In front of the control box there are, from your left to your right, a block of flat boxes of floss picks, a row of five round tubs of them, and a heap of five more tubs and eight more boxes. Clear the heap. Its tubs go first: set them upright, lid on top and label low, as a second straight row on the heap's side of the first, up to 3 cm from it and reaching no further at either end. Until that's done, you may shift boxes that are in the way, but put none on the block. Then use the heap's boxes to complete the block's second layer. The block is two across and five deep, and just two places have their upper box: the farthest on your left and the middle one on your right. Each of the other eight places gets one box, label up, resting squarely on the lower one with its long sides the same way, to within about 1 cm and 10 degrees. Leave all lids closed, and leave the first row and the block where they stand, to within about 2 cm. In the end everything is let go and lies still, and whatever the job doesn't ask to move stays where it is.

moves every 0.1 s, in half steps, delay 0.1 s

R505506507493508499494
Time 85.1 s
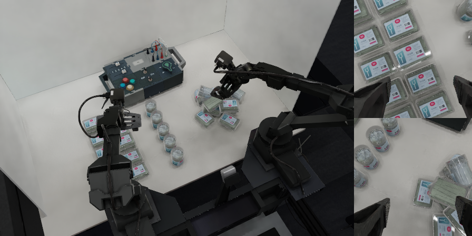C555 R536746452446578532556504583067 L449762418496591540600502505067

R510512513487516497494
R523524529473534495500
R528532541461548494500
R535534555451562496500
R536536561447570495500
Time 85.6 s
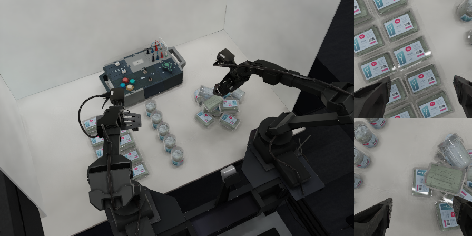C555 R541752456456585527572516567062 L449762418496591540600502505067

R537538562444574498500
R536538561443572500500
R536538563443572503500
R536538566444572505500
R536538566444570508500
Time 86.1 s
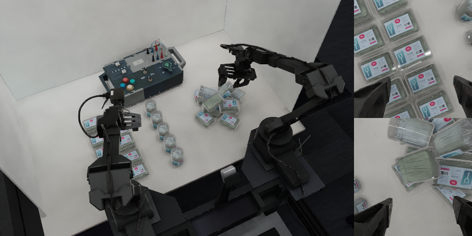C555 R550763468468594507595531508062 L449762418496591540600502505067

R537538565445570509500
R538538567446570512500
R538540567444570514500
R531538562452562515500
R527536556460554514500
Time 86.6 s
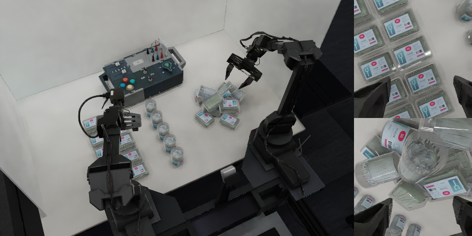C555 R558774481459590485579527446062 L449762418496591540600502505067

R509530539475536511500
R500526526485522509500
R494512513493510505500
R495498512
R500490510
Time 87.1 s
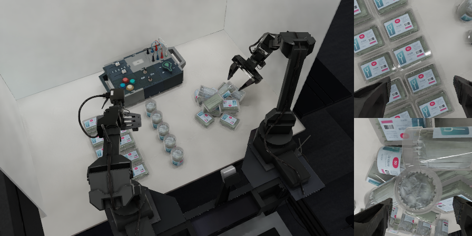C555 R560782486450584479564519426062 L449762418496591540600502505067

R500488510
R499488507
R499488507
R499490507
R501490506
R499492504
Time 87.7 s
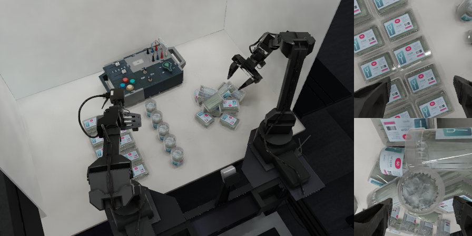C555 R560781487450584480563520425062 L449762418496591540600502505067

R500494503
R500496503
hold
hold
hold
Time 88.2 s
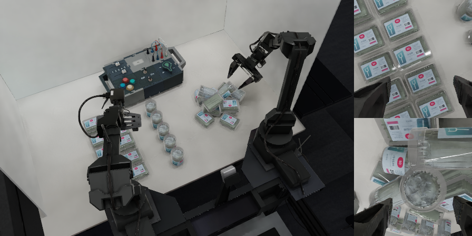C555 R560780488450584481563521425062 L449762418496591540600502505067

hold
R495508496505502494500
R489514494507504488500
R485524487508506484500
R478532479510504482500
R478532477508502484500
R479530478507502485500
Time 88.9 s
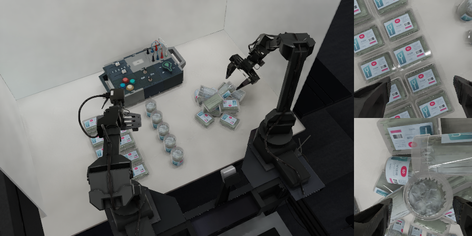C555 R558783488457590490561521423062 L449762418496592540600502505067

R484528479503500490500
R487526479
R487524479
R487526479
R486528476494498498500
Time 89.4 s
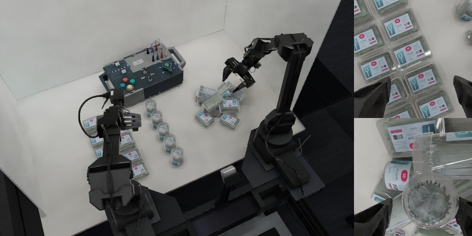C555 R555786488461592495561521423062 L449762418496592540600502505067

R489528475494498498500
R494522476494498498500
R497520479493498499500
R498518480493498499500
R498516480493498499500
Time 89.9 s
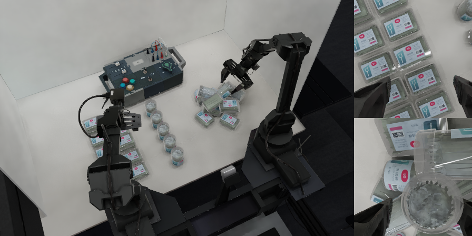C555 R553788487461592495560521423062 L449762418496592540600502505067

R500516482494498498500
R500516482494498498500
R500512484496498499460
R499508489498498499460
R499504494498498499460
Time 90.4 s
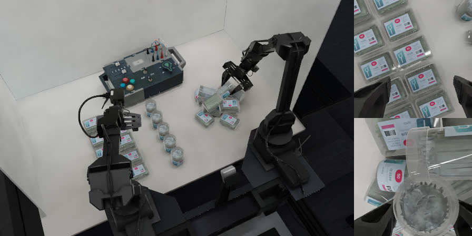C555 R553790485461592493561519423048 L449762418496592540600502505067

R500502497500498500460
R500502497500500500460
R501500498500500500460
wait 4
R501482498
R500464500
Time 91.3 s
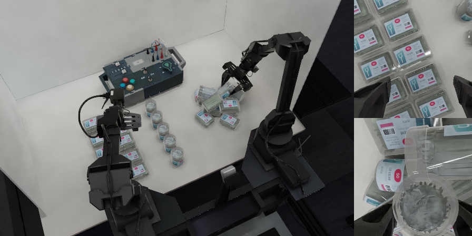C555 R553790485462592492561519423047 L449762418496592540600502505067

R493426502514494501490
R485394506527490502490
R462388505547472503490
R443398500561456501490
R426418496567444501490
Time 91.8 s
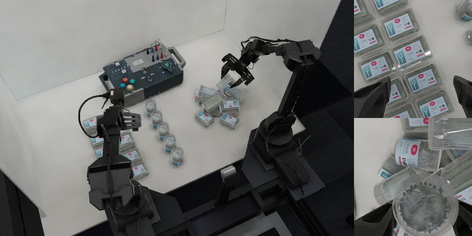C555 R550774484462592504570531435047 L449762418496592540600502505067

R417434494568440499490
R409450494567436498490
R404460493565436497490
R400470492563436495490
R397478493562434494490
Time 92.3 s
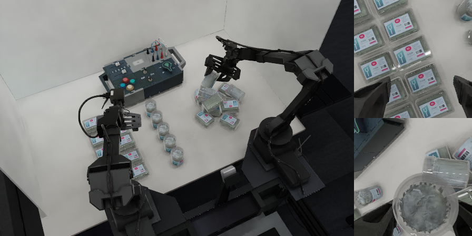C555 R532764481456586528588546496047 L449762418496592540600502505067

R393492492560434493490
R388504491559436492490
R384522490557436490490
R380530492557438490490
R382552496552444491490
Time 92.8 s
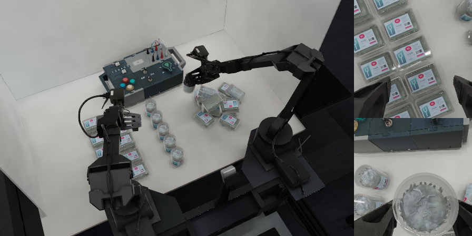C555 R510767477447576537577526558047 L449762418496592540600502505067

R386572497546448489490
R413584498531462487490
R438586503517476488490
R463564511507492495490
R474542512
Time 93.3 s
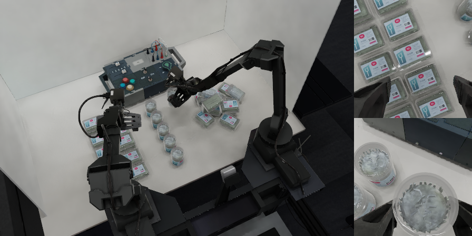C555 R493787474445575537555500583047 L449762418496592540600502505067

R480512512503500505490
R481494513502502507490
R481484513502502507490
R481482513502502507490
R483484512502502507490
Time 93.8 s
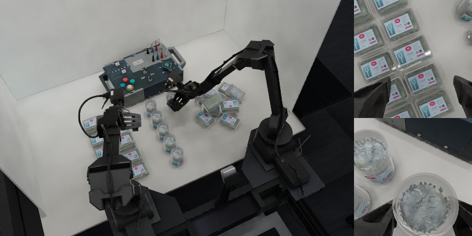C555 R493792474445575536554499584047 L449762418496592540600502505067

R484484513502504507490
R488488508
R493492505
R495494503
R497496503
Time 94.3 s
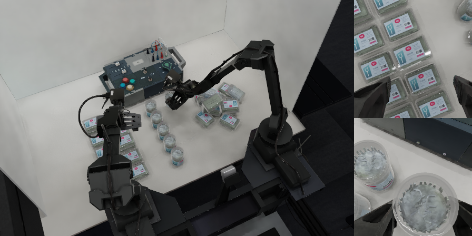C555 R491791475444574537555500583047 L449762418496592540600502505067

R499496502
hold
hold
R494506498
R488514495502500504490
R485522493
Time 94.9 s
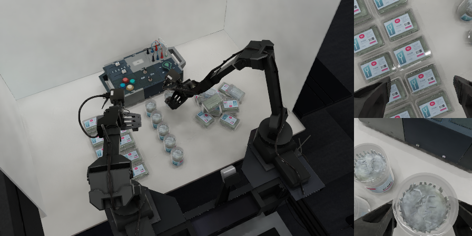C555 R490791476443573538556500583047 L449762418496592540600502505067

R482526490502498504490
R487528494
R490526497502500504490
R493526499
R493524499
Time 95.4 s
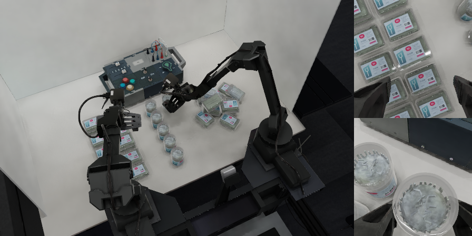C555 R487795476441570540555499583047 L449762418496592540600502505067

R493522499
R496520499
R497518497
R496514499
R497510497
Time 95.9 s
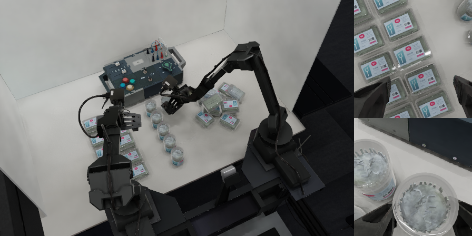C555 R486799476440570540555499584047 L449762418496592540600502505067

R500508497
R501506496
R501506496
R501506496498500499514
R501506496498500499513
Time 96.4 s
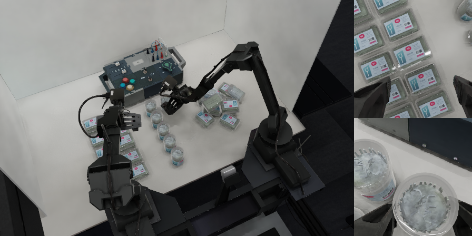C555 R486799476440570540555499584048 L449762418496592540600502505067

R500504497498500499511
hold
R501504498
hold
hold
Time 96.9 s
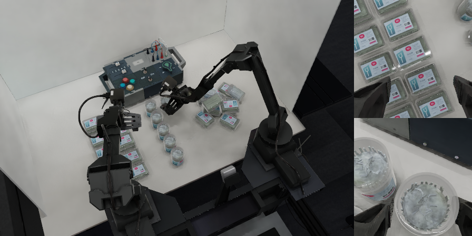C555 R486800476441570539555500584059 L449762418496592540600502505067

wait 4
R512486492
R523474485
R544452482495496491500
R562436481492492481500
R567442501487484463500
R567458519481482451500
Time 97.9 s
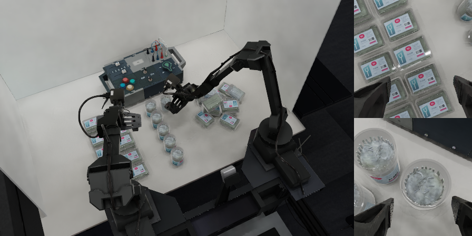C555 R492793472445577534552499586059 L449762418496592540600502505067

R561468533480478442500
R555464537483476439500
R552462538483474436500
R552462538482476433500
R556468536479478428500
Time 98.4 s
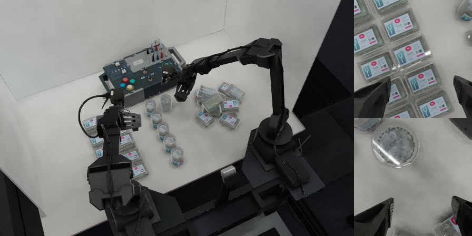C555 R505786478482597514534493594059 L449762418496592540600502505067

R554470535477480427500
R553470533476484426500
R552468535477488424500
R548470530478492430500
R545474527480498437500
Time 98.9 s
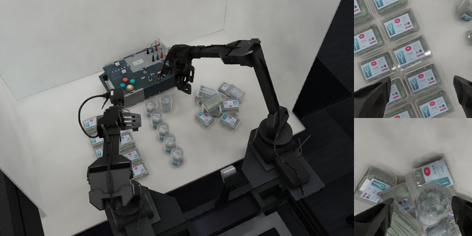C555 R516781484536593498517496598059 L449762418496592540600502505067

R538490516486500457500
R537502512492502472500
R524502509495500488500
R514496509497500495500
R505492507
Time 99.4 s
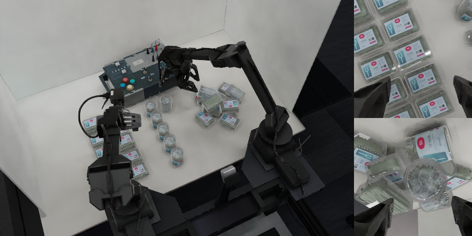C555 R523782486559580491516500599059 L449762418496592540600502505067

R503492505
R503492505
R503492505
R505494504
R502494504
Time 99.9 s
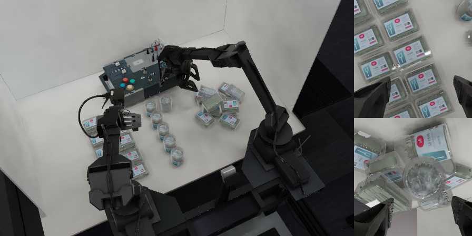C555 R523781486560580490516500599059 L449762418496592540600502505067

R502496501
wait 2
R507508501502500507500
R514520499503498513500
R524528496503498518500
R529532496503500521500
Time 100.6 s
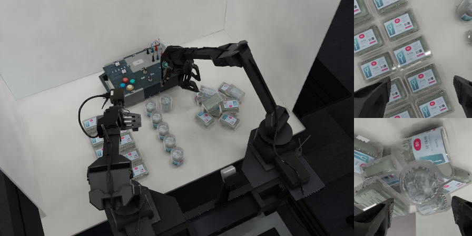C555 R524784487556582492515500599059 L449762418496592540600502505067

R528532495502500520500
R526530493503500515500
R523526491501500508500
R522522489
R520520491
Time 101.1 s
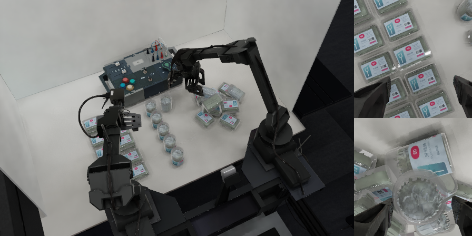C555 R529790487546588493515499599059 L449762418496592540600502505067

R520518491
R519514492
R516512493
R512508495
R508504494
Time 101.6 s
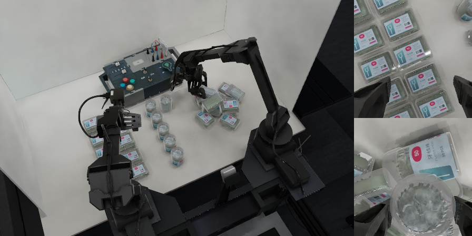C555 R532794486546589493515500599059 L449762418496592540600502505067

R508502494
R505502494
R505502494
R506502492
R505500494500500500460
R503498497500500500460
R500498500500500500460
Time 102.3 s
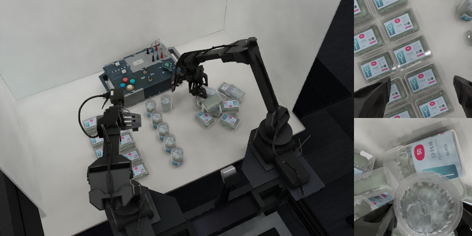C555 R533794486546588493515500599047 L449762418496592540600502505067

R500498500500500500460
R500498500500500500460
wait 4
R502484507
R504468514
R494450523517498514490
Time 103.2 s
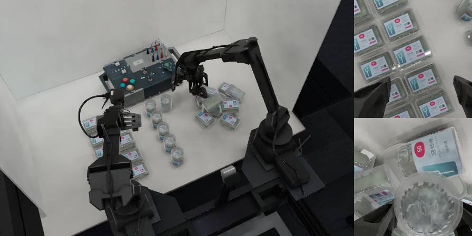C555 R533793486547588493515500599047 L449762418496592540600502505067

R480442533533498530490
R460456524546496545490
R446476512551494555490
R430492500549490564490
R421496486542488568490
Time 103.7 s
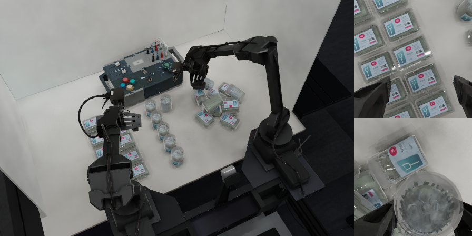C555 R528783491520596519518477596047 L449762418496592540600502505067

R416500472531488572490
R415504461523486573490
R414506444511486574490
R415510427503484572490
R422512412490484569490
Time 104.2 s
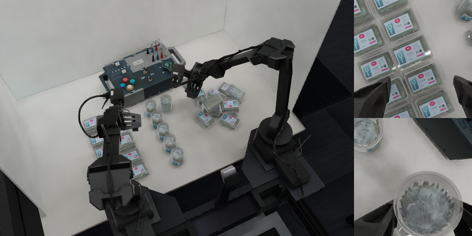C555 R511783484467587537526470592047 L449762418496592540600502506067

R428516402481484567490
R444526402477482553490
R457538407473484542490
R477548434477490525490
R489552457484494513490
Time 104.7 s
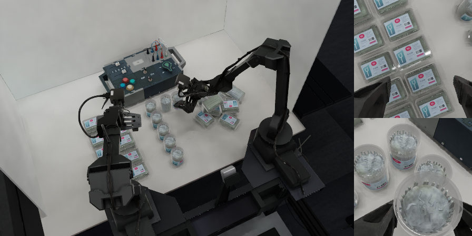C555 R497785466430567523525493597047 L449762418496592540600502505067

R496540476490498502490
R503530484493498499490
R503522487
R503520490
R502520488
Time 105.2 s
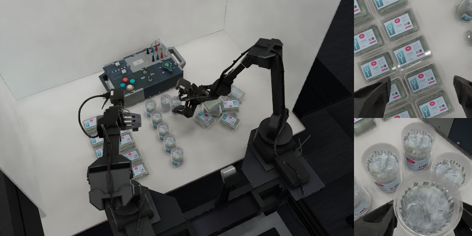C555 R496788463426565519523498597047 L449762418496592540600502506067

R503520490
R502514494
R501508496
R501506496
hold
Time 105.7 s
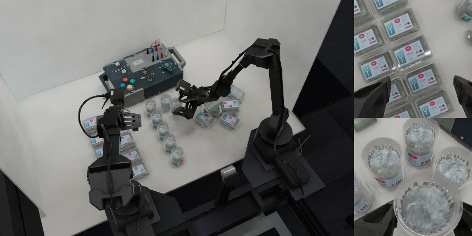C555 R497790462427566517523500597047 L449762418496592540600502506067

hold
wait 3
R497510497
R491518495
R487524494
R484524494
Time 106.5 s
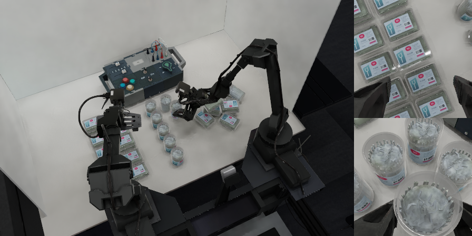C555 R496793461427567517523501597047 L449762418496592540600502506067

R480520502
R479516506
R481512510
R481510510
R481508508
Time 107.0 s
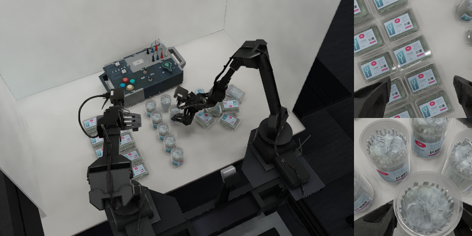C555 R495799460428567517523501597047 L449762418496592540600502506067

R482506509
R484504507
R485504509
R488500505
R491500505
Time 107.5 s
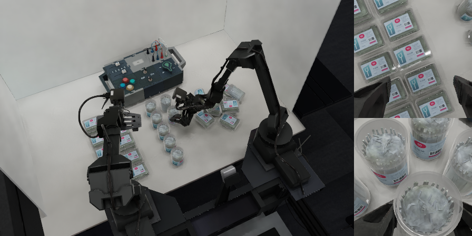C555 R493801461427566517523501597047 L449762418496592540600502506067

R493500505
R493498505
R495500503503500500514
R495500503503500500513
R495498503500500500512
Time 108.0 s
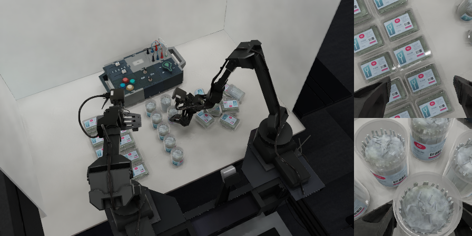C555 R493802461427566517523500597052 L449762418496592540600502506067

R495496503
R496496505
R499496504
R499496502
R499496502
hold
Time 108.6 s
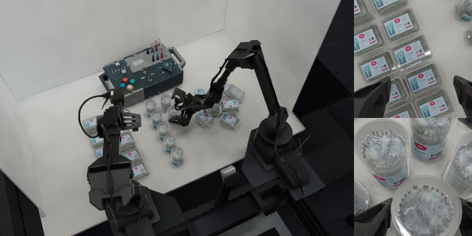C555 R492802461427567517523500597059 L449762418496592540600502506067

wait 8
R511488499
R524476494
R549450494504500498500
R569432492505502497500
R582422514514508483500
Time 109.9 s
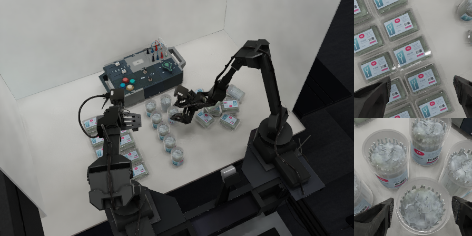C555 R495794461426565518522498597059 L449762418496592540600502506067

R590424533520514470500
R598444548517520454500
R603464554511524446500
R605482555500526438500
R597484562495528437500
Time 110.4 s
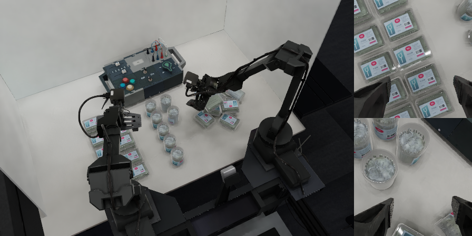C555 R515779469449579535531479593059 L449762418496592540600502506067

R592490558484530438500
R591494557479532438500
R590500554469532438500
R587506551460534438500
R585510547452536442500
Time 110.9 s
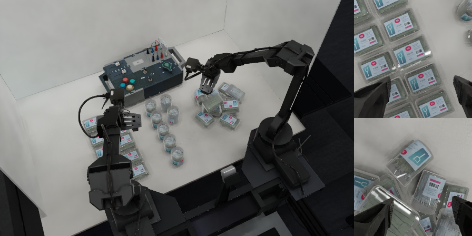C555 R534775482498596529540474588059 L449762418496592540600502506067

R583512548448536444500
R580518545443536450500
R576520542439536455500
R567532532442532463500
R559540523449528471500
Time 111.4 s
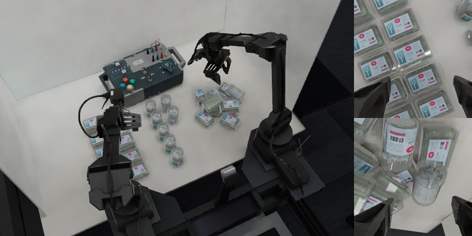C555 R552778493536592486557490582059 L449762418496592540600502506067

R540542508463516482500
R528540497476508491500
R512526495488502495500
R505514497494500498500
R500506497
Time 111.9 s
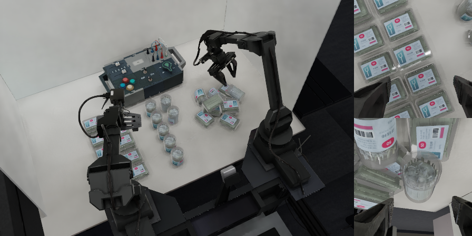C555 R559784495543583465565498576059 L449762418496592540600502506067

R501504496
R500504497
R500504497
R501504498
hold
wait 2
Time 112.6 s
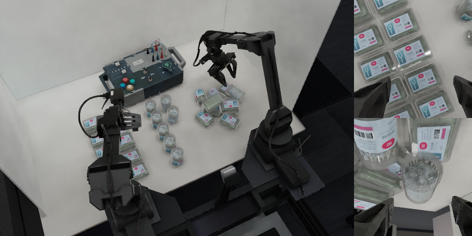C555 R559785494544583464565499576059 L449762418496592540600502506067

hold
R506512492
R512524489
R520536483499502502500
R526540478
R526538478
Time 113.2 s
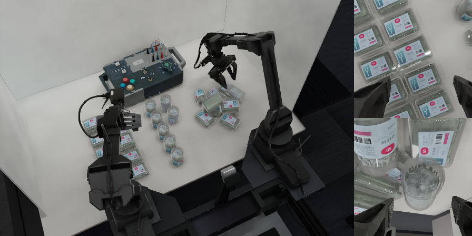C555 R560789494543583465564500577059 L449762418496592540600502506067

R523534478
R521530481
R521528481
R520526483
R518524481
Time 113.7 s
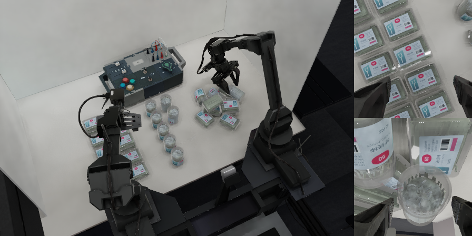C555 R563795491542584464564500577059 L449762418496592540600502506067

R517522483
R516518484
R513512487
R510508490
R508506491
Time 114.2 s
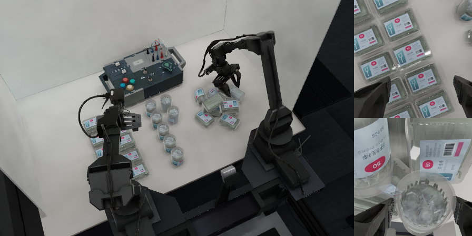C555 R565798490542584465564500577059 L449762418496592540600502506067

R509504489
R509504489
R509504489
R505502494500504497460
R504502495498502499460
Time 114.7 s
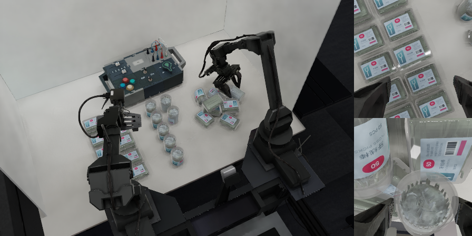C555 R566798489542583464565500576053 L449762418496592540600502506067

R503500497500500500460
R501500498500500500460
R501500498500500500460
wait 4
R501482498
R501464498
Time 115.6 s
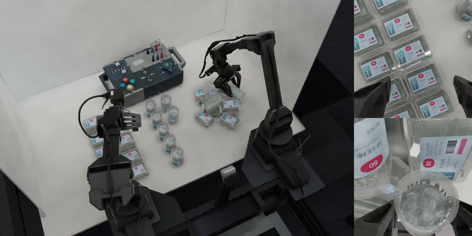C555 R566798489543583463565500576047 L449762418496592540600502506067

R497424500509500505490
R492390504517500511490
R476372498535498526490
R465370489549496538490
R450386479559496551490
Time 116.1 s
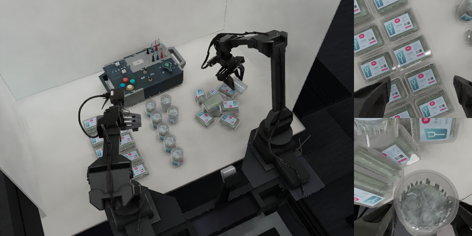C555 R566781487535590473567496575047 L449762418496592540600502506067

R438400472562494557490
R430418465564494561490
R424428460561494564490
R416442457559496567490
R413450454555496569490
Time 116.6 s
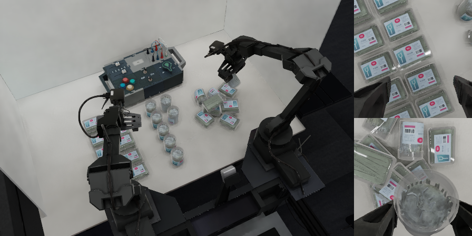C555 R553762479494598518567491574047 L449762418496592540600502506067

R409462450549494569490
R404468447544492570490
R401482441535490568490
R397490436527490564490
R396510435518488554490
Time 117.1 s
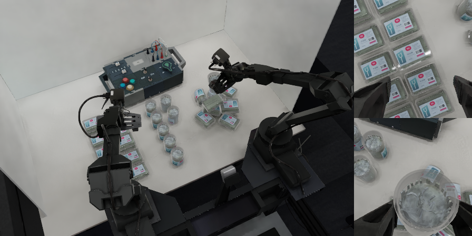C555 R534756467447572546566500576047 L449762418496592540600502506067

R394522430513486544490
R401552431510488529490
R406570435509490518490
R419596444510492503490
R432612454512494492490
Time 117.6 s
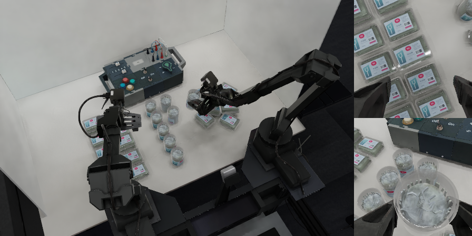C555 R512766452427552545556509582047 L449762418496592540600502506067

R450610472509496486490
R464600483506498487490
R477574497502500491490
R481552498
R484524497
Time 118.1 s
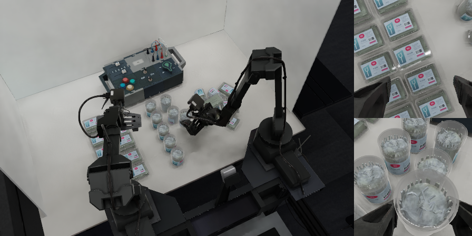C555 R506788447432558545556500583047 L449762418496592540600502506067

R484508497
R485498496
R485496496
R485496496
R484496497
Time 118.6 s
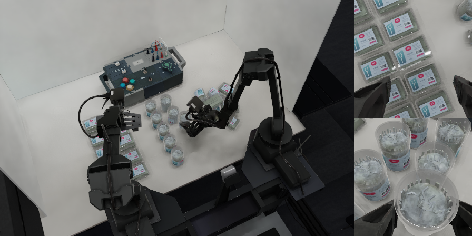C555 R506790447433558545556500583047 L449762418496592540600502506067

R488498498
R494498498
hold
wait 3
R494508498
R488516495
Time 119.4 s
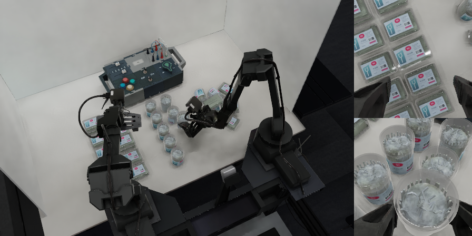C555 R504790447431557545555500584047 L449762418496592540600502506067

R485522493500500497490
R485524493
R488524498
R492522504
R495520506
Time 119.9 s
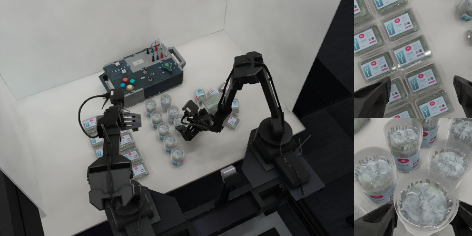C555 R501795445432558545555500584047 L449762418496592540600502506067

R496518507
R498516506
R496512507
R500512510
R498510509
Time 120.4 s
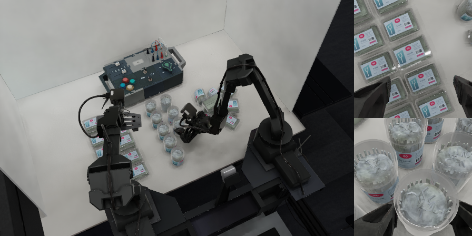C555 R500799445432558544554500584047 L449762418496592540600502506067

R501504508
R502500507
R502500507
R504500508
R504500508500502500514
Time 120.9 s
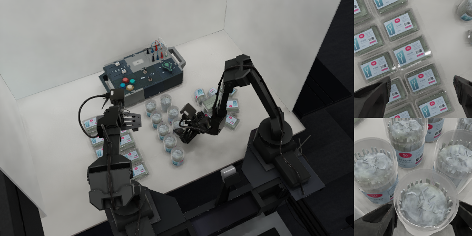C555 R500800446432558544554500584047 L449762418496592540600502506067

R503500505500502500513
R503500503500502500511
hold
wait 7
R512490492
R526478485
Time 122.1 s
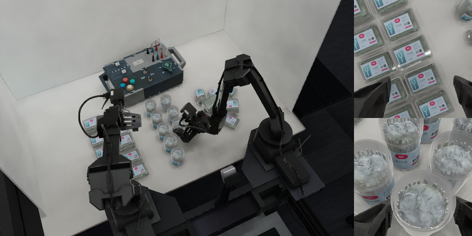C555 R500800447432558545555500583059 L449762418496592540600502506067

R543446479498498499500
R553422476497494497500
R554416501494486485508
R551422524492480472508
R550438546495474462505
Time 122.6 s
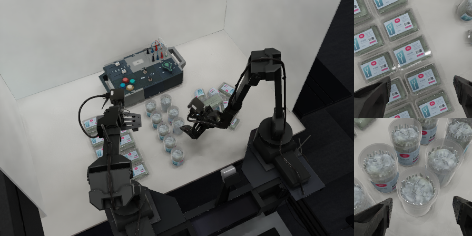C555 R508787444433562540550499586064 L449762418496592540600502506067

R549452548499468455500
R541462544502458447500
R533464545503454446500
R531468547502452442500
R530472548501450439500
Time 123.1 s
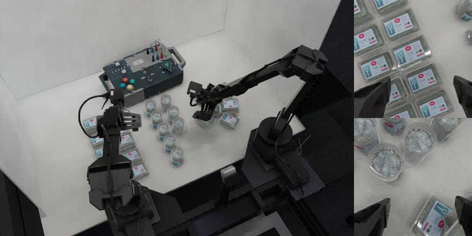C555 R519779453453585523521486597066 L449762418496592540600502506067

R530476545499448435500
R528480544496448432500
R528484544491450430500
R530488543487452427500
R528496539487458434500
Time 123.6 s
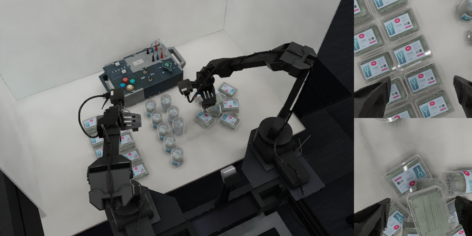C555 R526775462495599509474490596066 L449762418496592540600502506067

R524504533486464442500
R516514524489476460500
R513520519493486474500
R504512511497492487500
R499502507499494494500
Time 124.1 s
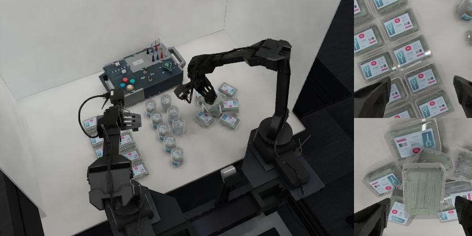C555 R532779467528596503456510589066 L449762418496592540600502506067

R496494505
R493494505
R493494505
R495494503
R496496502
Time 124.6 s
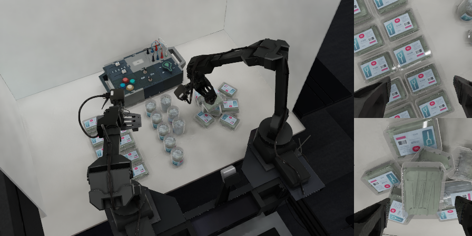C555 R532779467530595503455511589066 L449762418496592540600502506067

R496496502
hold
hold
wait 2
R503512500499502502500
R507524501
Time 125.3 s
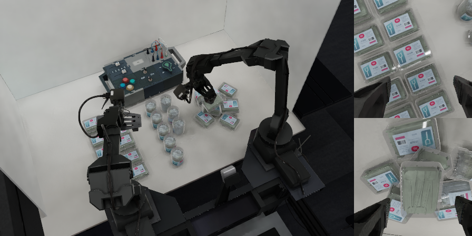C555 R531778468529595503454511588066 L449762418496592540600502506067

R510532500497502503500
R517538498497504503500
R521538499
R521534499
R520530498
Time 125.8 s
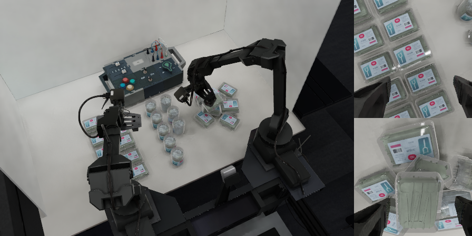C555 R531784468526596503454510588066 L449762418496592540600502506067

R520528498
R518526500
R521526499
R520522498
R518518497
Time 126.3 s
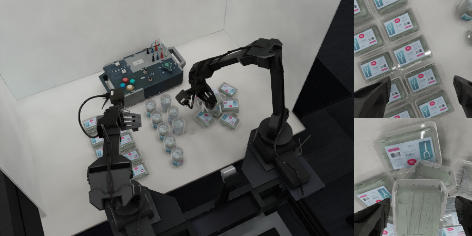C555 R533789468526596503453510588066 L449762418496592540600502506067

R515514497
R517508498
R515506497
R515504497
R515506497
R515504497
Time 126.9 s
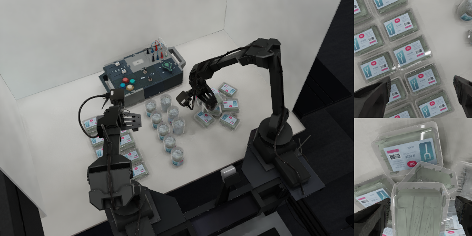C555 R533791468526596503453510588066 L449762418496592540600502506067

R511504499498504499460
R506502499500502500460
R503500500500500500460
R501500498500500500460
R500498500500500500460
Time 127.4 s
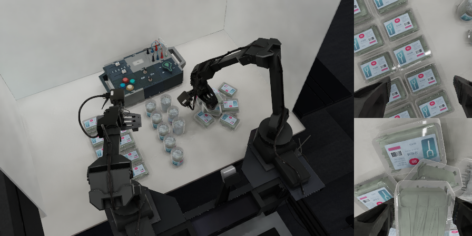C555 R534791468527596502455511589055 L449762418496592540600502506067

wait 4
R498482499 L500502503496506499500
R498464499 L501504506488512498500
R479448493512498517490 L500506516479526493500
R456436490523498535490 L495504525475536490500
R431446480532498555490 L494506529473546480500
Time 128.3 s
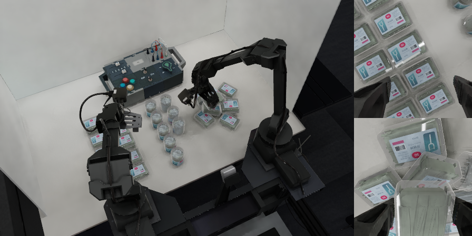C555 R534786467523597505456506589055 L450764419503595531600499492067

R415462471535496568490 L496506533473552473500
R406472466528498575490 L498506534482554462500
R400472467523500579490 L500506534490554455500
R399472466513502581490 L499504533501552449500
R397470461506502580490 L500504534506550445500
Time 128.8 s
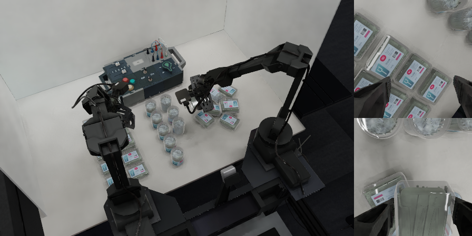C555 R516779461473593525465466587055 L451768424536593506583471452067

R397468461496502580490 L500500534516546440500
R397466459490502578490 L500500534523544438500
R396468456482500576490 L502498533532540436500
R399472456474498572490 L500496531539536434500
R400472454468496570490 L500494531546530435500
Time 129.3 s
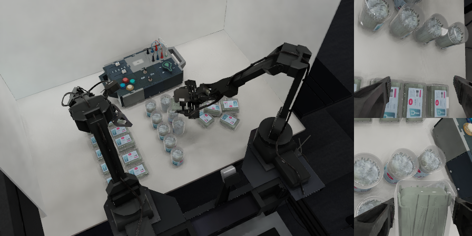C555 R495772453427564523492458591055 L452771431575566496539451422067

R402472452465494570490 L497492532551524436500
R402470452462490567490 L497492532555518437500
R398464457460488571490 L496490530559514438500
R410464462463486563490 L495490527556508445500
R422468466467486556490 L494486523552504452500
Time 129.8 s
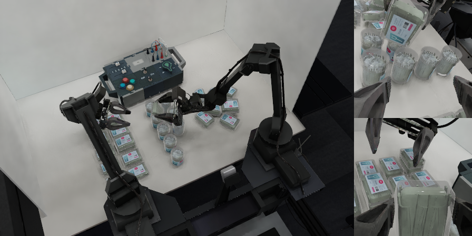C555 R476768444403525507503485599055 L454773437597524498504476403067

R441474474477488541490 L493486518538500467500
R457478480484490531490 L491484514529498477500
R473484488493494518490 L491484508517496488500
R484486492497496510490 L491482505511498493500
R489490494499496507490 L491484505507498498500
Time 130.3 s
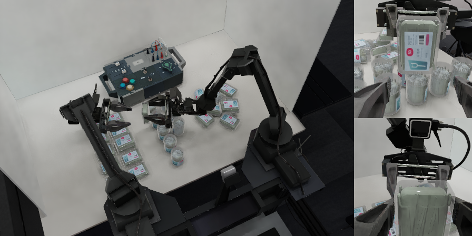C555 R467765441400503499499500600055 L454773439600503500500496400067

R489490494501496506490 L491484505506498499500
R491490495 L492484504506498499500
R491492495 L492482504506498499500
R493492496 L493486502
R495494496 L493488502
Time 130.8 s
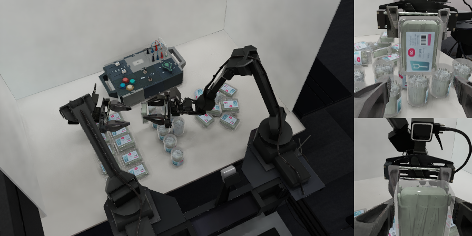C555 R466764440400501498498500600055 L454773439600502501501496400067

R498498496 L496490502
L497492503
L499494502
hold
hold
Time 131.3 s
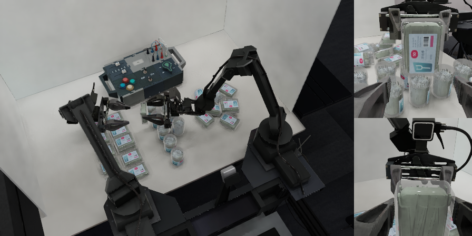C555 R466764440400501497497500600055 L453771440600502501501498400067

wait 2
L514500499501498498500
L528500497499498494500
L541500495498498493500
L549504494496500492500
L551502495498502493500
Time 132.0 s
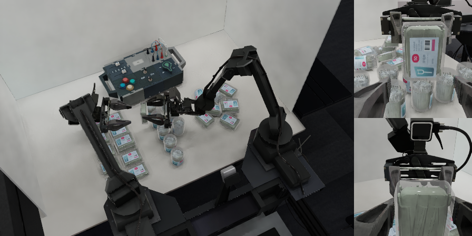C555 R466764440400500497497500600055 L455771440600500504504499400067

L548504495497502495500
L544504497
L539504496
L537504497
L534504497
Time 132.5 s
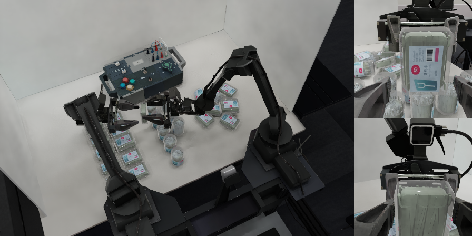C555 R466764440400500497497500600055 L463771440600497504504499400067

L532504496
L528504495
L521504494
L515504494
L512504495
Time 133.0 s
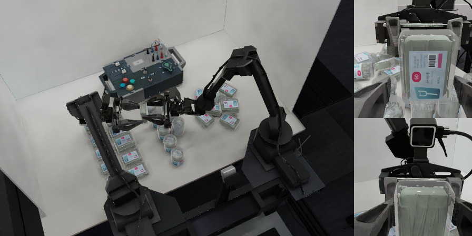C555 R466764440400500497497500600055 L466771440600497504504499400067

L514504493
L512504495
L507502498
L503502500500500500460
L501502498500500500460
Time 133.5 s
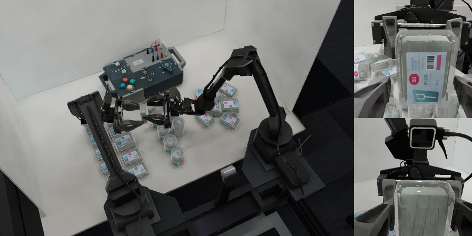C555 R466764440400501497497500600055 L468771440600497503503498400061

L500500500500500500460
L500500500500500500460
L500500500500500500460
hold
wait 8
R500500500500500500514
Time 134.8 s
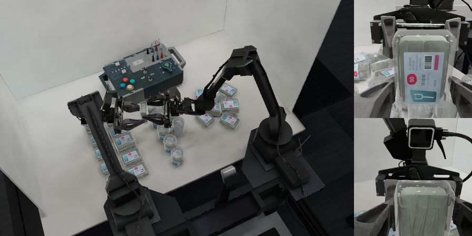C555 R466764440400501497497500600055 L468771440600497503503498400055

R500498500499500502513
R500500500500500500511
R502502504
R501502508
R501504508
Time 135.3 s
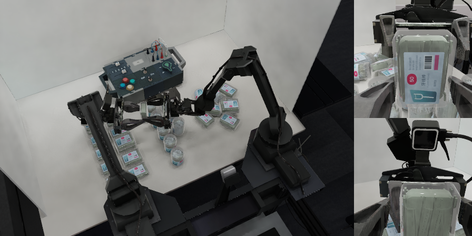C555 R465763439400500496496499600066 L468771440600497503503498400055

R501502506
R519502505
R535502505
R568504512511504493500 L480500499
R593504517523506488500 L462502499
R591508528546508479500 L424510492494496516490
R580514535562508469500 L392520486489492535490
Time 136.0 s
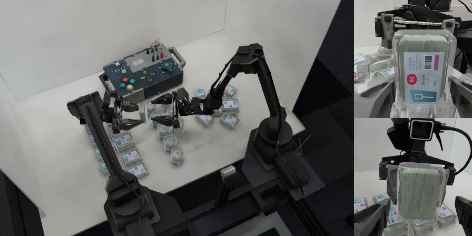C555 R476764441400505499498489599066 L465771439600498502502498400055

R572522536570506462500 L373528478484486560490
R569526536571504458500 L368528474482484576490
R567526538570500456500 L370528473480484584490
R569526539568498455500 L369530470480484587490
R572528539567494454500 L368530469481482586490
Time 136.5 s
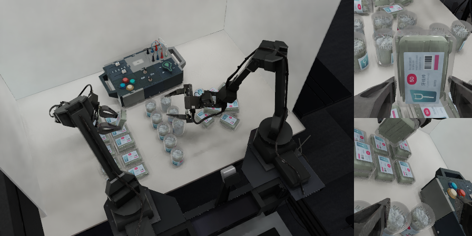C555 R489767450405529512490438578066 L441777433590544506513488402055

R573530540566492451500 L365530466481482586490
R572530539563488449491 L362530463481480583490
R572532539559486448491 L360530462482480581490
R573532540556484445494 L355530458485482578490
R575532541553482442500 L351528457486482579490
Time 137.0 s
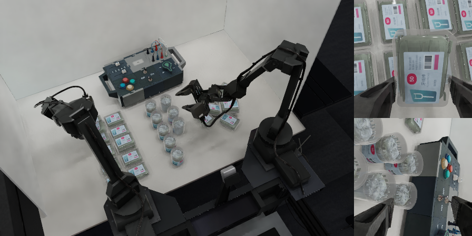C555 R502771459418552525457416533058 L413784426546589505532488406055

R576532540548478439500 L363528462490484569490
R577532538544474438500 L377528466493488559490
R576532540539470437500 L414532475497492539490
R571528543538468435500 L443534481499494523490
R567524545531466435500 L471528489500496510490
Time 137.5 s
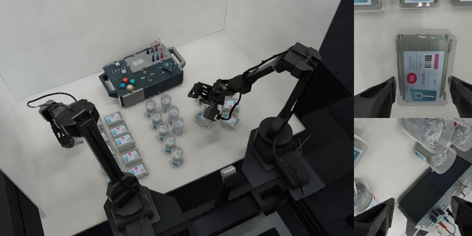C555 R518777467441573535420441489058 L390790420504600501542499409055

R568524543526464434500 L482520490
R570524545519460433500 L489514491
R571524546513460431500 L491514492
R572528541502462432500 L491514492
R572528539496458432500 L491512492
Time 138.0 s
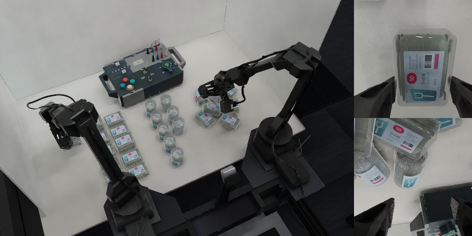C555 R531781477471588538412491454058 L388792420501600501542501409055

R566530536490462440500 L492508494
R559530533488468449500 L494504498
R541536523488480464500 L496502499
R527538517491488477500
R517528511495494488500
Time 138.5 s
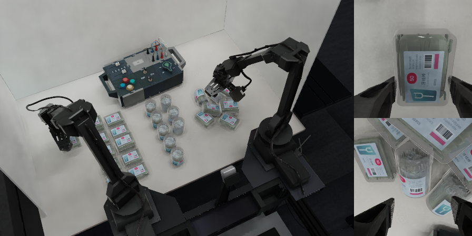C555 R542786484497595530428519434058 L388793418502600500544500410055

R512516505496496492500
R507510501498498496500
R507506501 L497498503
R507508498
R508508499
R507506498
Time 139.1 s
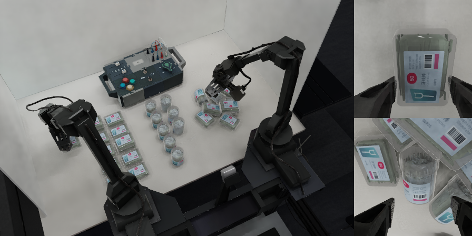C555 R543789485499596529429520432058 L387793418501600500544500410055

R506504499
R504502498
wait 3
R502514504496500502500
R502528507493498505500
R501536514492500506500
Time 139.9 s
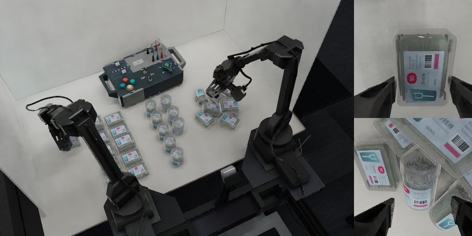C555 R544791485500596527431519431058 L387793419501600501544500410055

R499538520492502509500
R494536516494502508500
R493532515496502507500
R491528514501502506500
R493526512
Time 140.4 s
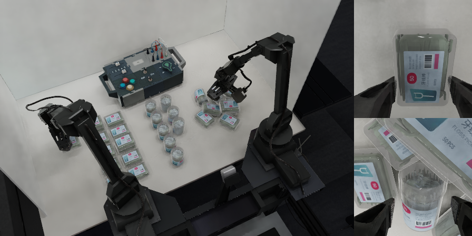C555 R545799487497598521430513429058 L387793419501600501544500410055

R493520512
R494518511
R494516511
R495512509
R494506508
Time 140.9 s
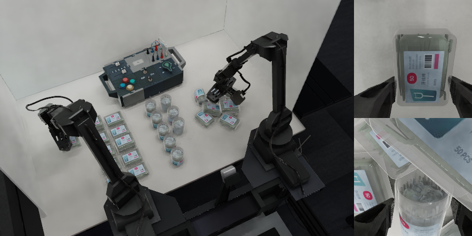C555 R544805488496598521431513429058 L387793419501600501544500410055

R495500506
R495498506
R495496506
R496496505
R495496506
R497498503500502503460
R497498503499502502460
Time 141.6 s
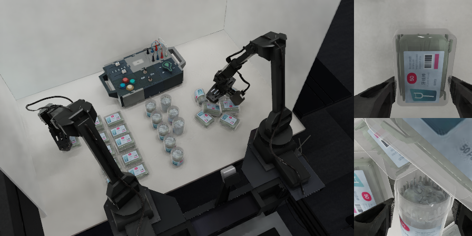C555 R544805489496598522430513430052 L387793419501600501544500410055

R499498502500500500460
R498498499500500500460
R498498499500498500460
hold
hold
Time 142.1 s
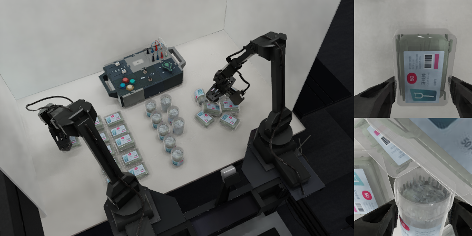C555 R544805489495598522429512430047 L387793419501600501544500410055

hold
hold
hold
hold
hold
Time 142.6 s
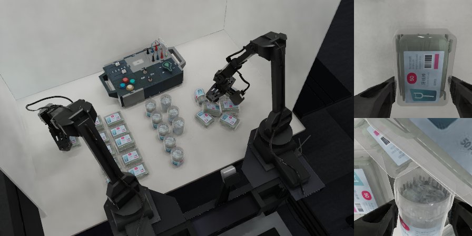C555 R544805489495598522430512430047 L387793419501600501544500410055

R497482503502506501490
R495466506500510503490
R488428505505510504490
R485400506511508506490
R476384485520480498490
R472382464527454486490
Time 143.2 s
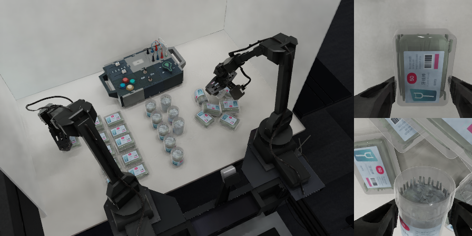C555 R542791490494596526427514433047 L387793419501600501544500410055

R470406442527434470490
R473428436528426460490
R475450436530424452490
R476458438532424449490
R475468443536424447490
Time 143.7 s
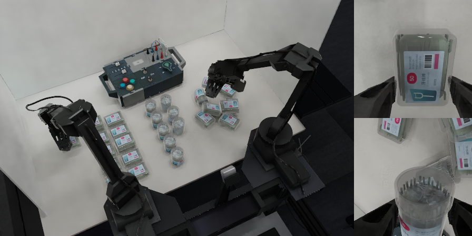C555 R535772478498589545474543414047 L387793419501600501544500410055

R475476446537426445490
R475482448542428446490
R475486448543430448490
R474494450546432450490
R475498451548432451490
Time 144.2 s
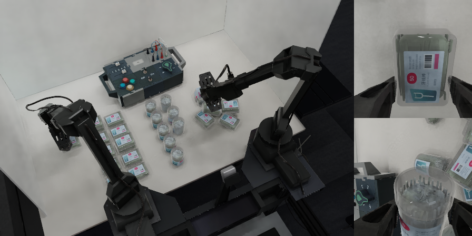C555 R528767465498572569539564434047 L387793419501600501544500410055

R475502451552434452490
R474504453554434454490
R473508451557434456490
R473510451558434458490
R472514449557432459490
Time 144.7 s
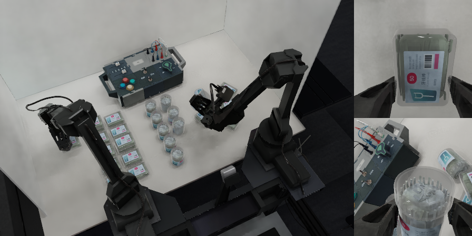C555 R522766454478545586580560489047 L387793419501600501544500410055

R472516446557432462490
R471526445556432463490
R470532442556430463490
R471550437552430465490
R473564436548432467490
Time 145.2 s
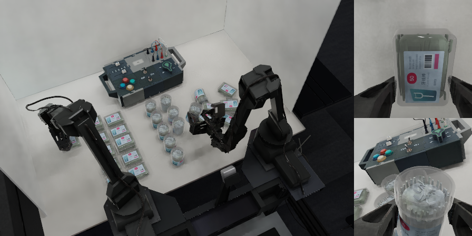C555 R514771441443520579581528551047 L387793419501600501544500410055

R481582448535448470490
R491592464524462474490
R498578483512480482490
R499558492506490492490
R504532498
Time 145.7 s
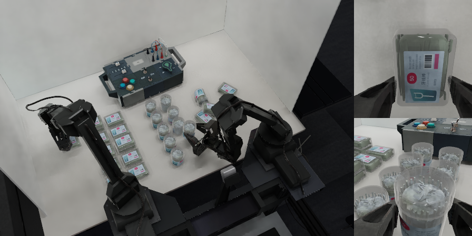C555 R510787433423517562563501578047 L387793419501600501544500410055

R506516502
R506506502
R507504504
R507504504
R507504504
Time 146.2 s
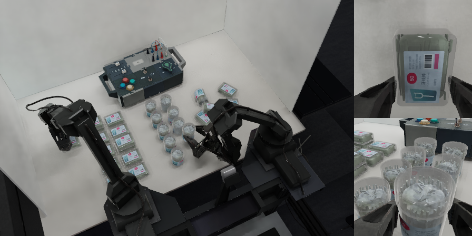C555 R510789432422517561562500579047 L387793419501600501544500410055

R506502502
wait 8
R496510499500500497490
R490518497
R485526496498500496490
R481528492495500496490
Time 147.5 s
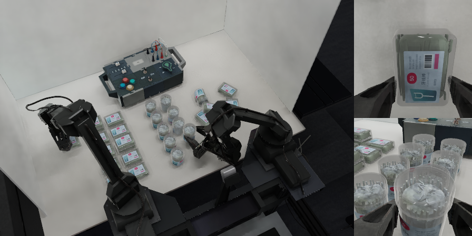C555 R510791432423518561562500578047 L387793419501600501544500410055

R481526498
R485524503
R488522505
R487520503
R486516501
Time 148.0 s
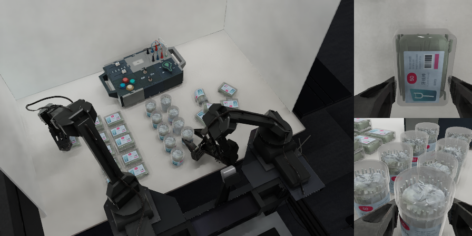C555 R509797432423521561562499579047 L387793419501600501544500410055

R486514501
R487512503
R487510503
R489506501
R490502500
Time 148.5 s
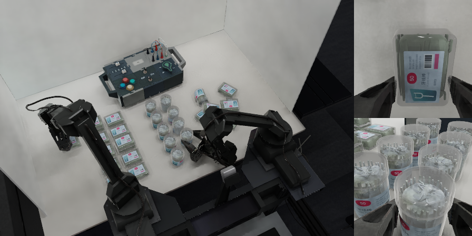C555 R508800433423521560562498579047 L387793419501600501544500410055

R492500501
R490500500
R494500501499502502514
R496500499499502502513
R497500500500500500511
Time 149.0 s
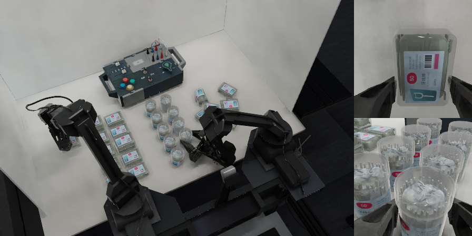C555 R507800433423520561562500578053 L387793419501600501544500410055

hold
hold
hold
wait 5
R512492492
R524484484
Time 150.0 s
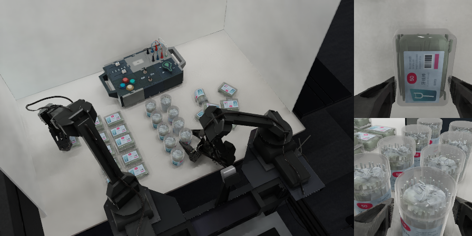C555 R507800433423520561562500578059 L387793419501600501544500410055

R539456475491506505500
R550432474481512513500
R544432503464530525500
R534440534451544535500
R529458555444554539508
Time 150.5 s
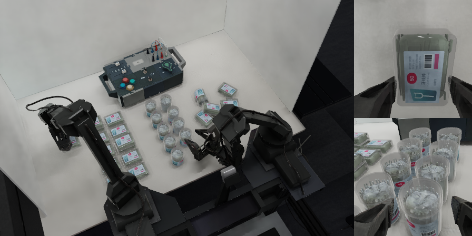C555 R513790429428522566569519569059 L387793419501600501544500410055

R527470561443556541508
R526480560444558542505
R524484556446558543500
R522488552447558545500
R516490547448558548500
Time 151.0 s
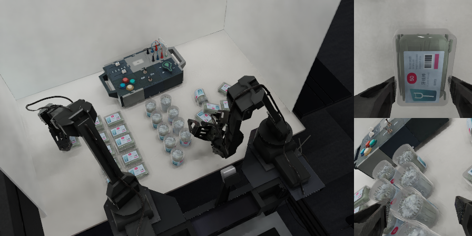C555 R517783441452534581575564518066 L387793419501600501544500410055

R513494547451558550500
R510496545452560551500
R510498545455560551500
R508498543457560552500
R507500545458560554500
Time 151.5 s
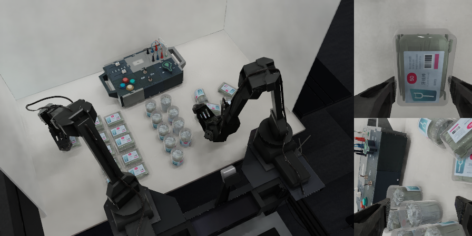C555 R521782452474550582539584461066 L387793419501600501544500410055

R506500544461562553500
R506502544461562553500
R504502545463564555500
R503504547465564554500
R501506545468564554500
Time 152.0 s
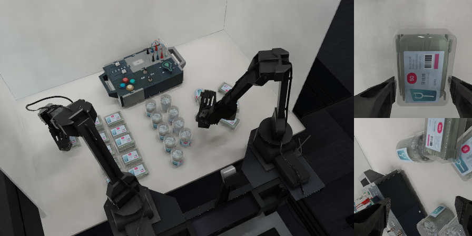C555 R524782462489567574477570433066 L387793419501600501544500410055

R501508545470566555500
R502508548470566555500
R500512550473568555500
R500514550474568554500
R497526547476560545500
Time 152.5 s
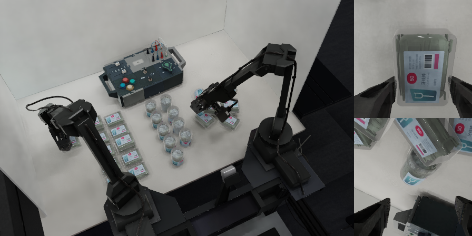C555 R526784473495579561422534448066 L387793419501600501544500410055

R497538544479550537500
R493540536487532523500
R491538526493518512500
R487524515496506505500
R488512508
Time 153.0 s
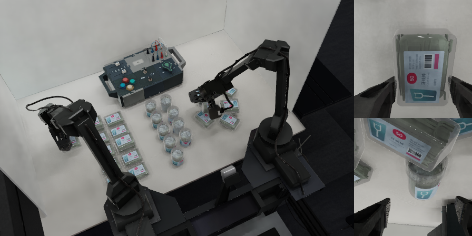C555 R528790481495585553405512473066 L387793419501600501544500410055

R489504504
R490504502
R490502502
R493502502
R494500501
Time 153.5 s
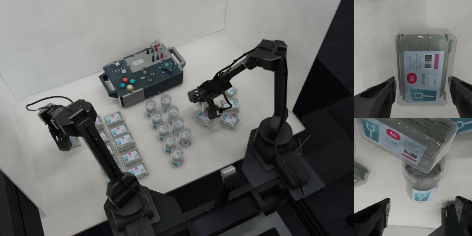C555 R527791482495585552404511473066 L387793419501600501544500410055

hold
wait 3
R499512507
R499524514
R498534522
R500536526
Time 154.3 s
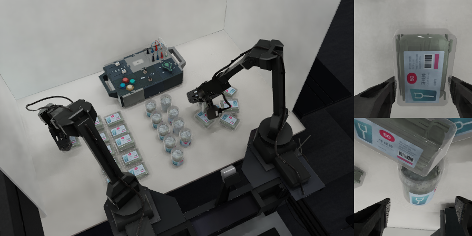C555 R526794483495585552404511473066 L387793419501600501544500410055

R500534526
R499532523
R499528517
R500526516
R501522514
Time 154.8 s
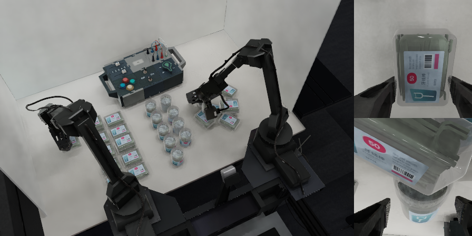C555 R525801488495585552404511473066 L387793419501600501544500410055

R500520513
R501516511
R500514510
R501508506
R502502504
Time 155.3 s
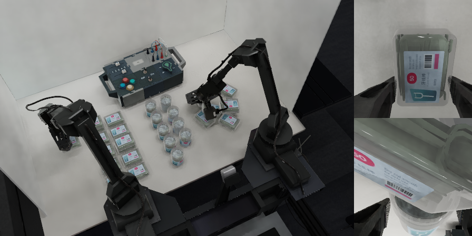C555 R525805490495585552405511472066 L387793419501600501544500410055

hold
hold
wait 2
R503500500500500500460
R503500500500500500460
R503500500499502502460
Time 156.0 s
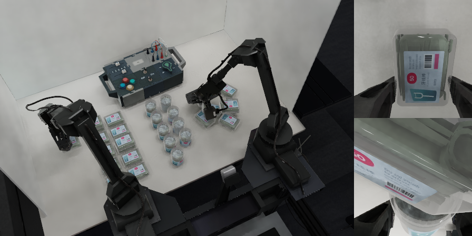C555 R525805491495585552405511472050 L387793419501600501544500410055

R501500498499500502460
R501500498500500500460
R503500497500500500460
R501498498
hold
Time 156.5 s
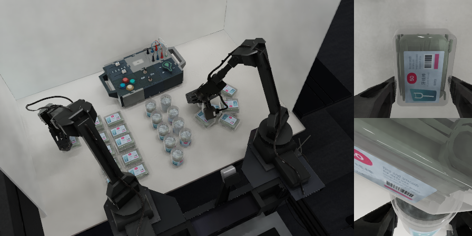C555 R525805491494585552404510473046 L387793419501600501544500410055

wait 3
R500488503
R501476506
R495446512
R493420518503498500490
R491402495512476492490
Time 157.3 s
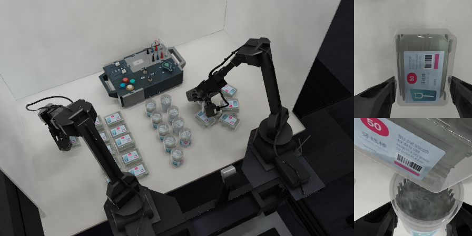C555 R525800491495586552405512471046 L387793419501600501544500410055

R489394470520456483490
R487416443523436469490
R485440428523426462490
R489460426526424456490
R489468429525424454490
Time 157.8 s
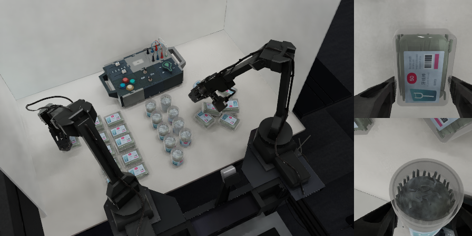C555 R523782482488579560427534440046 L387793419501600501544500410055

R491476430527424452490
R492480431528424453490
R492484431531424453490
R489488431532422451490
R491492433534424453490
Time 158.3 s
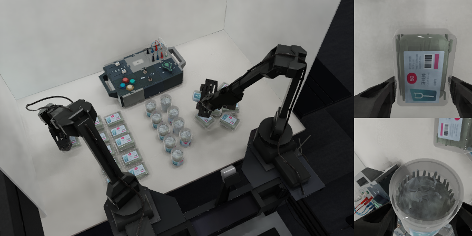C555 R522778466478572566486565425046 L387793419501600501544500410055

R490492434535424454490
R491496433538424454490
R490498434538424454490
R491500433540424455490
R491502436543424455490
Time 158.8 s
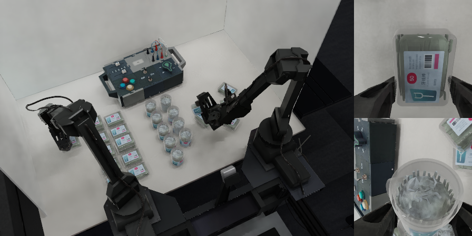C555 R520777451463564567548575454046 L387793419501600501544500410055

R492504434546426457490
R492508434547426459490
R492514434550426458490
R494516435550426458490
R494520435554428459490
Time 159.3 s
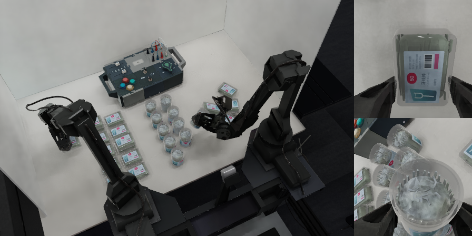C555 R519778436445557561579560515046 L387793419501600501544500410055

R494524435555430462490
R494532435555430462490
R494538438555432462490
R498550449548446467490
R499562457537460474490
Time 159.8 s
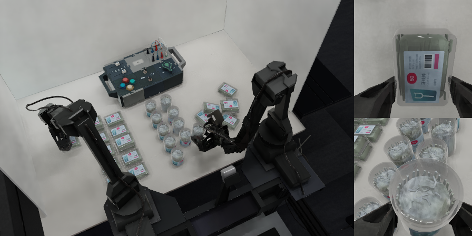C555 R518784423431553550568521571046 L387793419501600501544500410055

R499556473528474482490
R494546482520480488490
R495526491514488493490
R494512495507494498490
R495506496
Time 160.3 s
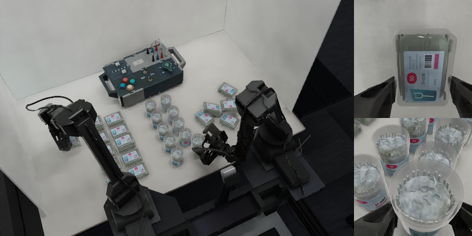C555 R518793419430554547556501583046 L387793419501600501544500410055

R497504497
R497504497
R497502497
R497500497
hold
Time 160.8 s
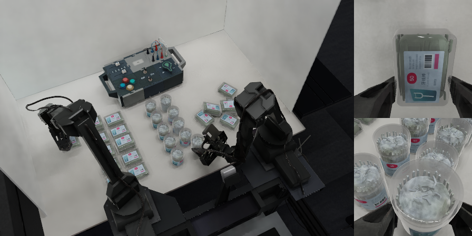C555 R518794419430553547556500583046 L387793419501600501544500410055

hold
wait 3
R494510498
R489518494
R485524493498500499490
R485524496
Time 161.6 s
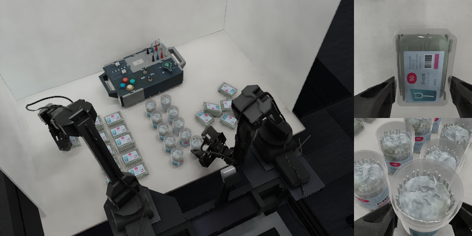C555 R517796418429553547555499584046 L387793419501600501544500410055

R488524498
R492524504
R494522508
R494518511
R495516509
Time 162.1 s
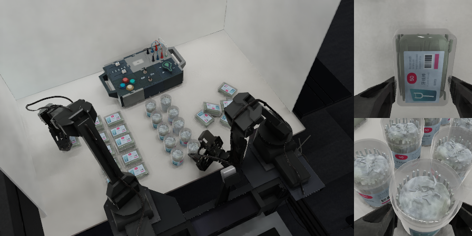C555 R514801417429554546554499584046 L387793419501600501544500410055

R495514509
R495512506
R496512507
R499506507
R499502507
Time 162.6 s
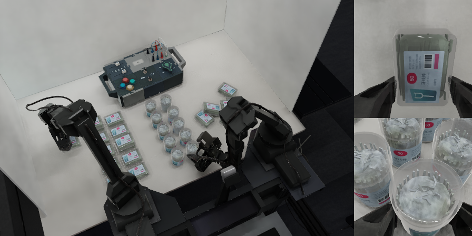C555 R513804417429554546554499584046 L387793419501600501544500410055

R502500507
R502500507
R502500507498502499514
R502500507498502499514
R502500507498502499512
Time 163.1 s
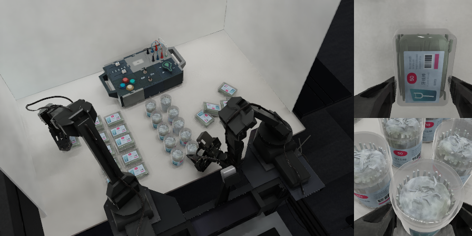C555 R513804418429554546554500584052 L387793419501600501544500410055

hold
hold
hold
hold
hold
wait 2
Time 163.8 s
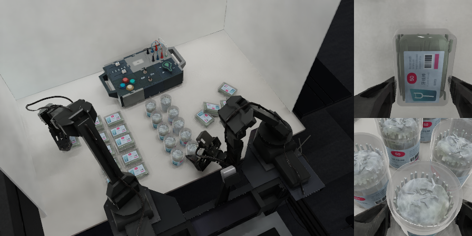C555 R513804418430554546555500584059 L387793419501600501544500410055

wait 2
R511486493503500500500 L516496508
R520474488504500498500 L533492517
R540450471497504503500 L573480534498500499490
R553430458488508508500 L601468550
R552422484476530516508 L616464557
R547424518468550520508 L613468555500504503490
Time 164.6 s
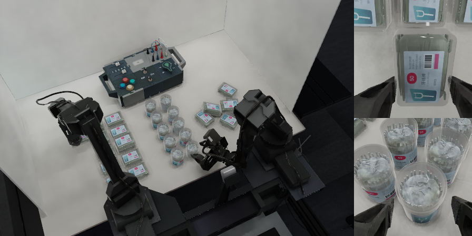C555 R519794414430553547560507580060 L399791425502600500546499411055

R534446556461574525505 L582488536
R521464572457586530500 L552508522
R515478580455596536500 L522510508
R507482573454600540500 L507506501
R503484565456600544500 L507504495
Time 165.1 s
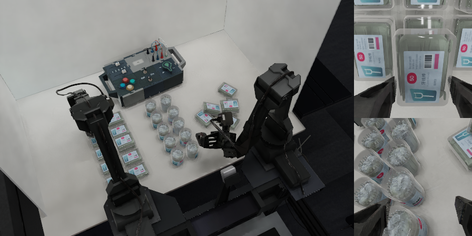C555 R526783426452558566587543525066 L412789432500600500544500410055

R502486561457600545500 L507504495
R501488558460600548500 L505504497
R501490555462600549500 L504502498
R501490552465600549500 L504502498
R502490551468600549500
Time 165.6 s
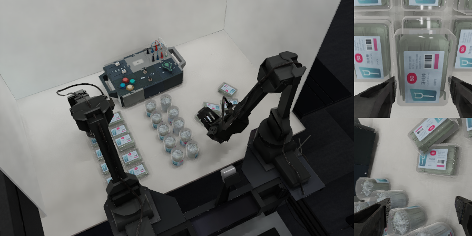C555 R529780441486569571553566446066 L412789431500600499544499410055

R503490549469600550500
R505490548472602550500
R507490545475604549500
R510490542475604549500
R512492539478604549500
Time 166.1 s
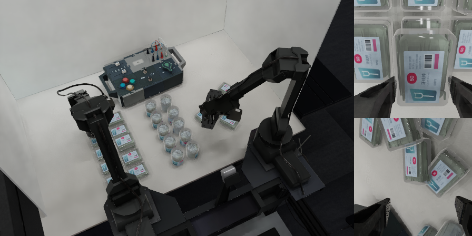C555 R533778452510583555470555422066 L413789431500600499544499410055

R511492537479604547500
R513492534480606546500
R516490531480606546500
R520490529481608544500
R521492528483608543500
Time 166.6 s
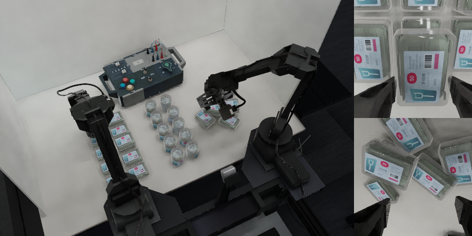C555 R541777460515595528407523472066 L413789431500600499544499410055

R522492523482610540500
R526494522484610538500
R529496519483612536500
R534498515482612534500
R535502514480612530500
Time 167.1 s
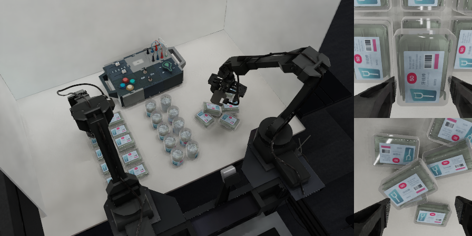C555 R550775465502600507416497554066 L413790431500600499544499410055

R537504515480612530500
R528510516481600526500
R522516518484588523500
R509522515489560517500
R500530513491540511500
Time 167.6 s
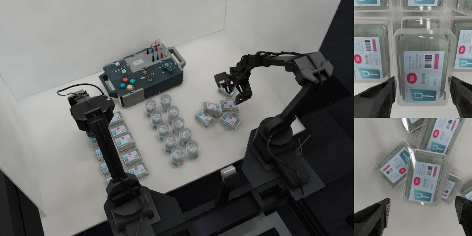C555 R559777467483599499478497598066 L413790431500600499544499410055

R495522509495518506500
R495514506496508502500
R495508506
R495506506
R495504506
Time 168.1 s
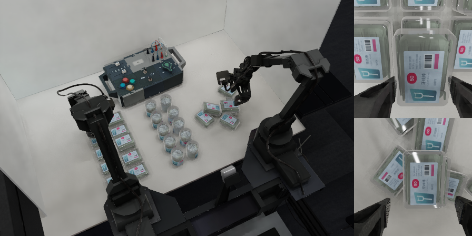C555 R559780467480598498491500600066 L413790431500600499544499410055

R495504506
R495502509
R495498509
R495496509
R498498506
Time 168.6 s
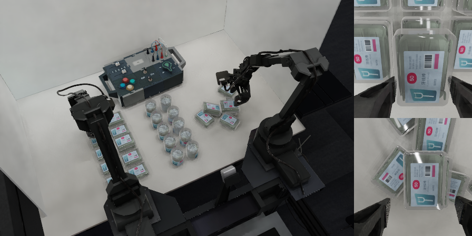C555 R559781467480598497491501600066 L413790431500600499544499410055

R499498504
hold
hold
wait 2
R496512499 L500510500
R496524499 L500520500
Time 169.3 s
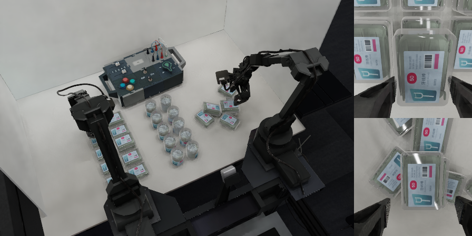C555 R559781468480598498491501600066 L413790431500600499544499410055

R493534499 L501526498
R492538494500498500500 L501528498
R495538491 L501526498
R497536487 L500524500
R499532486 L501522498
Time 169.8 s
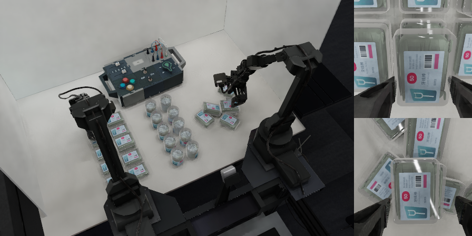C555 R557787470479598499492499600066 L413795431500600499544499410055

R499530486 L503520500
R500528484 L501518498
R500526484 L501518498
R503524484 L501514498
R503520487 L501512498
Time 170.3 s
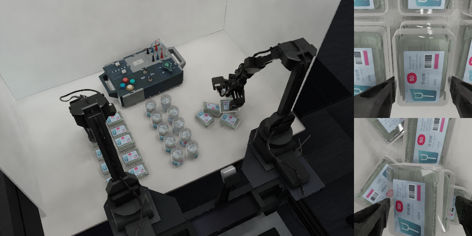C555 R556792470479598499492499600067 L412799431500600499544499410055

R503514484 L503508497
R504508485 L503506497
R504506485
R504504485
R506504484
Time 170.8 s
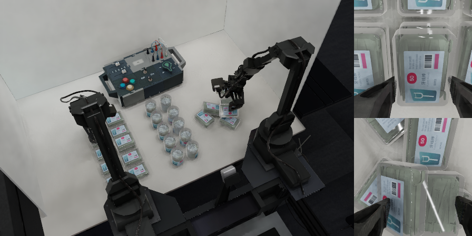C555 R555794470479598500492499600067 L412800431500600499544499410055

R506504484
R503502490499498502460 L501500498500500500514
R502502494500498500460 L500500500502500501507
R501500498500500500460 L501500498500500500505
R502498501500500500464
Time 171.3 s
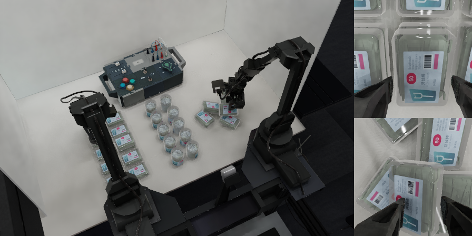C555 R556794468479598498491500600035 L413800431500600499544499410062

R502500501500500500467
R500500500500500500468
R501502498500500500469
R503502500500500500470
hold
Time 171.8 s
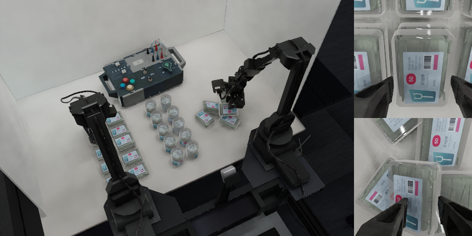C555 R556794468479598499491499600030 L413800431500600499544499410061

R501504498
R501504498
R501504498
R501504498
R501504498
R503504500
R504504498
R503504497
R501504498
R503504497498500499539
R503504497498500499539
R503504497498500499533
R501502498498500499514
hold
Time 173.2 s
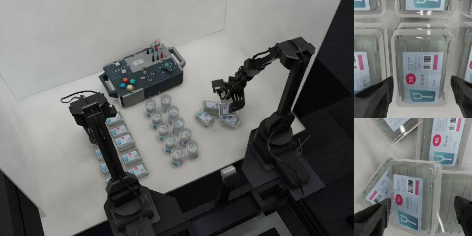C555 R556794468479598499490499600065 L413800431500600499544499410061

hold
hold
hold
R501486498
R500472497498502499500
R498470499499504489500
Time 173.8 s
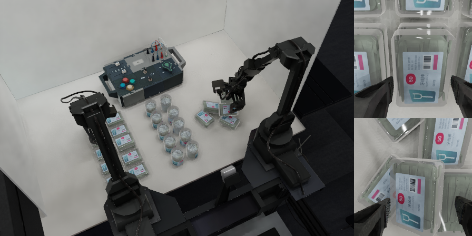C555 R556793468480598497491501600066 L413800431500600499544499410061

R496474499501504480500
R493482502506504471500
R491488505511504465500
R491492505519504461500
R492496504525500461500
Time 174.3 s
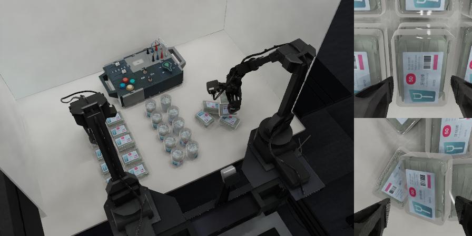C555 R557791464500600498501502600066 L413800431500600499544499410061

R491496505532498464500
R491498505537496468500
R489496507541492472500
R489498504544490474500
R493498502542488480500
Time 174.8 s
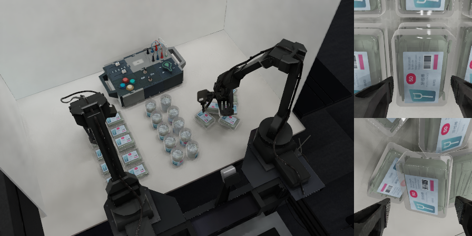C555 R555791463525594521503477597066 L413800431500600499544499410061

R494498501539486488500
R497498500528488492500
R499498502519490495500
R500498503510494498500
R500500503504496498500
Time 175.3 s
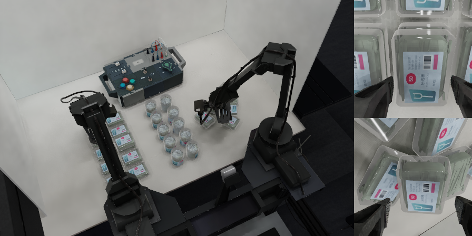C555 R554790462530585543495457590066 L413800431500600499544499410061

hold
hold
hold
hold
hold
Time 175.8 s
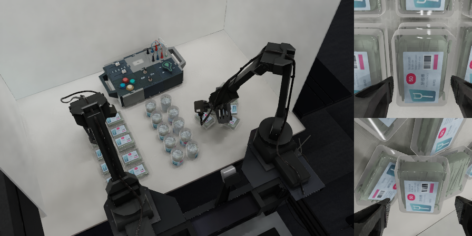C555 R554790463531584544493456589066 L413800431500600499544499410061

R503504500
R507510498501500498500
R510514500
R507514504503500497500
R505514507
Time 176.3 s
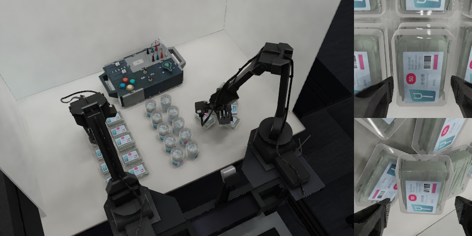C555 R555792463531584545493455589066 L413800431500600499544499410061

R506512508
R506512508
R506512508502502501500
R508512509
R509514508
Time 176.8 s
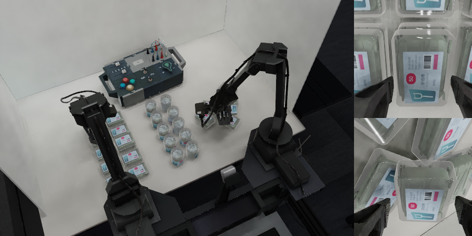C555 R555794464531583546493453588066 L413800431500600499544499410061

R508514509
R505512509
R505508507
R505504504
hold
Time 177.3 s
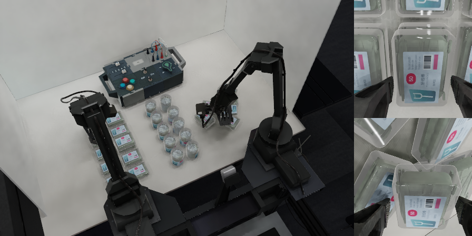C555 R556797465531583547492453588066 L413800431500600499544499410061

hold
hold
hold
R499500502502500501460
R500500500500500500460
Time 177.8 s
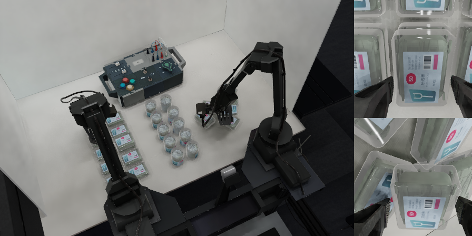C555 R556797466531583546493453588061 L413800431500600499544499410061

R500500500500498500460
R500500500500498500460
R500500500500498500460
hold
hold
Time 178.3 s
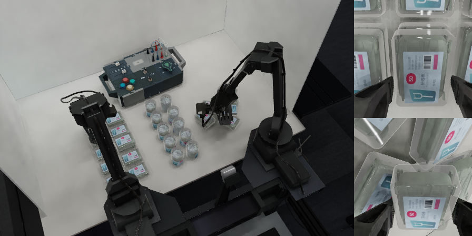C555 R556797466531583547493453588055 L413800431500600499544499410061

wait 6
R500484500 L497480500502498501500
R500466500 L498462499501496498500
R484434500505506512490 L487440494508470494500
R471412497510514526490 L475432487515444489500
R434416489514530546490 L458434478521416484505
R402430484514544558490 L450442472524404481505
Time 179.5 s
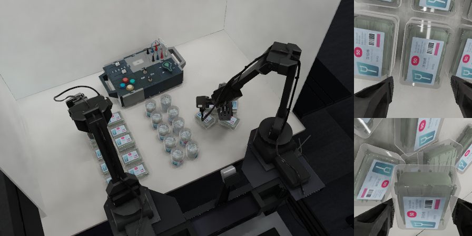C555 R555786465527584547503450587055 L411790431503600506562503421062

R373446481509556562490 L456458469522410479500
R362454482504562561490 L463466472519420480500
R358464481498566558490 L475478480514440483500
R358470481495568556490 L484488482510458488500
R356476480492570550490 L493498486506478492500
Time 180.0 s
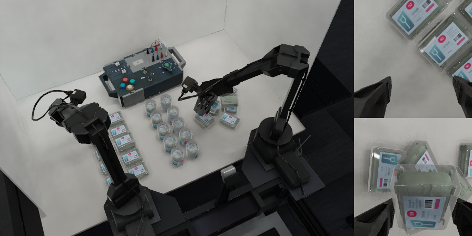C555 R531778460511590542561461569055 L403780428506597524595501469066

R356478480489572548490 L496502489501488496500
R356482477484572544490 L500506490500494497500
R354482475481572544490 L500506490
R356484477480572540490 L500506490
R353484477480572540490 L500506490
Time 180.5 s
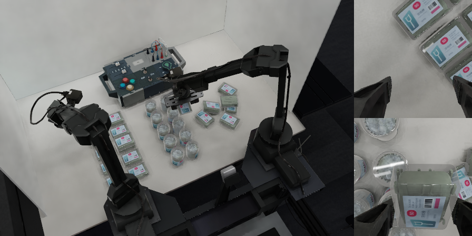C555 R504777454501596527597492523055 L403779427506596526597500476066

R353488477477574538490 L499506492
R353488474475572536490 L499504494
R353488474472572534490 L500504497
R353490474469572531490
R351494473466570529490
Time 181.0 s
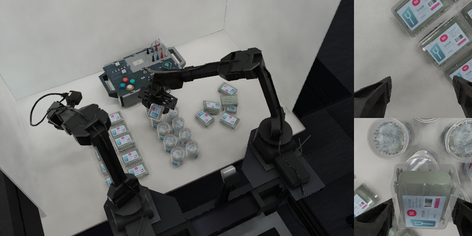C555 R475779448490599510592513463055 L403780426507596526597500477066

R351494473466568529490
R353502474463568526490
R355506474461566525490
R377520476468552520490
R398526483474540515490
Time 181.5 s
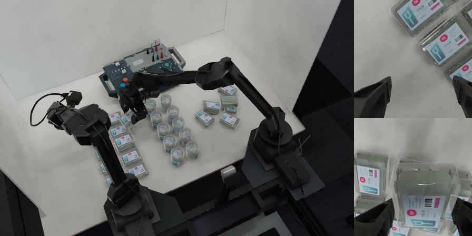C555 R447786443476597491556506417055 L403780426507596526597500477066

R432522488485522511490
R454510493494508511490
R468488497500502510490
R473474498500500510490
R476464498501500511490
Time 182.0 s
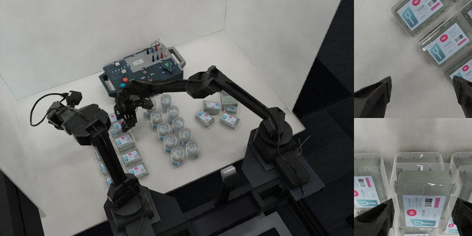C555 R439797442473595485543498410055 L403780426507596526597500477066

R477462499502498510490
R479464501502498510490
R479464501502498510490
R482466500502498507490
R486470499502498507490
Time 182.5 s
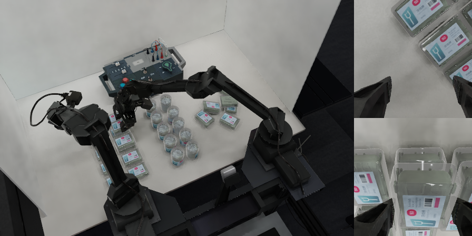C555 R438795442472595485543499410055 L403780426507596526597500477066

R490476500
R493482499
R496488502
R499494502
R499494502
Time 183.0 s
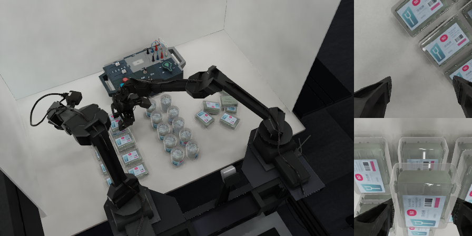C555 R437793441470594486543500410055 L403780426507596526597500477066

R499494502
hold
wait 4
R501506498
R504514498
R505520497
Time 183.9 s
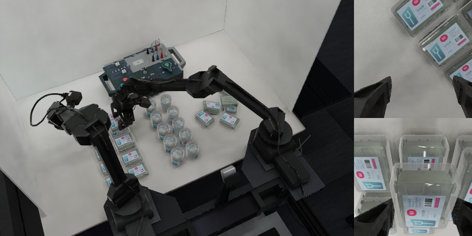C555 R436792442469594486543501410055 L403780426507596526597500477066

R507524495
R505526494498500499490
R505530494
R508534494
R511540493
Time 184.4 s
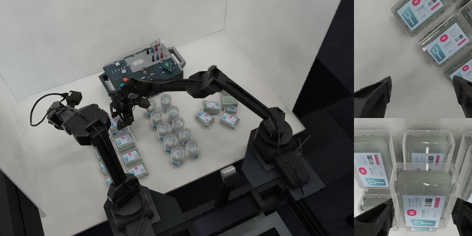C555 R435792442466593487543503410055 L403780426507596526597500477066

R511546493497500495490
R512550492498500493490
R514552493498500493490
R514552493498500493490
R514546493498500493490
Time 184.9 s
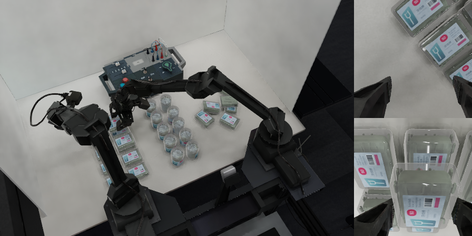C555 R434794442464592487543504410055 L403780426507596526597500477066

R516546493498500490490
R516542493498500490490
R515540491496500492490
R512536492498500493514
R512536495498500493507
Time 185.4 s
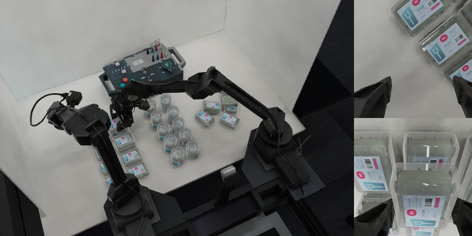C555 R434795442465593486543503410055 L403780426507596526597500477066

R511528493499500494505
R507518495
R505512497
R506508499
R504504498
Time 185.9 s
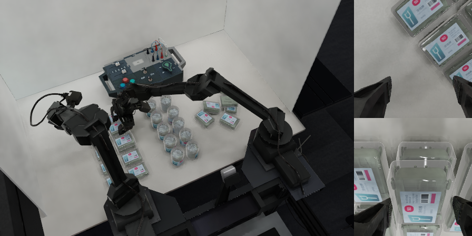C555 R435799441467593486543502410061 L403780426507596526597500477066

hold
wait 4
R500482500
R502464501
R521436509501500498500
R540406518504500498500
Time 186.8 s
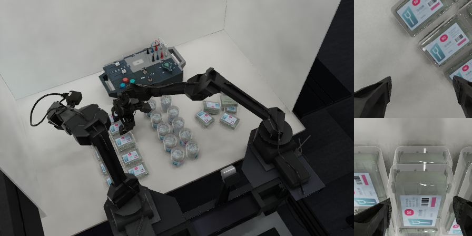C555 R437799441469594486543500410061 L403780426507596526597500477066

R578406534507500495506
R612424546508500491506
R635448562509502489500
R641460568509502489500
R645468563509502489500
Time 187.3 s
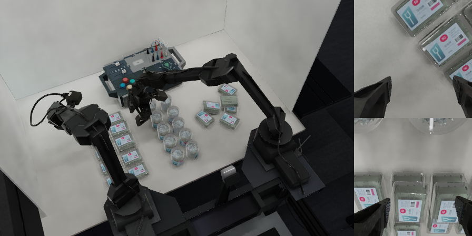C555 R458786446477597489544500410066 L403780426507596526597500477066

R647474557509502489500
R647480557508504491500
R649484558508504491500
R650490557506508489500
R652494555506510489500
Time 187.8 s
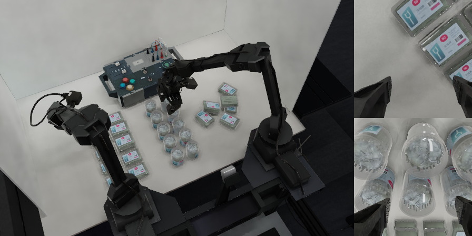C555 R490782457485599495542502409066 L403780426507596526597500477066

R652498555506512492500
R653504554505514491500
R653508554505518491500
R655512551503520490500
R654516549503522490500
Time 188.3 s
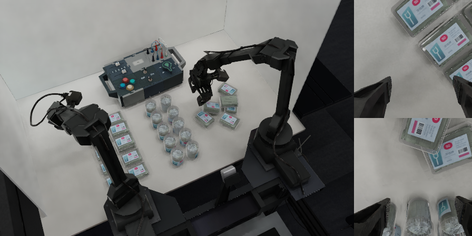C555 R522782468491600500532503405066 L403780426507596526597500477066

R651524547500524490500
R629536539498522490500
R608546532495520491500
R568548518494514492500
R542550506494508492500
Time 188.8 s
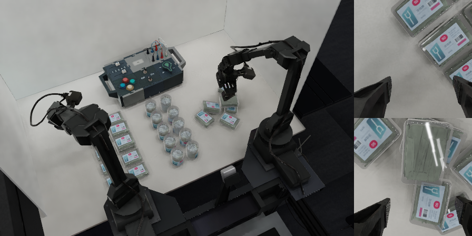C555 R549787478497600502516503401066 L403780426507596526597500477066

R520536498494502495500
R512524495
R511516493
R511514493
R509512495
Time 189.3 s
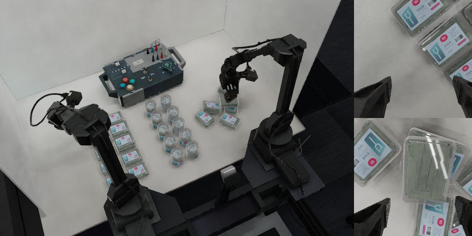C555 R552791479499600502514502401066 L403780426507596526597500477066

R509512495
R508510496
R506506499
hold
hold
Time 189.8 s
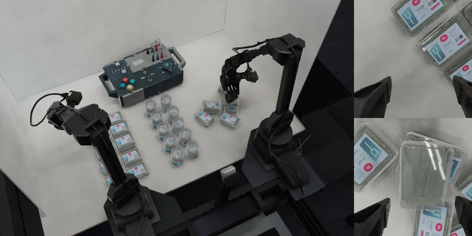C555 R553792479500600500514500401066 L403780426507596526597500477066

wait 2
R500508497
R502514494498504499500
R501518496498506499500
R500518497498508499500
R498516499500508500500
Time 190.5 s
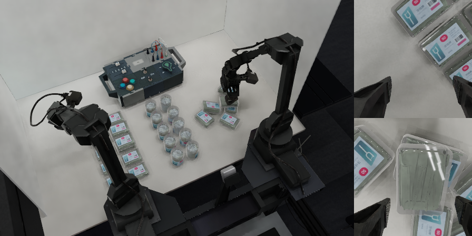C555 R553795478500600499513499401066 L403780426507596526597500477066

R498516499500506500500
R500516500
R500516500
R501514498
R500516500
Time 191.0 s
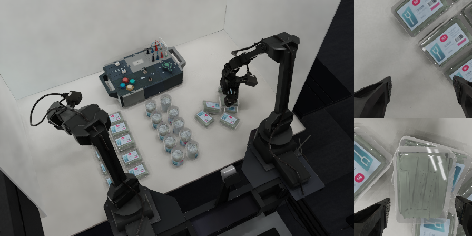C555 R553798478500600499511499401066 L403780426507596526597500477066

R499516502
R499514502503504500500
R499508502
hold
hold
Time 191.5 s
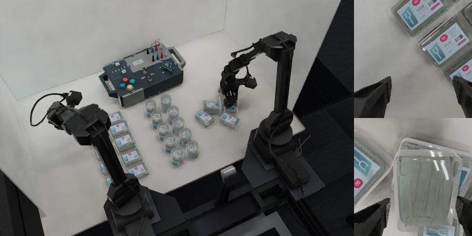C555 R553801479500600500509500400066 L403780426507596526597500477066

hold
hold
hold
R497500500500500500460
R497500500500500500460
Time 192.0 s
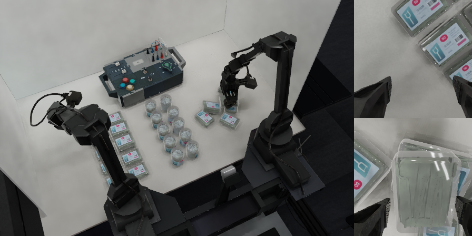C555 R553801478500600500508500400061 L403780426507596526597500477066

R497500500500500500460
R500500500500500500460
R500500500500500500460
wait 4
R498482499 L510496503499508494500
R498464499 L523492506500516487500
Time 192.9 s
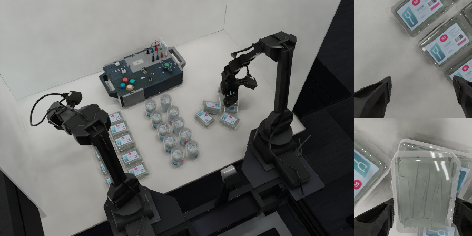C555 R553801478500600500508500400055 L403780426507596526597499476066

R483436496512480507490 L547486515505532475500
R468416494524464512490 L566478524509546464500
R446422484537438518490 L584472528517556452500
R433436478546422520490 L592468530523562444500
R422450475550414521490 L594466531533562439500
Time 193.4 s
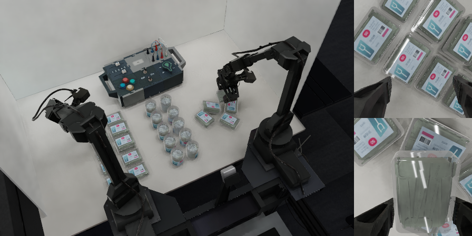C555 R547789475492599513533515407055 L417777429539589524581479446066

R421456473552412519490 L592464530536560434500
R418462471552414519490 L589464527542554431500
R416466470553414518490 L588462529545552430500
R412468469556414517490 L588462529550548430500
R409468466556412517490 L591462528554548428500
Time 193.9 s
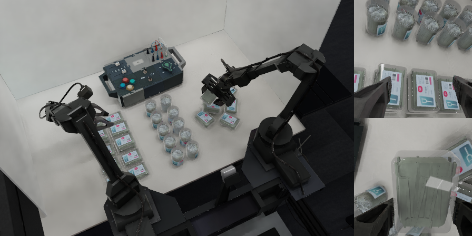C555 R530781468463586534576549458055 L436771435585550518536472411066

R404470465557416516490 L579466524551540436500
R403472461558418517490 L567466522546532442500
R401476460557424519490 L548474517533520457500
R399478458559426520490 L534480512524514468500
R396480456562428523490 L516484506514508483500
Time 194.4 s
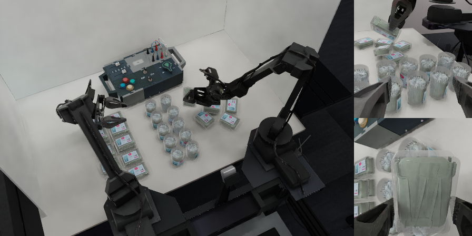C555 R509776459432565533573560533055 L451766439600506504505494400066

R391478456564430527490 L507490504506504492500
R384474458567436532490 L500490503
R382472457567440538490 L500492503
R382474457568446543490 L502492501
R382476457567450548490 L502492501
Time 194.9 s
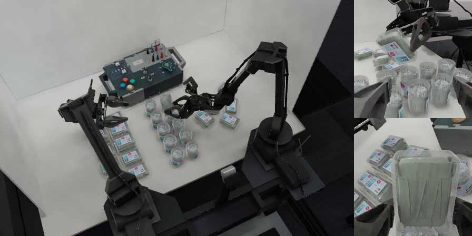C555 R487774448409537517532538587055 L452765439600501502502497400066

R394478462560458547490 L502494501
R406482466553466546490 L502496501
R431484477539478537490
R450486485525488529490
R471484494513494519490
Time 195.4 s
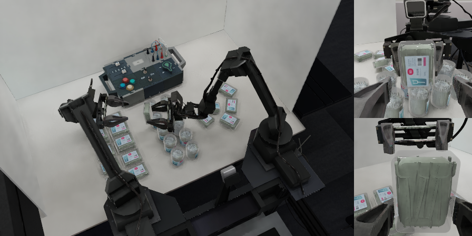C555 R468774440400507499500505600055 L453764440600500502502498400066

R483484502508498512490
R489482507504500508490
R492482506504500508490
R492482506503500505490
R491482508503502505490
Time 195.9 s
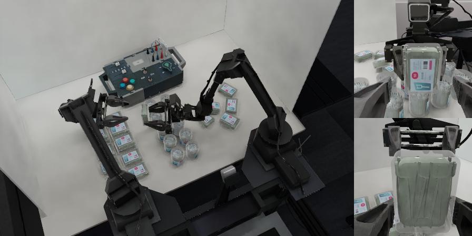C555 R466774439400503497497501600055 L453764440600500502502498400066

R494486508503502505490
R496488505
R499490504
R499492502
R499492502
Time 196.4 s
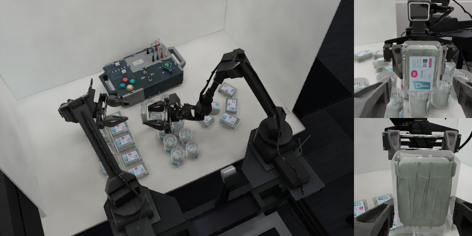C555 R466773439400501497497500600055 L453764440600500502502498400066

R499492502
R499494502
R500496500
hold
hold
hold
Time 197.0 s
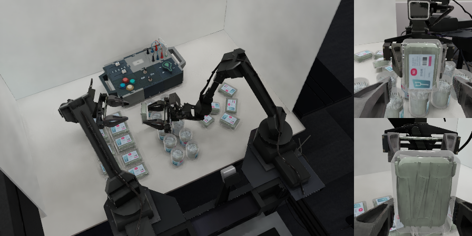C555 R465772440400500497497500600055 L453764440600500502502498400066

hold
L510500498
L521500494500500497500
L531500494
L534500494499502494500
L532500496
L528502497
L525502498
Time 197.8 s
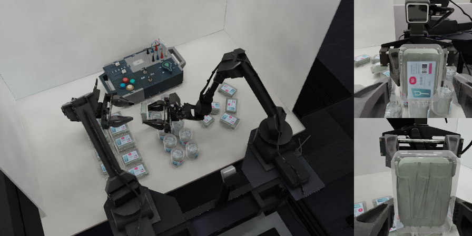C555 R465772440400500498498500600055 L458764439600498501501499400066

L523502498
L521502497
L521502497
L519500495
L519502495
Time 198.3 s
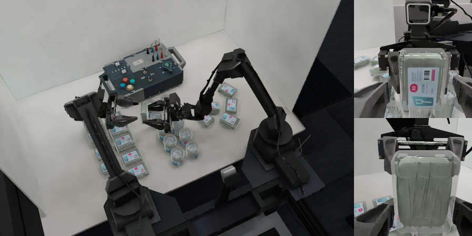C555 R465772440400500498498500600055 L462764440600498501501499400066

L518502497
L518502497
L518502497
L518502494
L517502496498498499500
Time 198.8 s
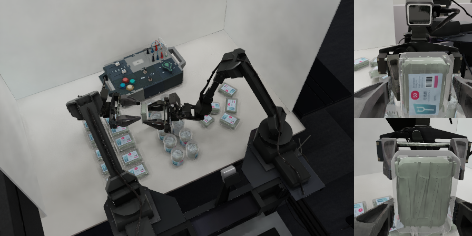C555 R465772440400500498498500600055 L465764440600498501501500400066

L515502497
L513502497
L507502498
L504502495
L502504494
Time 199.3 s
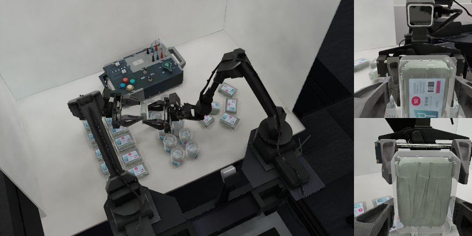C555 R465772440400500498498500600055 L467764440600498501501500400066

L502504494
L502504494
L504502495498498499460
L500502497500498500460
L500500500500500500460
L500498500500500500460
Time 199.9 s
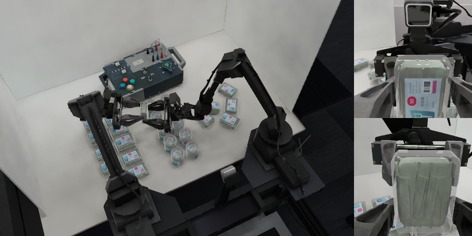C555 R465772440400500498498500600055 L468764440600498502502499400055

L500500500500500500460
hold
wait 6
R500500500500500500514
R500502500500500500513
R500500500500500500511
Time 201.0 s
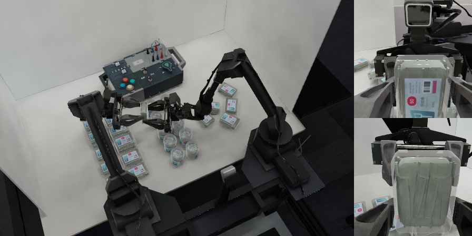C555 R465772440400500498498500600060 L468764440600498502502499400055

hold
hold
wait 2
R518500500
R537500499
R572506510495508488500 L480500499
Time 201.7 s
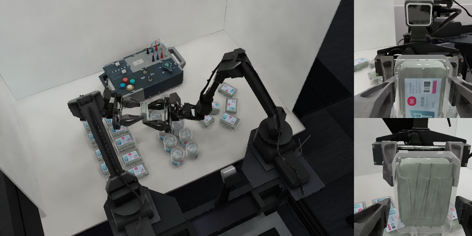C555 R467771439400500497497500600066 L468764440600498502502499400055

R599512522488516477500 L462500499
R607524540476534460500 L438512509492504525490
R604534550465548445500 L419526519486506548490
R601540550455556442500 L426538530477504575490
R601542547449560445500 L435540537476504592490
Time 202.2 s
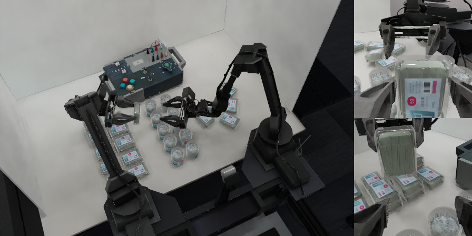C555 R485774446404525516520513597066 L459767440599515497498492400055

R599544543445564454500 L437542544477498600490
R599546540441566459500 L444542549478494601490
R594544537436570465500 L444542552482488600490
R593542535433572471500 L440540554488482599490
R589538537431574477500 L436540559497478598490
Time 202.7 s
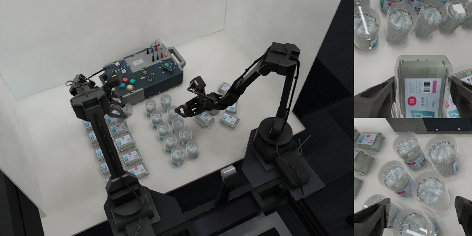C555 R505780455431563537568537564066 L447778447565576489515473405055

R583536538430576481500 L432540563503474596490
R572530536431576487500 L438538563512476583490
R564526535430578491500 L444536558516480568490
R560524534430578497500 L460534539514488546490
R559522533429578498500 L473534527511494527490
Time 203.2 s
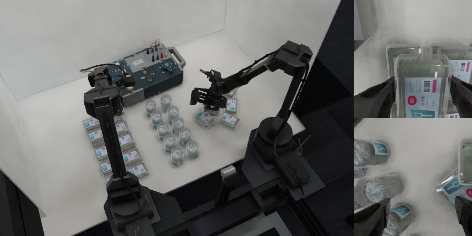C555 R522787462459587527589544493066 L435788457510599497544493410055

R557524529428578503500 L484528513504498514490
R554526526427578504500 L491520508501500506490
R551524526426578508500 L496512505
R548522527426578511500 L498510506
R546522525426576517500 L498508506
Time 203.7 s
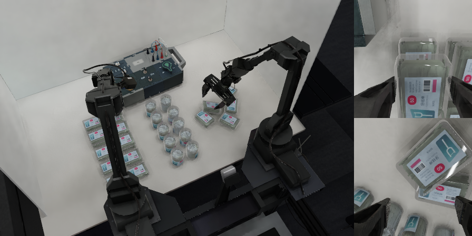C555 R534790468463593501562525426066 L432791459502600499545499411055

R545520524427574520500 L498508506
R536522522434566520500 L499506507
R528522516441558521500 L501502506
R512526507458540517500 L499500507
R500528503469528513500 L499496507
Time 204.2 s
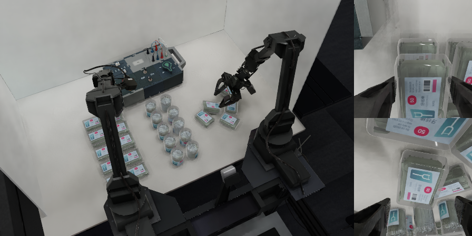C555 R543793474446582481517489402066 L432793459501600499545498411055

R494522498481516508500 L499498504
R495512496489508504500
R498508499493502502500
R500506497
R500506497
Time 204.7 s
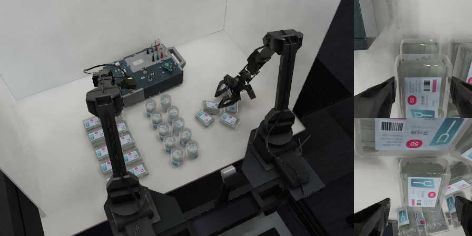C555 R542795474441578480509481402066 L432792460501600500545499411055

R501506496
R503506497
R503504500
hold
hold
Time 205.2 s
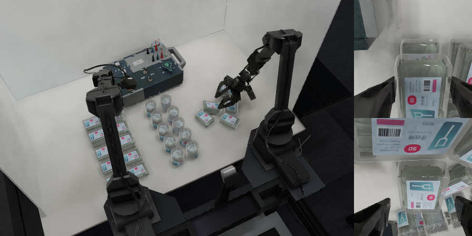C555 R542796474440577478509479403066 L432792460501600500545499411055

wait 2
R497504495 L500506497
R494510492 L501514496
R491512492 L501518496
R489514491 L501522493
R489514488 L500522490
R489514488 L500522490
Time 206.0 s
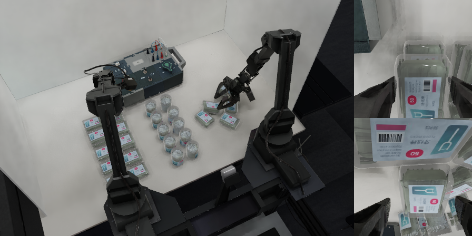C555 R541798474440577479507478403066 L432794461501600501545501411055

R489512488 L502522488
R489512488 L502524488
R489512488 L500524490
R489514488 L502524488
R489514491 L500522490
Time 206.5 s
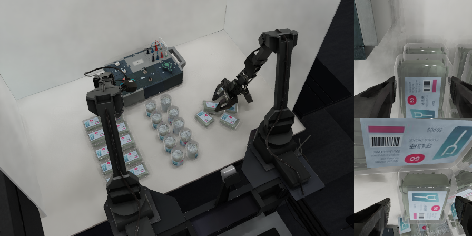C555 R539801473440577479507478403066 L432797461501600501545501411055

R489512491 L501522493
R492508494 L502516491
R493504496 L502510491
R495502496 L501506493
R497500497 L501506493
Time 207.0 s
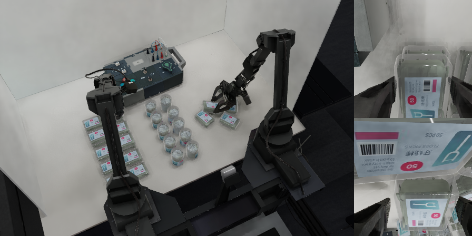C555 R538802472440577478507478403066 L432800461501600500545500411055

R497500497 L501506493
R497500497 L501504493
R497500497503498500460 L501504493500498500514
R498500499500500500460 L499504494500498500507
R498500499500500500460 L500500497500500500505
R500500497500500500460
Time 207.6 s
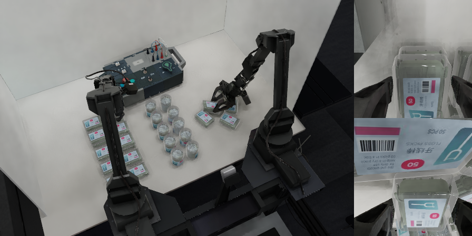C555 R538802472440577478508478403055 L432801460501600500545500411062

R501500498500500500460
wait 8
R500484500 L500492500
R498466499 L500484500
R491430495504498501490 L500472500
R480406489512492502490 L498466499
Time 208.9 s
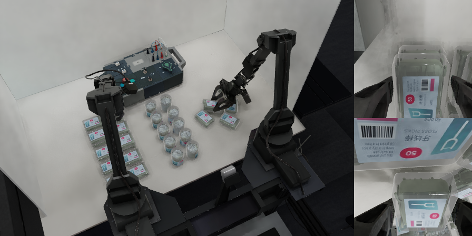C555 R538799472440577479508479403055 L432800459501600500545499411062

R443402468513478500490 L493456499
R410410452511466499490 L488450495
R385432436507456495490 L460444482
R372442441508454494490 L430440471500498500500
R367456444508460491490 L396436453497496500505
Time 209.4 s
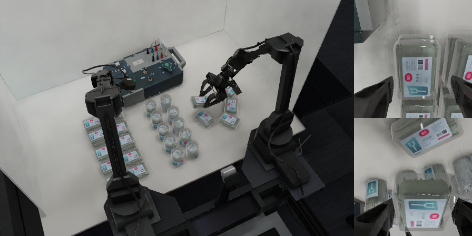C555 R522782462447580471527483405055 L429790458501600500544499410062

R364462445508462491490 L381436440497496500505
R361474442506468489490 L372432435
R361480442507472488490 L370430437
R358486440510476488490 L371428440
R355488440513480490490 L372426441
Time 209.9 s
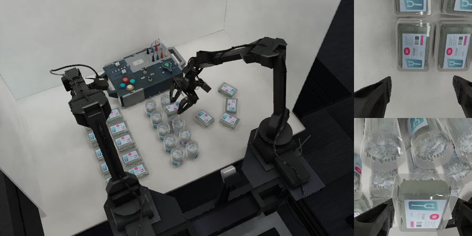C555 R493776448463585463548483414055 L405777445502600498545497411066

R356494438514486493490 L387434448503498503500
R354494439515490494490 L400442454505498504500
R354498441515496497490 L429458470
R352500440516500500490 L450468482
R355504440516504503490 L472480493
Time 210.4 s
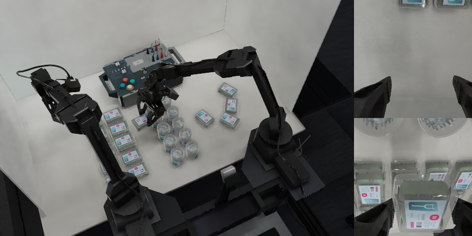C555 R463777434473591468553486416055 L385766435502600499546498411066

R354506439516508506490 L484488497
R358512440516510508490 L489492501
R361520442515512510490 L492492501
R385532454511512512490 L490492502
R410542464510510510490 L490494500
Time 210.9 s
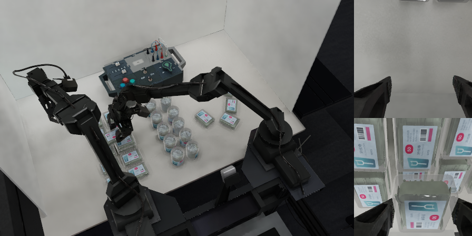C555 R435784420470593479547495412055 L383765434502600500545499411066

R442532483505508509490 L492496501
R463520498504504508490 L496498499
R476498504501502508490
R479482506501502508490
R481472505501502508490
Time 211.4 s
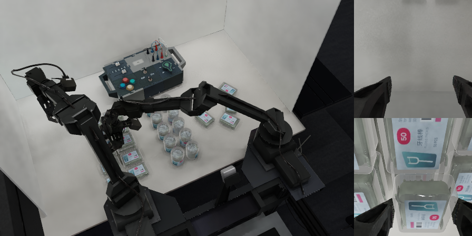C555 R428795416469593482544497410055 L382764434501600500545500411066

R482472506501502508490
R483474504502502507490
R483472504502502507490
R486476504501502506490
R492484501
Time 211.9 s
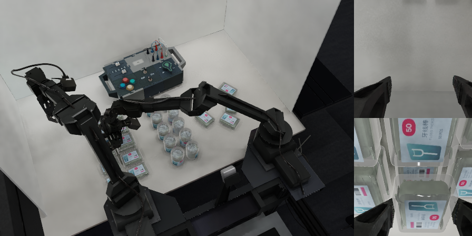C555 R426793416467593483544499410055 L382764434501600500545500411066

R496488499
R496490502
R499492502
R499494502
R498494499
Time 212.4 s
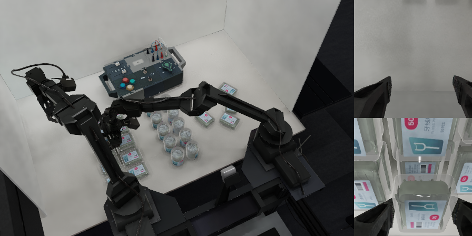C555 R426793416466593483544499410055 L382764434501600500545500411066

R500494500
R499494502
R498494499
R499494502
R499494502
R499494502
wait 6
R500508500
R502516501
R502520501
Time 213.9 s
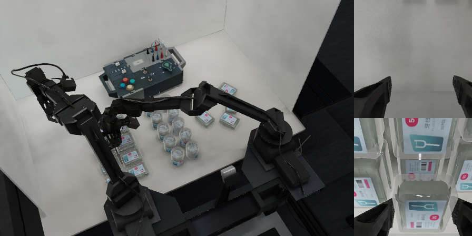C555 R425792416466592483544500410055 L382764434501600500545500411066

R504526501
R507532501
R510538500
R510540500
R510542500501500493490
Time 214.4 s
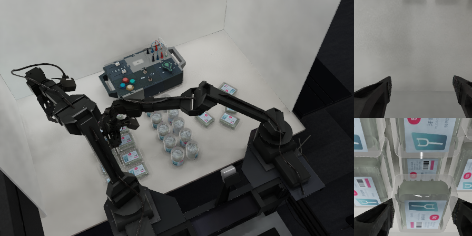C555 R425792416464592483543500410055 L382764434501600500545500411066

R512544502501500493490
R510548500499498494490
R507546501
R510550500
R509542502
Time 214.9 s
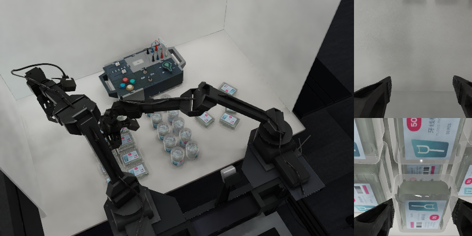C555 R425795416464592483543500410055 L382764434501600500545500411066

R509536502
R509538502
R509536502
R509534502501500496514
R509532502501500496507
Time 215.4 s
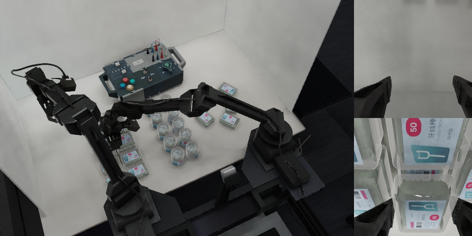C555 R425796416465592483543500410055 L382764434501600500545500411066

R507526501501500496505
R507520501
R503510503
hold
hold
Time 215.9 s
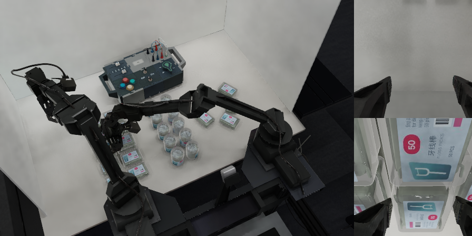C555 R426800417466593483543500410061 L382764434501600500545500411066

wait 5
R498492499
R498482499
R496472499
R492460501
R490444502
R490434502500498503500
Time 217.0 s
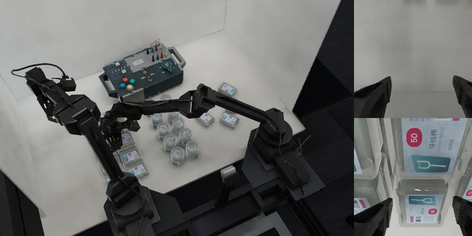C555 R426797417467593483544499410061 L382764434501600500545500411066

R510410510506488505506
R529388519511480506506
R563384537517462504500
R592402545521448499500
R613424555522440495500
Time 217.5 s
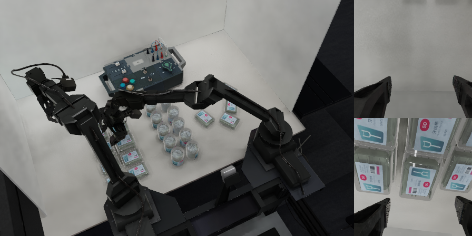C555 R432782420470594485560506420066 L382764434501600500545500411066

R620440555522438495500
R626456555521438494500
R626464552519436492500
R628474552516436493500
R631482551515436491500
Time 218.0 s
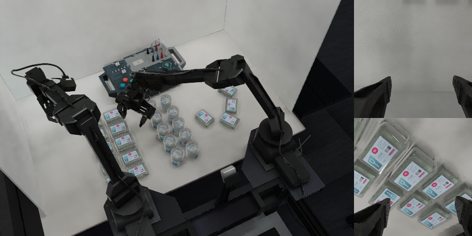C555 R458772432481597489591513461066 L382764434501600500545500411066

R633492553513438490500
R630496553510438490500
R631508551506438489500
R631512551505440488500
R634522551500442487500
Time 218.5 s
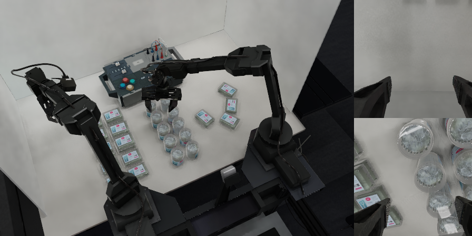C555 R485771444492599491599509512066 L382764434501600500545500411066

R634528548499442486500
R634542548493446484500
R631550546488448483500
R626568542481454482500
R620582537475458480500
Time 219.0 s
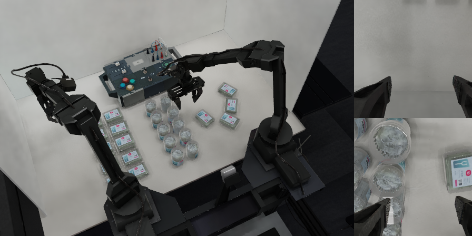C555 R512778457507599488584501555066 L382764434501600500545500411066

R593598522474472478500
R570606506475484477500
R543588492483492483500
R527566486490496490500
R515536489495498496500
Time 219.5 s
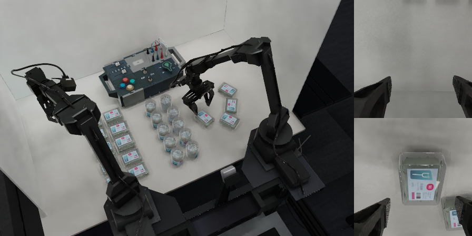C555 R528795462521595477573500568066 L382764434501600500545500411066

R512520489
R512514489
R515512489497500495500
R515512489497500495500
R512508489
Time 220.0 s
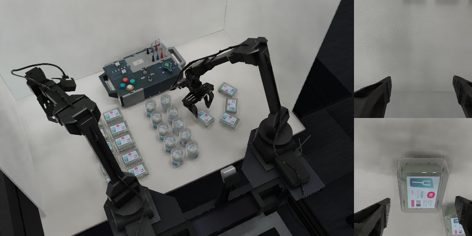C555 R528798462522595476573500569066 L382764434501600500545500411066

R508506494
R503502497
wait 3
R503506497
R505510494
R505514494
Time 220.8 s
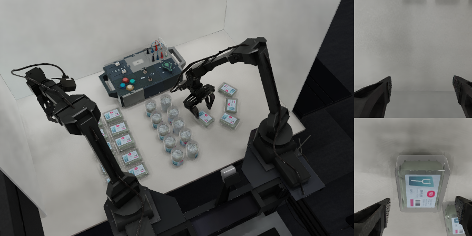C555 R529799461523594475573500569066 L382764434501600500545500411066

R502514494
R503514497
R503514497
R503514497
R503514497
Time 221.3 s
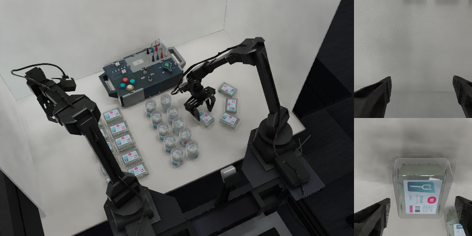C555 R530802460523594475573500569066 L382764434501600500545500411066

R501514496
R502514494
R503514497
R501514498
R501510498
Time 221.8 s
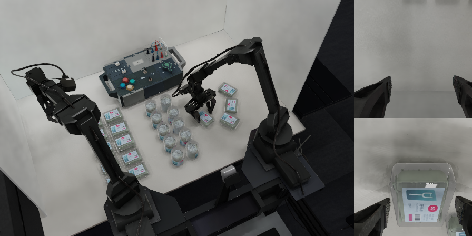C555 R531806459523594475573500569066 L382764434501600500545500411066

R501504498
hold
hold
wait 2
R498500499499500502460
R498500499500500503460
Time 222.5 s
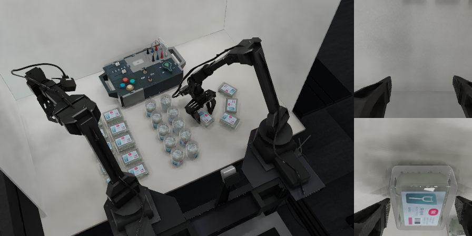C555 R531806459523594475573500568061 L382764434501600500545500411066

R498500499500500503460
R498500499500500500460
R497500500500500500460
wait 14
R500482500
R500462500
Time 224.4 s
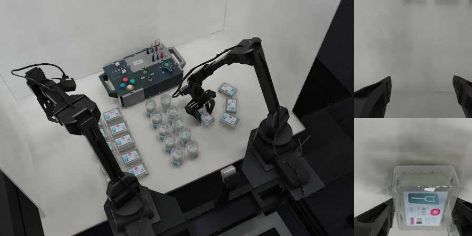C555 R531806459523594475573500568055 L382764434501600500545500411066

R491420498506502508490
R481384498514504514490
R451370480525514520490
R427370463531524525490
R401390444528536526490
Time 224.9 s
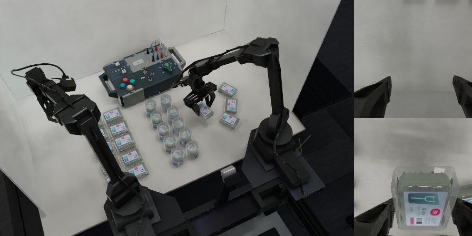C555 R526789457515597482578500563055 L382764434501600500545500411066

R389408437522542523490
R379428436516548521490
R369434439513552521490
R366444436506556521490
R363452436502558520490
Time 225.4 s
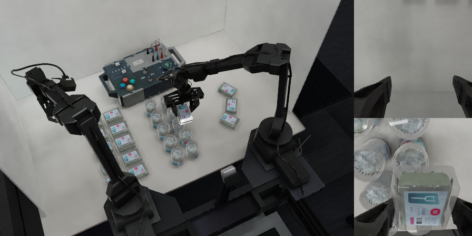C555 R503774441498600492595504530055 L382764434501600500545500411066

R366468433496560517490
R364474432494562516490
R366480433491564514490
R366484430489564514490
R367492432487566513490
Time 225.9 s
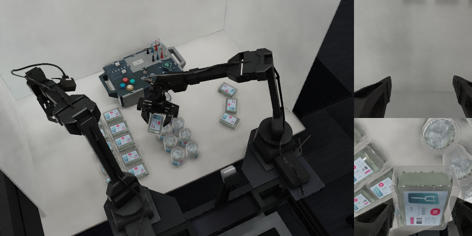C555 R476770425486599491597512479055 L382764434501600500545500411066

R367496432484566513490
R368504430483566512490
R367508432480566512490
R371524433478566511490
R376536434478564511490
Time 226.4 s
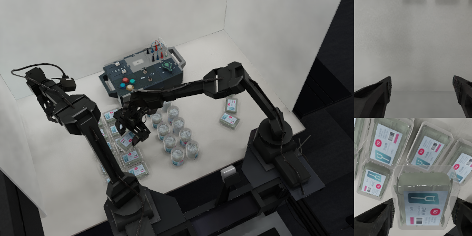C555 R450776410477596487571508430055 L382764434501600500545500411066

R400550448484550507490
R423560462488536505490
R450546479493520505490
R467526493498510506490
R477498499499504507490
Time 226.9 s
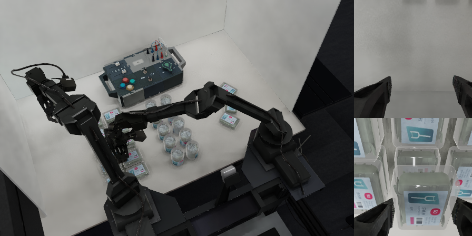C555 R435793400473595485546499411055 L382764434501600500545500411066

R480480502499502507490
R482470503499500507490
R483468502499500507490
R482468503501500508490
R483468502501500508490
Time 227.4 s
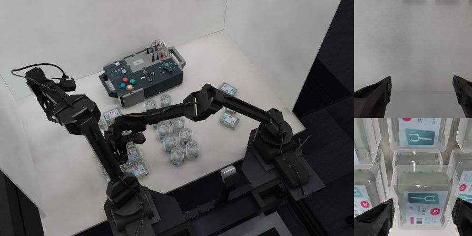C555 R434795400473595485545498411055 L382764434501600500545500411066

R485472503499500507490
R490476502
R492478501
R493480502
R494482501
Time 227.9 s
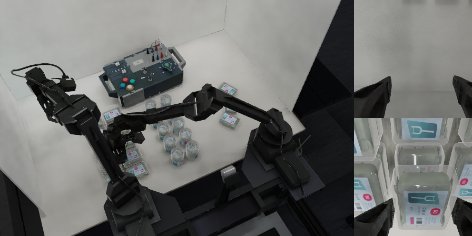C555 R433794400471595484545499411055 L382764434501600500545500411066

R496488502
R499494502
hold
hold
hold
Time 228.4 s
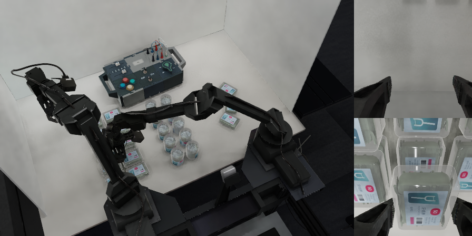C555 R432792400470594484545500411055 L382764434501600500545500411066

R502504501
R502504501
R504512501
R504516501
R504522501
R504524501
R504528501
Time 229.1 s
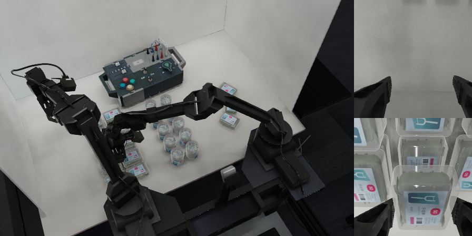C555 R431792400469594484545500411055 L382764434501600500545500411066

R506534499
R506538499
R508544499
R508546499
R507546498
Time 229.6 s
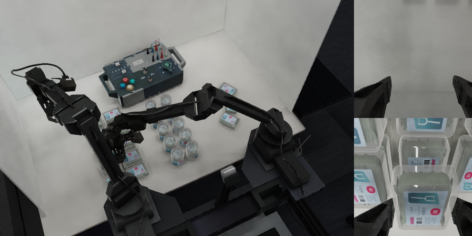C555 R431793400468593484545501411055 L382764434501600500545500411066

R507548498
R507544498
R504536498
R504532498
R504528498
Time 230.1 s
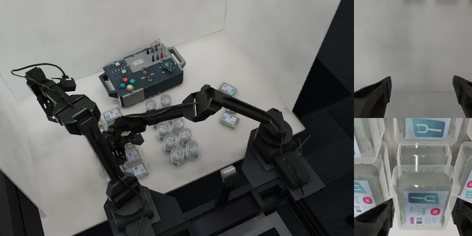C555 R431796400469594484545500411055 L382764434501600500545500411066

R504526498
R504526498501500498514
R506526499500500497507
R507522498500500497505
R507516498
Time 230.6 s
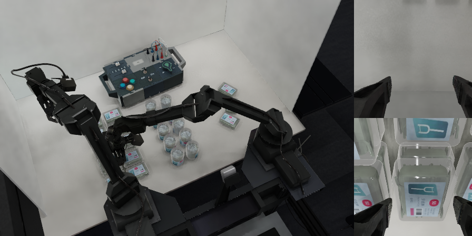C555 R431798400468593484545500411062 L382764434501600500545500411066

R506510499
R506508499
R503504500
R503504500
R503504500
hold
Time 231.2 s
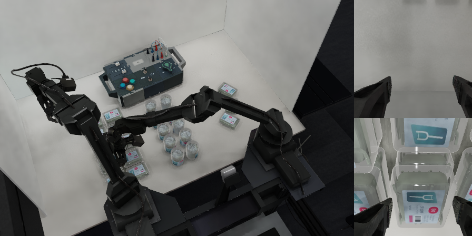C555 R431799400469594484545500411061 L382764434501600500545500411066

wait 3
R498492499
R497484500
R495470503
R490458502
R486436507
R485416511
R513400537504506498505
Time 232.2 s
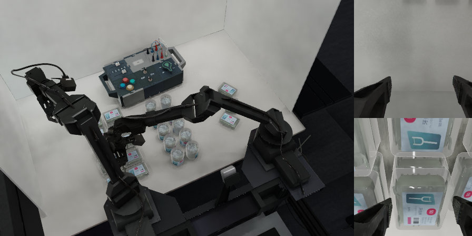C555 R433798400473595484546498411061 L382764434501600500545500411066

R541392563506510492505
R578408591508514481500
R603428608510516472500
R617444612510520466500
R622452613510522466500
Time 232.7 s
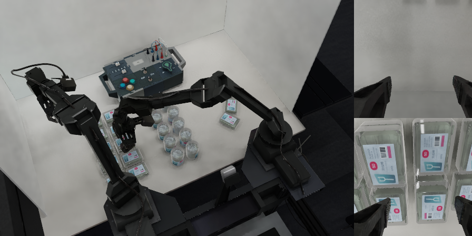C555 R448784415486599491540497408066 L382764434501600500545500411066

R623460609508522465500
R625466609509522464500
R627472607508526462500
R627476610508528462500
R627480607506530461500
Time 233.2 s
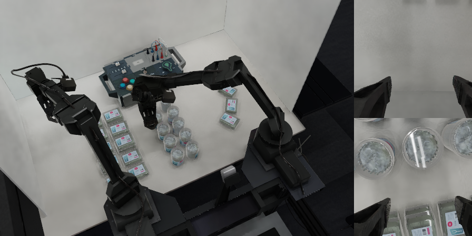C555 R475779438514599496523493403066 L382764434501600500545500411066

R628486609505532460500
R629490607502534460500
R629492607502536460500
R628494606500538459500
R629500604500540459500
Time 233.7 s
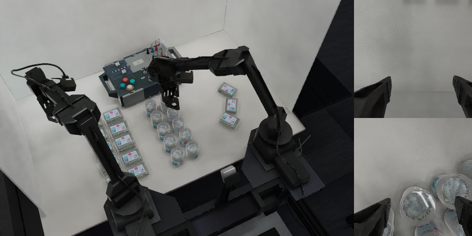C555 R502778462541591491497492400066 L382764434501600500545500411066

R629510601496542458500
R627516600495542459500
R623520602495544462500
R622524603495544462500
R619534601495546465500
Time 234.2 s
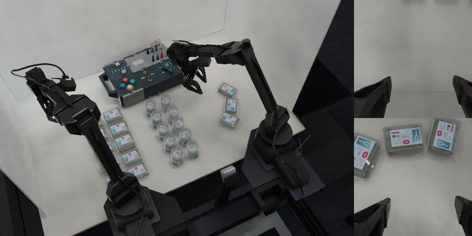C555 R530782484560575472465493406066 L382764434501600500545500411066

R617542600494544466500
R597558580495536472500
R577568561495528478500
R543560533497516485500
R520546514499508492500
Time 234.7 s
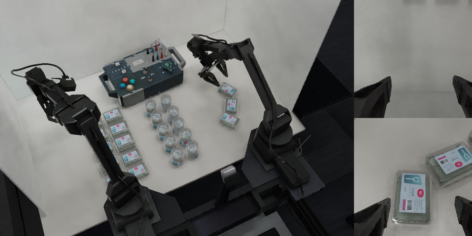C555 R552794501563561452441498420066 L382764434501600500545500411066

R506524505501504496500
R502510504
R499502504
hold
R499498504
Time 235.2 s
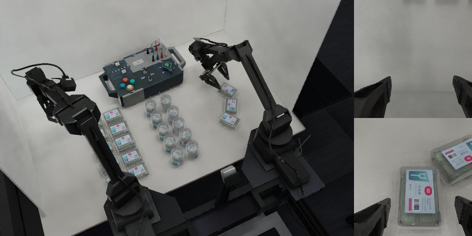C555 R553799502563559450439498421066 L382764434501600500545500411066

R499498504
hold
hold
hold
hold
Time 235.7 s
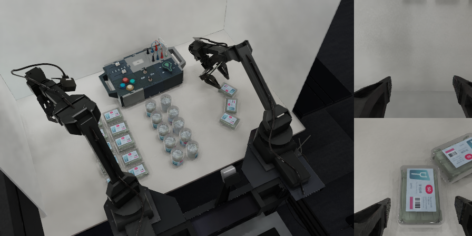C555 R553799502563559450439499421066 L382764434501600500545500411066

hold
R503504500
R504510495
R505516497
R507520495
R507520495
R508520494
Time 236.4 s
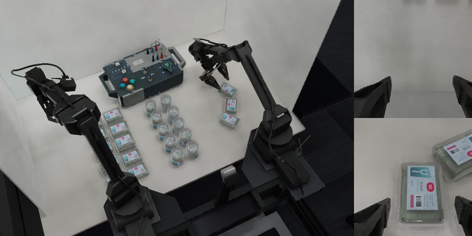C555 R553800503563560451439500421066 L382764434501600500545500411066

R508518494
R508520494
R508520494
R508520491
R508518491
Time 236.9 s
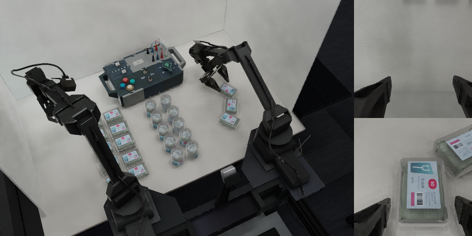C555 R554804502563560451439500421066 L382764434501600500545500411066

R508518494
R507514495
R508510494
R504506495
R505504494
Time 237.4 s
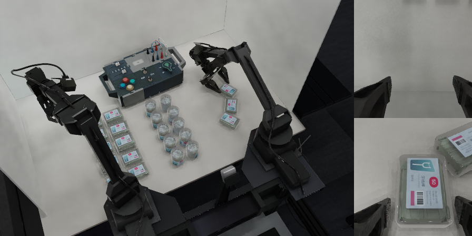C555 R554806502563560451439500421066 L382764434501600500545500411066

R505504494
R504502495
R504502495498500499460
R501500498500500500460
R501500498500500500460
R501502498500500500460
R501502498500500500460
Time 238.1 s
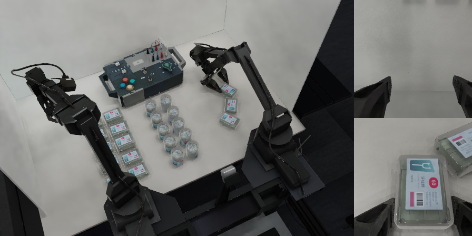C555 R555806502564559450439500421055 L382764434501600500545500411066

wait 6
R500484500
R500466500
R494428495502494504490
R487390494506488508490
R464378478508462519490
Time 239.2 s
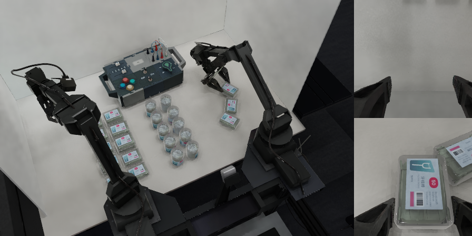C555 R555801500564559450439499421055 L382764434501600500545500411066

R445384457508440528490
R425406440507420532490
R420424434507412532490
R423442433504408529490
R426452436503408528490
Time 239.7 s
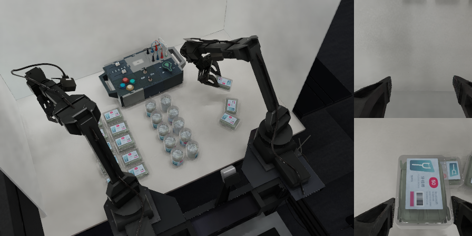C555 R543781490566573486485494401055 L382764434501600500545500411066

R426460436501406527490
R424466435501406527490
R423470433500404526490
R423472433501404524490
R420476431502402523490
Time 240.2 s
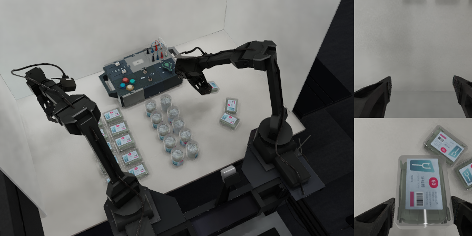C555 R528774474545585527554498416055 L382764434501600500545500411066

R419480428501402521490
R418482427502402520490
R416484426503404518490
R413486423504404517490
R411490419506404515490
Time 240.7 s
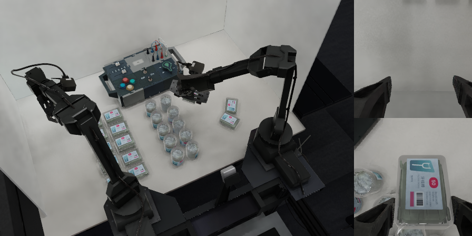C555 R511770458504589546596510473055 L382764434501600500545500411066

R411492416507404514490
R408494414509404515490
R405496411510406516490
R405498408511406515490
R403500404513408516490
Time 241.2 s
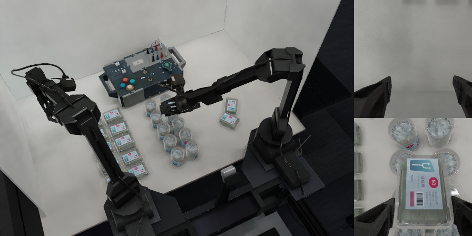C555 R493768441463584540589519543055 L382764434501600500545500411066

R404508403514410514490
R405516398515410513490
R401514397516410516490
R393514394516414521490
R391514394514416524490
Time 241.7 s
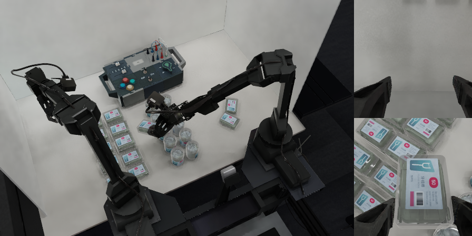C555 R474771422437576515540516590055 L382764434501600500545500411066

R394522389515416526490
R396524391517416527490
R397536392514422530490
R400548394513426531490
R420558408506444524490
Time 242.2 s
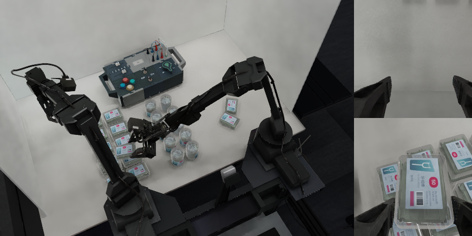C555 R453779401426564481479504598055 L382764434501600500545500411066

R442566423503460515490
R465550442500478510490
R477534455499488507490
R484508469498494506490
R487496479498496506490
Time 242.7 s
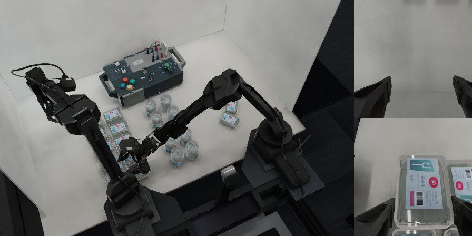C555 R446792390428561467458499591055 L382764434501600500545500411066

R486488486498498506490
R485486487498498506490
R486488486498498506490
R487488487498496506490
R492492488
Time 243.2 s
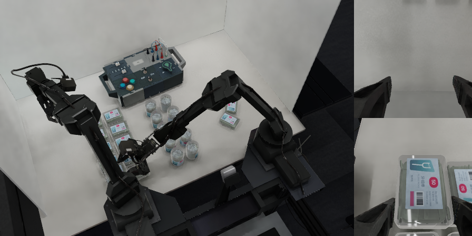C555 R445792389427560466457499590055 L382764434501600500545500411066

R495494493
R498498496
hold
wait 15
R501508498
R504516493
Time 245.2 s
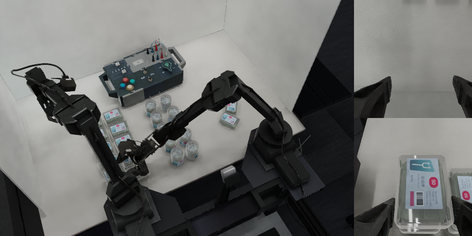C555 R444792388427558465456499590055 L382764434501600500545500411066

R504518495
R504518493
R502516494
R501516493
R499514494
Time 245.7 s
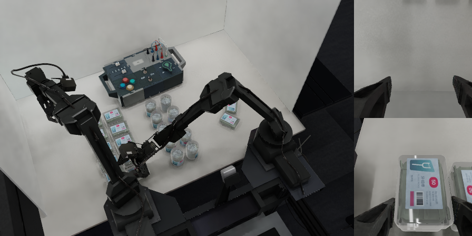C555 R444795388427558465456499590055 L382764434501600500545500411066

R499514494
R501516496
R501516496
R498512496
R498510496
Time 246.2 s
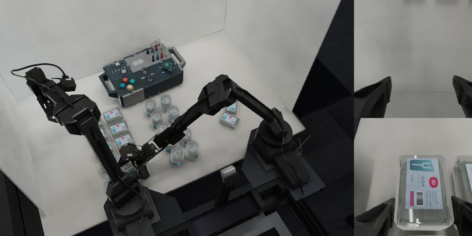C555 R444799388427558465456499590055 L382764434501600500545500411066

R498506496
R501504496
R501500496
R501500496
R501498496499500502514
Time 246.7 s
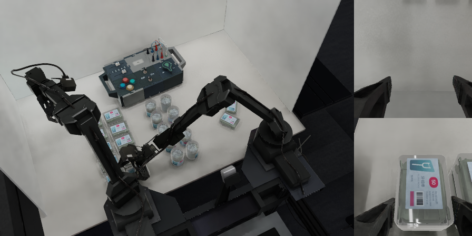C555 R444800388426558465456499590055 L382764434501600500545500411066

R501498496499500502507
R501500498497500500505
hold
hold
hold
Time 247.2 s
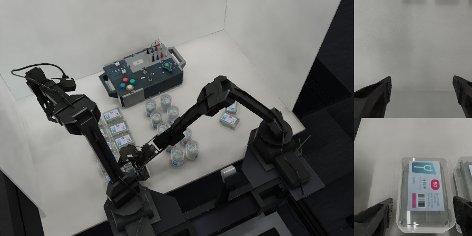C555 R444799387426557464456499590061 L382764434501600500545500411066

hold
hold
hold
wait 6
R502494501
R500486503
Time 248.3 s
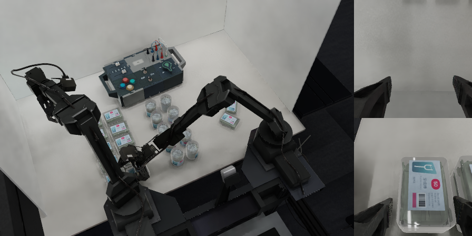C555 R444800387426557464456499590061 L382764434501600500545500411066

R502474504
R499458507
R497438513
R499426520502504504500
R525418542503514500505
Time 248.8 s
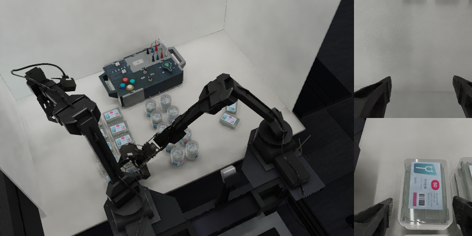C555 R445796387428559464456501590061 L382764434501600500545500411066

R552414559504522495505
R583424582505532488500
R603436595504540483500
R618456605502546478500
R622464603501548477500
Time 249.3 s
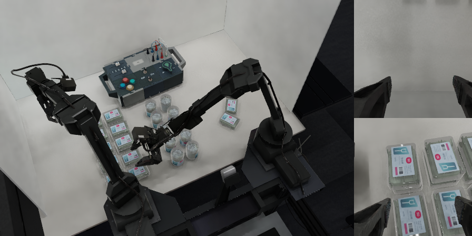C555 R461782401427566480474502597066 L382764434501600500545500411066

R625474606501550477500
R626482605499550476500
R629490604496552476500
R630496603496552476500
R630500603494556476500
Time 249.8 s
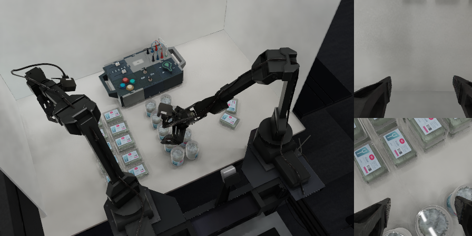C555 R488777423437578504512504599066 L382764434501600500545500411066

R631504598491560477500
R631510596488562477500
R630512594486564476500
R627516592482568478500
R626520589479572478500
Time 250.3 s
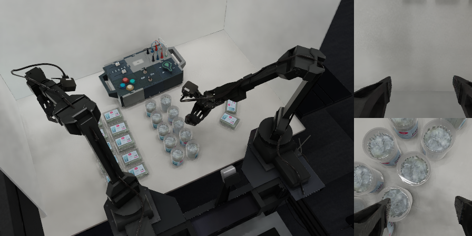C555 R516778444456587522557507582066 L382764434501600500545500411066

R623524584477574478500
R621526579474574478500
R617530576470576480500
R612534575467578480500
R602540574464576483500
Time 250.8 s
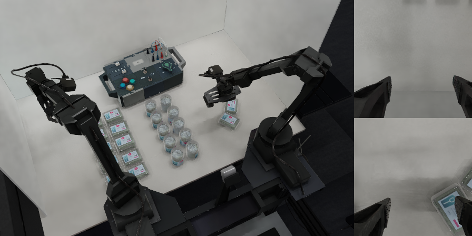C555 R542782462483596522593508536066 L382764434501600500545500411066

R595546573462574487500
R577560558463560488500
R560570547466548490500
R532564527477526494500
R515552513485510496500
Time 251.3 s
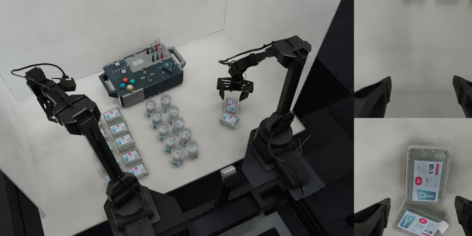C555 R560794475498600501599502486066 L382764434501600500545500411066

R505530507494502498500
R501514506
R502506504
R500504503
R502504504
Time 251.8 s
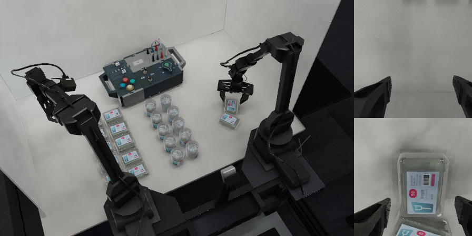C555 R561799475499600497599500483066 L382764434501600500545500411066

R500502503
hold
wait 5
R501506498
R504512495497500500500
R504516495
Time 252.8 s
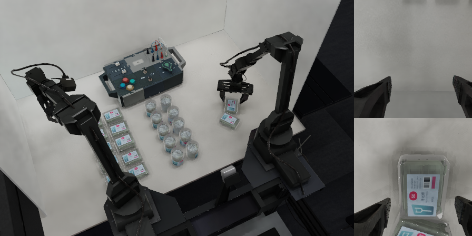C555 R561799476500600497599500484066 L382764434501600500545500411066

R503516497
R501516498
R500514500
R500514500
R500514500
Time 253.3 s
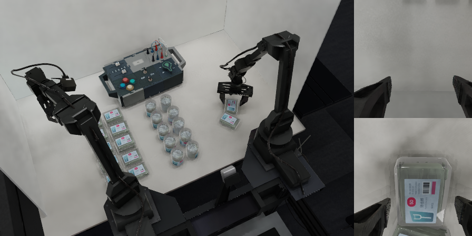C555 R561803475500600495599500484066 L382764434501600500545500411066

R500514500
R500516500
R500514500
R499514502503500500500
R499508502
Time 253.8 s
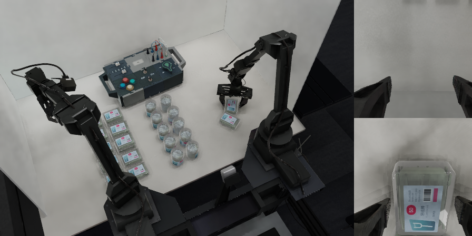C555 R561806475500600496599500484066 L382764434501600500545500411066

hold
hold
hold
hold
hold
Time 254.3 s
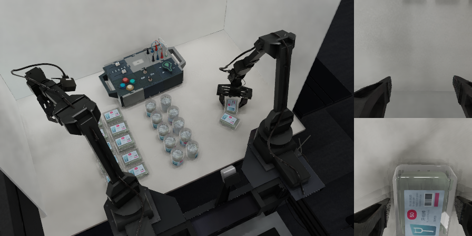C555 R561807476500600497599500484066 L382764434501600500545500411066

R501500496500500500460
R501500496500500500460
R500500497500500500460
R500500497500500500460
R500500497500500500460
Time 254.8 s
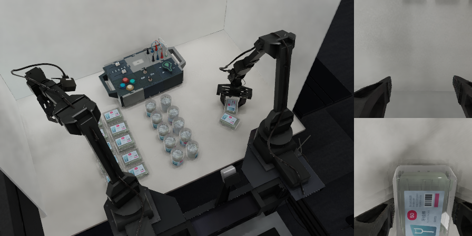C555 R561807476499600497599500484055 L382764434501600500545500411066

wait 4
R500482500
R502466504
R501428514
R502398523
R499368533
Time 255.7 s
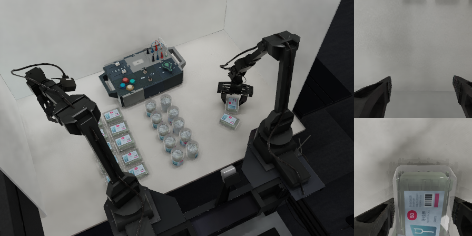C555 R561800476500600495599499484055 L382764434501600500545500411066

R498350543
R460378508503506500490
R421414471501510498490
R384454440500508497490
R370474429501506496490
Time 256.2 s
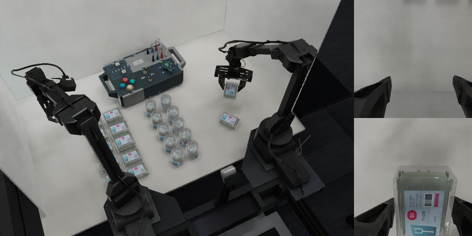C555 R554777474502600494597497478055 L382764434501600500545500411066

R369486426501510496490
R369492426501512493490
R369496426501516493490
R371500424504518493490
R368502424504520495490
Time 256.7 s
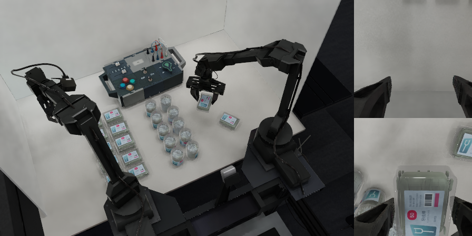C555 R525776456506600494594492467055 L382764434501600500545500411066

R369504423505522497490
R369504423507528498490
R368506422507530501490
R365506422507534504490
R366508423507536504490
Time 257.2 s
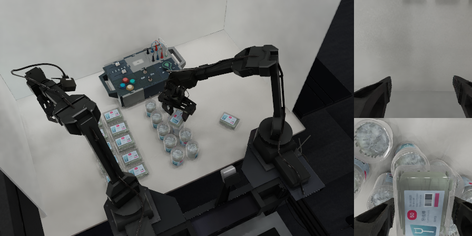C555 R498778438508600496584491446055 L382764434501600500545500411066

R365510422508540506490
R366512420506542508490
R368516422504544511490
R369518423504544511490
R384524433503540513490
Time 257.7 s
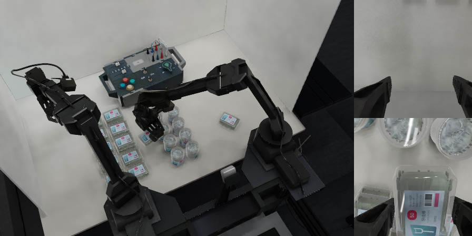C555 R470784420503600498560496420055 L382764434501600500545500411066

R401528444501534511490
R434528466501520508490
R459522484501510506490
R474504497501504506490
R480490502501504506490
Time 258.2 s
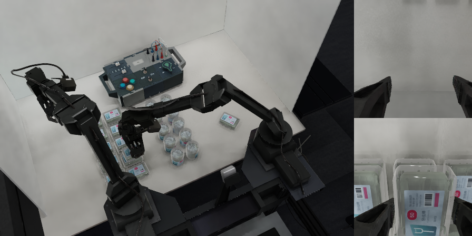C555 R456793410500600498545499411055 L382764434501600500545500411066

R485482503501502506490
R486480504501500506490
R485480506501500506490
R485480506
R489484504
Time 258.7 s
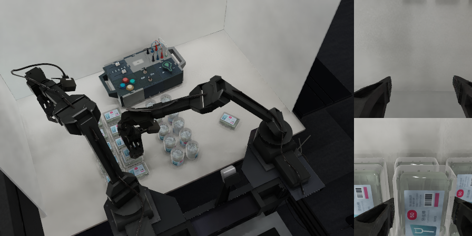C555 R455794410499600499544499410055 L382764434501600500545500411066

R493488502
R496490502
R497492500
R499494502
R499494502
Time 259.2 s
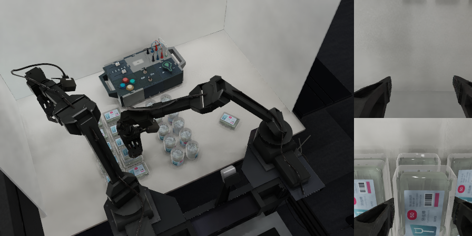C555 R454793410498600499544500410055 L382764434501600500545500411066

R499494502
R499494502
R499494502
R499494502
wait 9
R502508501
R502514501
R503520500
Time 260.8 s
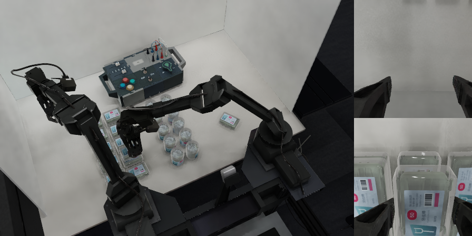C555 R453792410497600499544500410055 L382764434501600500545500411066

R504524501
R506528502
R507532501
R510536500
R510542500499500494490
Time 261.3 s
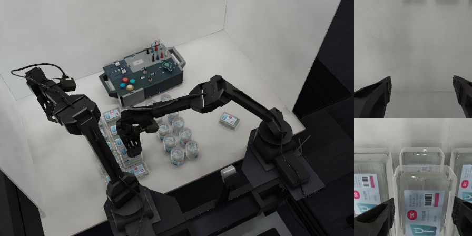C555 R452792410494600499544501410055 L382764434501600500545500411066

R511544499501500493490
R513544500501500493490
R511542499
R508542499
R511540499
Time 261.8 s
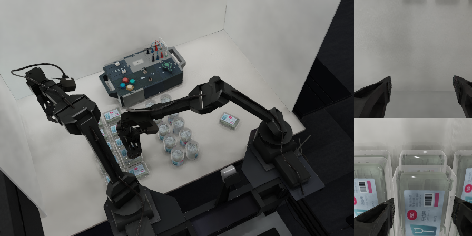C555 R452795410495600499544501410055 L382764434501600500545500411066

R510532498
R508528499
R508528499
R508526499498500496514
R508526499498500496507
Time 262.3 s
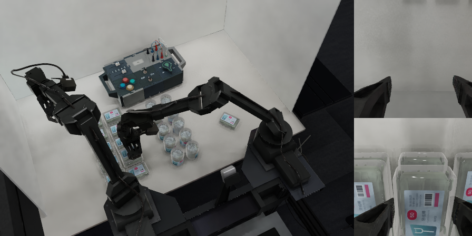C555 R452797410495600499544501410055 L382764434501600500545500411066

R508520499500500497505
R507514501
R506508499
R504506498
R503502500
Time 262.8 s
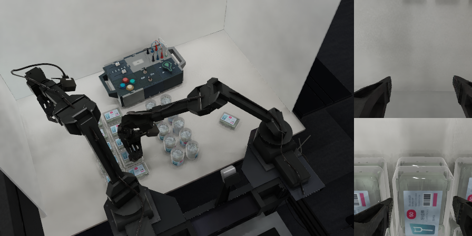C555 R453800410496600499543500410061 L382764434501600500545500411066

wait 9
R498492499
R497484500
R495472503
R489458504
R485440506500498503500
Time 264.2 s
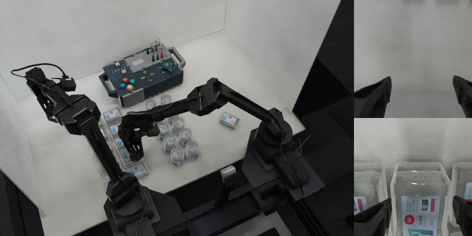C555 R454800410499600499543499410061 L382764434501600500545500411066

R482424509501496506500
R509408520501478508506
R533402532502462507506
R567416548502444501500
R589434555501434498500
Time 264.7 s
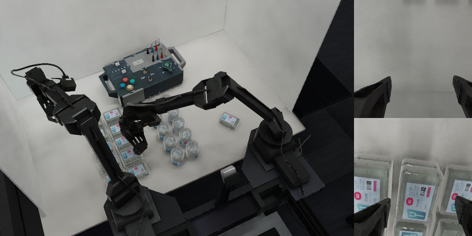C555 R459787413499600499559500420066 L382764434501600500545500411066

R603452557501430496500
R605460558501430496500
R606470557500428497500
R609476556498428496500
R611482558498430496500
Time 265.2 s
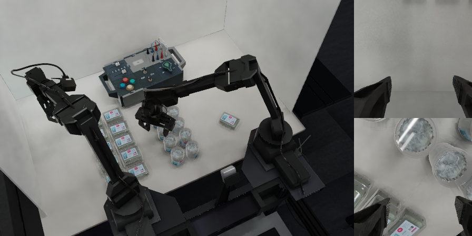C555 R482779424504600501594496466066 L382764434501600500545500411066

R612486556498432496500
R612494556497432495500
R612498556495434496500
R615504556494436495500
R615506556494438495500
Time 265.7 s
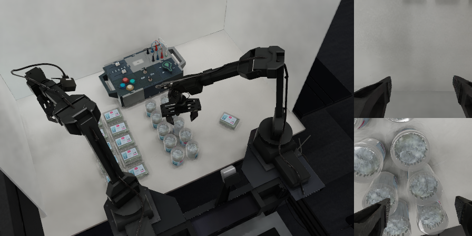C555 R508778436508600502597492522066 L382764434501600500545500411066

R616514554492440494500
R616518554489442494500
R616524554487448494500
R617530556485452493500
R616542552481456492500
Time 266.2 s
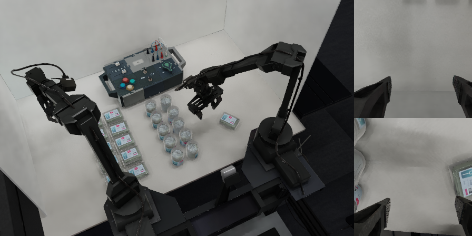C555 R533781449512599499575491566066 L382764434501600500545500411066

R615554549478460489500
R593570535475472487500
R572584523473482486500
R545574506479492488500
R525558498488498493500
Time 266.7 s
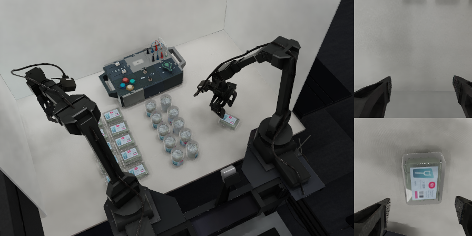C555 R553793458522597488555498584066 L382764434501600500545500411066

R511534499495500496500
R504518498
R504510498
R504508498
R504508498
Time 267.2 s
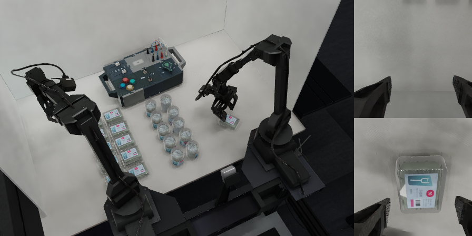C555 R555798458524596486554499584066 L382764434501600500545500411066

R504508498
R501504498
R500502500
hold
hold
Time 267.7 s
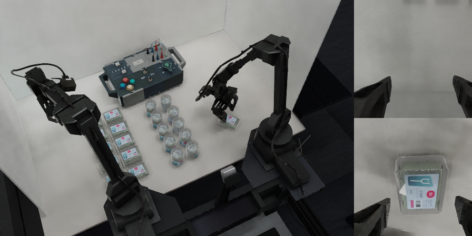C555 R556799458524596485554500584066 L382764434501600500545500411066

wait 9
R503504497498498499500
R505510494
R505514494497496500500
R505516494
R506516492497496500500
R508516494
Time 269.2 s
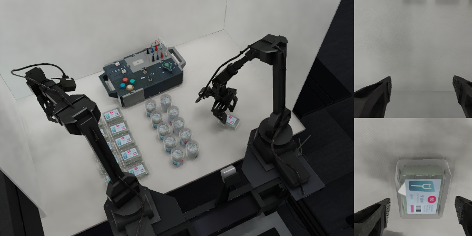C555 R556801457524596484552501585066 L382764434501600500545500411066

R510516490
R510514490
R512516489
R512516489
R512516489498498499500
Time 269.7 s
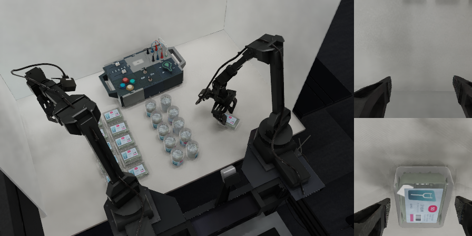C555 R556804458524596484552501586066 L382764434501600500545500411066

R512514492500498500500
R512510492
R509506492
R509504489
R509502489
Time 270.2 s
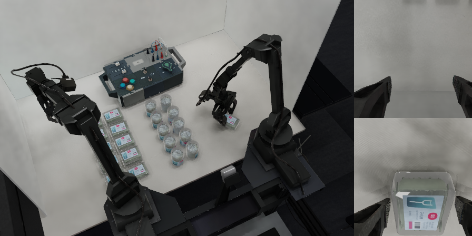C555 R556806458523596485551501586066 L382764434501600500545500411066

R510502490
R510502490
R506500492500500497460
R504500495500500497460
R503500497498502499460
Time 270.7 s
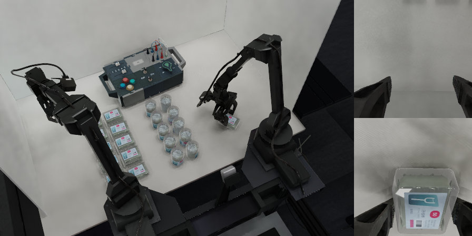C555 R557806457524596485551501586055 L382764434501600500545500411066

R500500497500502500460
R501500498500500500460
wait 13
R500484497
R498466499
R490432500508502506490
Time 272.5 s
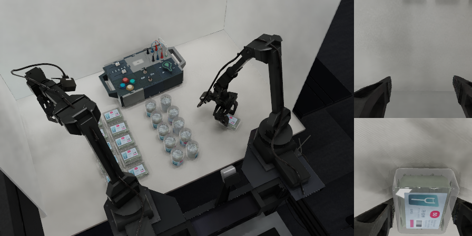C555 R558806456525596484551501586055 L382764434501600500545500411066

R484406497515504513490
R454398480526514522490
R427402463534524528490
R404420447531534531490
R395436439523538532490
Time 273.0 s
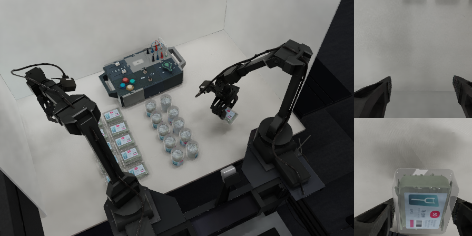C555 R550787451512599497562495578055 L382764434501600500545500411066

R392452439513544529490
R388458438507548526490
R379462442501552524490
R374466442498554524490
R375474441493558521490
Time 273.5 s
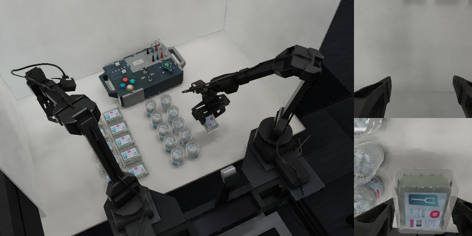C555 R529779436495600503588503547055 L382764434501600500545500411066

R376478439491558521490
R375482438488560518490
R375484438486564517490
R376486436483566514490
R378490438483566514490
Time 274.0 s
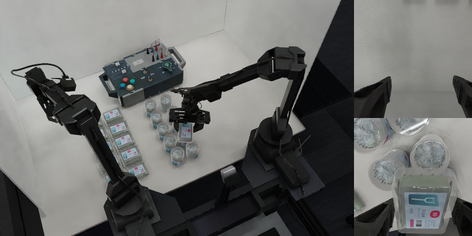C555 R505777422486599498599514497055 L382764434501600500545500411066

R379494436483566512490
R379496436481566510490
R380500435478566511490
R380502435477568509490
R383510434475568508490
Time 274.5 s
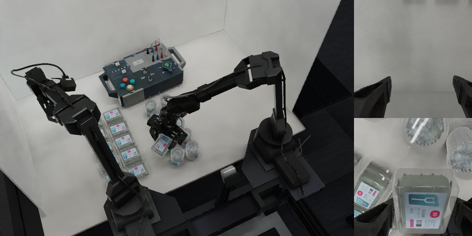C555 R483779408480598493581512443055 L382764434501600500545500411066

R385518436475568505490
R402532445481554505490
R420544452486540501490
R446536465492522504490
R462524477496510505490
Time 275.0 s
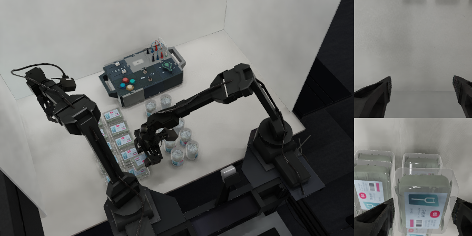C555 R465790397477597488548500412055 L382764434501600500545500411066

R472502487498502506490
R474488491499500507490
R477480494498500509490
R479480493499500507490
R479478493499498507490
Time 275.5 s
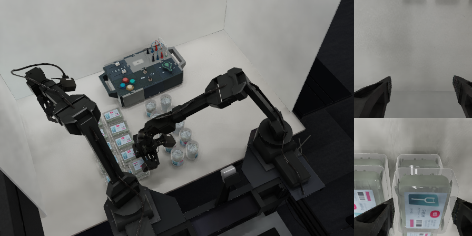C555 R464794395478597488545499411055 L382764434501600500545500411066

R481478495499498507490
R484482494499498507490
R490486497
R491488498
R493488499
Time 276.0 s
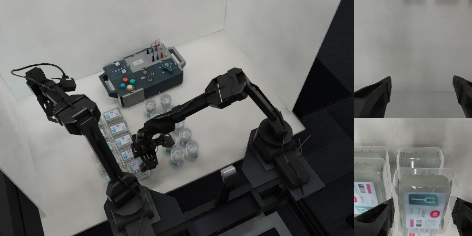C555 R462793395476596487546500411055 L382764434501600500545500411066

R496490499
R496492499
R498492499
R499496502
hold
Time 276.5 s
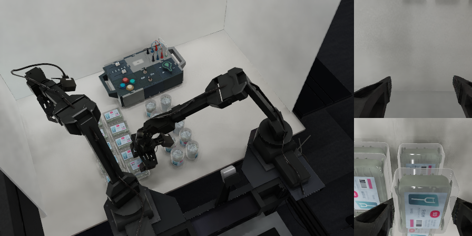C555 R461792395475596487546500411055 L382764434501600500545500411066

hold
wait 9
R503508500
R504514498500500497490
R506520499
R504524498
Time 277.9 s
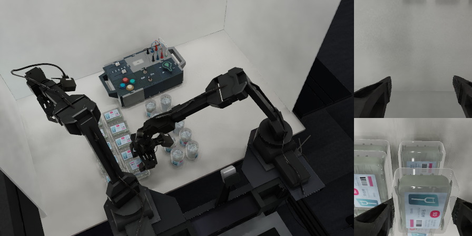C555 R461792395474596487546501411055 L382764434501600500545500411066

R504530498
R506534499500500497490
R507536501
R507536501
R510540500
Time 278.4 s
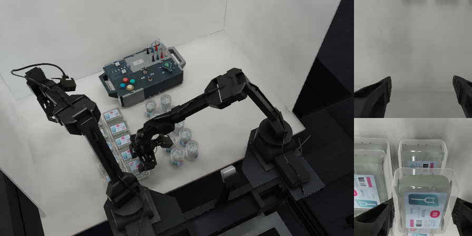C555 R460793394472595487546501411055 L382764434501600500545500411066

R513542500
R512540502
R510538500
R510534500
R510528500
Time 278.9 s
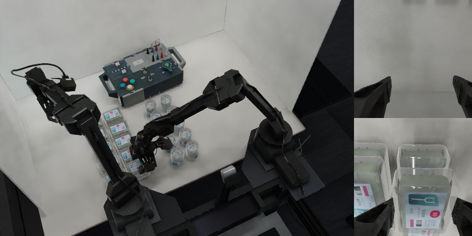C555 R460796394473595487546501411055 L382764434501600500545500411066

R510524500
R510522500
R510522500500500497514
R510522500500500497507
R509518502500500497505
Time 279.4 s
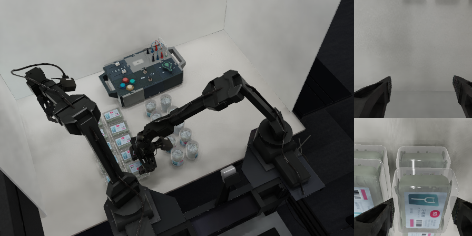C555 R460798394473595487546501411059 L382764434501600500545500411066

R509514502
R506508502
R503504503
hold
hold
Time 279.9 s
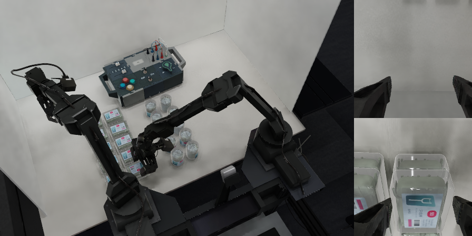C555 R461800394474596486546500411061 L382764434501600500545500411066

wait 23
R500494500
R497486500
R496474502
R490460502
R484440507
R477422509
R500414534500504503505
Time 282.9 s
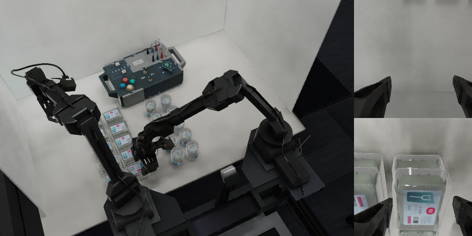C555 R462797394477596486547499412061 L382764434501600500545500411066

R528414557500506500505
R569426586501510496500
R598442602499512494500
R612452606499514494500
R616458604498518496500
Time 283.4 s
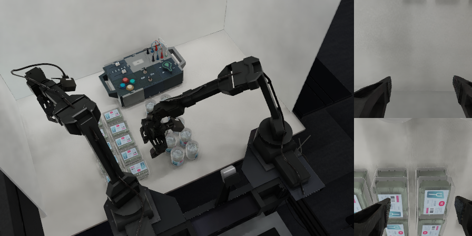C555 R474783409479597488542498409066 L382764434501600500545500411066

R616460604500522497500
R618462602498522499500
R618464602499526502500
R618466602499530504500
R619470601501536506500
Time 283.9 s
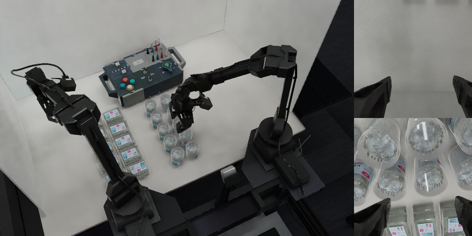C555 R500775432478597491527497404066 L382764434501600500545500411066

R617472600502538507500
R604476588503536505500
R591480575503534505500
R564488551502524504500
R546494535502518504500
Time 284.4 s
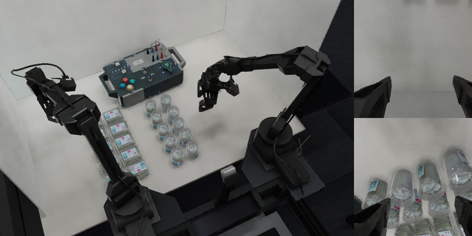C555 R522768452471596500501500400066 L382764434501600500545500411066

R526500516500508500500
R512502507
R504506501
R503506500
R503506500
R503506500
R503506500
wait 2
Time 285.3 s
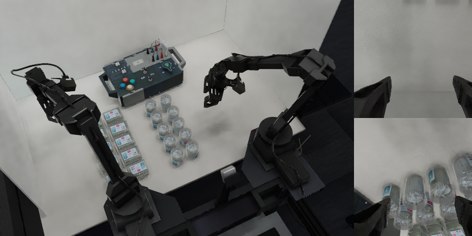C555 R526768456470595502496501400066 L382764434501600500545500411066

hold
hold
hold
hold
hold
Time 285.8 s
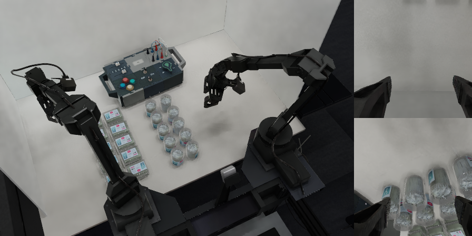C555 R526768456471596502496501400066 L382764434501600500545500411066

hold
hold
hold
hold
hold
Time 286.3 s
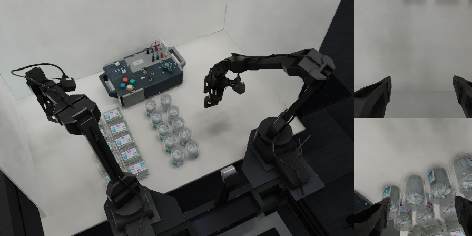C555 R526768456471596502496501400066 L382764434501600500545500411066

hold
hold
hold
hold
hold
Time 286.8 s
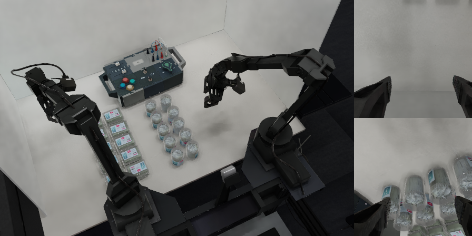C555 R526768456471596502496501400066 L382764434501600500545500411066

done
